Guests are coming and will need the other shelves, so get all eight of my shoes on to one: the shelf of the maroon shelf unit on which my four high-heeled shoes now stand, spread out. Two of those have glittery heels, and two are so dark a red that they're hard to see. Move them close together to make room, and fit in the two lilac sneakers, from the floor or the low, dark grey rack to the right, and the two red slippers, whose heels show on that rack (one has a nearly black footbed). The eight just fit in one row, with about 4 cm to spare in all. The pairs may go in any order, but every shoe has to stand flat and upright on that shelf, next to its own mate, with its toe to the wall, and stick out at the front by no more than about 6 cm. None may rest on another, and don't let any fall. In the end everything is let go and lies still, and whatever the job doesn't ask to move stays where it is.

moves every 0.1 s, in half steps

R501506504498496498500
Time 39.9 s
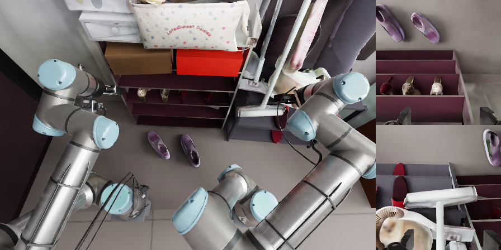C562 R602662365502589547400498508088 L422662377504588547400502506087

R500526514494482491500
R497554531488464478500
R490590550482440465500
R478626571475416449500
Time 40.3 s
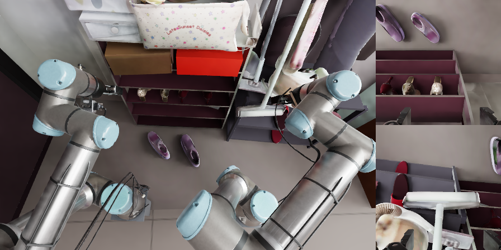C562 R601667368503590543400506495088 L422662377504588547400502506087

R458658588471394438500
R432684601467376426500
R400700604466362417500
R370710597464354411500
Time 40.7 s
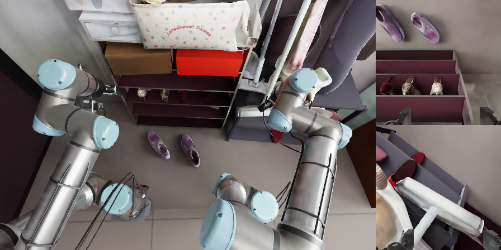C562 R595688380511593534420529447088 L422662377504588547400502506087

R388660570474386431500
R371658554474386429500
R356650537476386429500
R341652521477382423500
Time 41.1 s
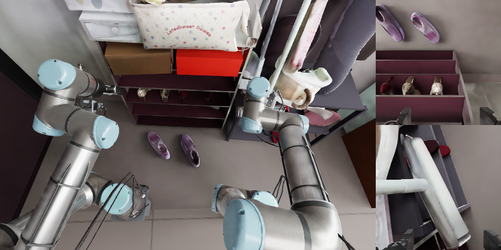C562 R582706387522592532461538416088 L422662377504588547400502506087

R337644506479384422500
R344626490482394428500
R367602480486410440500
R401572478490434455500
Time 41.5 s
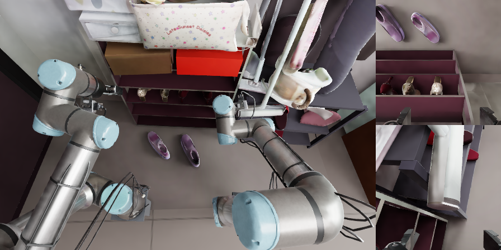C562 R561724388534586538520533408088 L422662377504588547400502506087

R436546482495456470500
R463526488497476482500
R481514493498488490500
R491508497499494494500
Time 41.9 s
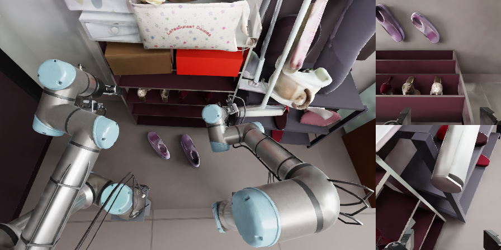C562 R555728386537583542535529411088 L422662377504588547400502506087

R496504499
hold
hold
hold
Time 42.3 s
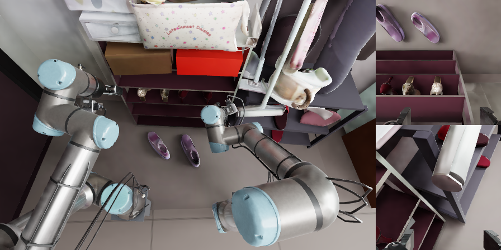C562 R554728386538582542537528412088 L422662377504588547400502506087

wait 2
R500500502
R498504511500496502500
R492510524502492502500
R487516543504486501500
R482524560506480501500
R477530577508474501500
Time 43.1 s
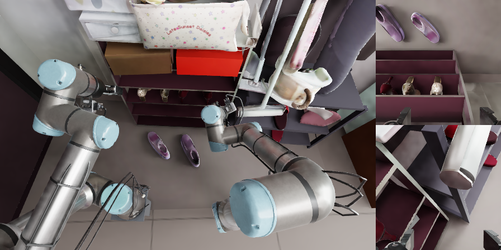C562 R553730389536582544540529413088 L422662377504588547400502506087

R473536590510468500500
R468542601514462498500
R466548609515456495500
R465552614519452493500
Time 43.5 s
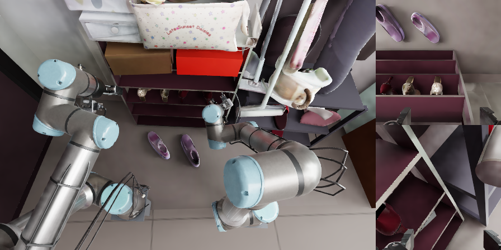C562 R549736401528580554554533423088 L422662377504588547400502506087

R465556614523448490500
R464558612526446485500
R468558607530444483500
R468558599531444479500
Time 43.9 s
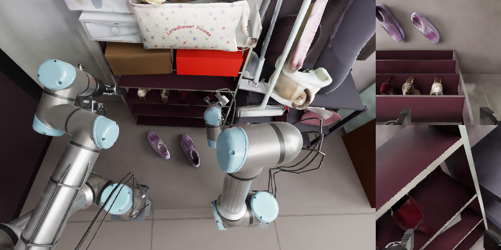C562 R545743415518572567572537441088 L422662377504588547400502506087

R470558588534444474500
R472556576535444470500
R476554563537446467500
R478552548539448465500
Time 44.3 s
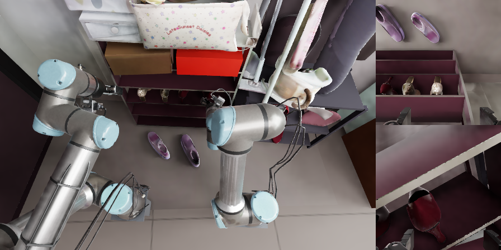C562 R541750425509560579587534465088 L422662377504588547400502506087

R481548534540450463500
R483544519540454461500
R485540505540458461500
R485536494538462461500
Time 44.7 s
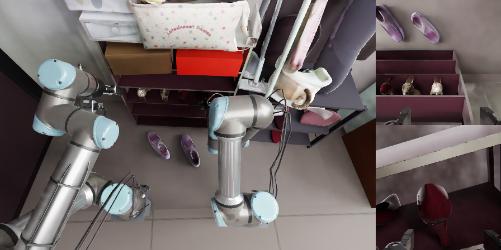C562 R539755428500546589596524488088 L422662377504588547400502506087

R487532486536466461500
R488528480534470464500
R490524475531476466500
R492520475526480471500
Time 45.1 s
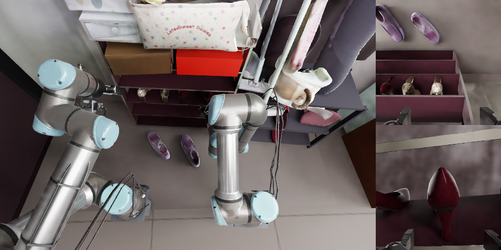C562 R537759426494533594600509503088 L422662377504588547400502506087

R494516479520484476500
R495510483515490483500
R498506490510494490500
R499502494505496495500
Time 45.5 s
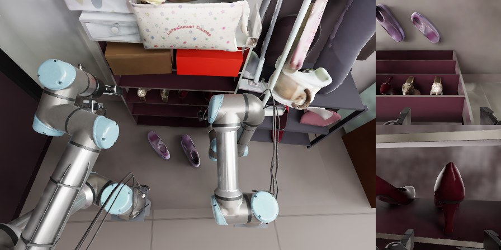C562 R537761423491527596600501509088 L422662377504588547400502506087

hold
hold
hold
hold
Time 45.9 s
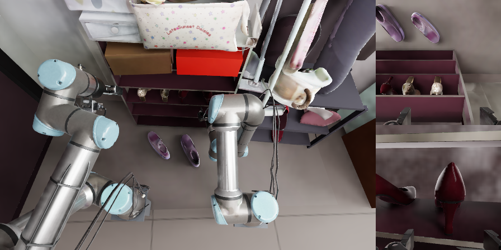C562 R537761423491526596600500510088 L422662377504588547400502506087

hold
hold
R502504512500504500482
R502504522500506500482
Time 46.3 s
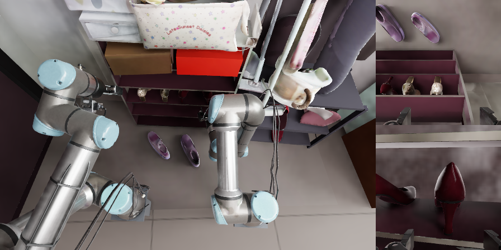C562 R537761424491526596600500509088 L422662377504588547400502506087

R502506522500506500482
R499506529
R499506531500504500477
R499506533500504500483
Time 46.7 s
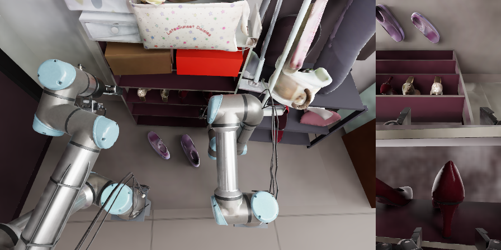C562 R537761427493526596600500507070 L422662377504588547400502506087

R499506533500504500483
R499506531500504500483
R499506529500504500495
R498504525
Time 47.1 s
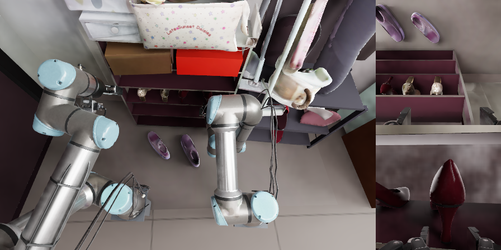C562 R537762430495526596600500505052 L422662377504588547400502506087

R498504523
R497504521
R497504521
R497504519
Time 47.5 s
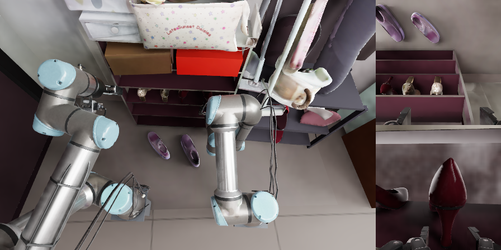C562 R537763433495526596600500505053 L422662377504588547400502506087

R497504517
R498504514
R498502513
R498502513
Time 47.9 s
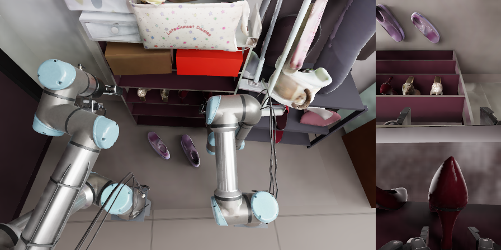C562 R537763435496526596600500505053 L422662377504588547400502506087

R498502511
R498502511
R497502509
R499502506500500500460
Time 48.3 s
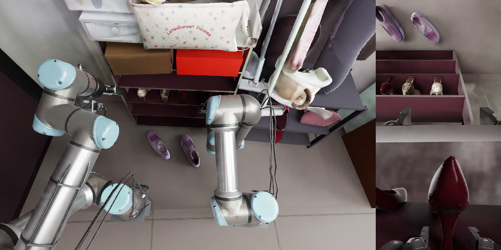C562 R537763436496526596600500505053 L422662377504588547400502506087

R499500504500500500460
R498500502500500500460
hold
R498500502500500500461
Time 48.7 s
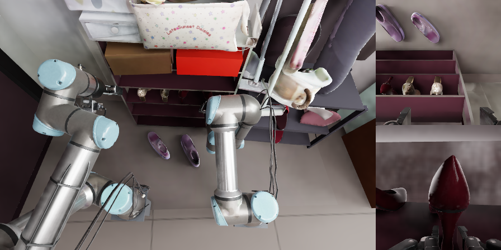C562 R537763436496526596600500505027 L422662377504588547400502506087

R498500502500500500474
R498500500500500500474
R498500500500500500474
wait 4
R500492500
R500484500
R502484500
R502484500
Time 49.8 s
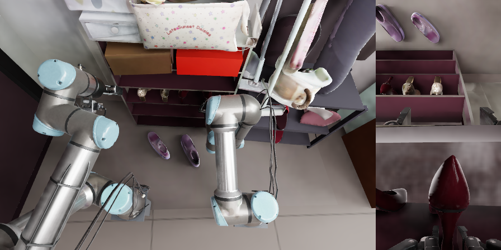C562 R537763436496526596600500505027 L422662377504588547400502506087

R502488500
R502492500
R502494500
R502496502
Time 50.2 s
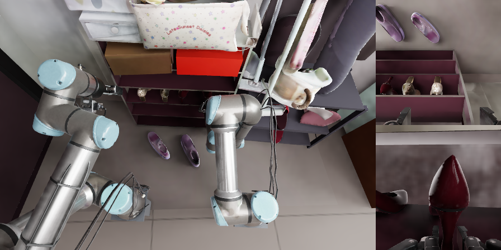C562 R537762436495526596600500505027 L422662377504588547400502506087

hold
hold
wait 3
R512500498502502500490
R524500498502506500490
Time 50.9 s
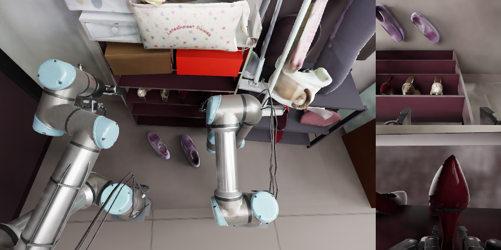C562 R537761436496526596600500504027 L422662377504588547400502506087

R536500496504508499490
R544502495504510499490
R547504492504510499490
R549504492504510499490
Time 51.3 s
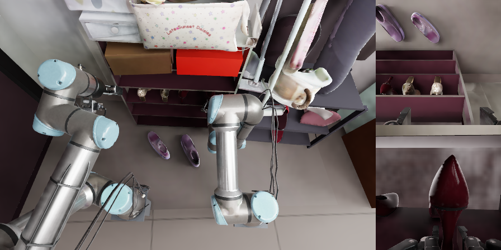C562 R542761436499524597600500501027 L422662377504588547400502506087

R549504492504510501490
R539504493502508502490
R542504495502508502490
R542504495502508500490
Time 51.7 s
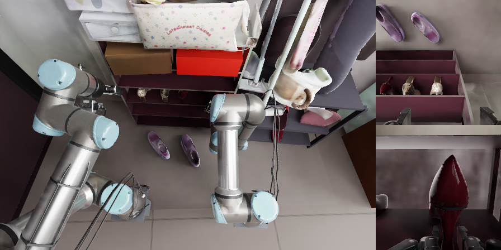C562 R547761435503523597600500497027 L422662377504588547400502506087

R546504494502510500490
R548504494502510500490
R550504494502510500490
R550502494504510499490
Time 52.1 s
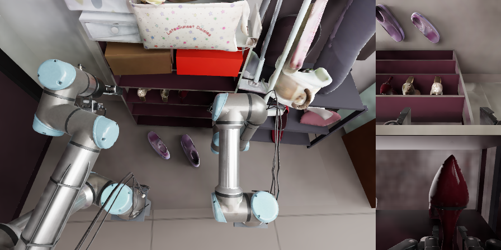C562 R552761435506522597600500494027 L422662377504588547400502506087

R549502492504508499490
R541502493502508500490
R539506493
R539510493
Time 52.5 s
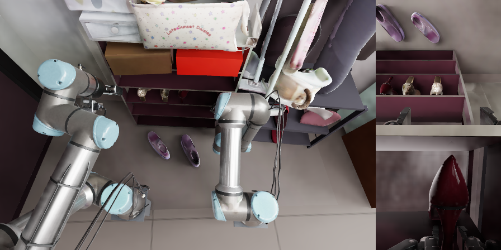C562 R558761435510520597599500490027 L422662377504588547400502506087

R544512495
R536512496
R526512496
R513514496
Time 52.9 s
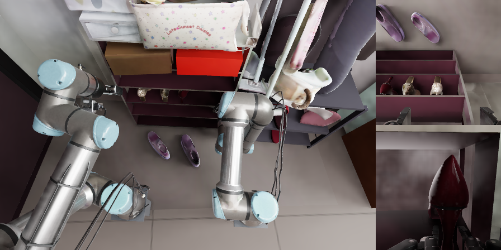C562 R563761434511520597599500489026 L422662377504588547400502506087

R508512497
R504510497
R502508498500500500514
R500506498500500500512
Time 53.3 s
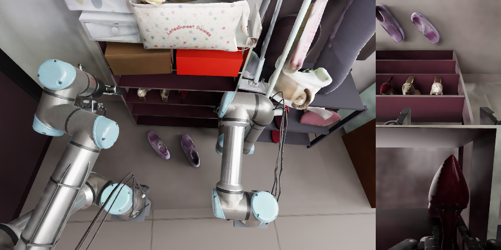C562 R564762434511520597599500489026 L422662377504588547400502506087

R500504498500500500512
R500504498500500500512
R500502500500500500510
hold
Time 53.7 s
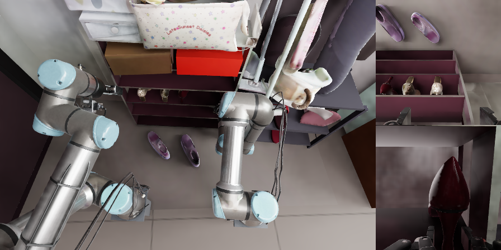C562 R564763434511520597599500489038 L422662377504588547400502506087

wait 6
R498496488
R496492476
R494488466
R493486459
R493484457
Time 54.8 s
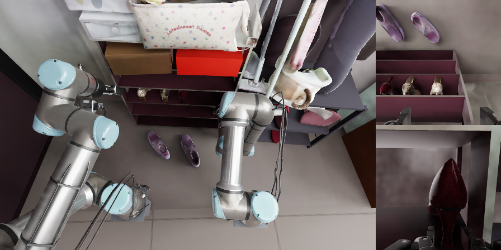C562 R563762431511520597599500489038 L422662377504588547400502506087

R493484457
R493486459
R495488468
R493488473500500500514
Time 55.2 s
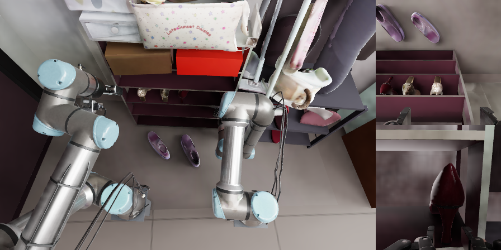C562 R563761426511520597599500489038 L422662377504588547400502506087

R492488475500500500514
R492488475502500500514
R492488477502500500514
R492490477
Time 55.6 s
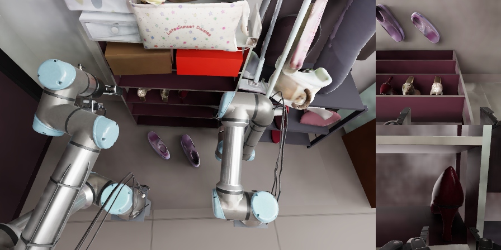C562 R562760423511520597599500489052 L422662377504588547400502506087

R492490479
R493492481
R493492483
R493492485
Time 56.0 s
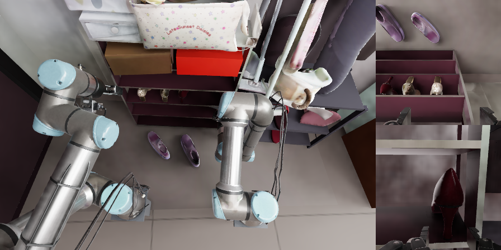C562 R561759421511520597599500489052 L422662377504588547400502506087

R495492485
R496492487
R496492487
R496494489
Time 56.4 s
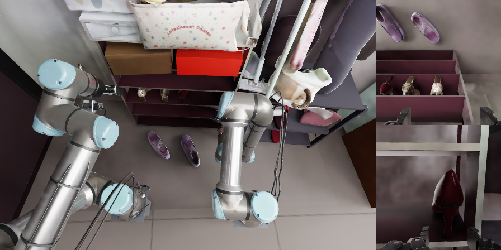C562 R561758419511520597599500489052 L422662377504588547400502506087

R496494490
R496494490
R496494490
R496494490
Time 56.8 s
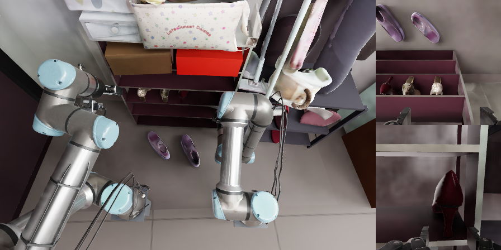C562 R560758418511520597599500489052 L422662377504588547400502506087

R496494490
R496494490
R497494492
R497494492
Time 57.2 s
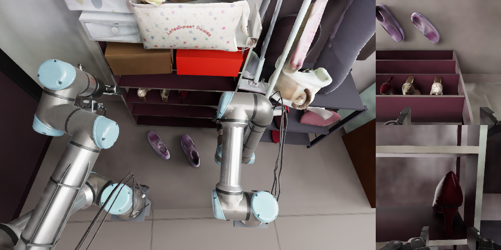C562 R560758417511520597599500489052 L422662377504588547400502506087

R495494493
R495494493
R497496492
R497496494
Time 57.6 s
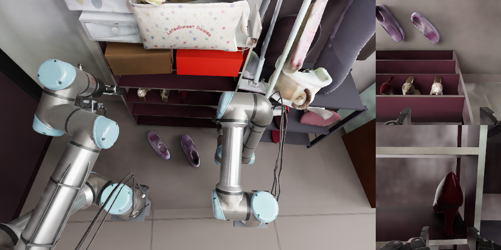C562 R560757417511520597599500489052 L422662377504588547400502506087

R497496496
hold
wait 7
R495506505
R475516520496502503500
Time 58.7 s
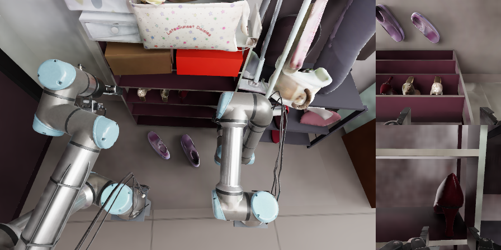C562 R559757416511519597599500489052 L422662377504588547400502506087

R444530540495504505500
R403544561491506506500
R359550575489510506500
R312546577489512504500
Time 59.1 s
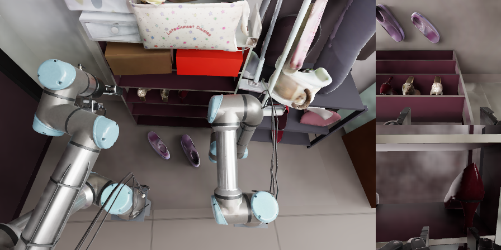C562 R549761423513523596599502487052 L422662377504588547400502506087

R270534568490514504500
R238516549492514501500
R290506528494510499500
R286490506498510498500
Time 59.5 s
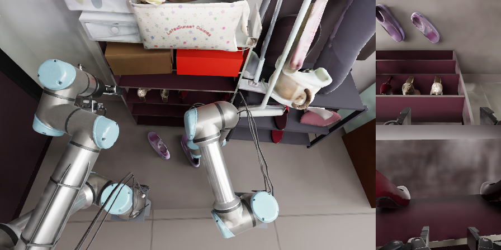C562 R522765430518527595598502481052 L422662377504588547400502506087

R293478487499508496500
R305472476501508496500
R339472473501506496500
R389478478
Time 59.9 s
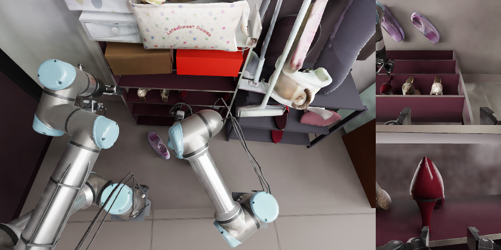C562 R499762428521527594598500478052 L422662377504588547400502506087

R433484485
R464490492
R483494497
R492498499
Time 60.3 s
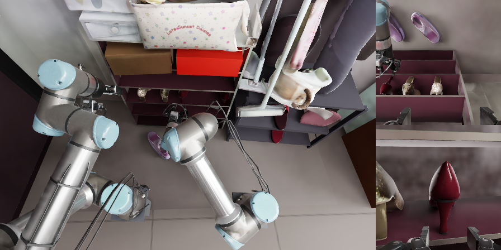C562 R493761426522526594597500477052 L422662377504588547400502506087

hold
hold
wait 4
R504504511
R506506521
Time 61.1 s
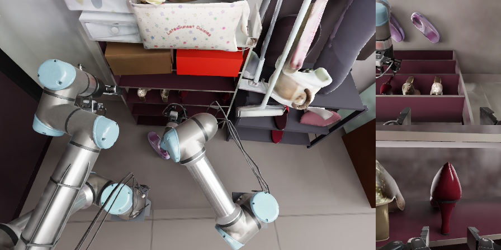C562 R493761427522526594597500477052 L422662377504588547400502506087

R507508531
R508510535
R508510535
R508508533
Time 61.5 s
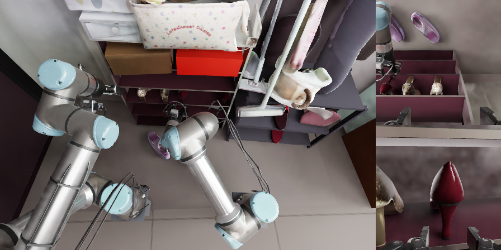C562 R494761430522526594597500477052 L422662377504588547400502506087

R507508531
R507508529
R506508525
R506508523
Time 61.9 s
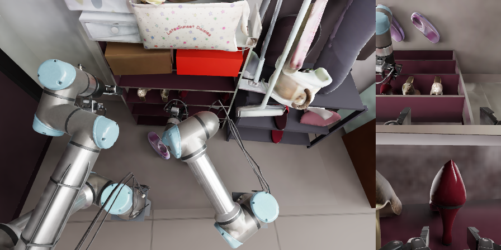C562 R494762434522526594597500477052 L422662377504588547400502506087

R505506517
R505506515
R504506513
R504506513
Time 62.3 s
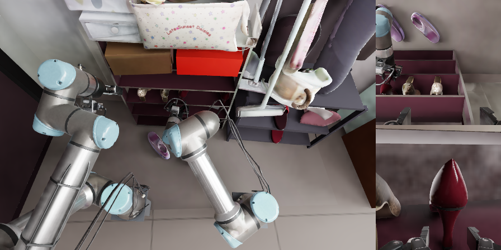C562 R495762436522526594597500477052 L422662377504588547400502506087

R504506513
R504506513
R504504511
R504504510
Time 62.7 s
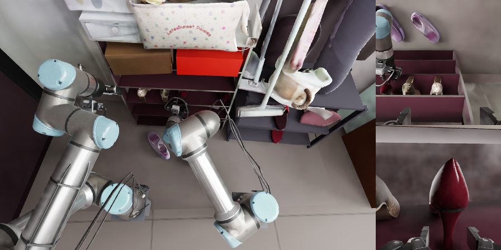C562 R495763438522526594597500477052 L422662377504588547400502506087

R504504510
R504504510
R503504508500498500460
R503504504500498500460
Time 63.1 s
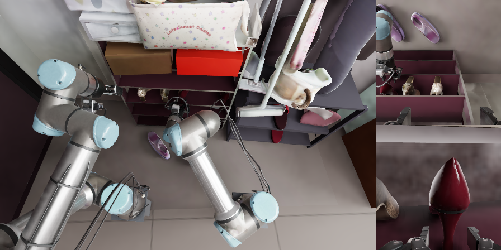C562 R495763439522526594597500477052 L422662377504588547400502506087

R502504502500498500460
hold
R502504500500500500461
R502504500500500500473
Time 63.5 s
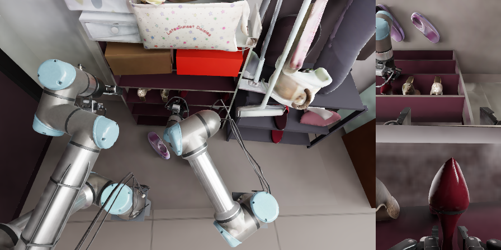C562 R495763439521526594598500478028 L422662377504588547400502506087

R502504500500500500473
R502504500500500500473
hold
hold
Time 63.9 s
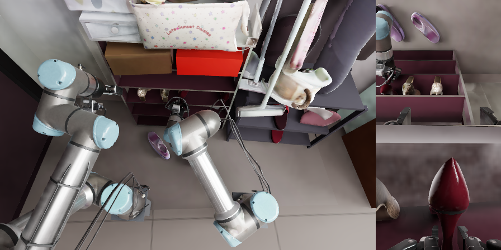C562 R495763439521525594598501478028 L422662377504588547400502506087

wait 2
R500494500
R500486500
R500486500
R500488500
R500488500
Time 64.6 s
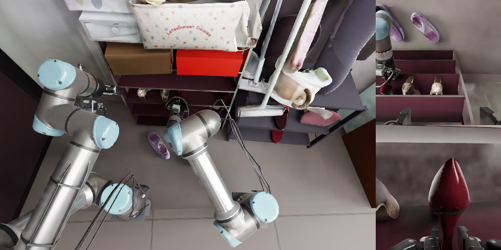C562 R496763439521526594598500478028 L422662377504588547400502506087

R500488502
R500490502
R500492502
R500492500
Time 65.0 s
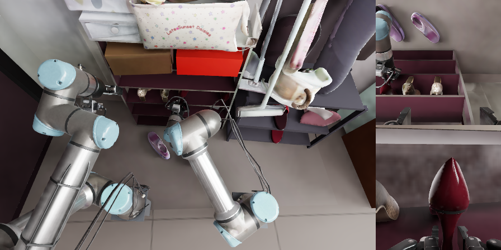C562 R496762439521526594598500478028 L422662377504588547400502506087

R500494500
hold
hold
hold
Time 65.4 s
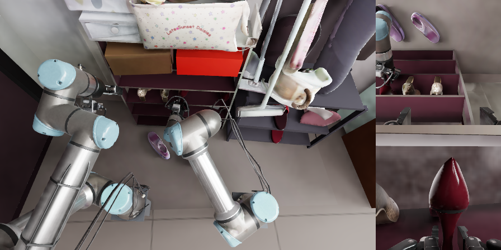C562 R496761439521526594598500478027 L422662377504588547400502506087

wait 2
R510502498
R522502498500498500490
R534500496500496500490
R542500497502496498490
R546498496502494500490
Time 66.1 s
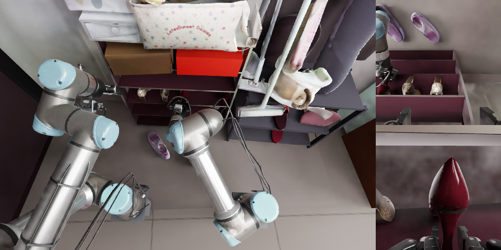C562 R499761438520526595598500479027 L422662377504588547400502506087

R548498496502494500490
R550498496502494500490
R546498496502494500490
R546498496502494500490
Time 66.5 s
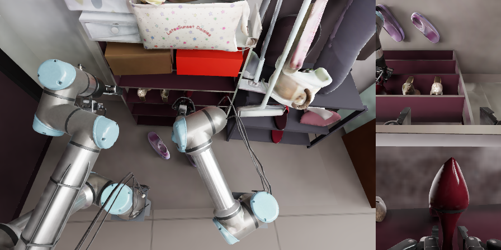C562 R505761438518525595598500482027 L422662377504588547400502506087

R546498496502494500490
R548498498502494500490
R548498498502494500490
R550498498502494500490
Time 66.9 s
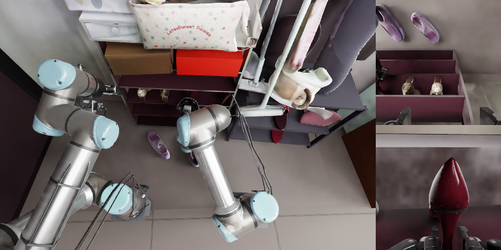C562 R510761437515524596599500484027 L422662377504588547400502506087

R550498496504494499490
R550498496504494499490
R546498496502494500490
R546498496
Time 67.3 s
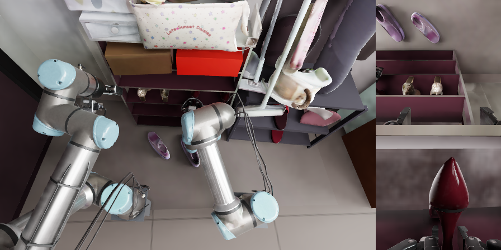C562 R516761437513523596599501487027 L422662377504588547400502506087

R546500496502494500490
R548498496
R548498496502494500490
R548498496502494500490
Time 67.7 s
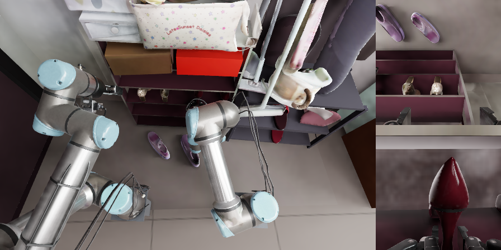C562 R522761436511522597599501489027 L422662377504588547400502506087

R550498496502494500490
R550498496502494500490
R546498496502494500490
R546498496502494500490
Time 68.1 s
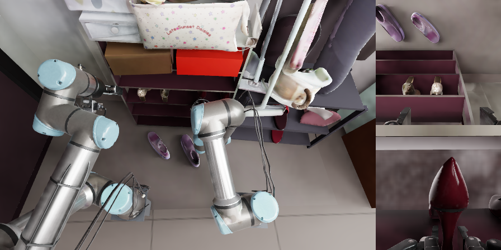C562 R527761436509522597600501491027 L422662377504588547400502506087

R546498496502494500490
R548498496502494500490
R548498496502494500490
R550500496
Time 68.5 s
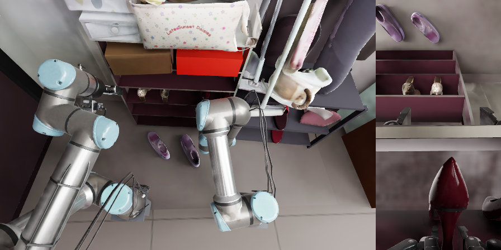C562 R533760435506521598600501494027 L422662377504588547400502506087

R550500496502494500490
R550500496
R546502494502496498490
R546504494
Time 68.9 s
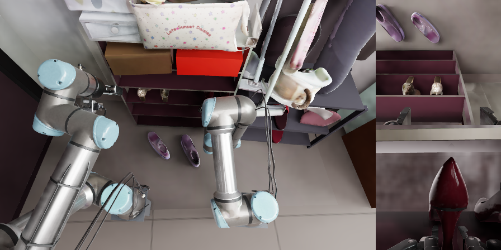C562 R539760435504520598600501496027 L422662377504588547400502506087

R546508496
R548510496
R548510496
R536512498500498500490
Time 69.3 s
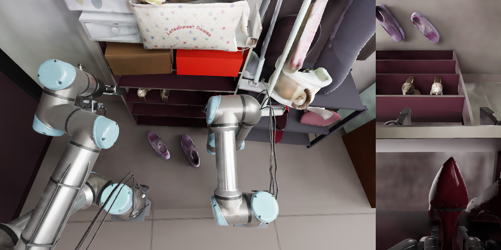C562 R544760435504520598600500496027 L422662377504588547400502506087

R526514498
R514512498
R508510499
R504508499500500500514
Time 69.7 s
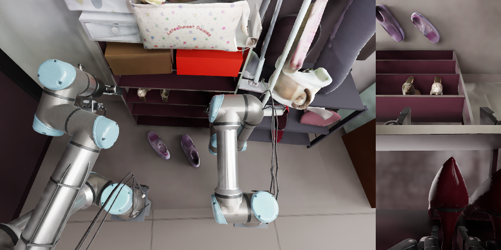C562 R547761434503520598600500497027 L422662377504588547400502506087

R502506500500500500511
R502506500500500500511
R502504500500500500511
R500502500500500500509
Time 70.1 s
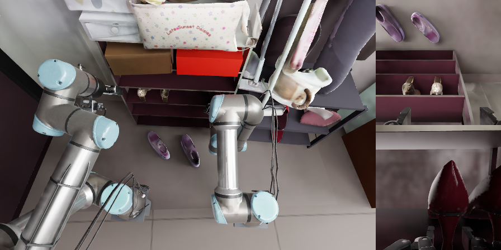C562 R547762434503520598600500497038 L422662377504588547400502506087

hold
hold
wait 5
R500496490500500500510
R499494482500500500510
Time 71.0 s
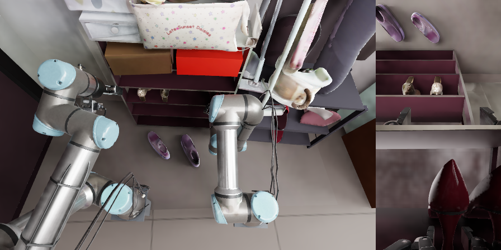C562 R547762434503520598600500497038 L422662377504588547400502506087

R500492474500500500510
R499488470502500500510
R499488470
R497490472
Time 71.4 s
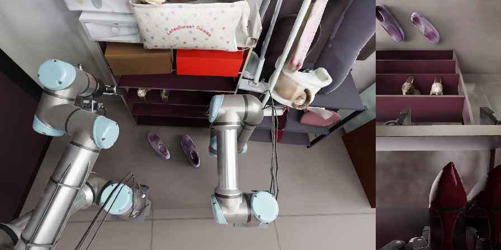C562 R547761431503520598600500497049 L422662377504588547400502506087

R498490474
R498490476
R498492478
R499492480
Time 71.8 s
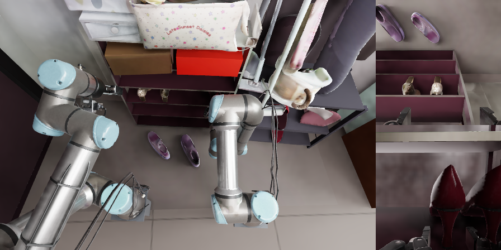C562 R546760428503519598600500497049 L422662377504588547400502506087

R499494484
R498494486500500500520
R498494488500500500520
R498494488500500500520
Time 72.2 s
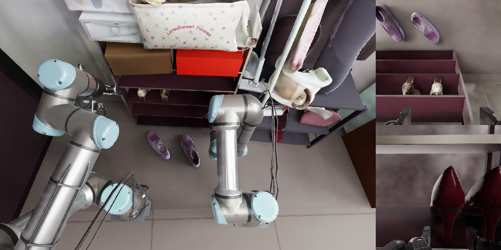C562 R546760426503519598600500497055 L422662377504588547400502506087

R496492490500500500520
R496492490500500500507
R496494490
R496494490
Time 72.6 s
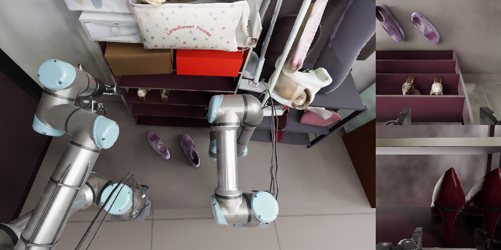C562 R546759425503520598600500497069 L422662377504588547400502506087

R499496492
R499496494500500500520
R499494494500500500520
R497494494500500500520
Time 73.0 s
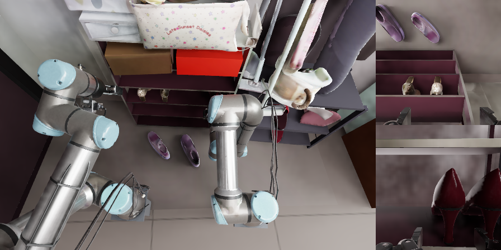C562 R545759424503520598600500497074 L422662377504588547400502506087

R497494492500500500520
R497494492500500500507
R497494492
R497494492
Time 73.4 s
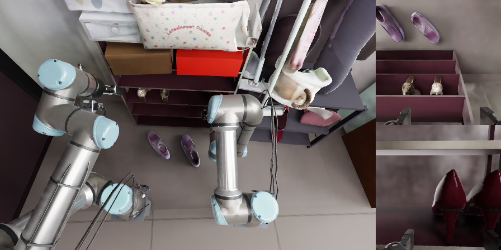C562 R545759423503520598600500497088 L422662377504588547400502506087

R497494492
R499496494
R499496496
R500498498
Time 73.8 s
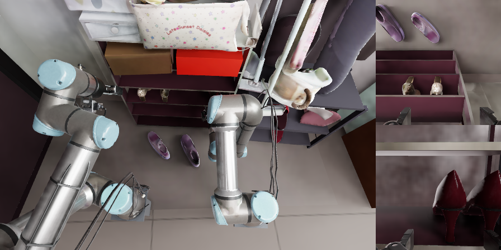C562 R545758423503520598600500497088 L422662377504588547400502506087

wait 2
R509506494495500497500
R535526480478496490500
R567554452454490479500
R594584409429480476500
R603600357411472479500
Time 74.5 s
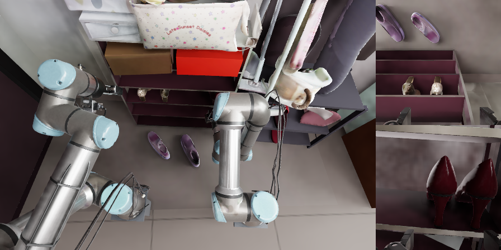C562 R550762419502531595600494500088 L422662377504588547400502506087

R591600308405464490500
R560582279410462505500
R526556281424466517500
R502530319443474522500
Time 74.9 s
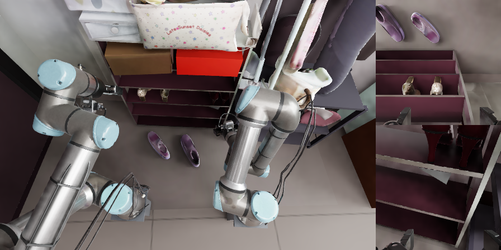C562 R561775394490568573598494519088 L422662377504588547400502506087

R491514376465484518500
R492504426480490514500
R494502463489496508500
R497500482495498505500
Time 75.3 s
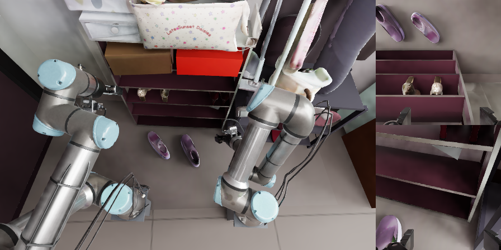C562 R560776382482575564597503524088 L422662377504588547400502506087

R499500492
R499500496
hold
hold
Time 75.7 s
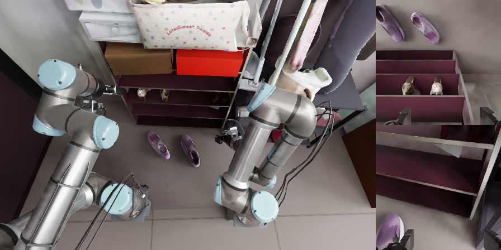C562 R559776382481575563597504524088 L422662377504588547400502506087

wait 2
R507504505
R526512512
R555526523502504502500
R593544533503506504500
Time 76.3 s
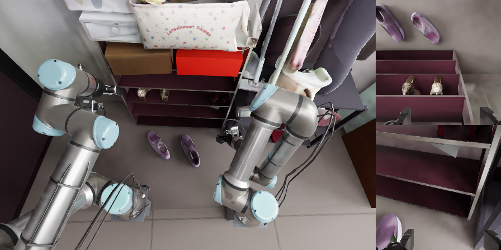C562 R562777383481575564597504524088 L422662377504588547400502506087

R633562542505510505500
R672576544507514507500
R707590538512518508500
R739598524515520508500
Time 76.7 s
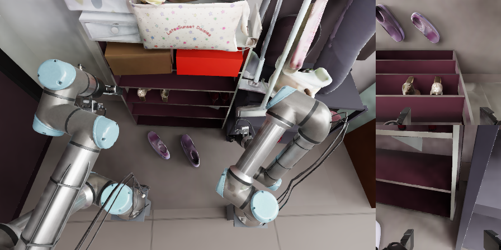C562 R581785388483573567598506519088 L422662377504588547400502506087

R691578512513516506500
R708582495517520505500
R721584477521522505500
R748592454527528504500
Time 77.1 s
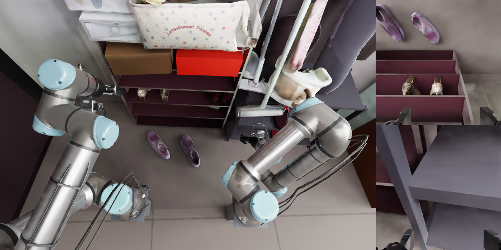C562 R607795389487567573599507511088 L422662377504588547400502506087

R697574456523522502500
R704576435526526500500
R703574417528528495500
R710576397531532493500
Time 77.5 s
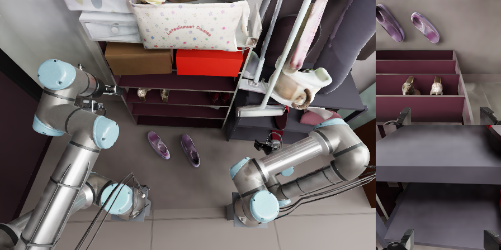C562 R630803383493560580600507503088 L422662377504588547400502506087

R705574382533536488500
R688568375530536487500
R660560379528534485500
R626548395522528488500
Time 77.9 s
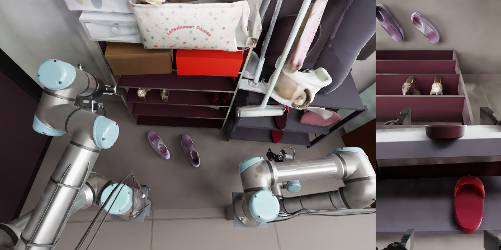C562 R657813368510548587599503487088 L422662377504588547400502506087

R590536420516520489500
R556524446511514494500
R531514468506508497500
R513508484
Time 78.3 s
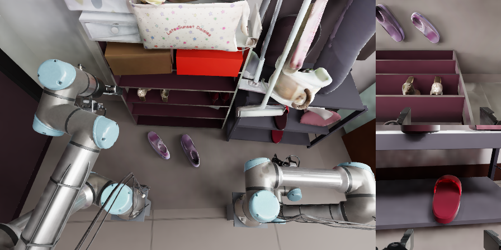C562 R665816360517543589598500481088 L422662377504588547400502506087

R505504493
R502502498
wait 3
L501504504
L502512512501506504500
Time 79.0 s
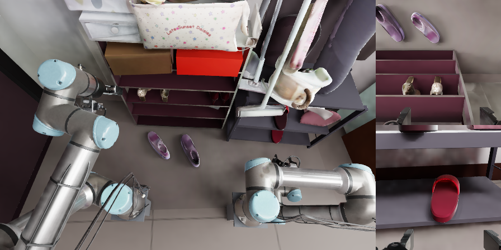C562 R666816359518542589598501480088 L422662377504588547400502506087

L507526527500512510500
L509546543499522518500
L512566561498530525500
L515586575499540533500
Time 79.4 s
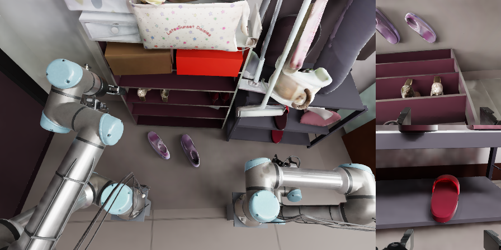C562 R666816359518542589598501480088 L423667381502588547401495514087

L516606584498548539500
L517626590497556543500
L518642592496562549500
L517658590493568552500
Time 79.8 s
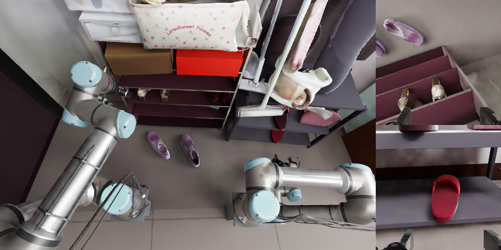C562 R665816359518542589598501480088 L425681392497589546409479535087

L515668587491572556500
L511678577490576559500
L506682568488578559500
L502684557488578559500
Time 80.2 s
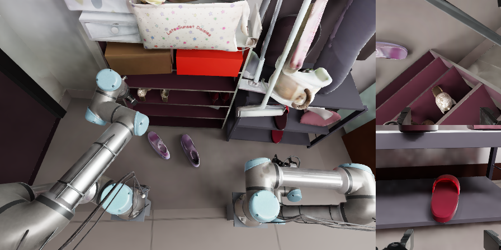C562 R665816359518542589598500480088 L427699401491589545428463558087

L495684543486578559500
L491678530485576557500
L487670518483574556500
L483658507483570554500
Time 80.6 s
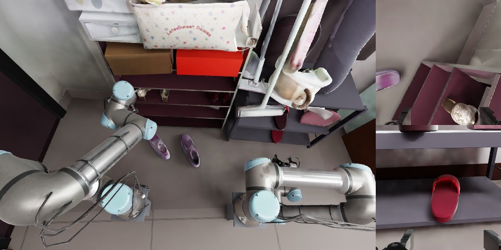C562 R665816359518542589598500480088 L426721406483588544461453579087

L482644499482566550500
L481630493483560545500
L480612489485554541500
L482594487486546535500
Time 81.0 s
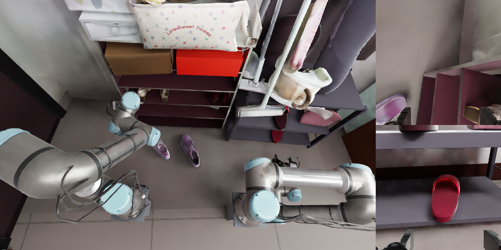C562 R665816359518542589598500480088 L424738406477587543493455589087

L484574487489538528500
L486552490491526520500
L491534493494518513500
L495518495497510509500
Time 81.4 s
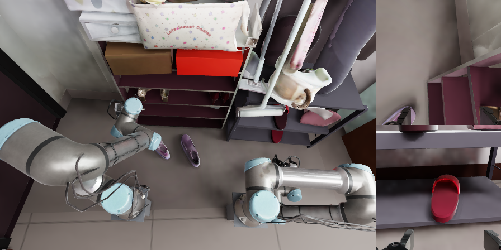C562 R666816359518542589598500480088 L422746405474587543512459590087

L497510496499506504500
L500506498
hold
hold
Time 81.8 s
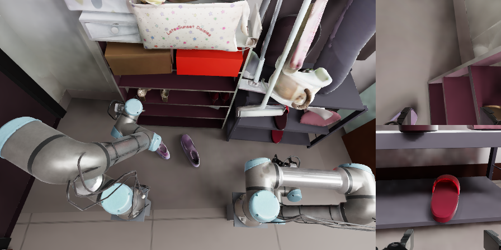C562 R665816359518542589598500480088 L422747405473586543514460590087

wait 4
L500500502
L503502508500504500500
L509504517502510500500
L515508530504518501500
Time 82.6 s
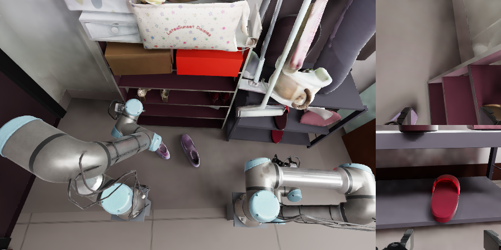C562 R665816359518542589598500480088 L422748405474586543516460590087

L520512543507526503500
L526518554509534505500
L529520564509542507500
L532524570512548508500
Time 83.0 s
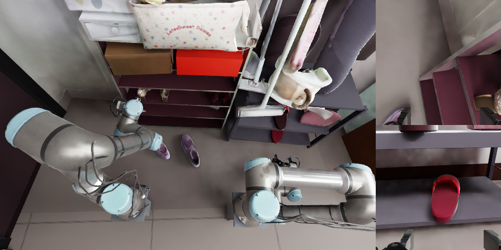C562 R665816359518542589598500480088 L425750411478584549528457586087

L533526576516554511500
L533526577519558515500
L532526578523562518500
L529526576526564524500
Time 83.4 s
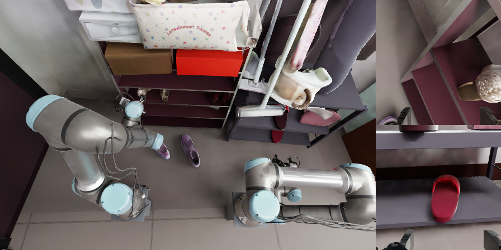C562 R665816359518542589598500480088 L429753421487579559550454573087

L527526573529566528500
L522524567534568533500
L518522560537566536500
L513518551539566540500
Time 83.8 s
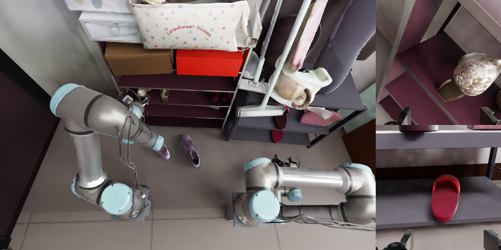C562 R665816359518542589598500480088 L432756429496570572573453549087

L507516539540562544500
L503514530542558546500
L499510518543554548500
L495508509545550549500
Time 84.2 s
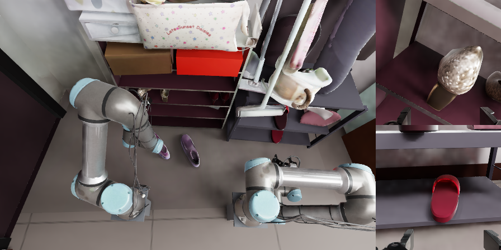C562 R665816359518542589598500480088 L433758433504556583590463521087

L492506499543546549500
L488504490543540549500
L487502484540534546500
L486500480538530544500
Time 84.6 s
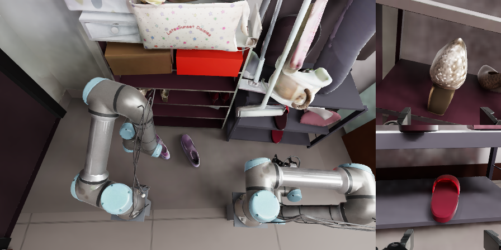C562 R665816359518542589598500480088 L432758433509542590598480499087

L486498478533524539500
L488498478528520534500
L490498479523516527500
L493498485517510519500
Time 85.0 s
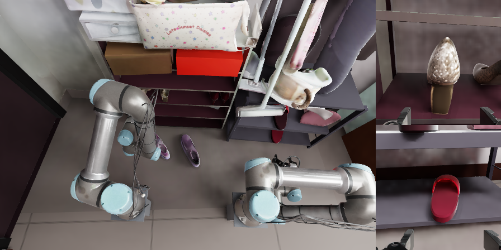C562 R665816359518542589598500480088 L431758430512532594599495489087

L494500491510506512500
L497500494507504507500
hold
hold
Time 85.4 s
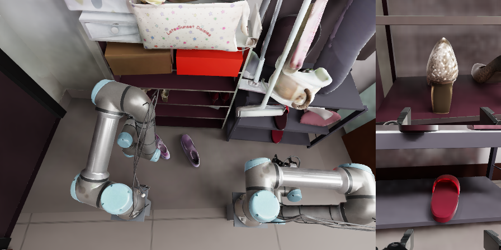C562 R665816359518542589598500480088 L430758429513529595599499487087

hold
hold
hold
hold
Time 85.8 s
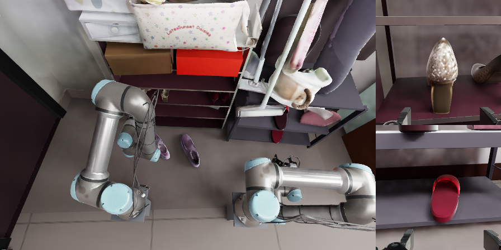C562 R665816359518542589598500480088 L430758429513529595599500486087

hold
L500502512498500500484
L500502522498500500484
L500502526498500500484
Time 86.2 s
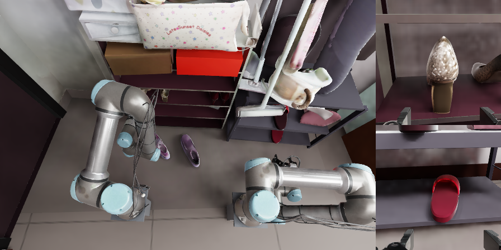C562 R665816359518542589598500480088 L430759430513530595599500486084

L501500532
L502500534500500500478
L502502534500500500489
L504502534502500500488
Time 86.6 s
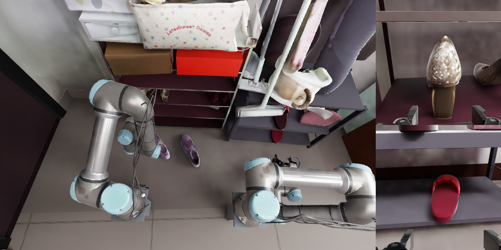C562 R665816359518542589598500480088 L430759434513530594599500486069

L503502532502500500488
L503502530502500500493
L502504526
L502504524
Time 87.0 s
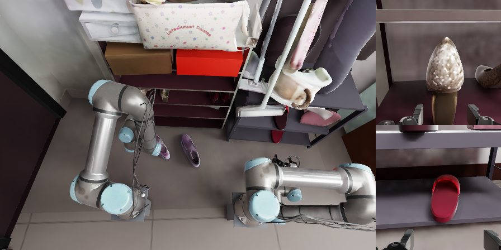C562 R665816359518542589598500480088 L431759438513529595599500486059

L501504520
L501504518
L503504516
L502504514
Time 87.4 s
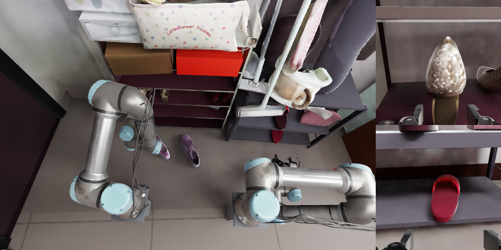C562 R665816359518542589598500480088 L431760440513529595599500486059

L502504514
L502502512
L502502512
L502502510
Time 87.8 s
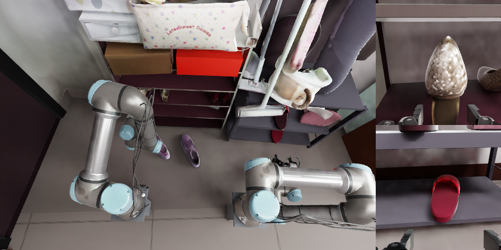C562 R665816359518542589598500480088 L431760441513529595599500486059

L502502510
L502502510
L501502508
L501502508
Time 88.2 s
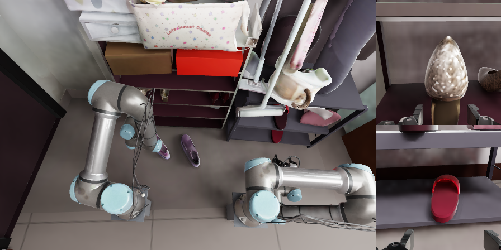C562 R665816359518542589598500480088 L431760443513529595599500486059

L501502506498500500460
L501502504498500500460
L500502502498500500460
hold
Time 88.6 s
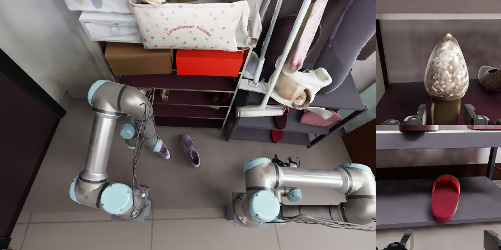C562 R665816359518542589598500480088 L431761443513530595599500486051

L500498500500500500460
L500496500502500500464
L500496500502500500464
L500496500502500500464
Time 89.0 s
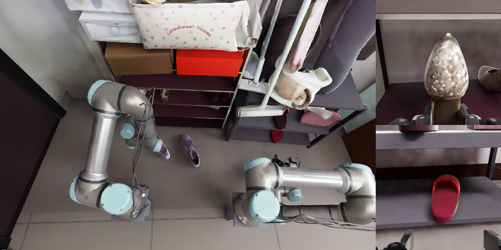C562 R665816359518542589598500480088 L431761443513530595599500486035

hold
hold
hold
hold
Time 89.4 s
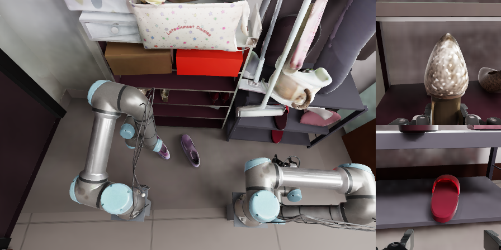C562 R665816359518542589598500480088 L431760443513529595599500486036

L500496500
L500492500
L500492500
L500492500
L500494500
hold
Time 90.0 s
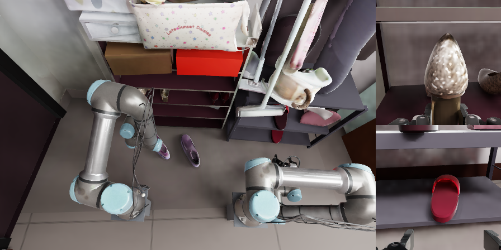C562 R665816359518542589598500480088 L431759443513529595599500486036

hold
hold
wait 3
L488502500500496500490
L475502498502490500490
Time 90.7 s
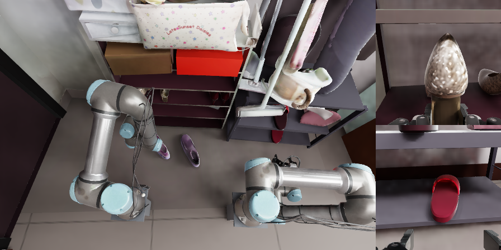C562 R665816359518542589598500480088 L431759443513529595599500486036

L463502498502486500490
L455502498502484500490
L451504498502484500490
L449504499502482500490
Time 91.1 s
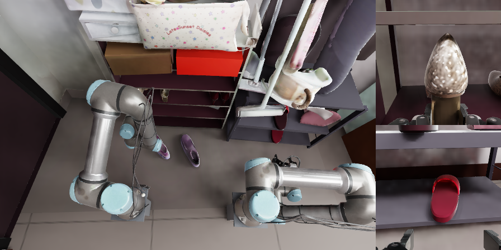C562 R665816359518542589598500480088 L426758443507528596600500493036

L453504498502484502490
L453504498502488502490
L453504500502490500490
L451506500502492500490
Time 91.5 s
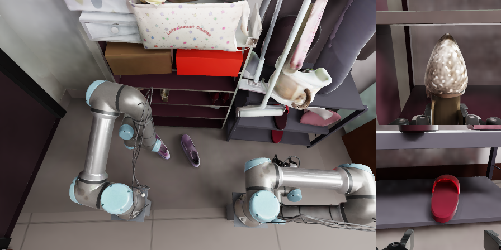C562 R665816359518542589598500480088 L421759443502527596600500498036

L449506501502494500490
L449506501
L454506502502496500490
L466508502
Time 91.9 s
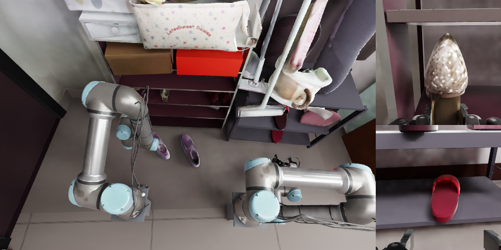C562 R665816359518542589598500480088 L415759443500526596600500500036

L478510502
L488510500
L494508499
L498508498500500500514
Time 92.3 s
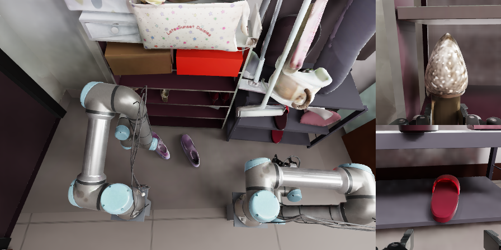C562 R665816359518542589598500480088 L413760443499526597600500501036

L500506500498500500507
L500506500498500500507
L500504500498500500507
L500504500500500500507
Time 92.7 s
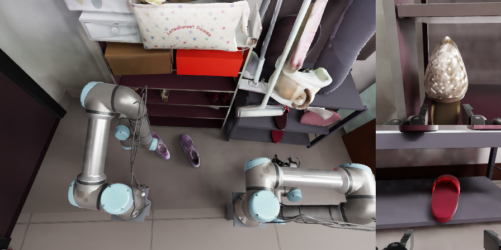C562 R665816359518542589598500480088 L413760443499526596600500501044

hold
hold
hold
hold
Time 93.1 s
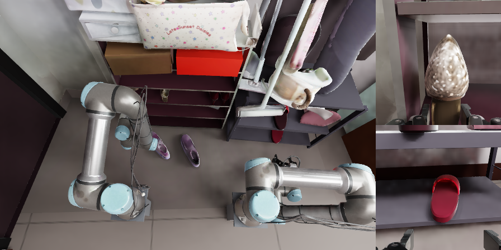C562 R665816359518542589598500480088 L413760443499526597600500501042

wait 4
L500496488
L500494478
L501492469
L502488465
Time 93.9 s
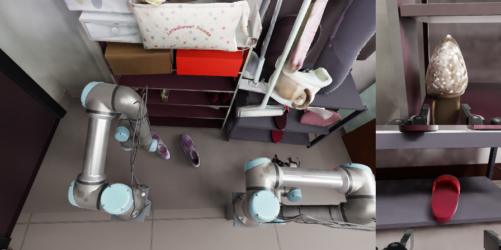C562 R665816359518542589598500480088 L413760441499526597600500501042

L502486465
L503486467
L503488469
L502488473
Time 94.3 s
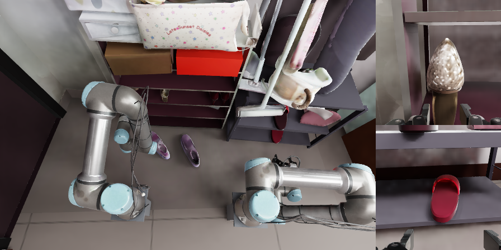C562 R665816359518542589598500480088 L413759437499526597600500501042

L502490477
L503490479500500500517
L505490481500500500517
L505490483500500500517
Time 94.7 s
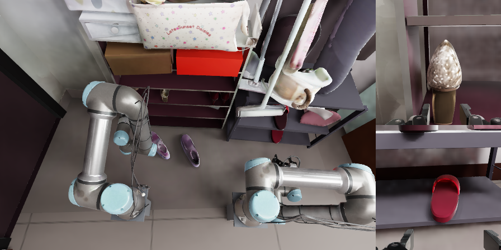C562 R665816359518542589598500480088 L413758434499526596600500501046

L506490485500500500517
L506492487500500500511
L504492489
L504492489
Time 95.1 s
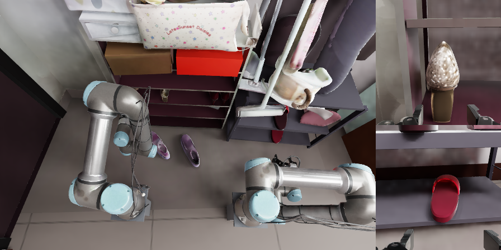C562 R665816359518542589598500480088 L414758433499526596600500501059

L505492491
L505492491
L503494491
L503494491
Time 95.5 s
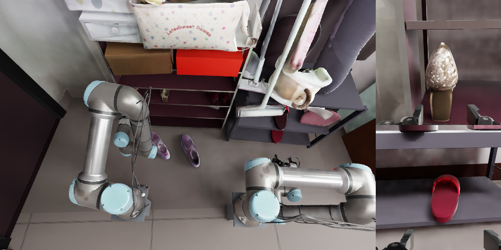C562 R665816359518542589598500480088 L414757432499526596600500501059

L503494491
L503494493
L503494493
L503494493
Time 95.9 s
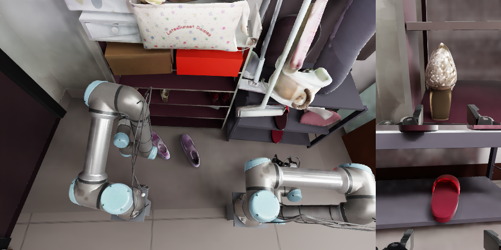C562 R665816359518542589598500480088 L414757431499526596600500501059

L503494493
L503494493
L503492493
L503494493
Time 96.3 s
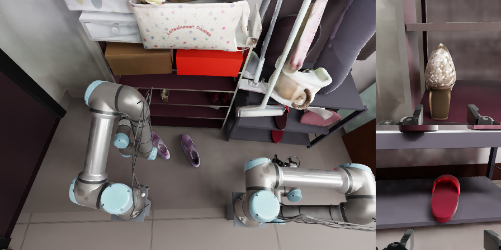C562 R665816359518542589598500480088 L414756430499526596600500501059

L503494495
L502496498
L502496500
hold
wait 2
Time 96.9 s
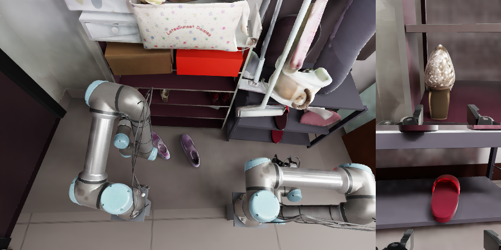C562 R665816359518542589598500480088 L415756429499526596600500501059

hold
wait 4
L513502502
L550508510498500498500
L605512519493500497500
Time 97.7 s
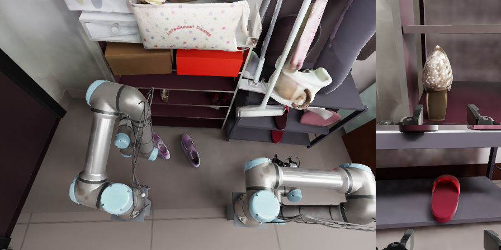C562 R665816359518542589598500480088 L417756430499527596600500501059

L664518521491500497500
L714516516491500497500
L746512501
L753506483498500500500
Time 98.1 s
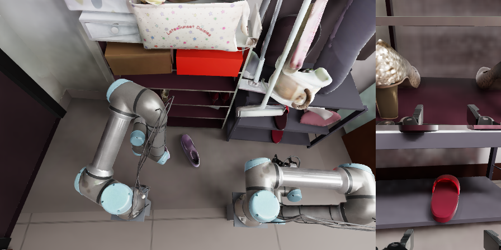C562 R665816359518542589598500480088 L440758432499530595600499501059

L734500470
L685496466503502504500
L625494473
L574496481
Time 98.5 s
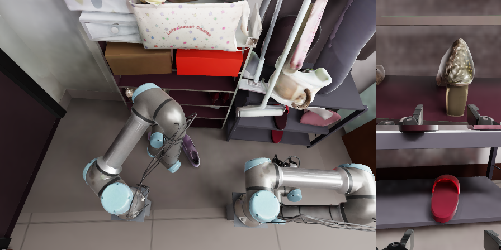C562 R665816359518542589598500480088 L462758429499530595600500501059

L539496489
L518498497
L508498499
hold
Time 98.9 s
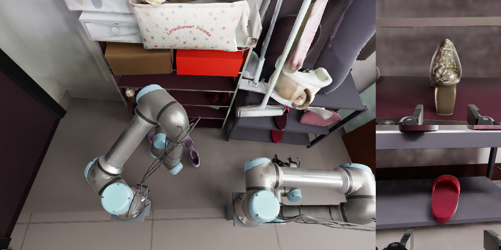C562 R665816359518542589598500480088 L467758428499529596600501500059

hold
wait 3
L500504512
L500506524
L501508532
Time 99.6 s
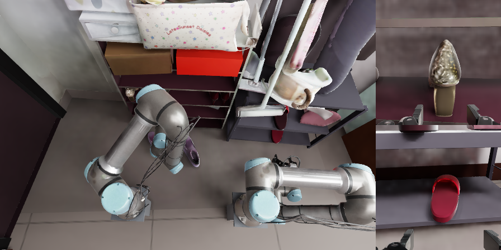C562 R665816359518542589598500480088 L467758429499529596600500500059

L500508536
L500510536
L500510535
L499510533
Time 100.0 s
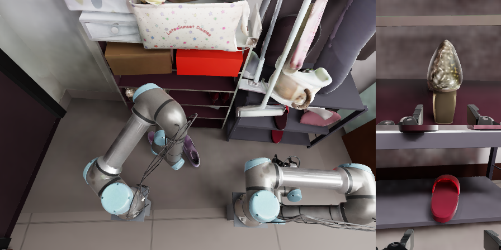C562 R665816359518542589598500480088 L467758433500529596600500500059

L501510528
L500510526
L500510524
L499508518
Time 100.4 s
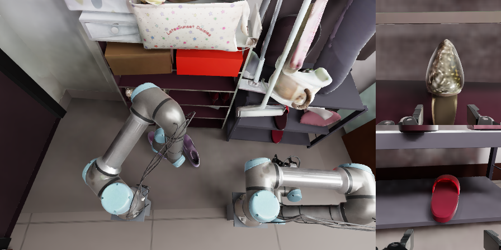C562 R665816359518542589598500480088 L468759437500529596600500500059

L499508516
L498508514
L498508514
L500508514
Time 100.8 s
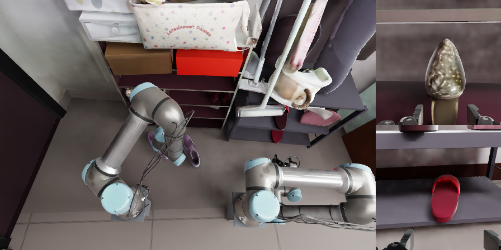C562 R665816359518542589598500480088 L468759439500529596600500500059

L500508512
L500506512
L500506510
L498506511
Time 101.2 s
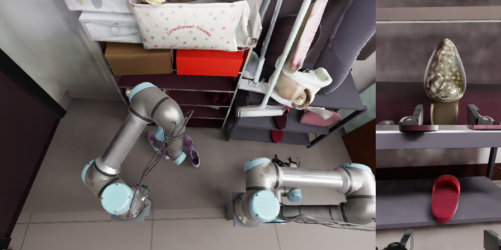C562 R665816359518542589598500480088 L468759440500529596600500500059

L497506509
L497506509
L499508506
L499506506
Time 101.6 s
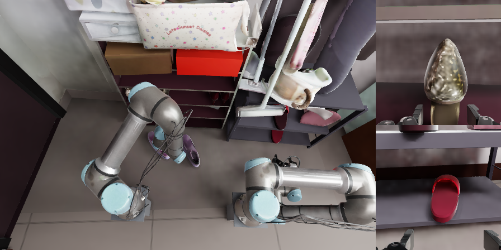C562 R665816359518542589598500480088 L468759441500529596600500500059

L499506504498500500460
L498506502498500500460
L498506500500500500460
L500504500
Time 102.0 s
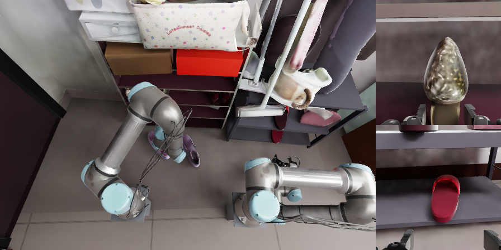C562 R665816359518542589598500480088 L467760442500529596600500500044

L500504500500500500460
L500504498500500500464
L500502498500500500464
L500502498498500500464
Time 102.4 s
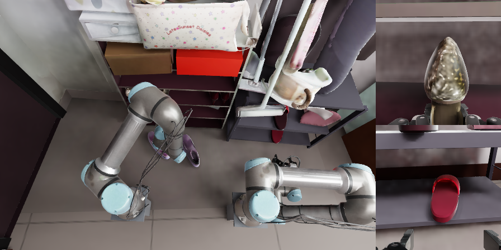C562 R665816359518542589598500480088 L467760442500529596600500501036

hold
hold
hold
hold
L500496500
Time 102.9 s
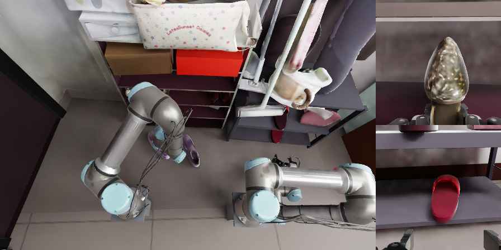C562 R665816359518542589598500480088 L467760442500529596600500501036

L500490500
L500490500
L500490500
L500490500
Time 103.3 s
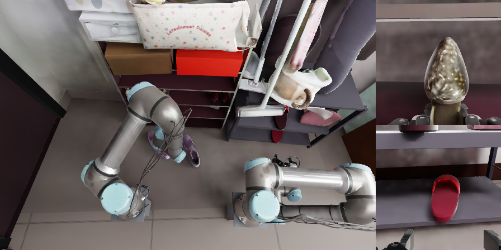C562 R665816359518542589598500480088 L467760442499530595600500500036

L500492500
L500494500
hold
hold
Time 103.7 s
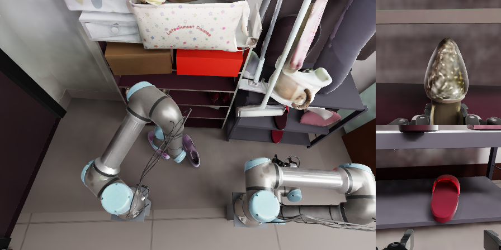C562 R665816359518542589598500480088 L467759442500530595600500500036

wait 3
L488502500
L476502502502502500490
L464502502
L458502501
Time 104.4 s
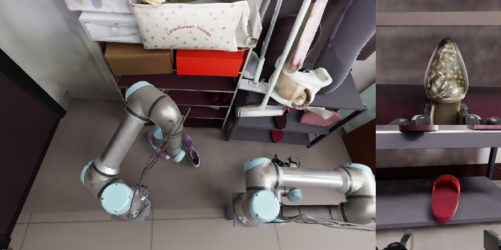C562 R665816359518542589598500480088 L465758442500529596600500500036

L454504502502504502490
L452502502
L454502502
L454502502500504502490
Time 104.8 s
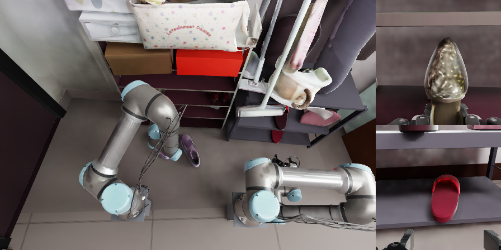C562 R665816359518542589598500480088 L460758442501528596600500499036

L454502502
L452504502500504500490
L452504502
L450504502500504500490
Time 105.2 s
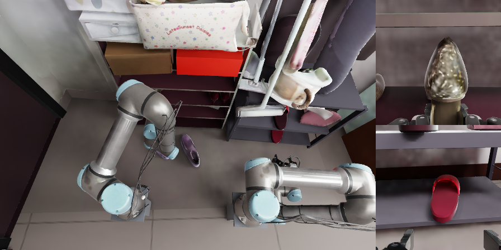C562 R665816359518542589598500480088 L454758443502528596600500497036

L449504501
L452502502500504500490
L453502500
L454502502502504500490
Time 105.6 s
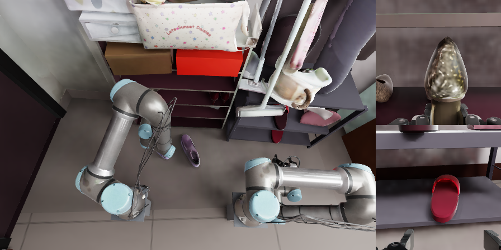C562 R665816359518542589598500480088 L448758443504528596600500496036

L452502502
L452504502502504502490
L450504502
L452502502500504502490
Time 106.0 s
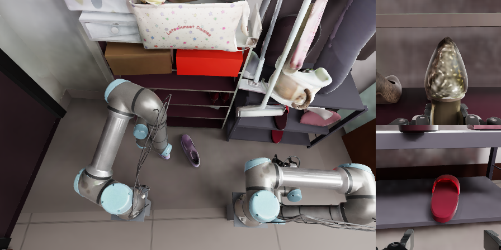C562 R665816359518542589598500480088 L442758443505527596600500494036

L454502502
L454504502
L454504502500504500490
L452504502
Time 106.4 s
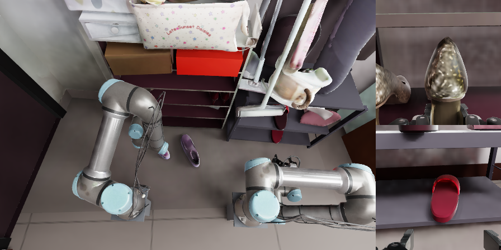C562 R665816359518542589598500480088 L437758444506527596600501493036

L452506502
L450506502
L460506501
L472508501
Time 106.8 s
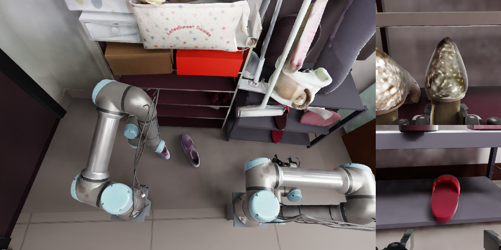C562 R665816359518542589598500480088 L431758444507527596600501492036

L482510501
L492510499
L496508501
L498508500500500500514
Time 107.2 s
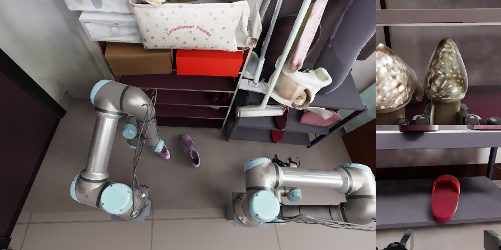C562 R666816359518542589598500480088 L430759444507526596600501492036

L498506500500500500507
L500506500500500500507
L500504500500500500507
L500502500500500500507
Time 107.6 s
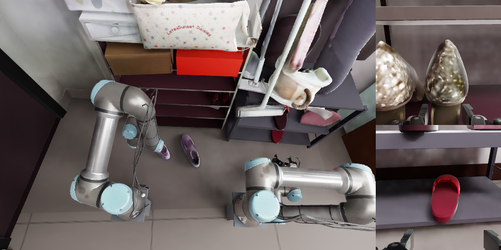C562 R666816359518542589598500480088 L429759444507526596600501492045

hold
hold
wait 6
L500496488500500500508
L498494478500500500508
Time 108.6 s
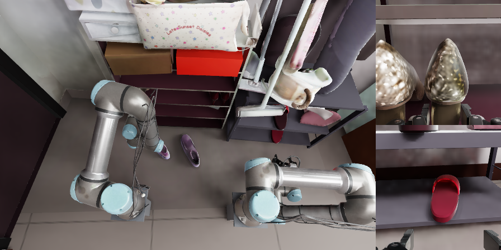C562 R666816359518542589598500480088 L429759444507527596600501492043

L499490470500500500508
L500488465500500500508
L500488465
L501488467
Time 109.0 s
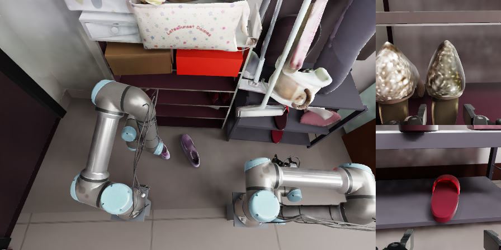C562 R666816359518542589598500480088 L429759440507527596600501492051

L499490470
L500490474
L500490476
L501492480
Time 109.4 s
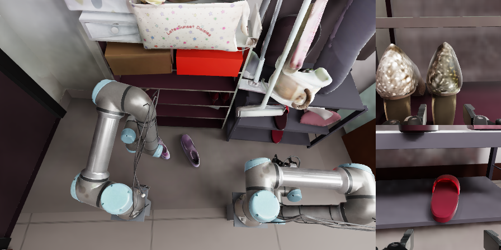C562 R666816359518542589598500480088 L429758436507527596600501492051

L501492482502500500518
L501492484502500500518
L502492486502500500518
L504494487500500500518
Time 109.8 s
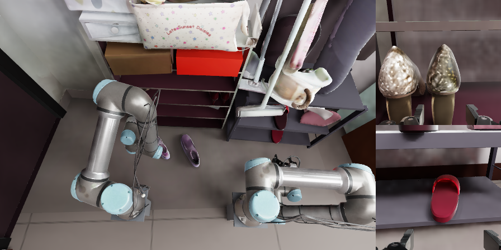C562 R666816359518542589598500480088 L429757434507526596600501492063

L504494487500500500511
L504494489
L502494489
L503494491
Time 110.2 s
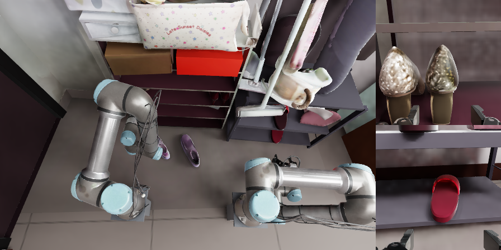C562 R666816359518542589598500480088 L429756433507527596600501492069

L503496491500500500519
L503496493500500500519
L503496493500500500519
L503494493500500500519
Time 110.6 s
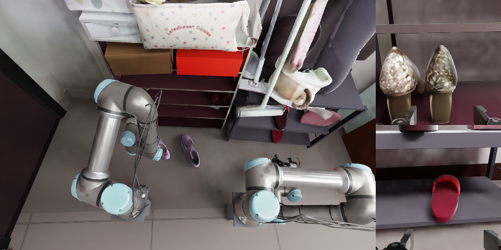C562 R666816359518542589598500480088 L430756432507527596600501492081

L503494493500500500512
L503494493
L503494493
L503494493
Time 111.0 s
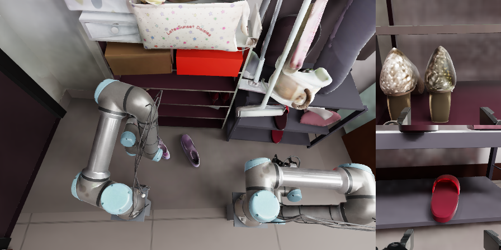C562 R666816359518542589598500480088 L430756431507527596600501492087

L503494493
L503494493
L501496494
L501496496
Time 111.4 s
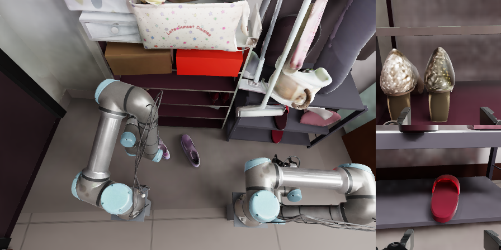C562 R666816359518542589598500480088 L430755430507527596600501492087

hold
hold
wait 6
L510510498495498497500
L535536490485496494500
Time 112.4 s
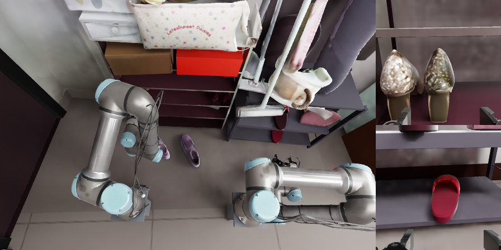C562 R666816359518542589598500480088 L431755430507527596600500492087

L569570476470490491500
L602600454458484491500
L622616431453478496500
L627614409454474502500
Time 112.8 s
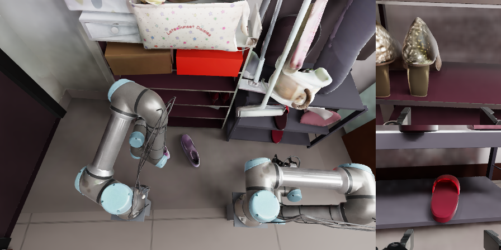C562 R666816359518542589598500480088 L442766426503541591600496498087

L617598399461474511500
L597572402472476515500
L572546421485482517500
L546524446492490514500
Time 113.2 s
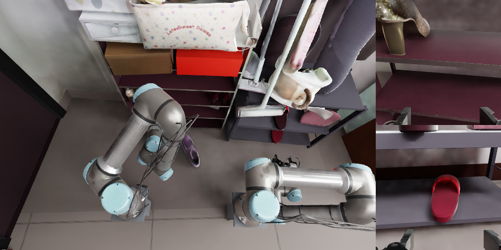C562 R666816359518542589598500480088 L454776415492553584600501509087

L525512469497494509500
L511506484
L505502493
L501502496
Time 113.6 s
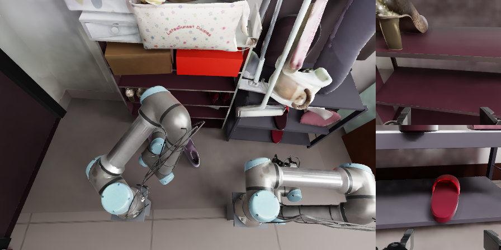C562 R666816359518542589598500480088 L456776412489554584599503510087

hold
hold
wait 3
L504504499
L518514497496500499500
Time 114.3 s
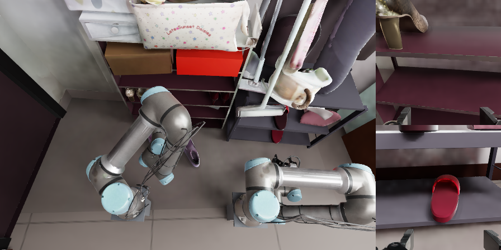C562 R666816359518542589598500480088 L457777411489554584599504511087

L539530493493500495500
L567548487488498492500
L594566478484498489500
L616584468480496487500
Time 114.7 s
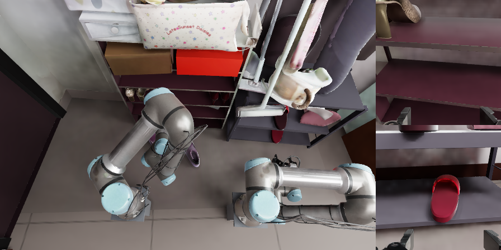C562 R666816359518542589598500480088 L463782410490558581599501511087

L634598455478494488500
L648608440476490488500
L656616425476488488500
L657618410476484490500
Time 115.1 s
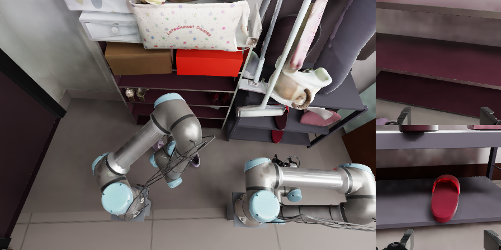C562 R666816359518542589598500480088 L480794404491566575599497515087

L653616397479482494500
L645612388481480495500
L634604380484478499500
L619596376488478500500
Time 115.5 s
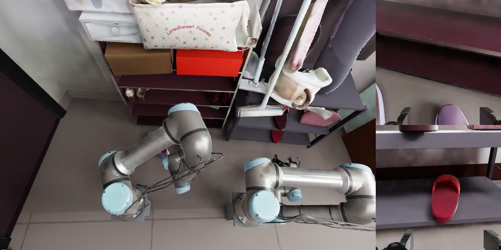C562 R666816359518542589598500480088 L498808391487572568597497523087

L604584375492478503500
L591572377497478505500
L576560384499480506500
L563548396503482506500
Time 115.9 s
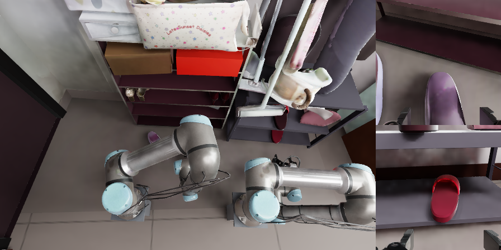C562 R666816359518542589598500480088 L509817378480574564595499531087

L549536408503484506500
L538526427505488503500
L525518447504490501500
L516510465502494502500
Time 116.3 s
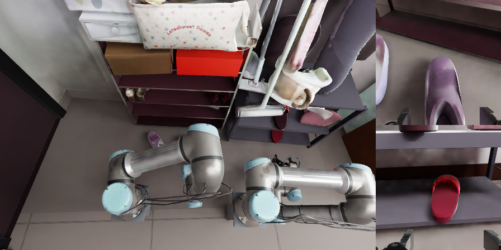C562 R666816359518542589598500480088 L515821367475572564593500537087

L509506480
L506504489
L503502495
L504500497
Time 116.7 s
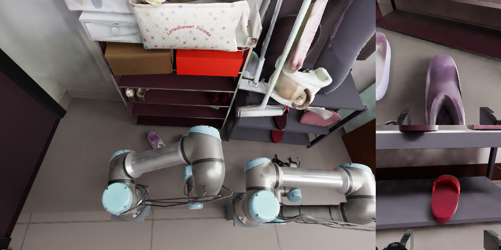C562 R666816359518542589598500480088 L515822365473572564593501538087

hold
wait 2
L499510506509498503500
L498518514515496506500
L495528521524496508500
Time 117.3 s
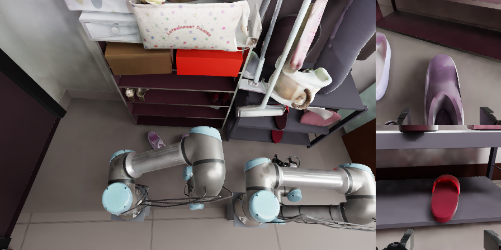C562 R666816359518542589598500480088 L516822365472570566592500539087

L493528519522496508500
L492530522524496510500
L490532522526498512500
L488536524529500513500
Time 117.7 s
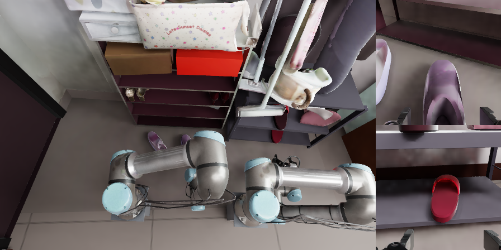C562 R666816359518542589598500480088 L515826368468562572592500540087

L490532522526500512500
L490532522522500510500
L489530520520500509500
L491524516513500506500
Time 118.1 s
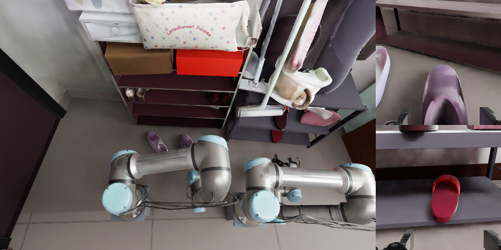C562 R666816359518542589598500480088 L514830370466553578592500540087

L494516511509500505460
L495510507507500503460
L497506505502500502460
L496502503
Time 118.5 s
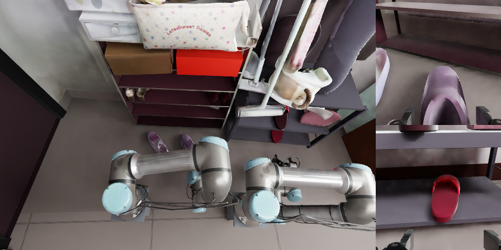C562 R666816359518542589598500480088 L514831371465550579592500540071

L496502503500500500460
L498500502500500500460
L498500500500500500460
L498500500500500500460
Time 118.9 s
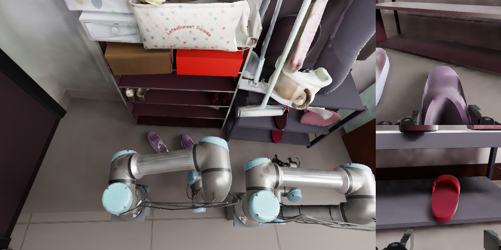C562 R666816359518542589598500480088 L513831372465550579592500540063

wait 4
L500488498
L501478496
L501466492
L504456489
L506452489
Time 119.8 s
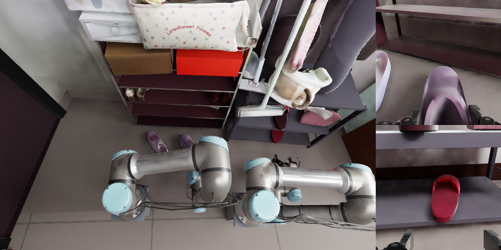C562 R666816359518542589598500480088 L513828371465550579592500540063

L506450489
L508450488
L507462491
L505472493
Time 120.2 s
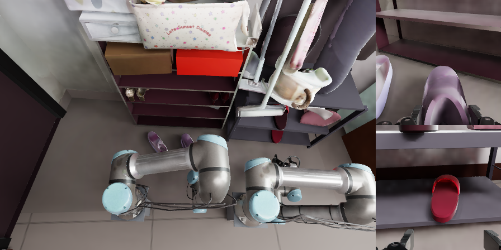C562 R666816359518542589598500480088 L514823370465550579592500540063

L503484495
L504490497
L502494498
L502496498
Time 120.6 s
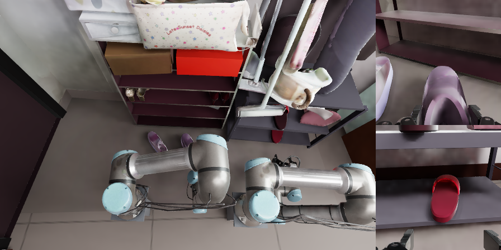C562 R666816359518542589598500480088 L514822370465550579592500540063

L502496500
hold
hold
hold
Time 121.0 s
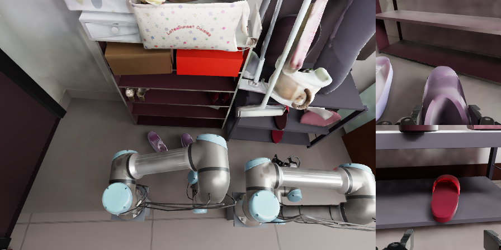C562 R666816359518542589598500480088 L514821369465550579592500540063

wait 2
L498496502
L499482506496500501490
L496458515492502501490
L494430525488502500490
L490402536484504499490
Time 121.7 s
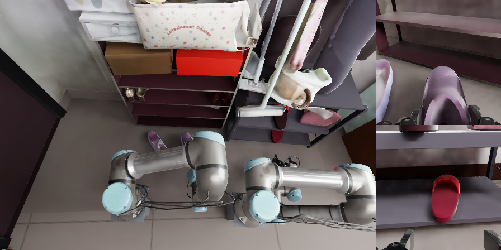C562 R666816359518542589598500480088 L514817371465552578592501540063

L479374546479506497490
L469350554475508496490
L454330561473512495490
L436314566473514495490
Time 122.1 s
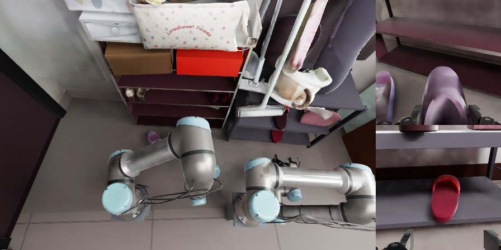C562 R666816359518542589598500480088 L511800377468560573593504537063

L418304567474518492490
L400300566478522492490
L383300561482524489490
L369306553486528490490
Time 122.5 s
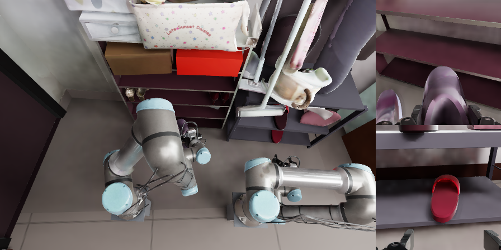C562 R666816359518542589598500480088 L500776385477569569596504528063

L357316543490528490490
L353330531496530490490
L353346521501528492490
L358366512505528493490
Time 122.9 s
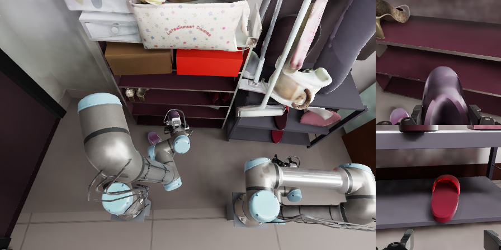C562 R666816359518542589598500480088 L483755390488571569599501517063

L369384504507524495490
L384406499507522495490
L406426496508518497490
L430448496506512497490
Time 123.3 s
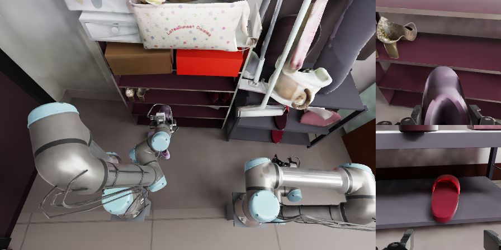C562 R666816359518542589598500480088 L468742390496570572600499507063

L457468497504508499490
L475482498
L487492498
L494496499
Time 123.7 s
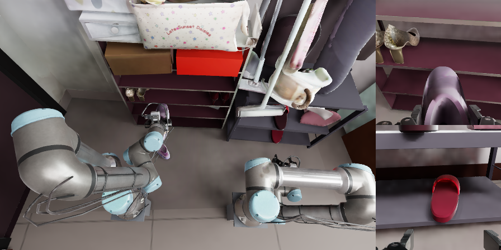C562 R666816359518542589598500480088 L464739390498569573600498505063

hold
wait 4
L495498505
L480492514496504501490
L460482525494508501490
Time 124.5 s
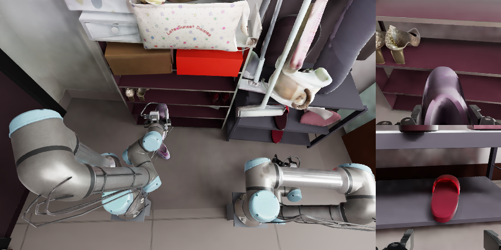C562 R666816359518542589598500480088 L463739390498569572600499504063

L439468537492512503490
L425456545494514503490
L421450546496516503490
L432454540498514502490
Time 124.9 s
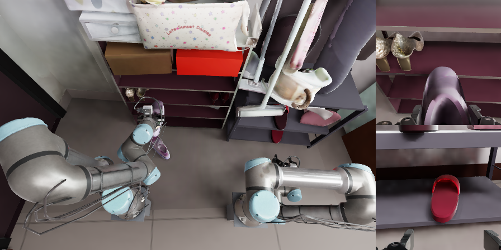C562 R666816359518542589598500480088 L455735395501571570600500499063

L452466528500510502490
L470476517500506502490
L485486509
L495492505
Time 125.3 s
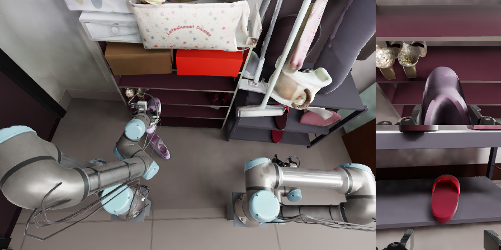C562 R666816359518542589598500480088 L450731397503571570600501495063

L498496502
hold
hold
hold
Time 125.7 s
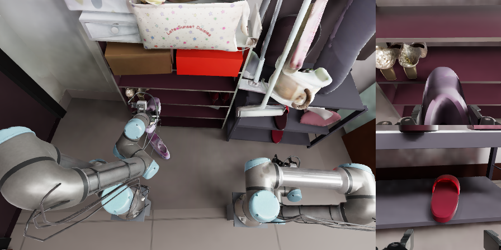C562 R666816359518542589598500480088 L450731398503571570600501495063

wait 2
L500508510504500499490
L501514520508500499490
L501520530512500498490
L500524536516500497490
L498526539516500497490
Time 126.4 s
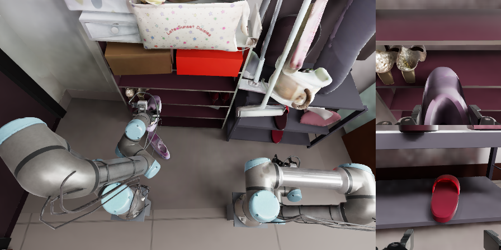C562 R666816359518542589598500480088 L451733401504568573600500495063

L499528541518500499490
L498526539516500499490
L498526539516500499490
L499526541516500499490
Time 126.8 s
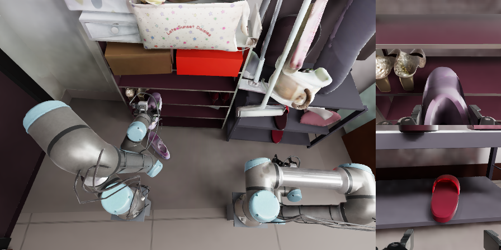C562 R666816359518542589598500480088 L451736406504563578600500495063

L501524542516500499490
L501524542516500499490
L501524542516500497490
L499524543514500498490
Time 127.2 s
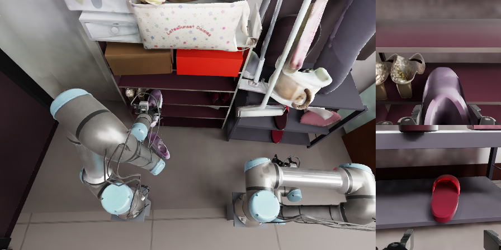C562 R666816359518542589598500480088 L451738410504558581600499495063

L499524543514500498490
L499522543512500498490
L501518544510500500490
L502516546508500501490
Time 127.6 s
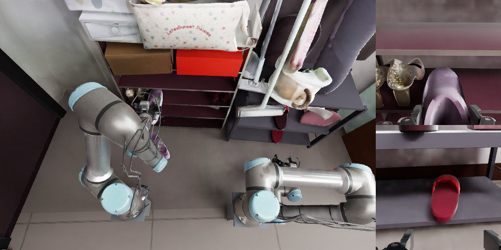C562 R666816359518542589598500480088 L451741416505553585600499495063

L502514546506500501490
L502512548506500499490
L502512548
L502512546506500499490
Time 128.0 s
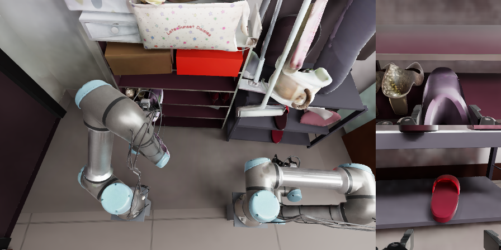C562 R666816359518542589598500480088 L451742422505551586600499495063

L500510547
L500508547
L500506549
L500506549
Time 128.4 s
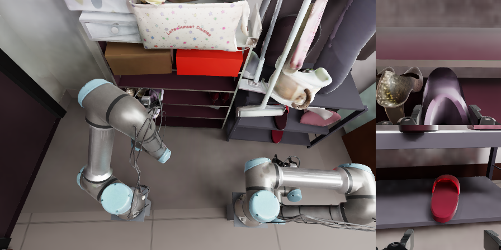C562 R666816359518542589598500480088 L452743428505549587600499495063

L500506549
L500506549
L500506549
L498506549
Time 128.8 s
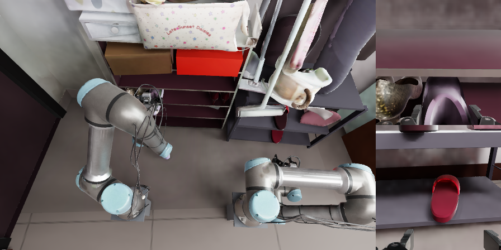C562 R666816359518542589598500480088 L452743434505549587600499495063

L498506547
L496506547
L494506548
L494506548
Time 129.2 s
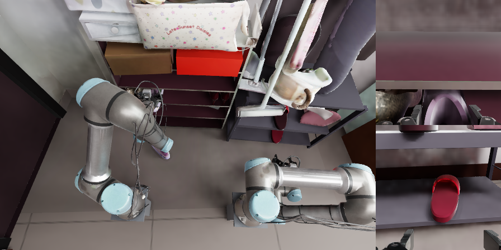C562 R666816359518542589598500480088 L451744440505549587600499495063

L492506548
L495506539
L495508527
L497512517
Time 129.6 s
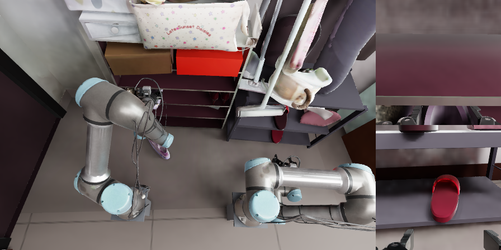C562 R666816359518542589598500480088 L451744445505549587600499495063

L497510509
L499510504
L500506500500500500514
L500504500500500500510
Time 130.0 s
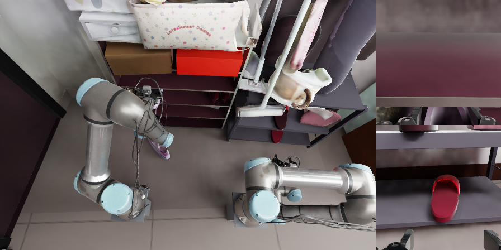C562 R666816359518542589598500480088 L451745446505549587600499495063

L500504500500500500510
L500504500500500500510
L500502500500500500510
hold
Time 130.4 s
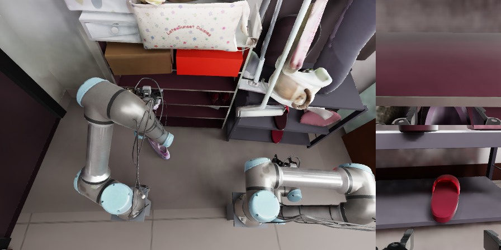C562 R666816359518542589598500480088 L451745446505549587600499495072

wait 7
L500500486
L498500476
L498498464
L497496458
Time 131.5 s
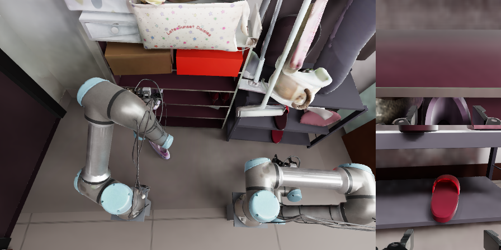C562 R666816359518542589598500480088 L450746443505549587600499495073

L498494454
L497494458
L497498458
L497504458
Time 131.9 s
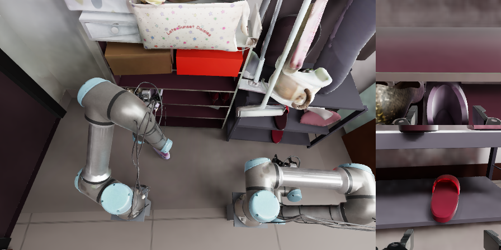C562 R666816359518542589598500480088 L450746438505549587600499495073

L499508458
L499510456
L499514456
L497514460
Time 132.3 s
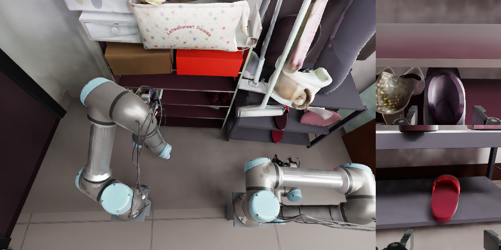C562 R666816359518542589598500480088 L450746433505549587600499495073

L497514460
L497516458
L497516458
L497516458
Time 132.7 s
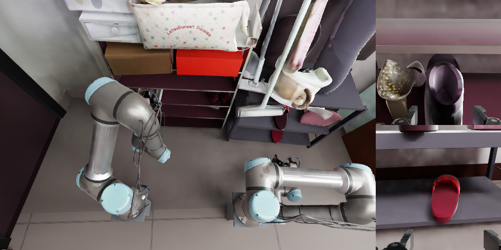C562 R666816359518542589598500480088 L449749428505549587600499495073

L497516460
L498514464
L499512470
L498508478500500500460
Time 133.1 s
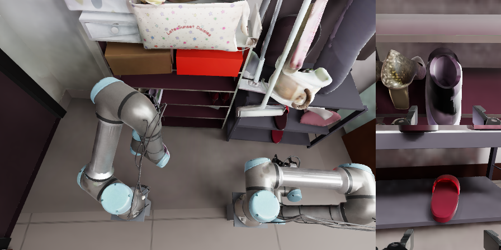C562 R666816359518542589598500480088 L449750423505549587600499495073

L500506486500500500460
L499504492500500500460
L499502496
L500500498500500500460
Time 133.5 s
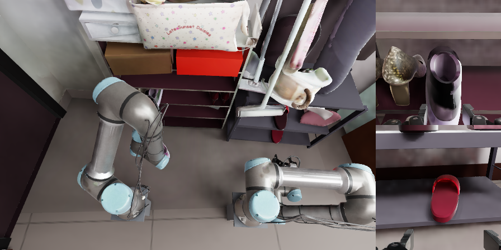C562 R666816359518542589598500480088 L449751422505549587600499495041

L500500500500500500473
L500500500500500500488
L500500500500500500489
L500500500500500500492
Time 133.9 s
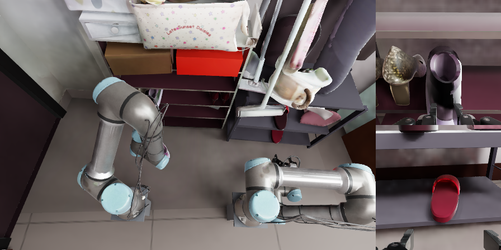C562 R666816359518542589598500480088 L449751422505549587600499495023

hold
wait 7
L501500508
L502500512
L501500516
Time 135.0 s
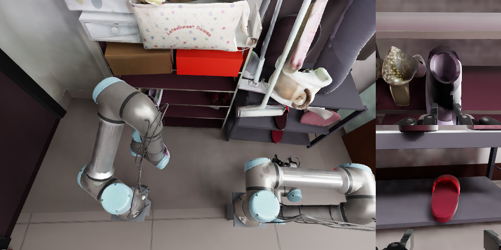C562 R666816359518542589598500480088 L449751422505549587600499495022

L501500518
L501500518
L501498518
L501498516
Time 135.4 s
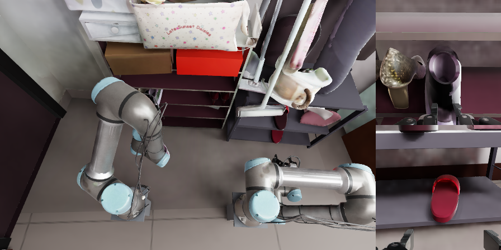C562 R666816359518542589598500480088 L449751424505549587600499495022

L501498508500500500516
L500496502502500500516
L499494496502500500516
L499492494502500500516
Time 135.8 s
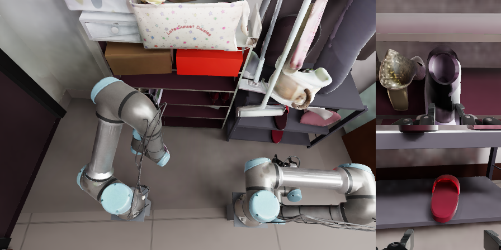C562 R666816359518542589598500480088 L449751425505549587600499495033

L499494492500500500509
L501494492500500500516
L501494492500500500517
L501494492500500500517
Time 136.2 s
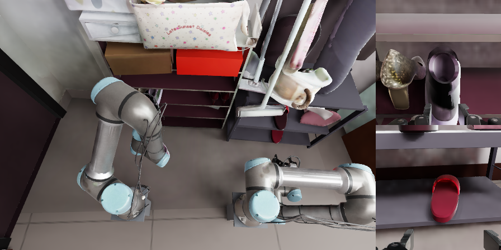C562 R666816359518542589598500480088 L449751424505549587600499495041

L501494492500500500517
L499494494500500500510
L499492492500500500516
L499492492500500500516
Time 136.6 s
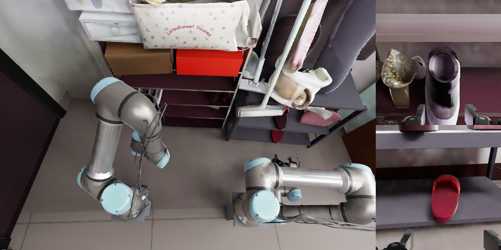C562 R666816359518542589598500480088 L449750423505549587600499495054

L500492490500500500532
L500492490500500500532
L501492492502500500527
L499494496502500500517
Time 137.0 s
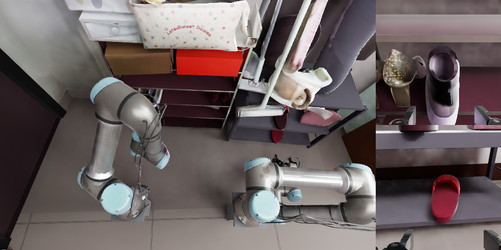C562 R666816359518542589598500480088 L449750422505549587600499495077

L500494498502500500510
hold
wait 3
L504510497498498498500
L508536486491492497500
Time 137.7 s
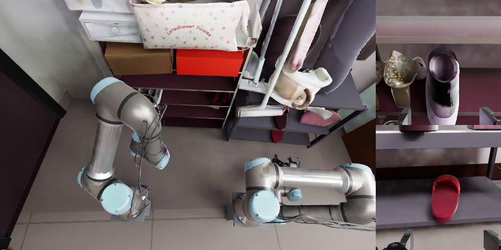C562 R666816359518542589598500480088 L449749421505549587600499495087

L515570471483484497500
L521606454477474498500
L520628438476468500500
L518632428478464504500
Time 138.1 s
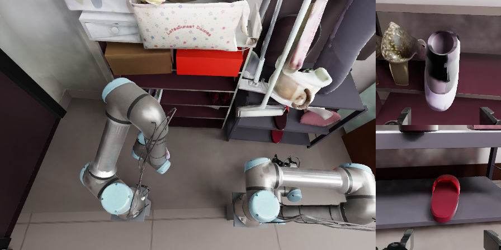C562 R666816359518542589598500480088 L451760417498556583600498504087

L512622425483464507500
L507602432489466508500
L503574447493474507500
L500548464497482507500
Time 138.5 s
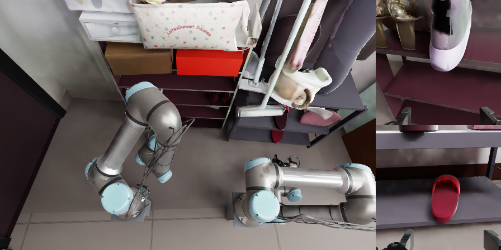C562 R666816359518542589598500480088 L453772409485560579598501518087

L498528478499490504500
L498516488
L499508494
L499506496
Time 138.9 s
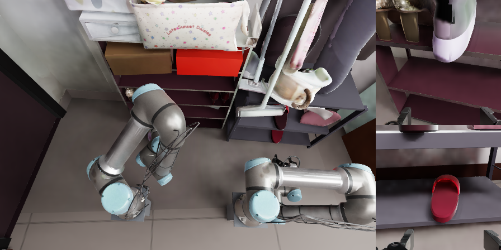C562 R666816359518542589598500480088 L453775407482560578598502521087

L500504498
hold
hold
hold
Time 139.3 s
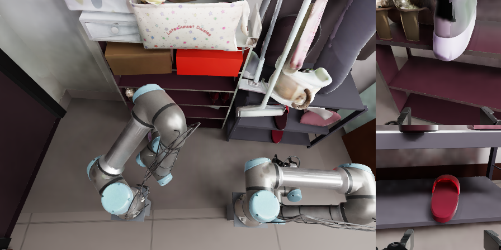C562 R666816359518542589598500480088 L453775407482560578598502521087

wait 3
L502504500
L509520494497498496500
L518542485493494493500
L528566475488488492500
L536592461486482488500
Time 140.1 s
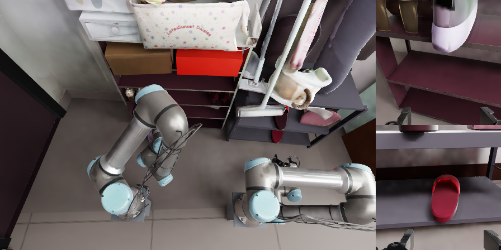C562 R666816359518542589598500480088 L454778406481562576597501523087

L540614449484478489500
L540630436482472489500
L536642427482468489500
L529644418483464493500
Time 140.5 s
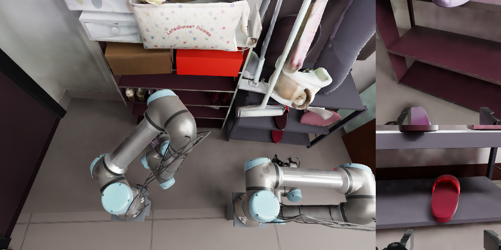C562 R666816359518542589598500480088 L459795398476569569594498534087

L518642414487462494500
L507636412489460498500
L499624413494462499500
L491608420496464501500
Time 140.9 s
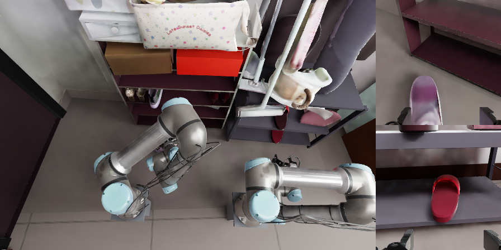C562 R666816359518542589598500480088 L461809389469573561588499547087

L486592429498468502500
L484572442501472504500
L487552458503480504500
L491532473502486502500
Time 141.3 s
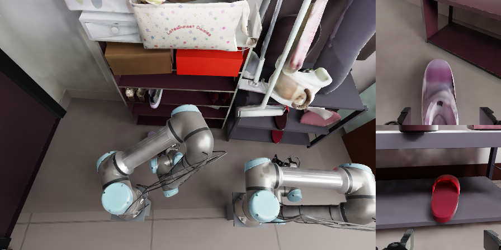C562 R666816359518542589598500480088 L459821380460572556581500559087

L495518485502492502500
L499510492
L499504496
hold
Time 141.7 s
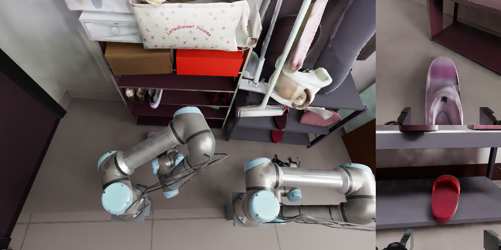C562 R666816359518542589598500480088 L458822379458572555579500561087

hold
hold
hold
L497510507505500505500
L492518512512500510500
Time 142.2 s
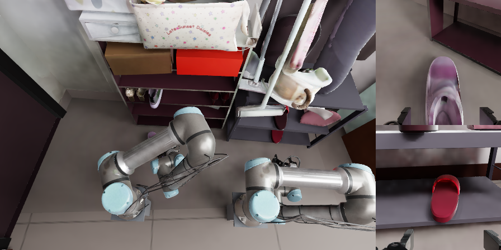C562 R666816359518542589598500480088 L458823379457571556579500561087

L489528518518500513500
L487528518519500515500
L485532521521500517500
L485534521523500518500
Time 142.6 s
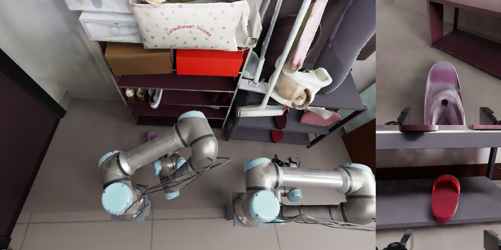C562 R666816359518542589598500480088 L457826381453564561579500561087

L483536521525500518500
L485530519523500516500
L487530518519500515500
L487528516516500511500
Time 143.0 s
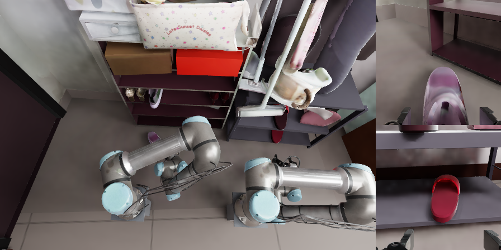C562 R666816359518542589598500480088 L455830383449554566579500561087

L490522514512500508500
L493516509507500505460
L497508505505500503460
L498504502502500502460
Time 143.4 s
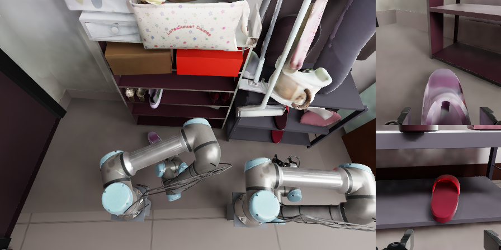C562 R666816359518542589598500480088 L454832385447550568579500561083

hold
L498500500500500500460
L498500500500500500460
L500500500500500500460
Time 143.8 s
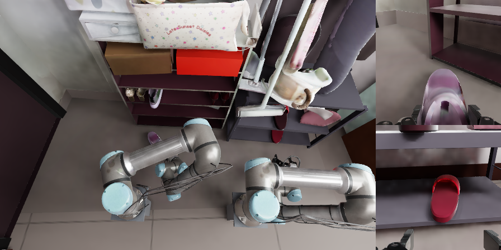C562 R666816359518542589598500480088 L454832385447550569579500561062

L500500500500500500460
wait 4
L502488498
L503476495
L505466493
L507456493
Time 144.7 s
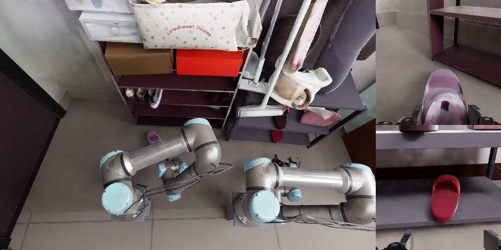C562 R666816359518542589598500480088 L454830384447550569579500561062

L509452490
L509450490
L509452490
L507462493
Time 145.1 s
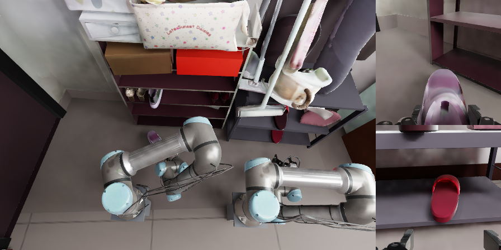C562 R666816359518542589598500480088 L455825383447550569579500561062

L505474495
L504484497
L502492500
L502494500
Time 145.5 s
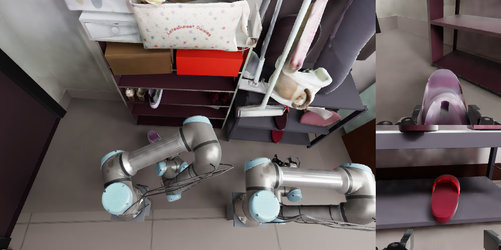C562 R666816359518542589598500480088 L455823383447550569579500561062

hold
hold
hold
hold
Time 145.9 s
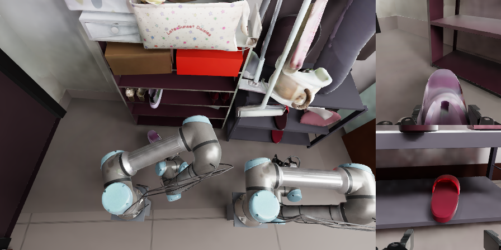C562 R666816359518542589598500480088 L456822383447550569579500561062

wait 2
L504496499498502500490
L518478499491506497490
L538450496485510494490
L557418490476518492490
L575388485467526487490
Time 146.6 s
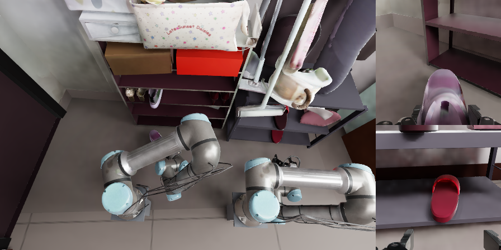C562 R666816359518542589598500480088 L459817382451555568581502558062

L584364480463536484490
L587348473460546482490
L581340466462552480490
L571342462466556481490
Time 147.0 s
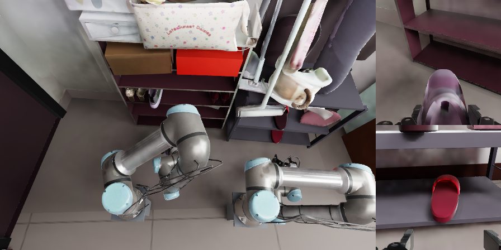C562 R666816359518542589598500480088 L470800380466568565590504543062

L558354462470556481490
L545376464477550484490
L532406472484540487490
L519438481490526491490
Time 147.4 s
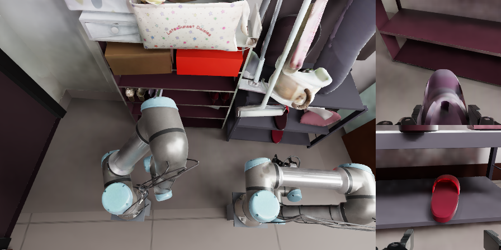C562 R666816359518542589598500480088 L476784375485577562597501523062

L510464488495516495490
L505482493498508498490
L504492497
L502496500
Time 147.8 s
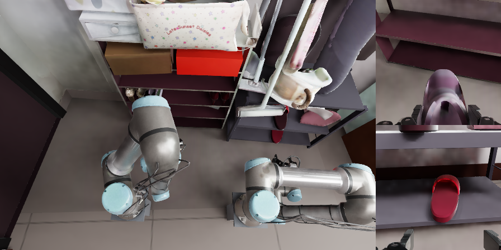C562 R666816359518542589598500480088 L477781374489578561598500518062

hold
hold
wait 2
L501492504502502498490
L505470517504506497490
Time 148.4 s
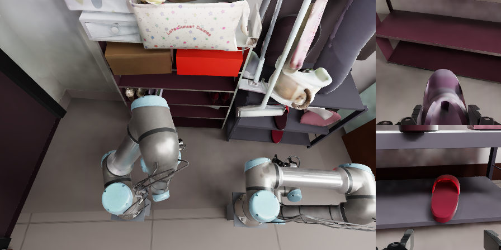C562 R666816359518542589598500480088 L477780374489578561598500517062

L509434539510514496490
L508392559515522495490
L501352579522528496490
L489322589528532499490
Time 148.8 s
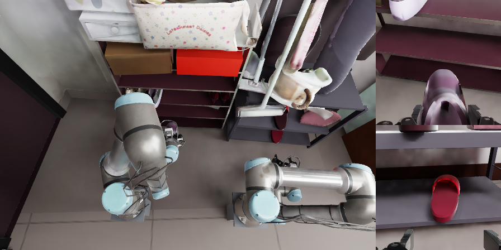C562 R666816359518542589598500480088 L478772379494576565599498511062

L473304592533532503490
L460304586535530504490
L454322573534524506490
L456360554527518505490
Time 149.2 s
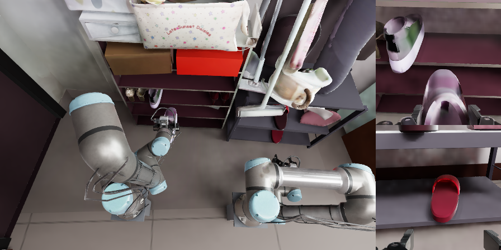C562 R666816359518542589598500480088 L475747391504565575600499496062

L468406536519510505490
L479444520511506502490
L488470510506502501490
L493486505
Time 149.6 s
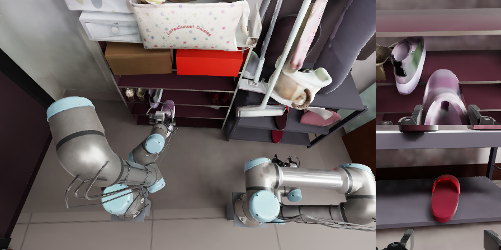C562 R666816359518542589598500480088 L472738394506561579600500493062

L496492503
L498496502
hold
hold
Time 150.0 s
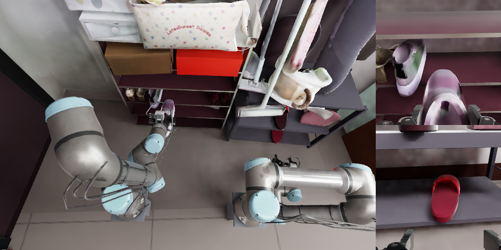C562 R666816359518542589598500480088 L471737394506560580600500493062

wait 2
L502506510502500500490
L502510522504500499490
L501512532506500499490
L503514540508500499490
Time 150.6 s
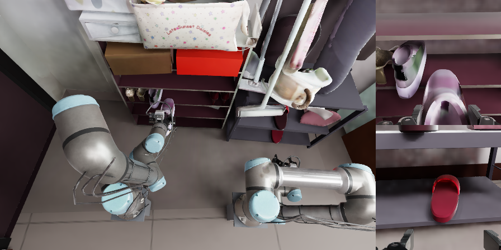C562 R666816359518542589598500480088 L471738397506559581600500493062

L503516544508500499490
L504516546508500499490
L504518546508500501490
L503516544508500501490
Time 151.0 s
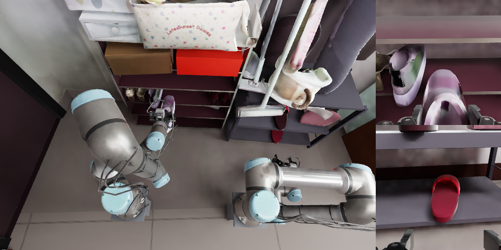C562 R666816359518542589598500480088 L471740402506556583600500493062

L501516544508500501490
L501514544508500499490
L502514546506500499490
L504512548506500499490
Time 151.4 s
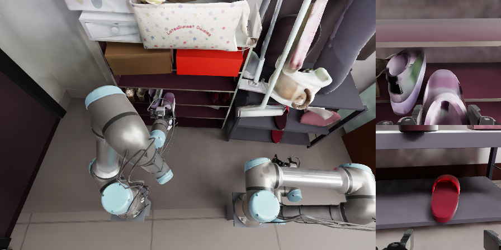C562 R666816359518542589598500480088 L472741407506553584600500493062

L504512548
L504512548506500499490
L504512548
L504512546
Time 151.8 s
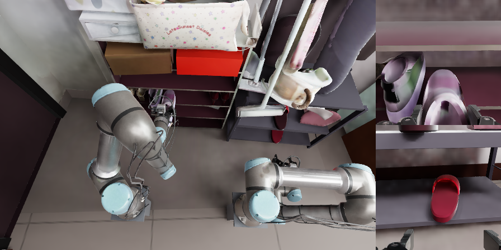C562 R666816359518542589598500480088 L472742413506551586600500493062

L504510546504500499490
L504508546
L502506548
L502506548
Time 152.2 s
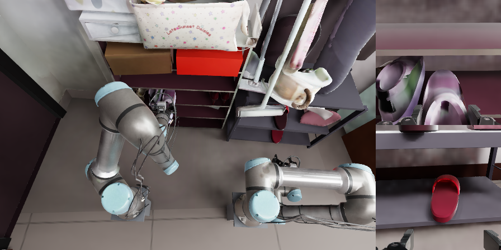C562 R666816359518542589598500480088 L472743418506550586600499493062

L502506548
L502506548
L504506550
L504506546
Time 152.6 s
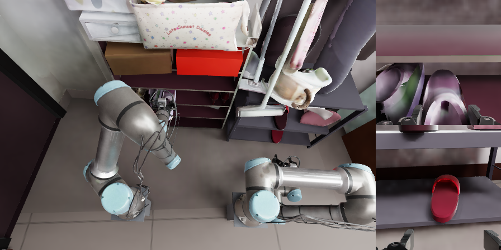C562 R666816359518542589598500480088 L472743424506550587600499493062

L502506546
L500506547
L498506547
L498506547
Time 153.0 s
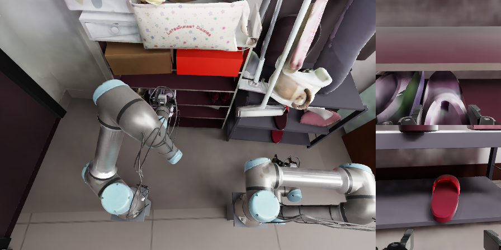C562 R666816359518542589598500480088 L472744430506550587600499493062

L496504549
L496504549
L496504549
L498504545
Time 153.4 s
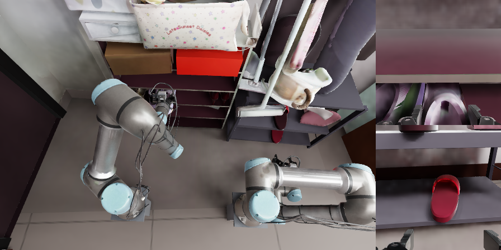C562 R666816359518542589598500480088 L472744436506550587600499493062

L497510533
L498514523
L500512512
L501510508
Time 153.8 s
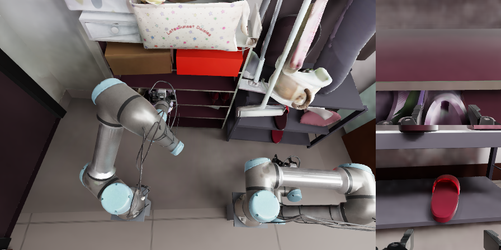C562 R666816359518542589598500480088 L471745439506550586600499493062

L501506504502502500514
L500504502502502500510
L500504502500502500510
L502502500500500500510
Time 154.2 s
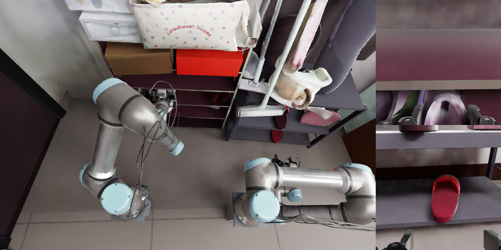C562 R666816359518542589598500480088 L471745440506549587600499493068

L502502500500500500510
hold
hold
hold
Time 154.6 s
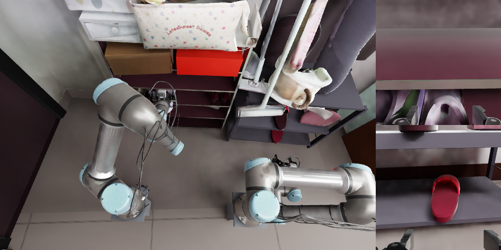C562 R666816359518542589598500480088 L472746440506549587600499493072

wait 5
L498500488
L498500476
L496498464
L497496458
L496494454
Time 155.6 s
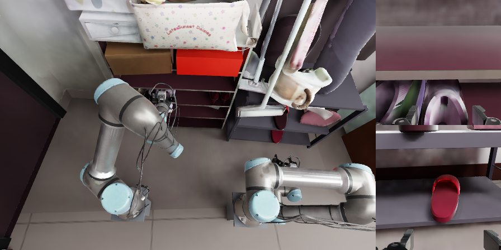C562 R666816359518542589598500480088 L471746436506550587600500493072

L497496458
L497500458
L497504458
L497508456
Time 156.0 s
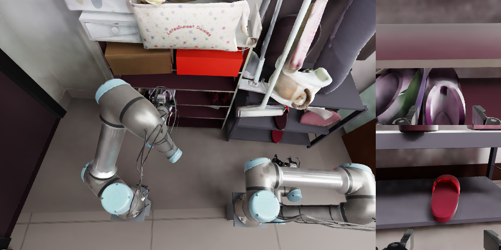C562 R666816359518542589598500480088 L471746431506550587600500493072

L496510454
L494512454
L495512458
L495514458
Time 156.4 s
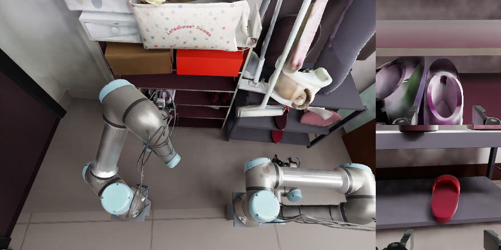C562 R666816359518542589598500480088 L470747426506549587600499493072

L495514458
L495516456
L494518454
L494518454
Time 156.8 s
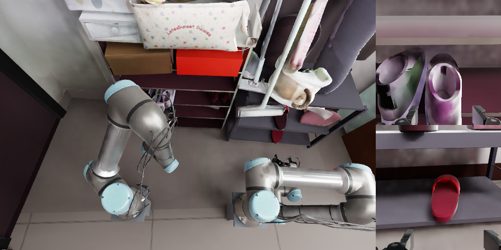C562 R666816359518542589598500480088 L470749420506549587600499493072

L495516458
L497512470500500500460
L497508480500500500460
L498504490500500500460
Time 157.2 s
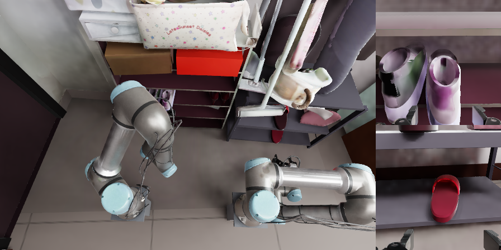C562 R666816359518542589598500480088 L469751417506549587600499493068

L499502494
L500502498500500500460
L500500498500500500473
L500500500500500500489
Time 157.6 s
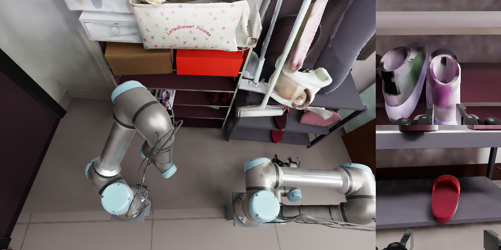C562 R666816359518542589598500480088 L469751416506549587600499493030

L500500500500500500490
L500500500500500500493
hold
hold
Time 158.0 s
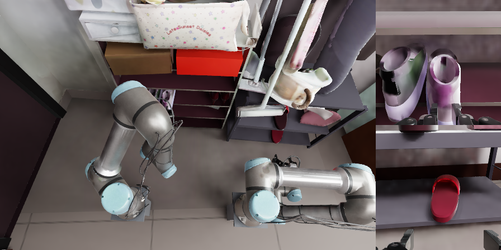C562 R666816359518542589598500480088 L469751416506549587600499493021

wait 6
L500500510
L501500520
L502500524
L503500528
L501500528
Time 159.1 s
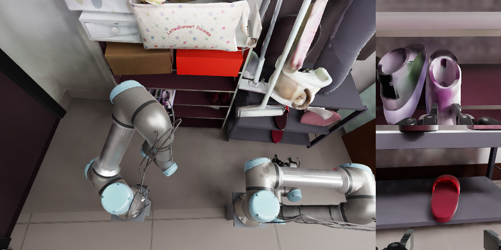C562 R666816359518542589598500480088 L470751419506549587600499493022

L501500528
L500500524
L502502522
L502502522
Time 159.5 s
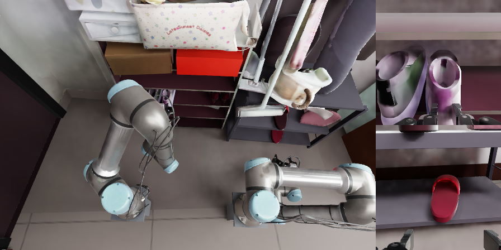C562 R666816359518542589598500480088 L470751421506549587600499493022

L502502522
L501502520
L501500518
L500500510500500500516
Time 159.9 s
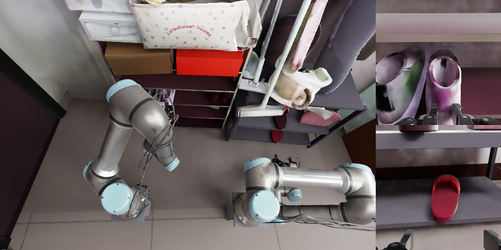C562 R666816359518542589598500480088 L470751424506549587600499493022

L500498502500500500516
L499496496500500500516
L499496494500500500516
L499496492500500500510
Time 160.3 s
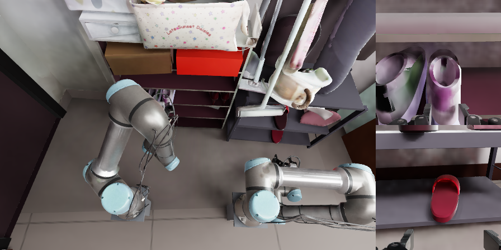C562 R666816359518542589598500480088 L470751424506549587600499493038

L501494492500500500516
L501494492500500500517
L501494492500500500517
L501494492500500500517
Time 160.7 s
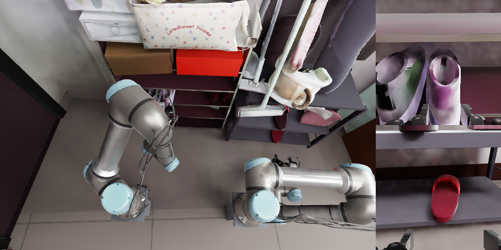C562 R666816359518542589598500480088 L470751423506549587600499493049

L499494494500500500510
L499492492500500500516
L499492492500500500516
L500492490500500500532
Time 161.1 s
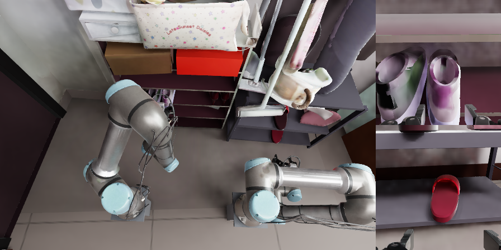C562 R666816359518542589598500480088 L470750422506550587600500493057

L500490490500500500532
L501492492500500500527
L499494496500500500517
L500496498500500500510
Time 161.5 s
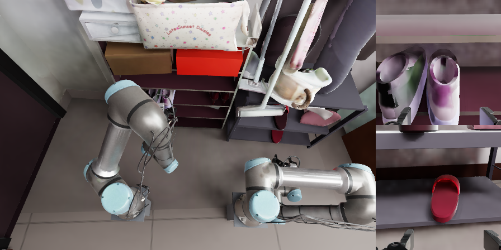C562 R666816359518542589598500480088 L470749421506550587600500493087

hold
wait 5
L492502499
L469510499502502498500
L437520497503506495500
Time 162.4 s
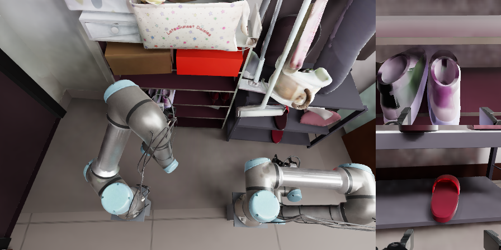C562 R666816359518542589598500480088 L469749421506549587600499493087

L401528490505510495500
L371528481509514494500
L353522468515516495500
L346512455520518499500
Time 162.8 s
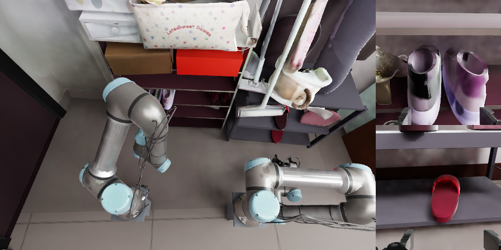C562 R666816359518542589598500480088 L455752419512546588599497488087

L352502444522516500500
L372494441523514502500
L402490448519512503500
L437492462513508504500
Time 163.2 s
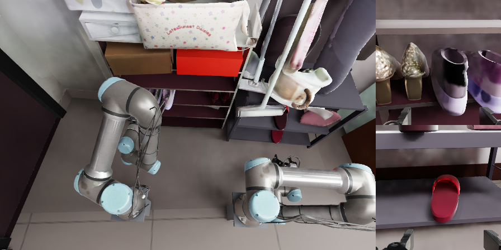C562 R666816359518542589598500480088 L440752414517539591598498482087

L463496476507504503500
L482498487
L491500493
L495502497
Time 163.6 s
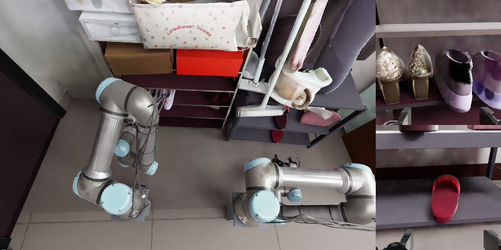C562 R666816359518542589598500480088 L436751411518536591598500480087

L498502498
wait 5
R500504502
R504514510498500500500
R508530523494500501500
R513546538490500502500
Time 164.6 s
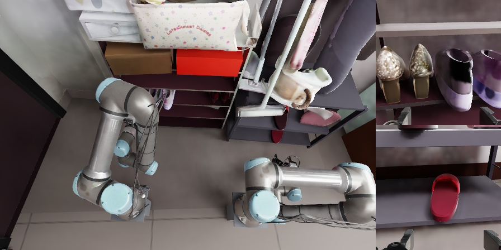C562 R666818360518543588598500480088 L435751411518536591598500480087

R517558554488502502500
R522566571486504502500
R527568589488506500500
R530564604490510500500
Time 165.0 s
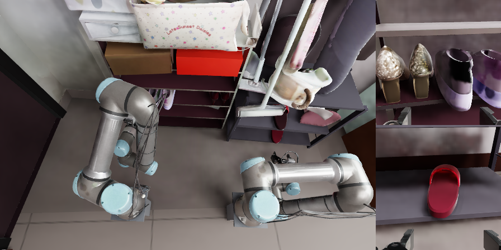C562 R669825368519548586598500479088 L435751411518536591598500480087

R530554617495512497500
R527542625502514498500
R522528628508516497500
R516516627511516496500
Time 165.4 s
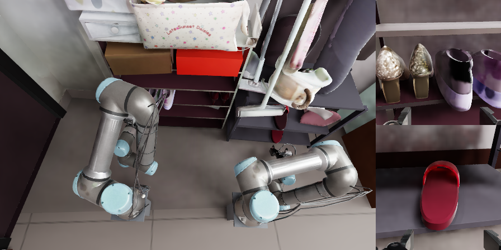C562 R672831382524549584596499473088 L435751411518536591598500480087

R508504618514514498500
R503498601514512498500
R499494575512510500500
R498496549508506501500
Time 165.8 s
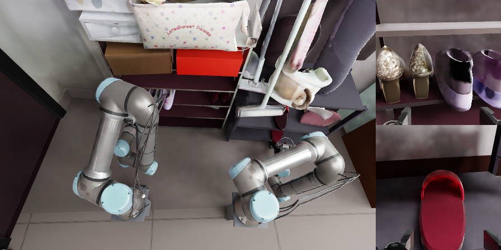C562 R673831395529544585595499468088 L435751411518536591598500480087

R497498529506504499500
R498500514
R497500507
hold
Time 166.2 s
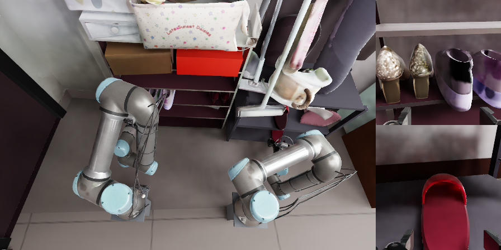C562 R673831397530542586594500467088 L435751411518536591598500480087

hold
hold
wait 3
R504506510
R507512519
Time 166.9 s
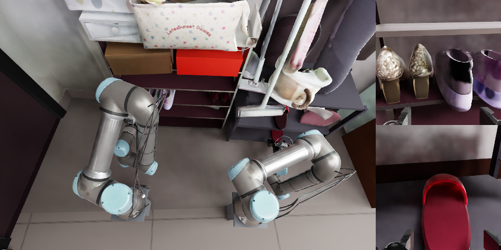C562 R673831398530542586594500467088 L435751411518536591598500480087

R511518529
R512524534
R513526538
R513526540
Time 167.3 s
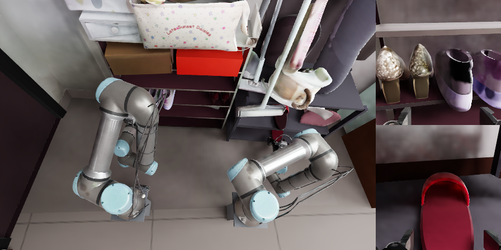C562 R674834402530542586594500467088 L435751411518536591598500480087

R513526540
R511520531
R511520531
R511520531
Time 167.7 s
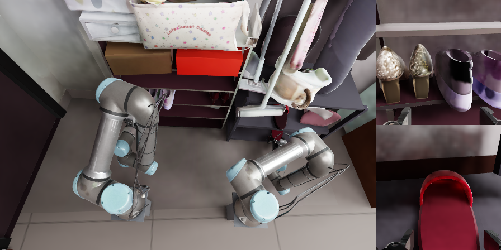C562 R675836406530542586594500467088 L435751411518536591598500480087

R511522531
R508518525
R507512517
R504508510500500502460
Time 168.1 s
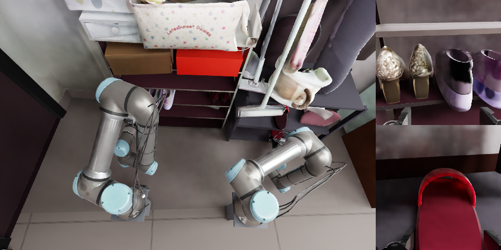C562 R677839409530542586594500467088 L435751411518536591598500480087

R503504504500500502460
R500502502500500502460
hold
R500500500500500500460
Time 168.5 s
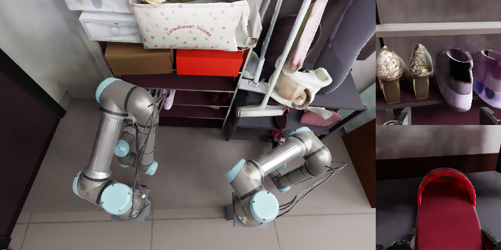C562 R677839409530542586594500467081 L435751411518536591598500480087

R500500500500500500460
R500500500500500500460
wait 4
R500490498
R500480498
R497476492
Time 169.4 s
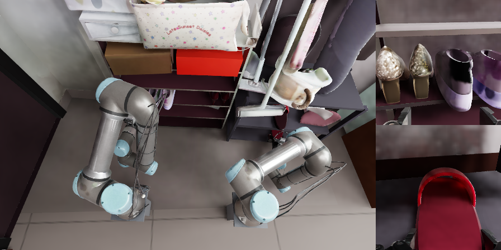C562 R676838409530542586594501467081 L435751411518536591598500480087

R498474488
R497476484
R497480482
R497482482
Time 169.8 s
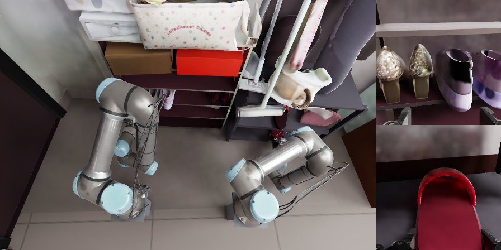C562 R676836407530542586594501467081 L435751411518536591598500480087

R497484484
R498484486
R500486486
R500486488
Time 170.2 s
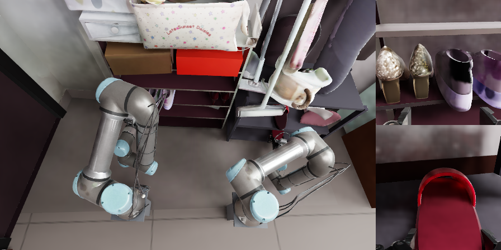C562 R675835406530542586594501467081 L435751411518536591598500480087

R500488488
R500488490
R501488492
R501488492
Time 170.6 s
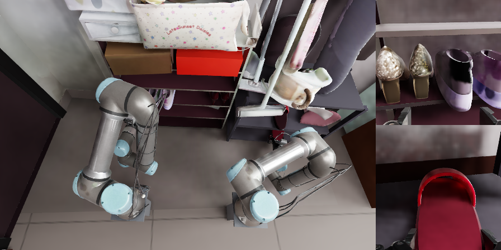C562 R675834404530542586594501467081 L435751411518536591598500480087

R501490492
R501490492
R501490492
R501490494
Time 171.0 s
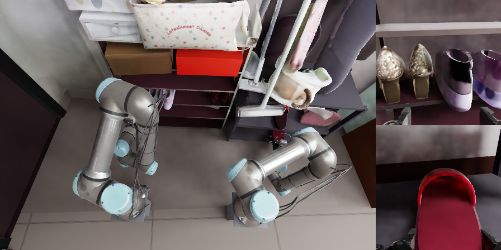C562 R674834404530542586594501467081 L435751411518536591598500480087

R501490494
R501490494
R501490494
R501490492
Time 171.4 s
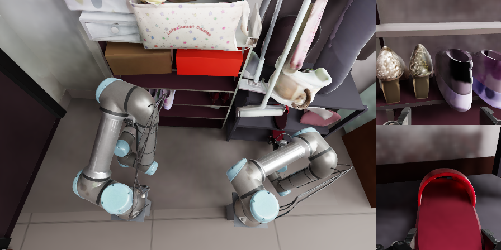C562 R674833403530542586594501467081 L435751411518536591598500480087

R501490494
R501492496
R502492498
R502494498
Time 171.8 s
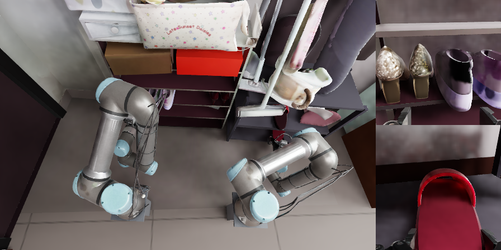C562 R674833402530542586594501467081 L435751411518536591598500480087

R502494498
R502496500
hold
hold
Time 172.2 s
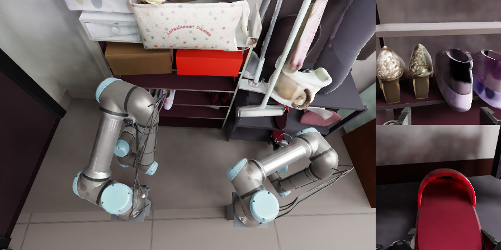C562 R674832402530542586594500467081 L435751411518536591598500480087

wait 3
R496498501498502502490
R488490500493504507490
R474476500484506513490
R451460496475508522490
R425444486464512528490
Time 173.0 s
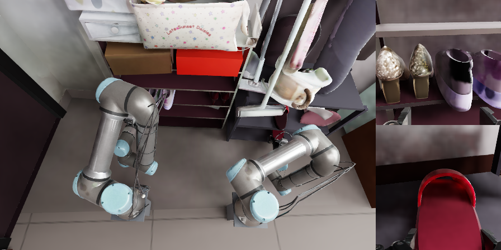C562 R672829402530548583594503465081 L435751411518536591598500480087

R391430468455514534490
R358420443445516536490
R325412412437514535490
R299406378431514534490
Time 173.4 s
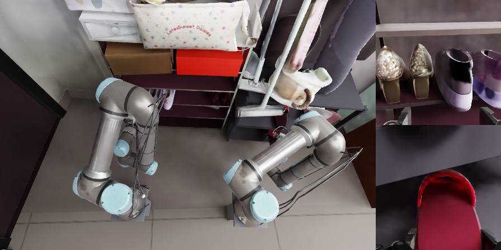C562 R657820397526568568590508458080 L435751411518536591598500480087

R336426394446510526490
R326424369445508522490
R322424350444506518490
R314420327442504516490
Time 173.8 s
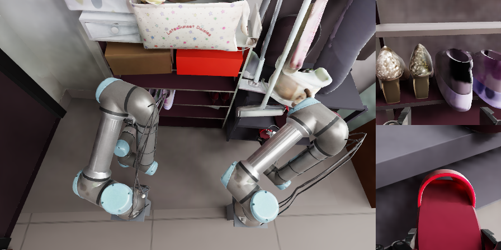C562 R636811382521585549588506453080 L435751411518536591598500480087

R354438358453502512490
R364440357457502509490
R385450372463500506490
R407460392470500505490
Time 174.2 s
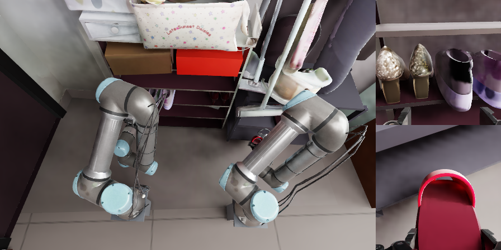C562 R620804367517593533587501451080 L435751411518536591598500480087

R436472424478500504490
R461482452486500502490
R479490473492500501490
R487496486
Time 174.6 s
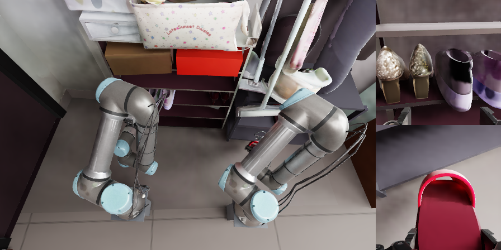C562 R613800358516595525587498451080 L435751411518536591598500480087

R493498493
R495500497
hold
hold
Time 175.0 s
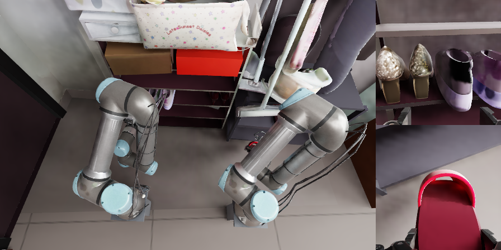C562 R612800357516596524587498451080 L435751411518536591598500480087

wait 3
R496500501
R481496505500500498490
R457490509499502494490
R429482514501502492490
R402472519502504487490
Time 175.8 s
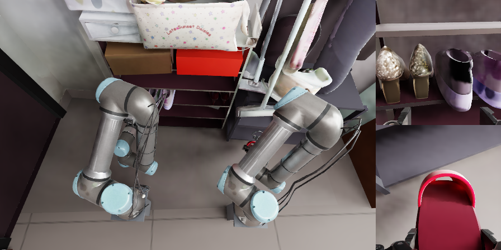C562 R607799358518596524587496451080 L435751411518536591598500480087

R377462519504506485490
R359454516507506483490
R344446510513506482490
R336440504517506483490
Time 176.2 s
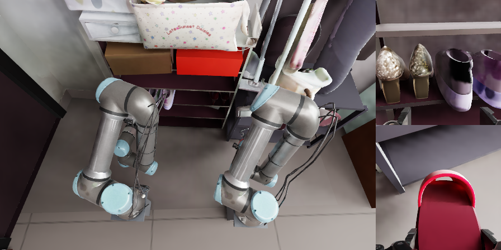C562 R591794360525593526585492449080 L435751411518536591598500480087

R335436496524506484490
R340434489528506487490
R351436481531506489490
R366440478529504493490
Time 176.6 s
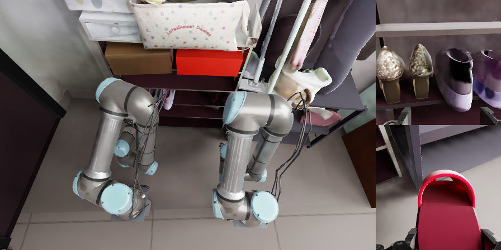C562 R574788359530589533584491446080 L435751411518536591598500480087

R391448478528504495490
R420460481520502499490
R449474486514500500490
R470484491508500499490
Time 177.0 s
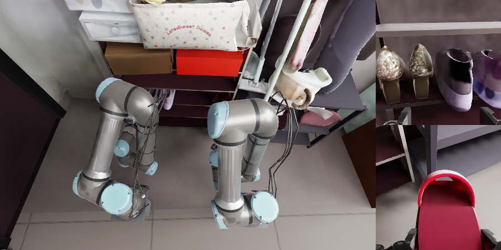C562 R561782357532585542583496444080 L435751411518536591598500480087

R485492496
R492494499
R496498501
R498498500
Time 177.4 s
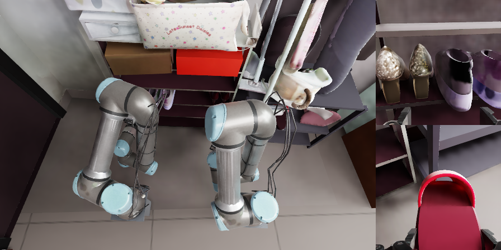C562 R560781356533584543583496444080 L435751411518536591598500480087

hold
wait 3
R487494520506492501490
R447472568520472499490
R389440624539444493490
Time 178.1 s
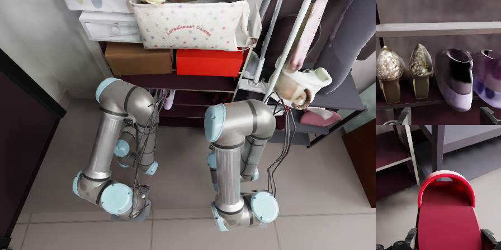C562 R557779360531582547585498448080 L435751411518536591598500480087

R327402665557420488490
R347412640551430489490
R318390634558424486490
R316384610560428486490
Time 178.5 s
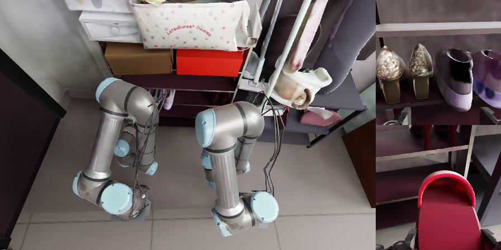C562 R538768378516568572597502476080 L435751411518536591598500480087

R336394587555438487490
R378422557541456491490
R422450532525472494490
R458474513513486496490
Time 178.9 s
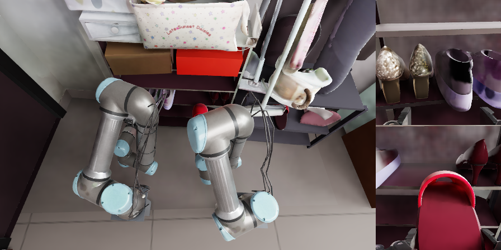C562 R522758386503553585600500497080 L435751411518536591598500480087

R479488506506492499490
R490496502
hold
hold
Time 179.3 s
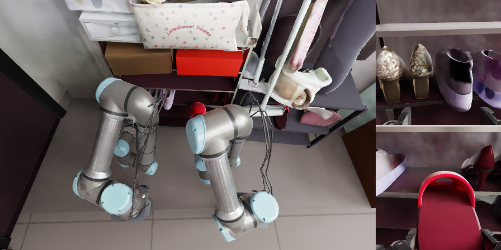C562 R520757387501551586600500499080 L435751411518536591598500480087

hold
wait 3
R504504511502502500490
R502508522506502499490
R502510534508500499490
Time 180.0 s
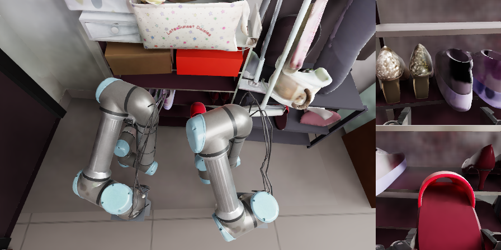C562 R520757388501551586600500499080 L435751411518536591598500480087

R501512542510500498490
R501512544510500500490
R502512546510500500490
R502512546510500500490
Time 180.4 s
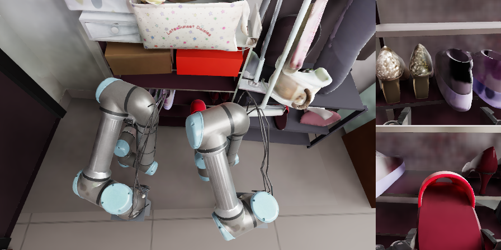C562 R521759392501547588600500499080 L435751411518536591598500480087

R500510538508500501490
R500510538508500501490
R500510538506500501490
R501510542508500501490
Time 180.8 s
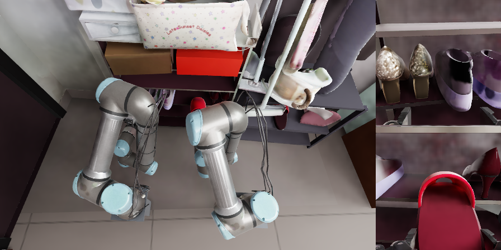C562 R521760398501544590600500499080 L435751411518536591598500480087

R500510545508500501490
R500510547508500501490
R500512549508500501490
R500512549508500501490
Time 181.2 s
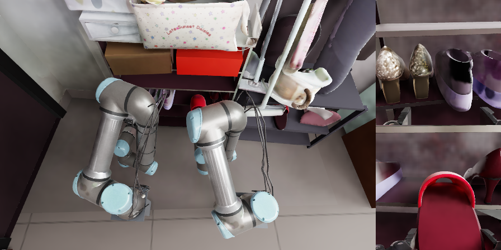C562 R521762403501541591600501499080 L435751411518536591598500480087

R500508538506500499490
R500508538
R501506540504500499490
R501506544
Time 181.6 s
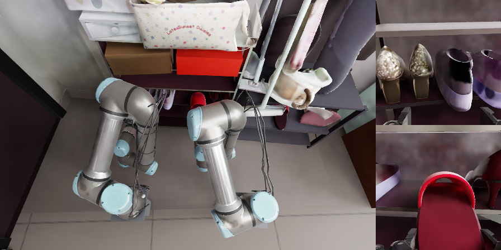C562 R521763408501539592600500499080 L435751411518536591598500480087

R502506546504498499490
R502506548
R502506548
R502506550504500499490
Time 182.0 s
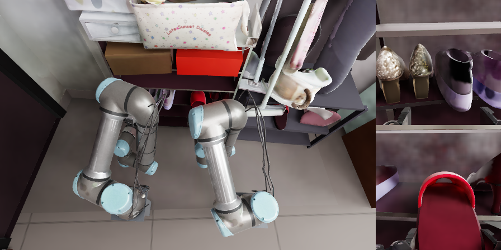C562 R522763414500538593600500500080 L435751411518536591598500480087

R500504538
R500504538
R501502540
R501502544
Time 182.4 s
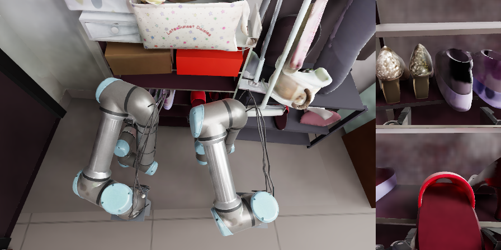C562 R522764418501537593600500499080 L435751411518536591598500480087

R502502546
R502502548
R502502550
R502502550
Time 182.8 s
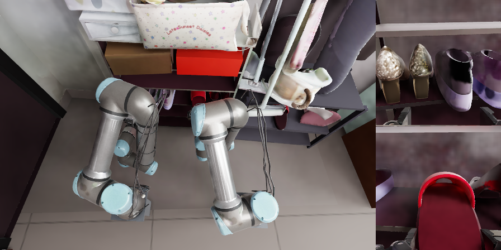C562 R522764424501537593600500499080 L435751411518536591598500480087

R503502540
R505502540
R507502539
R507502543
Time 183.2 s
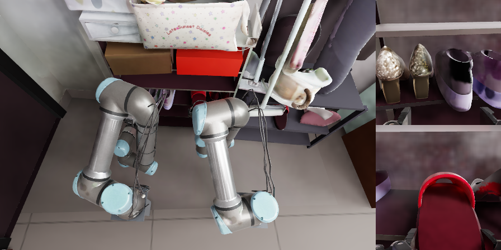C562 R523764429501537593600500499080 L435751411518536591598500480087

R508502545
R508502547
R508502547
R510502549
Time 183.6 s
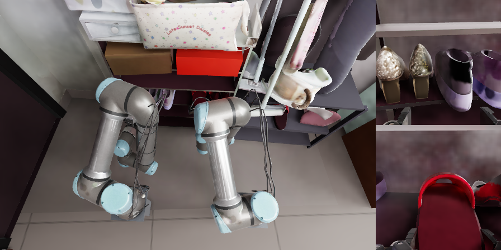C562 R524765435501537593600500499080 L435751411518536591598500480087

R507500539
R505504532
R504508524
R503508516
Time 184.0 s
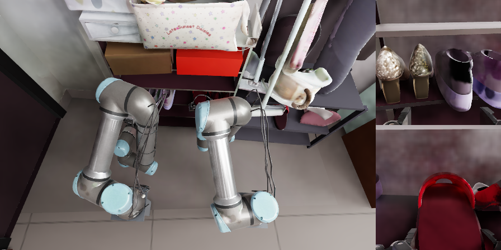C562 R525765439501537593600500499080 L435751411518536591598500480087

R502506510
R501504506502500500514
R501502504502500500508
R500500502502500500508
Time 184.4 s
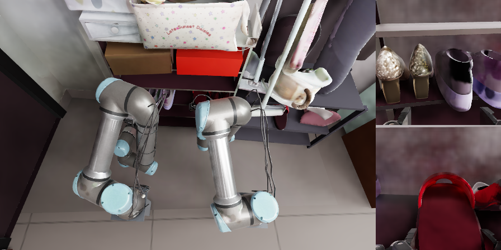C562 R525766440501536593600500499080 L435751411518536591598500480087

R500498500502500502508
R500498500500500502507
hold
hold
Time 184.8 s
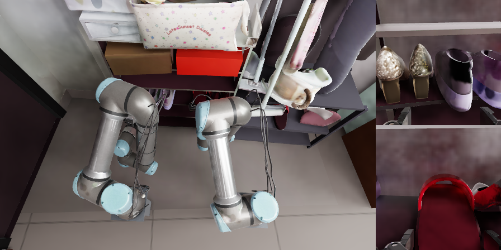C562 R525766440501536593600501499088 L435751411518536591598500480087

hold
hold
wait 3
R498494490
R498490478
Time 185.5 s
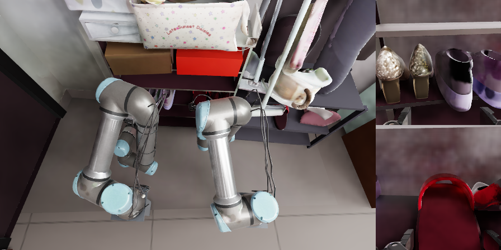C562 R525766439500536593600501499088 L435751411518536591598500480087

R499488468
R497484460
R499484460
R499484460
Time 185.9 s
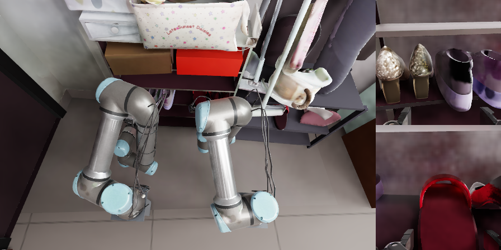C562 R525764436500536593600501499088 L435751411518536591598500480087

R498486464
R498482462
R498480462
R499478460
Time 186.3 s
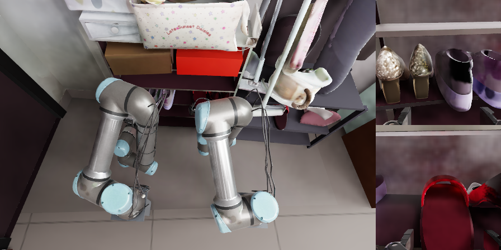C562 R525762431500536593600501499088 L435751411518536591598500480087

R499476458
R499476458
R499474458
R498480466
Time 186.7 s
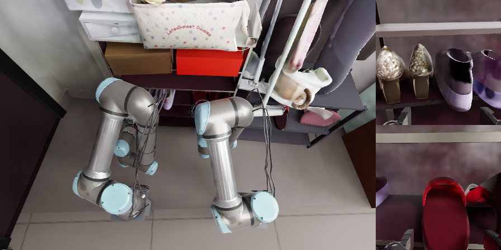C562 R525759426500536593600501499088 L435751411518536591598500480087

R498486476
R498492486
R499496492
R499498496
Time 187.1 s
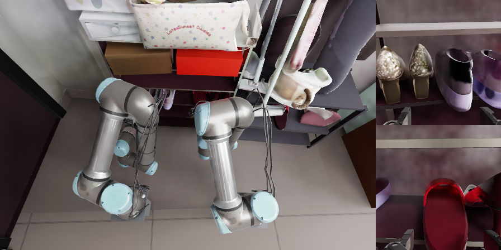C562 R525758424500536593600501499088 L435751411518536591598500480087

hold
hold
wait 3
R521506490498500498500
R568516460489500496500
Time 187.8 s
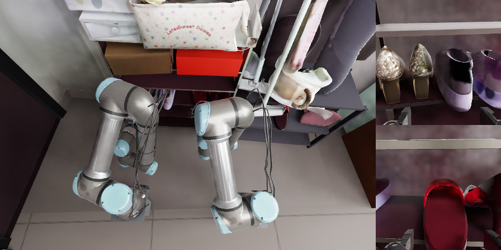C562 R526758423500536593600501499088 L435751411518536591598500480087

R627528413477500496500
R673528361467502496500
R684520320462502500500
R642510348468502501500
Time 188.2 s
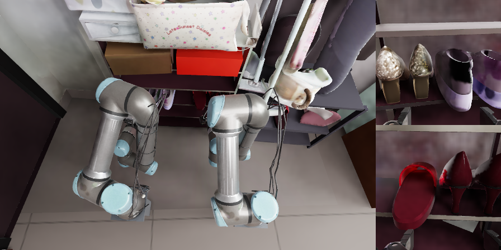C562 R544761409502547588600499499088 L435751411518536591598500480087

R614498347470502505500
R578490375479502506500
R550490410485502505500
R529492444490500504500
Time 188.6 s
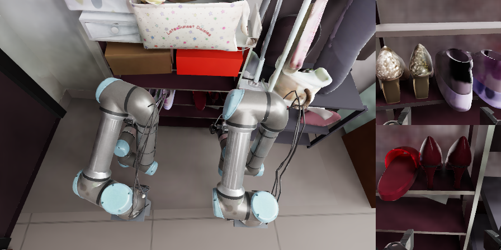C562 R554761395501555583600500498088 L435751411518536591598500480087

R515494469
R508498486
R505498493
hold
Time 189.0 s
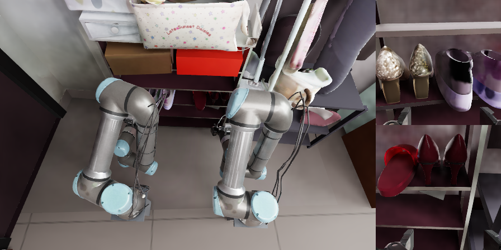C562 R556760391501557582600501498088 L435751411518536591598500480087

hold
hold
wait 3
R509502503
R534502508498504498500
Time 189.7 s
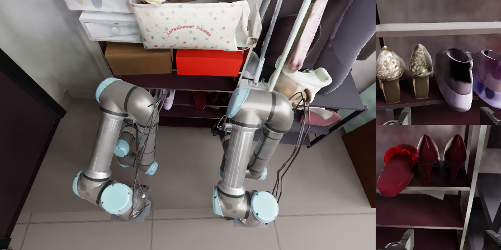C562 R557760391501557582600501498088 L435751411518536591598500480087

R573502512495506497500
R620502514491510495500
R662500513489514496500
R698498505489516496500
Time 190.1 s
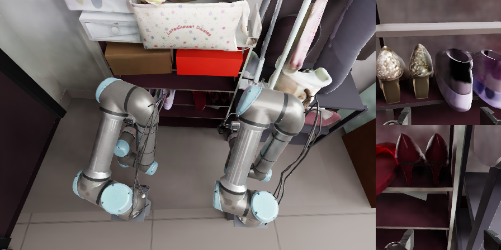C562 R569760393505559580600499495088 L435751411518536591598500480087

R720496493489518498500
R728492479491518497500
R721488466496518499500
R704484459498518498500
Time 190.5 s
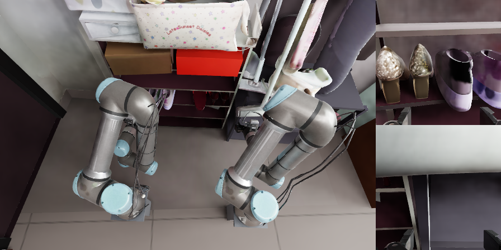C562 R596759391511562577599498487088 L435751411518536591598500480087

R671484457500516500500
R630486464500512500500
R583490474500508500500
R548494484
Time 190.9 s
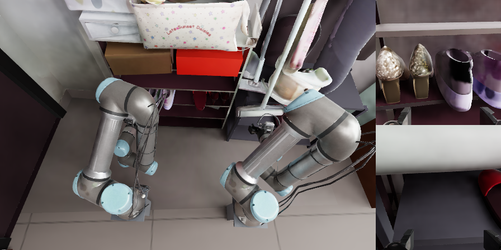C562 R613758387516562577598497482088 L435751411518536591598500480087

R523498490
R511500496
R504500497
hold
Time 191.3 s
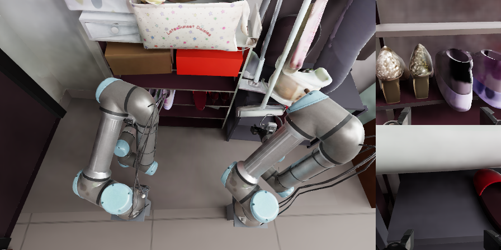C562 R616757386517562577598497481088 L435751411518536591598500480087

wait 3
R518508513504500501500
R570524539512500500500
R640552570522500500500
R705582585532500499500
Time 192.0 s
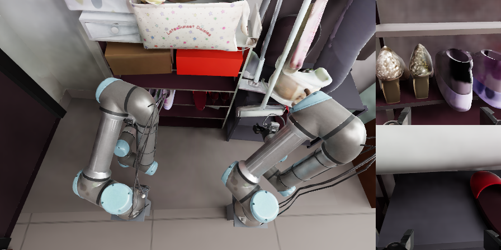C562 R623760390516559579598499481088 L435751411518536591598500480087

R678572569528500499500
R697590558530498497500
R687596537530498495500
R662588523526498496500
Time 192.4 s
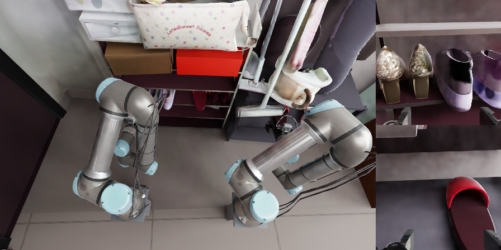C562 R643769398516550585598500481088 L435751411518536591598500480087

R618566512518500497500
R572544504512500498500
R539524502506500499500
R518512501
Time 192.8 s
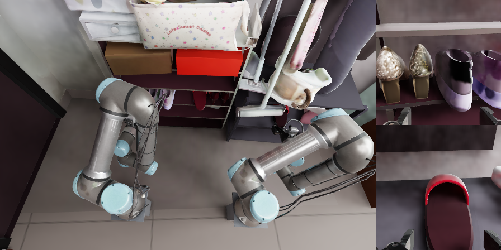C562 R657776399517543589598500481088 L435751411518536591598500480087

R510506500
R504504499
hold
hold
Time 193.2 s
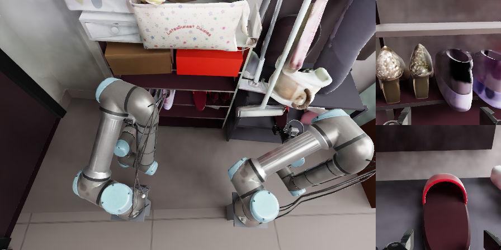C562 R658777399517542589598500481088 L435751411518536591598500480087

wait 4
R502506510
R503512520
R505518532
R506522537
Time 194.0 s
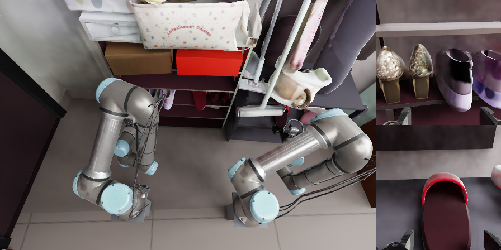C562 R659778401517542589598500481088 L435751411518536591598500480087

R507524541
R507524541
R507526543
R506522535
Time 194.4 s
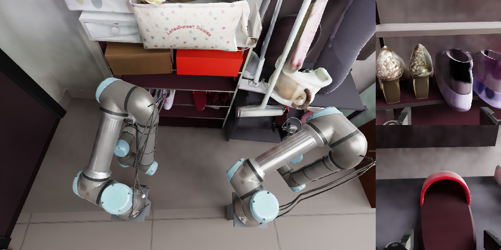C562 R659781406517542589598500481088 L435751411518536591598500480087

R506522535
R506522535
R506522535
R505518530
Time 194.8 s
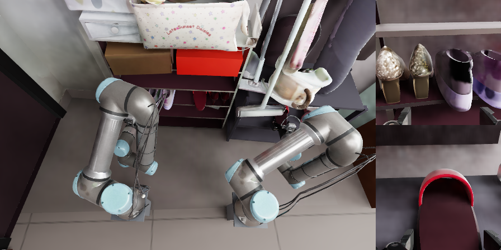C562 R660783410517542589598500481088 L435751411518536591598500480087

R503514520
R502508512
R501506506500500500460
R499504504500500500460
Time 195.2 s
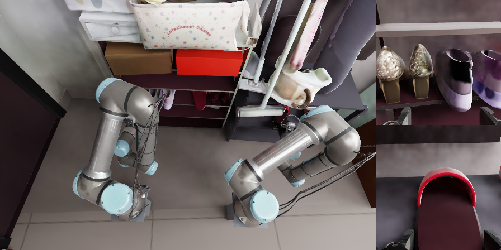C562 R661785412517542589598500481088 L435751411518536591598500480087

R498502502500500500460
hold
R500500500500500500460
R500500500500500500460
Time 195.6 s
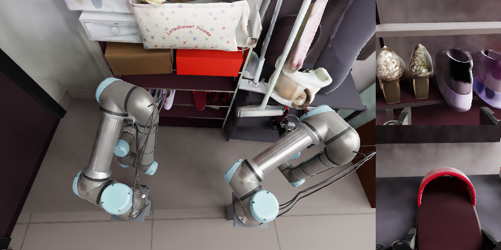C562 R661785412517542589598500481081 L435751411518536591598500480087

R500500500500500500460
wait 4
R500490498
R500480498
R499476492
R498474488
R499476484
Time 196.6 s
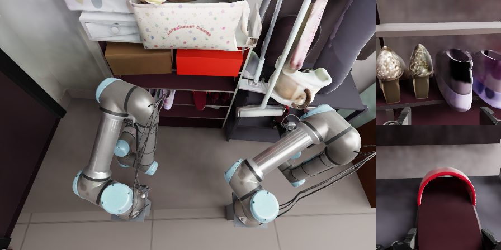C562 R660783411517543589598500481081 L435751411518536591598500480087

R499480482
R499484482
R499484482
R499486484
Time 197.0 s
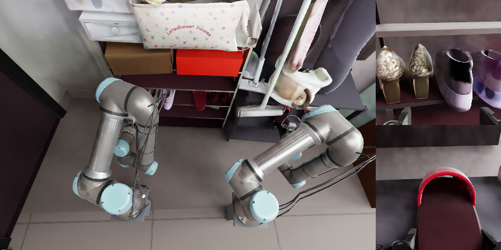C562 R660781409517543589598501481081 L435751411518536591598500480087

R500486486
R500488488
R500488488
R500488490
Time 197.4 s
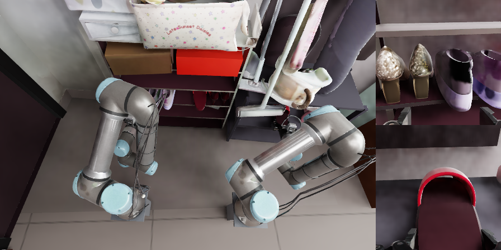C562 R659781408517543589598501481081 L435751411518536591598500480087

R500488490
R501490492
R501490492
R503490491
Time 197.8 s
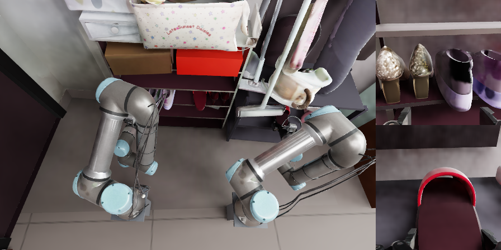C562 R659780407517543589598501481081 L435751411518536591598500480087

R503490491
R503490491
R501490492
R501490492
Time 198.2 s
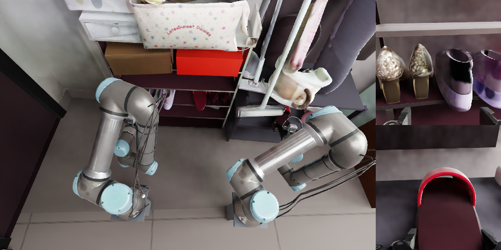C562 R659779406517543589598501481081 L435751411518536591598500480087

R501490492
R501492492
R501492494
R501492496
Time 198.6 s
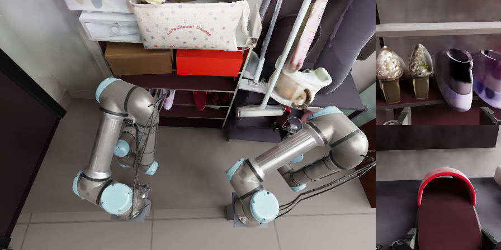C562 R659779405517543589598501481081 L435751411518536591598500480087

R502494498
R502494498
R502494500
R502494500
R502496500
hold
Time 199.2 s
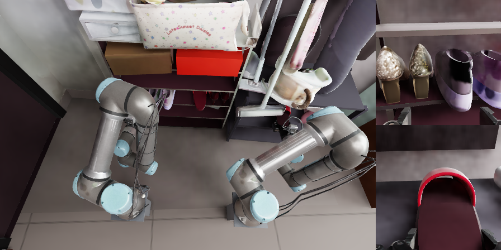C562 R659778405517542589598500481081 L435751411518536591598500480087

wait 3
R502496498498502500490
R504480489492506501490
R507460472482514503490
R504438451472522503490
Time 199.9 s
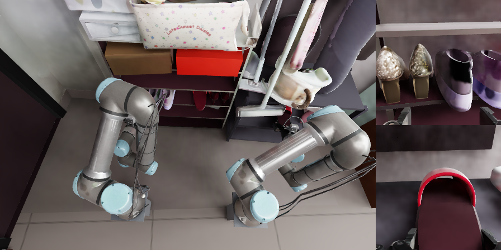C562 R660776403519545587598500479081 L435751411518536591598500480087

R493422422460530505490
R475414391452536504490
R452414360446540503490
R429422334441540502490
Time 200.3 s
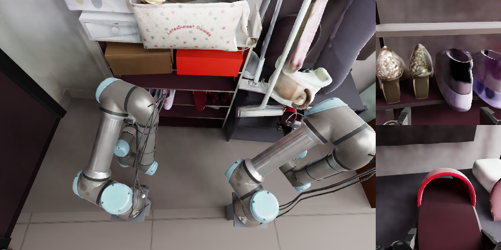C562 R658765392530560574594496466081 L435751411518536591598500480087

R412438316441538502490
R403454314443534502490
R406470329451528500490
R422482365462520500490
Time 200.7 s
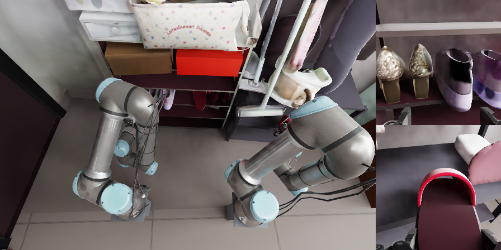C562 R649759373538574555588488455081 L435751411518536591598500480087

R446492410476512500490
R467498447486506500490
R481500473492504499490
R489502486
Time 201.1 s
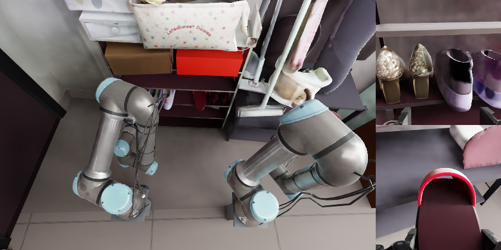C562 R643758362541579546586483452081 L435751411518536591598500480087

R495502493
R497502496
hold
hold
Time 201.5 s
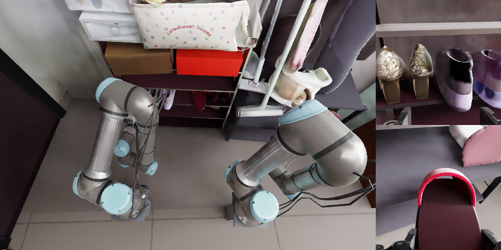C562 R642758362541579545586483451081 L435751411518536591598500480087

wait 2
R494498503
R475498510499498504490
R446494519497498507490
R411492527496496511490
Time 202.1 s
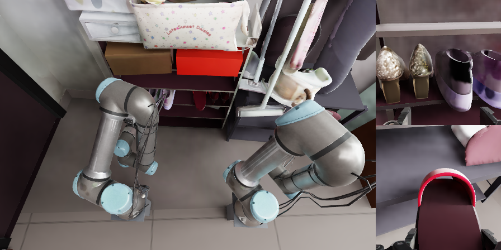C562 R639758363540580544586484452081 L435751411518536591598500480087

R375486531494496513490
R341482529492496515490
R313478520489496516490
R290474505486494515490
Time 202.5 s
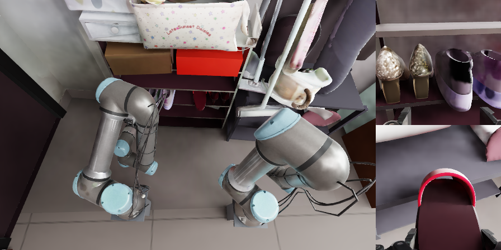C562 R622756366534584542588488454081 L435751411518536591598500480087

R276472485486494513490
R273468466485494509490
R277464443487494504490
R290462424486494500490
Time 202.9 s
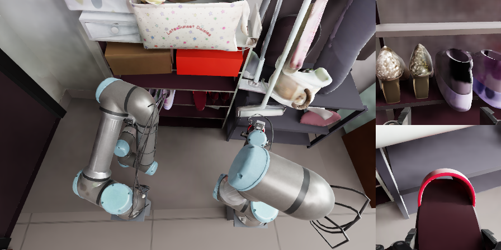C562 R594752364529588538589489457081 L435751411518536591598500480087

R310462409489492498490
R335462400491492495490
R362464402495492493490
R389468407497494492490
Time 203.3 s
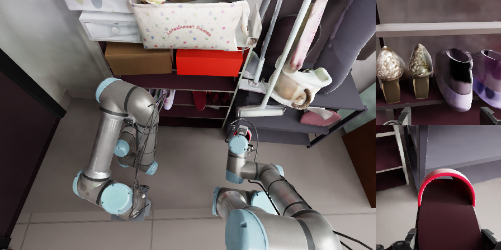C562 R573748353529589535591486460081 L435751411518536591598500480087

R416474421499494492490
R443480439499496494490
R465486461
R482492477
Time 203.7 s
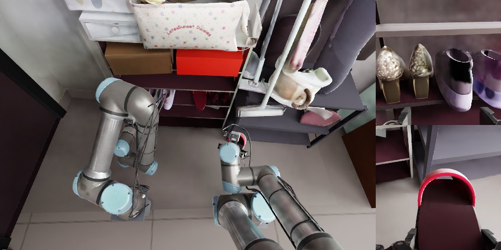C562 R565745345531588535591483462081 L435751411518536591598500480087

R492496489
R495498497
R498498498
hold
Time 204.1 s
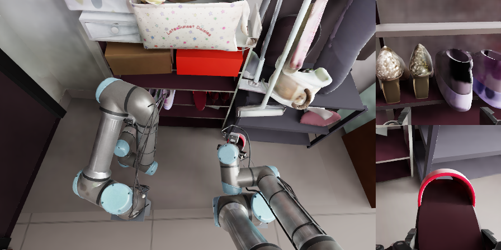C562 R564745343531588535591483462081 L435751411518536591598500480087

hold
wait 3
R499498506
R492492522504498499490
R481484546510494498490
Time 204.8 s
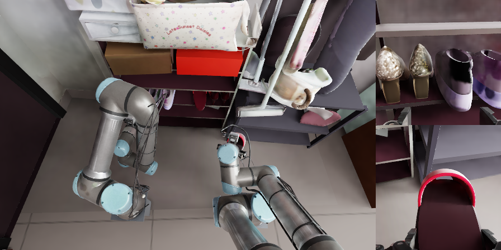C562 R564744344531588536591483462081 L435751411518536591598500480087

R466476575516488497490
R446470602522484496490
R425468629528480495490
R401472647532476497490
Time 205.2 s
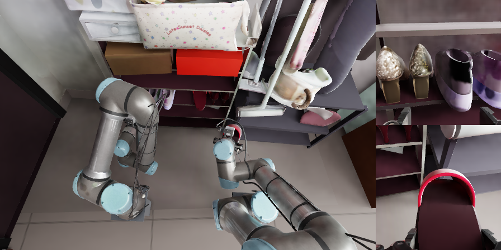C562 R558741356530584545593485466081 L435751411518536591598500480087

R375480657536474496490
R351492659538472500490
R329506653541472501490
R312524637543470503490
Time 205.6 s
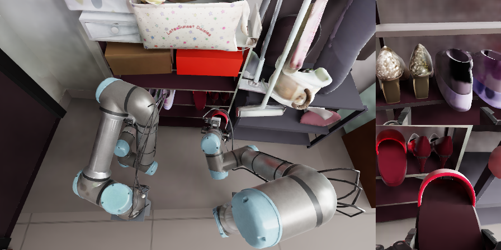C562 R544739373526577558596488474081 L435751411518536591598500480087

R301542617543472505490
R298558591542472507490
R302572564540474509490
R316580539536476510490
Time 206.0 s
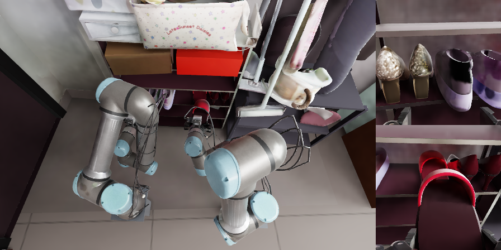C562 R518744388515564575599494485081 L435751411518536591598500480087

R334582516532478511490
R358578500528480511490
R387568491522484510490
R419552487515488508490
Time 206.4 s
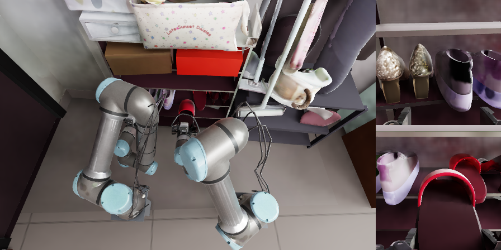C562 R500753389506555583600500493081 L435751411518536591598500480087

R449536488511492504490
R472522493507496503490
R487512494
R495506497
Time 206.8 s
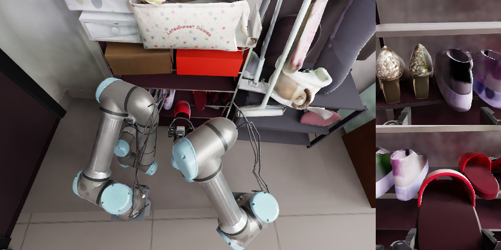C562 R495756388503552585600502496081 L435751411518536591598500480087

R498504498
hold
hold
hold
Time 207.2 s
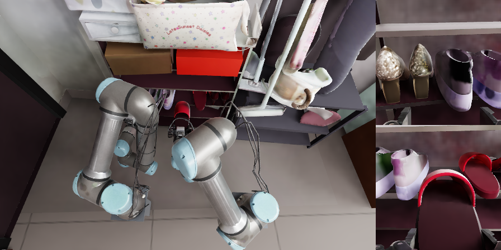C562 R495757388503552586600502496081 L435751411518536591598500480087

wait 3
R502504512
R502506522504500499490
R502510534
R503512542508500499490
R502514546508500499490
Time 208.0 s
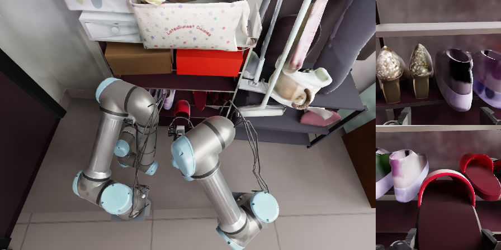C562 R495758391503550587600502496081 L435751411518536591598500480087

R502516548510500498490
R502516548510500498490
R504514548510500500490
R504514548508500501490
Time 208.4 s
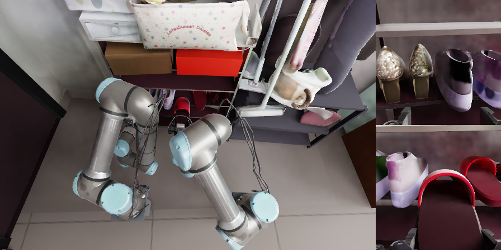C562 R495760397503547588600502496081 L435751411518536591598500480087

R504514548508500501490
R504514548508500499490
R502512548508500499490
R502512548508500499490
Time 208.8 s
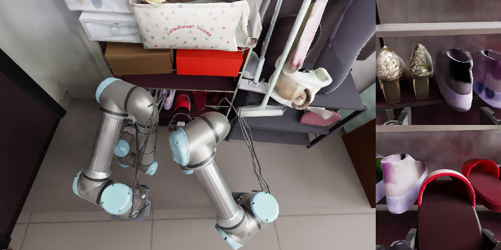C562 R495761403503544590600502496081 L435751411518536591598500480087

R502512548508500499490
R502512550506500499490
R504510550
R504508550
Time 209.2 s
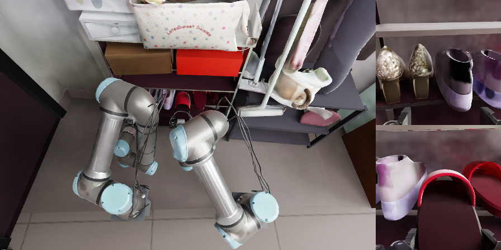C562 R496763409503541591600502496081 L435751411518536591598500480087

R504508550504500499490
R504506550
R504508550
R504506550504500499490
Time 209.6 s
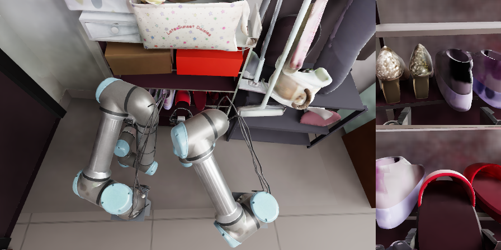C562 R496764415503540592600502496081 L435751411518536591598500480087

R504506550
R502506550
R502504550
R502504550
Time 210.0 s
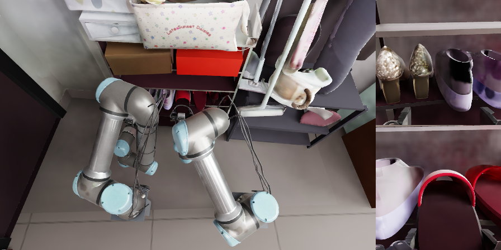C562 R496764420503539592600502496081 L435751411518536591598500480087

R504504550
R505504552
R504504550
R505502552
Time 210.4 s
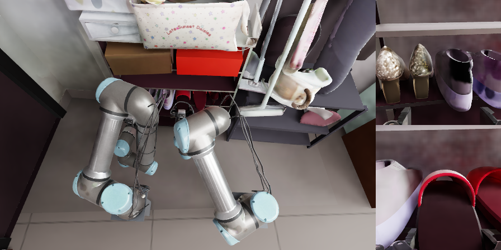C562 R497764426503539592600502496081 L435751411518536591598500480087

R504502550
R504502550
R504502550
R504502550
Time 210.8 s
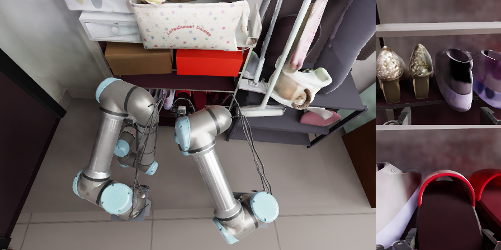C562 R497765432503539592600502496081 L435751411518536591598500480087

R505502552
R505502552
R503506542
R504510534
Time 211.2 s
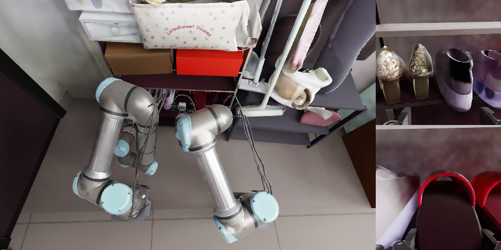C562 R497765438503539592600502496081 L435751411518536591598500480087

R502510522
R502508514
R501506508500500500514
R501504504500500500508
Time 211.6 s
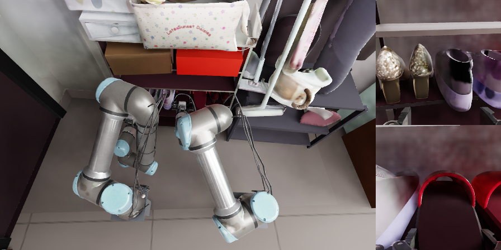C562 R498766440503539592600502496081 L435751411518536591598500480087

R500502502500500500508
R500500502500500500508
R502500502500500500507
hold
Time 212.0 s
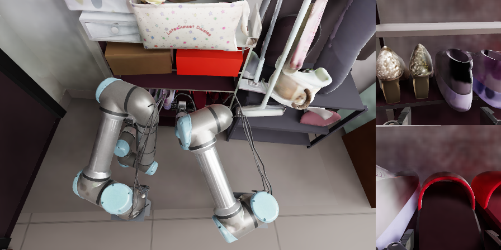C562 R498766440503539592600502496088 L435751411518536591598500480087

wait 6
R498496488
R498490476
R498486466
R495480460
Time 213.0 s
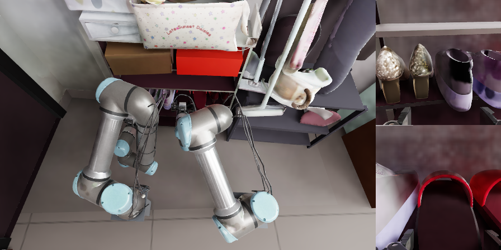C562 R498766438503539592600501496088 L435751411518536591598500480087

R497478456
R497478456
R497480458
R497480458
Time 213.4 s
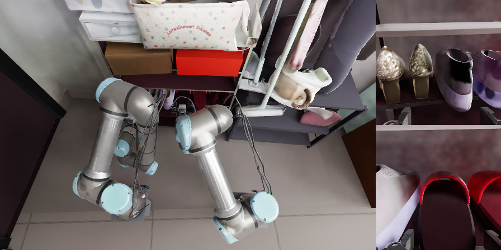C562 R498764434503539592600501496088 L435751411518536591598500480087

R497478458
R497478456
R497476456
R497476456
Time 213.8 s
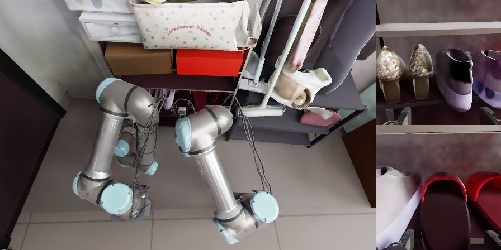C562 R498762428503539592600501496088 L435751411518536591598500480087

R497478458
R497478460
R497482470
R497480470
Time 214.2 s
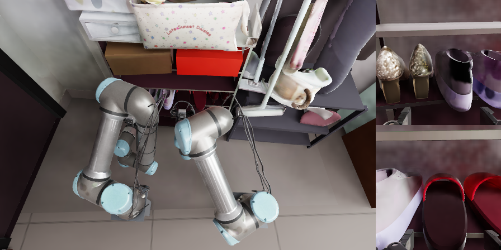C562 R497760423503539592600501496088 L435751411518536591598500480087

R497478468
R498474464
R497472460
R497472460
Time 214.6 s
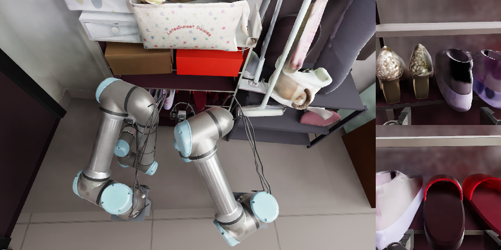C562 R497757419503539592600501496088 L435751411518536591598500480087

R497470458
R498472462
R497478472
R497484482
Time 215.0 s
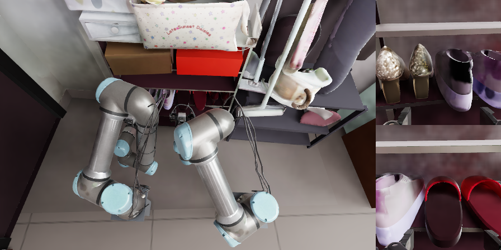C562 R497755415503539592600501496088 L435751411518536591598500480087

R498490490
R497494494
R498496498
hold
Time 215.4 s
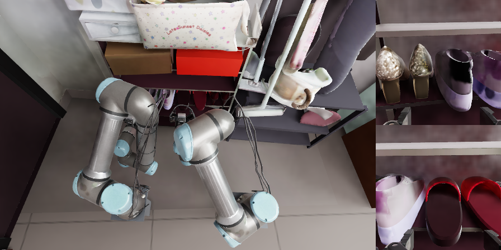C562 R497754413503539592600502496088 L435751411518536591598500480087

hold
hold
hold
hold
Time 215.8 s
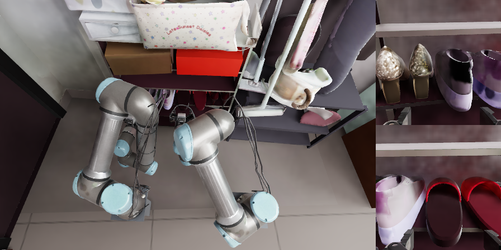C562 R497753413503539592600502496088 L435751411518536591598500480087

hold
hold
hold
hold
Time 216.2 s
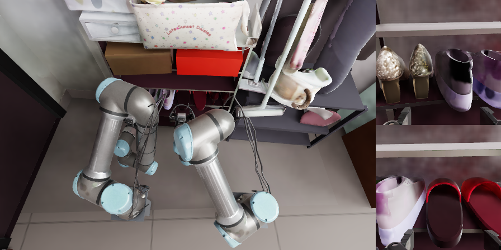C562 R497753414503538592600502496088 L435751411518536591598500480087

hold
hold
hold
hold
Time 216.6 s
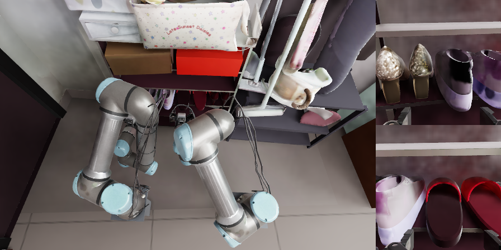C562 R497754414503539592600502496088 L435751411518536591598500480087

done
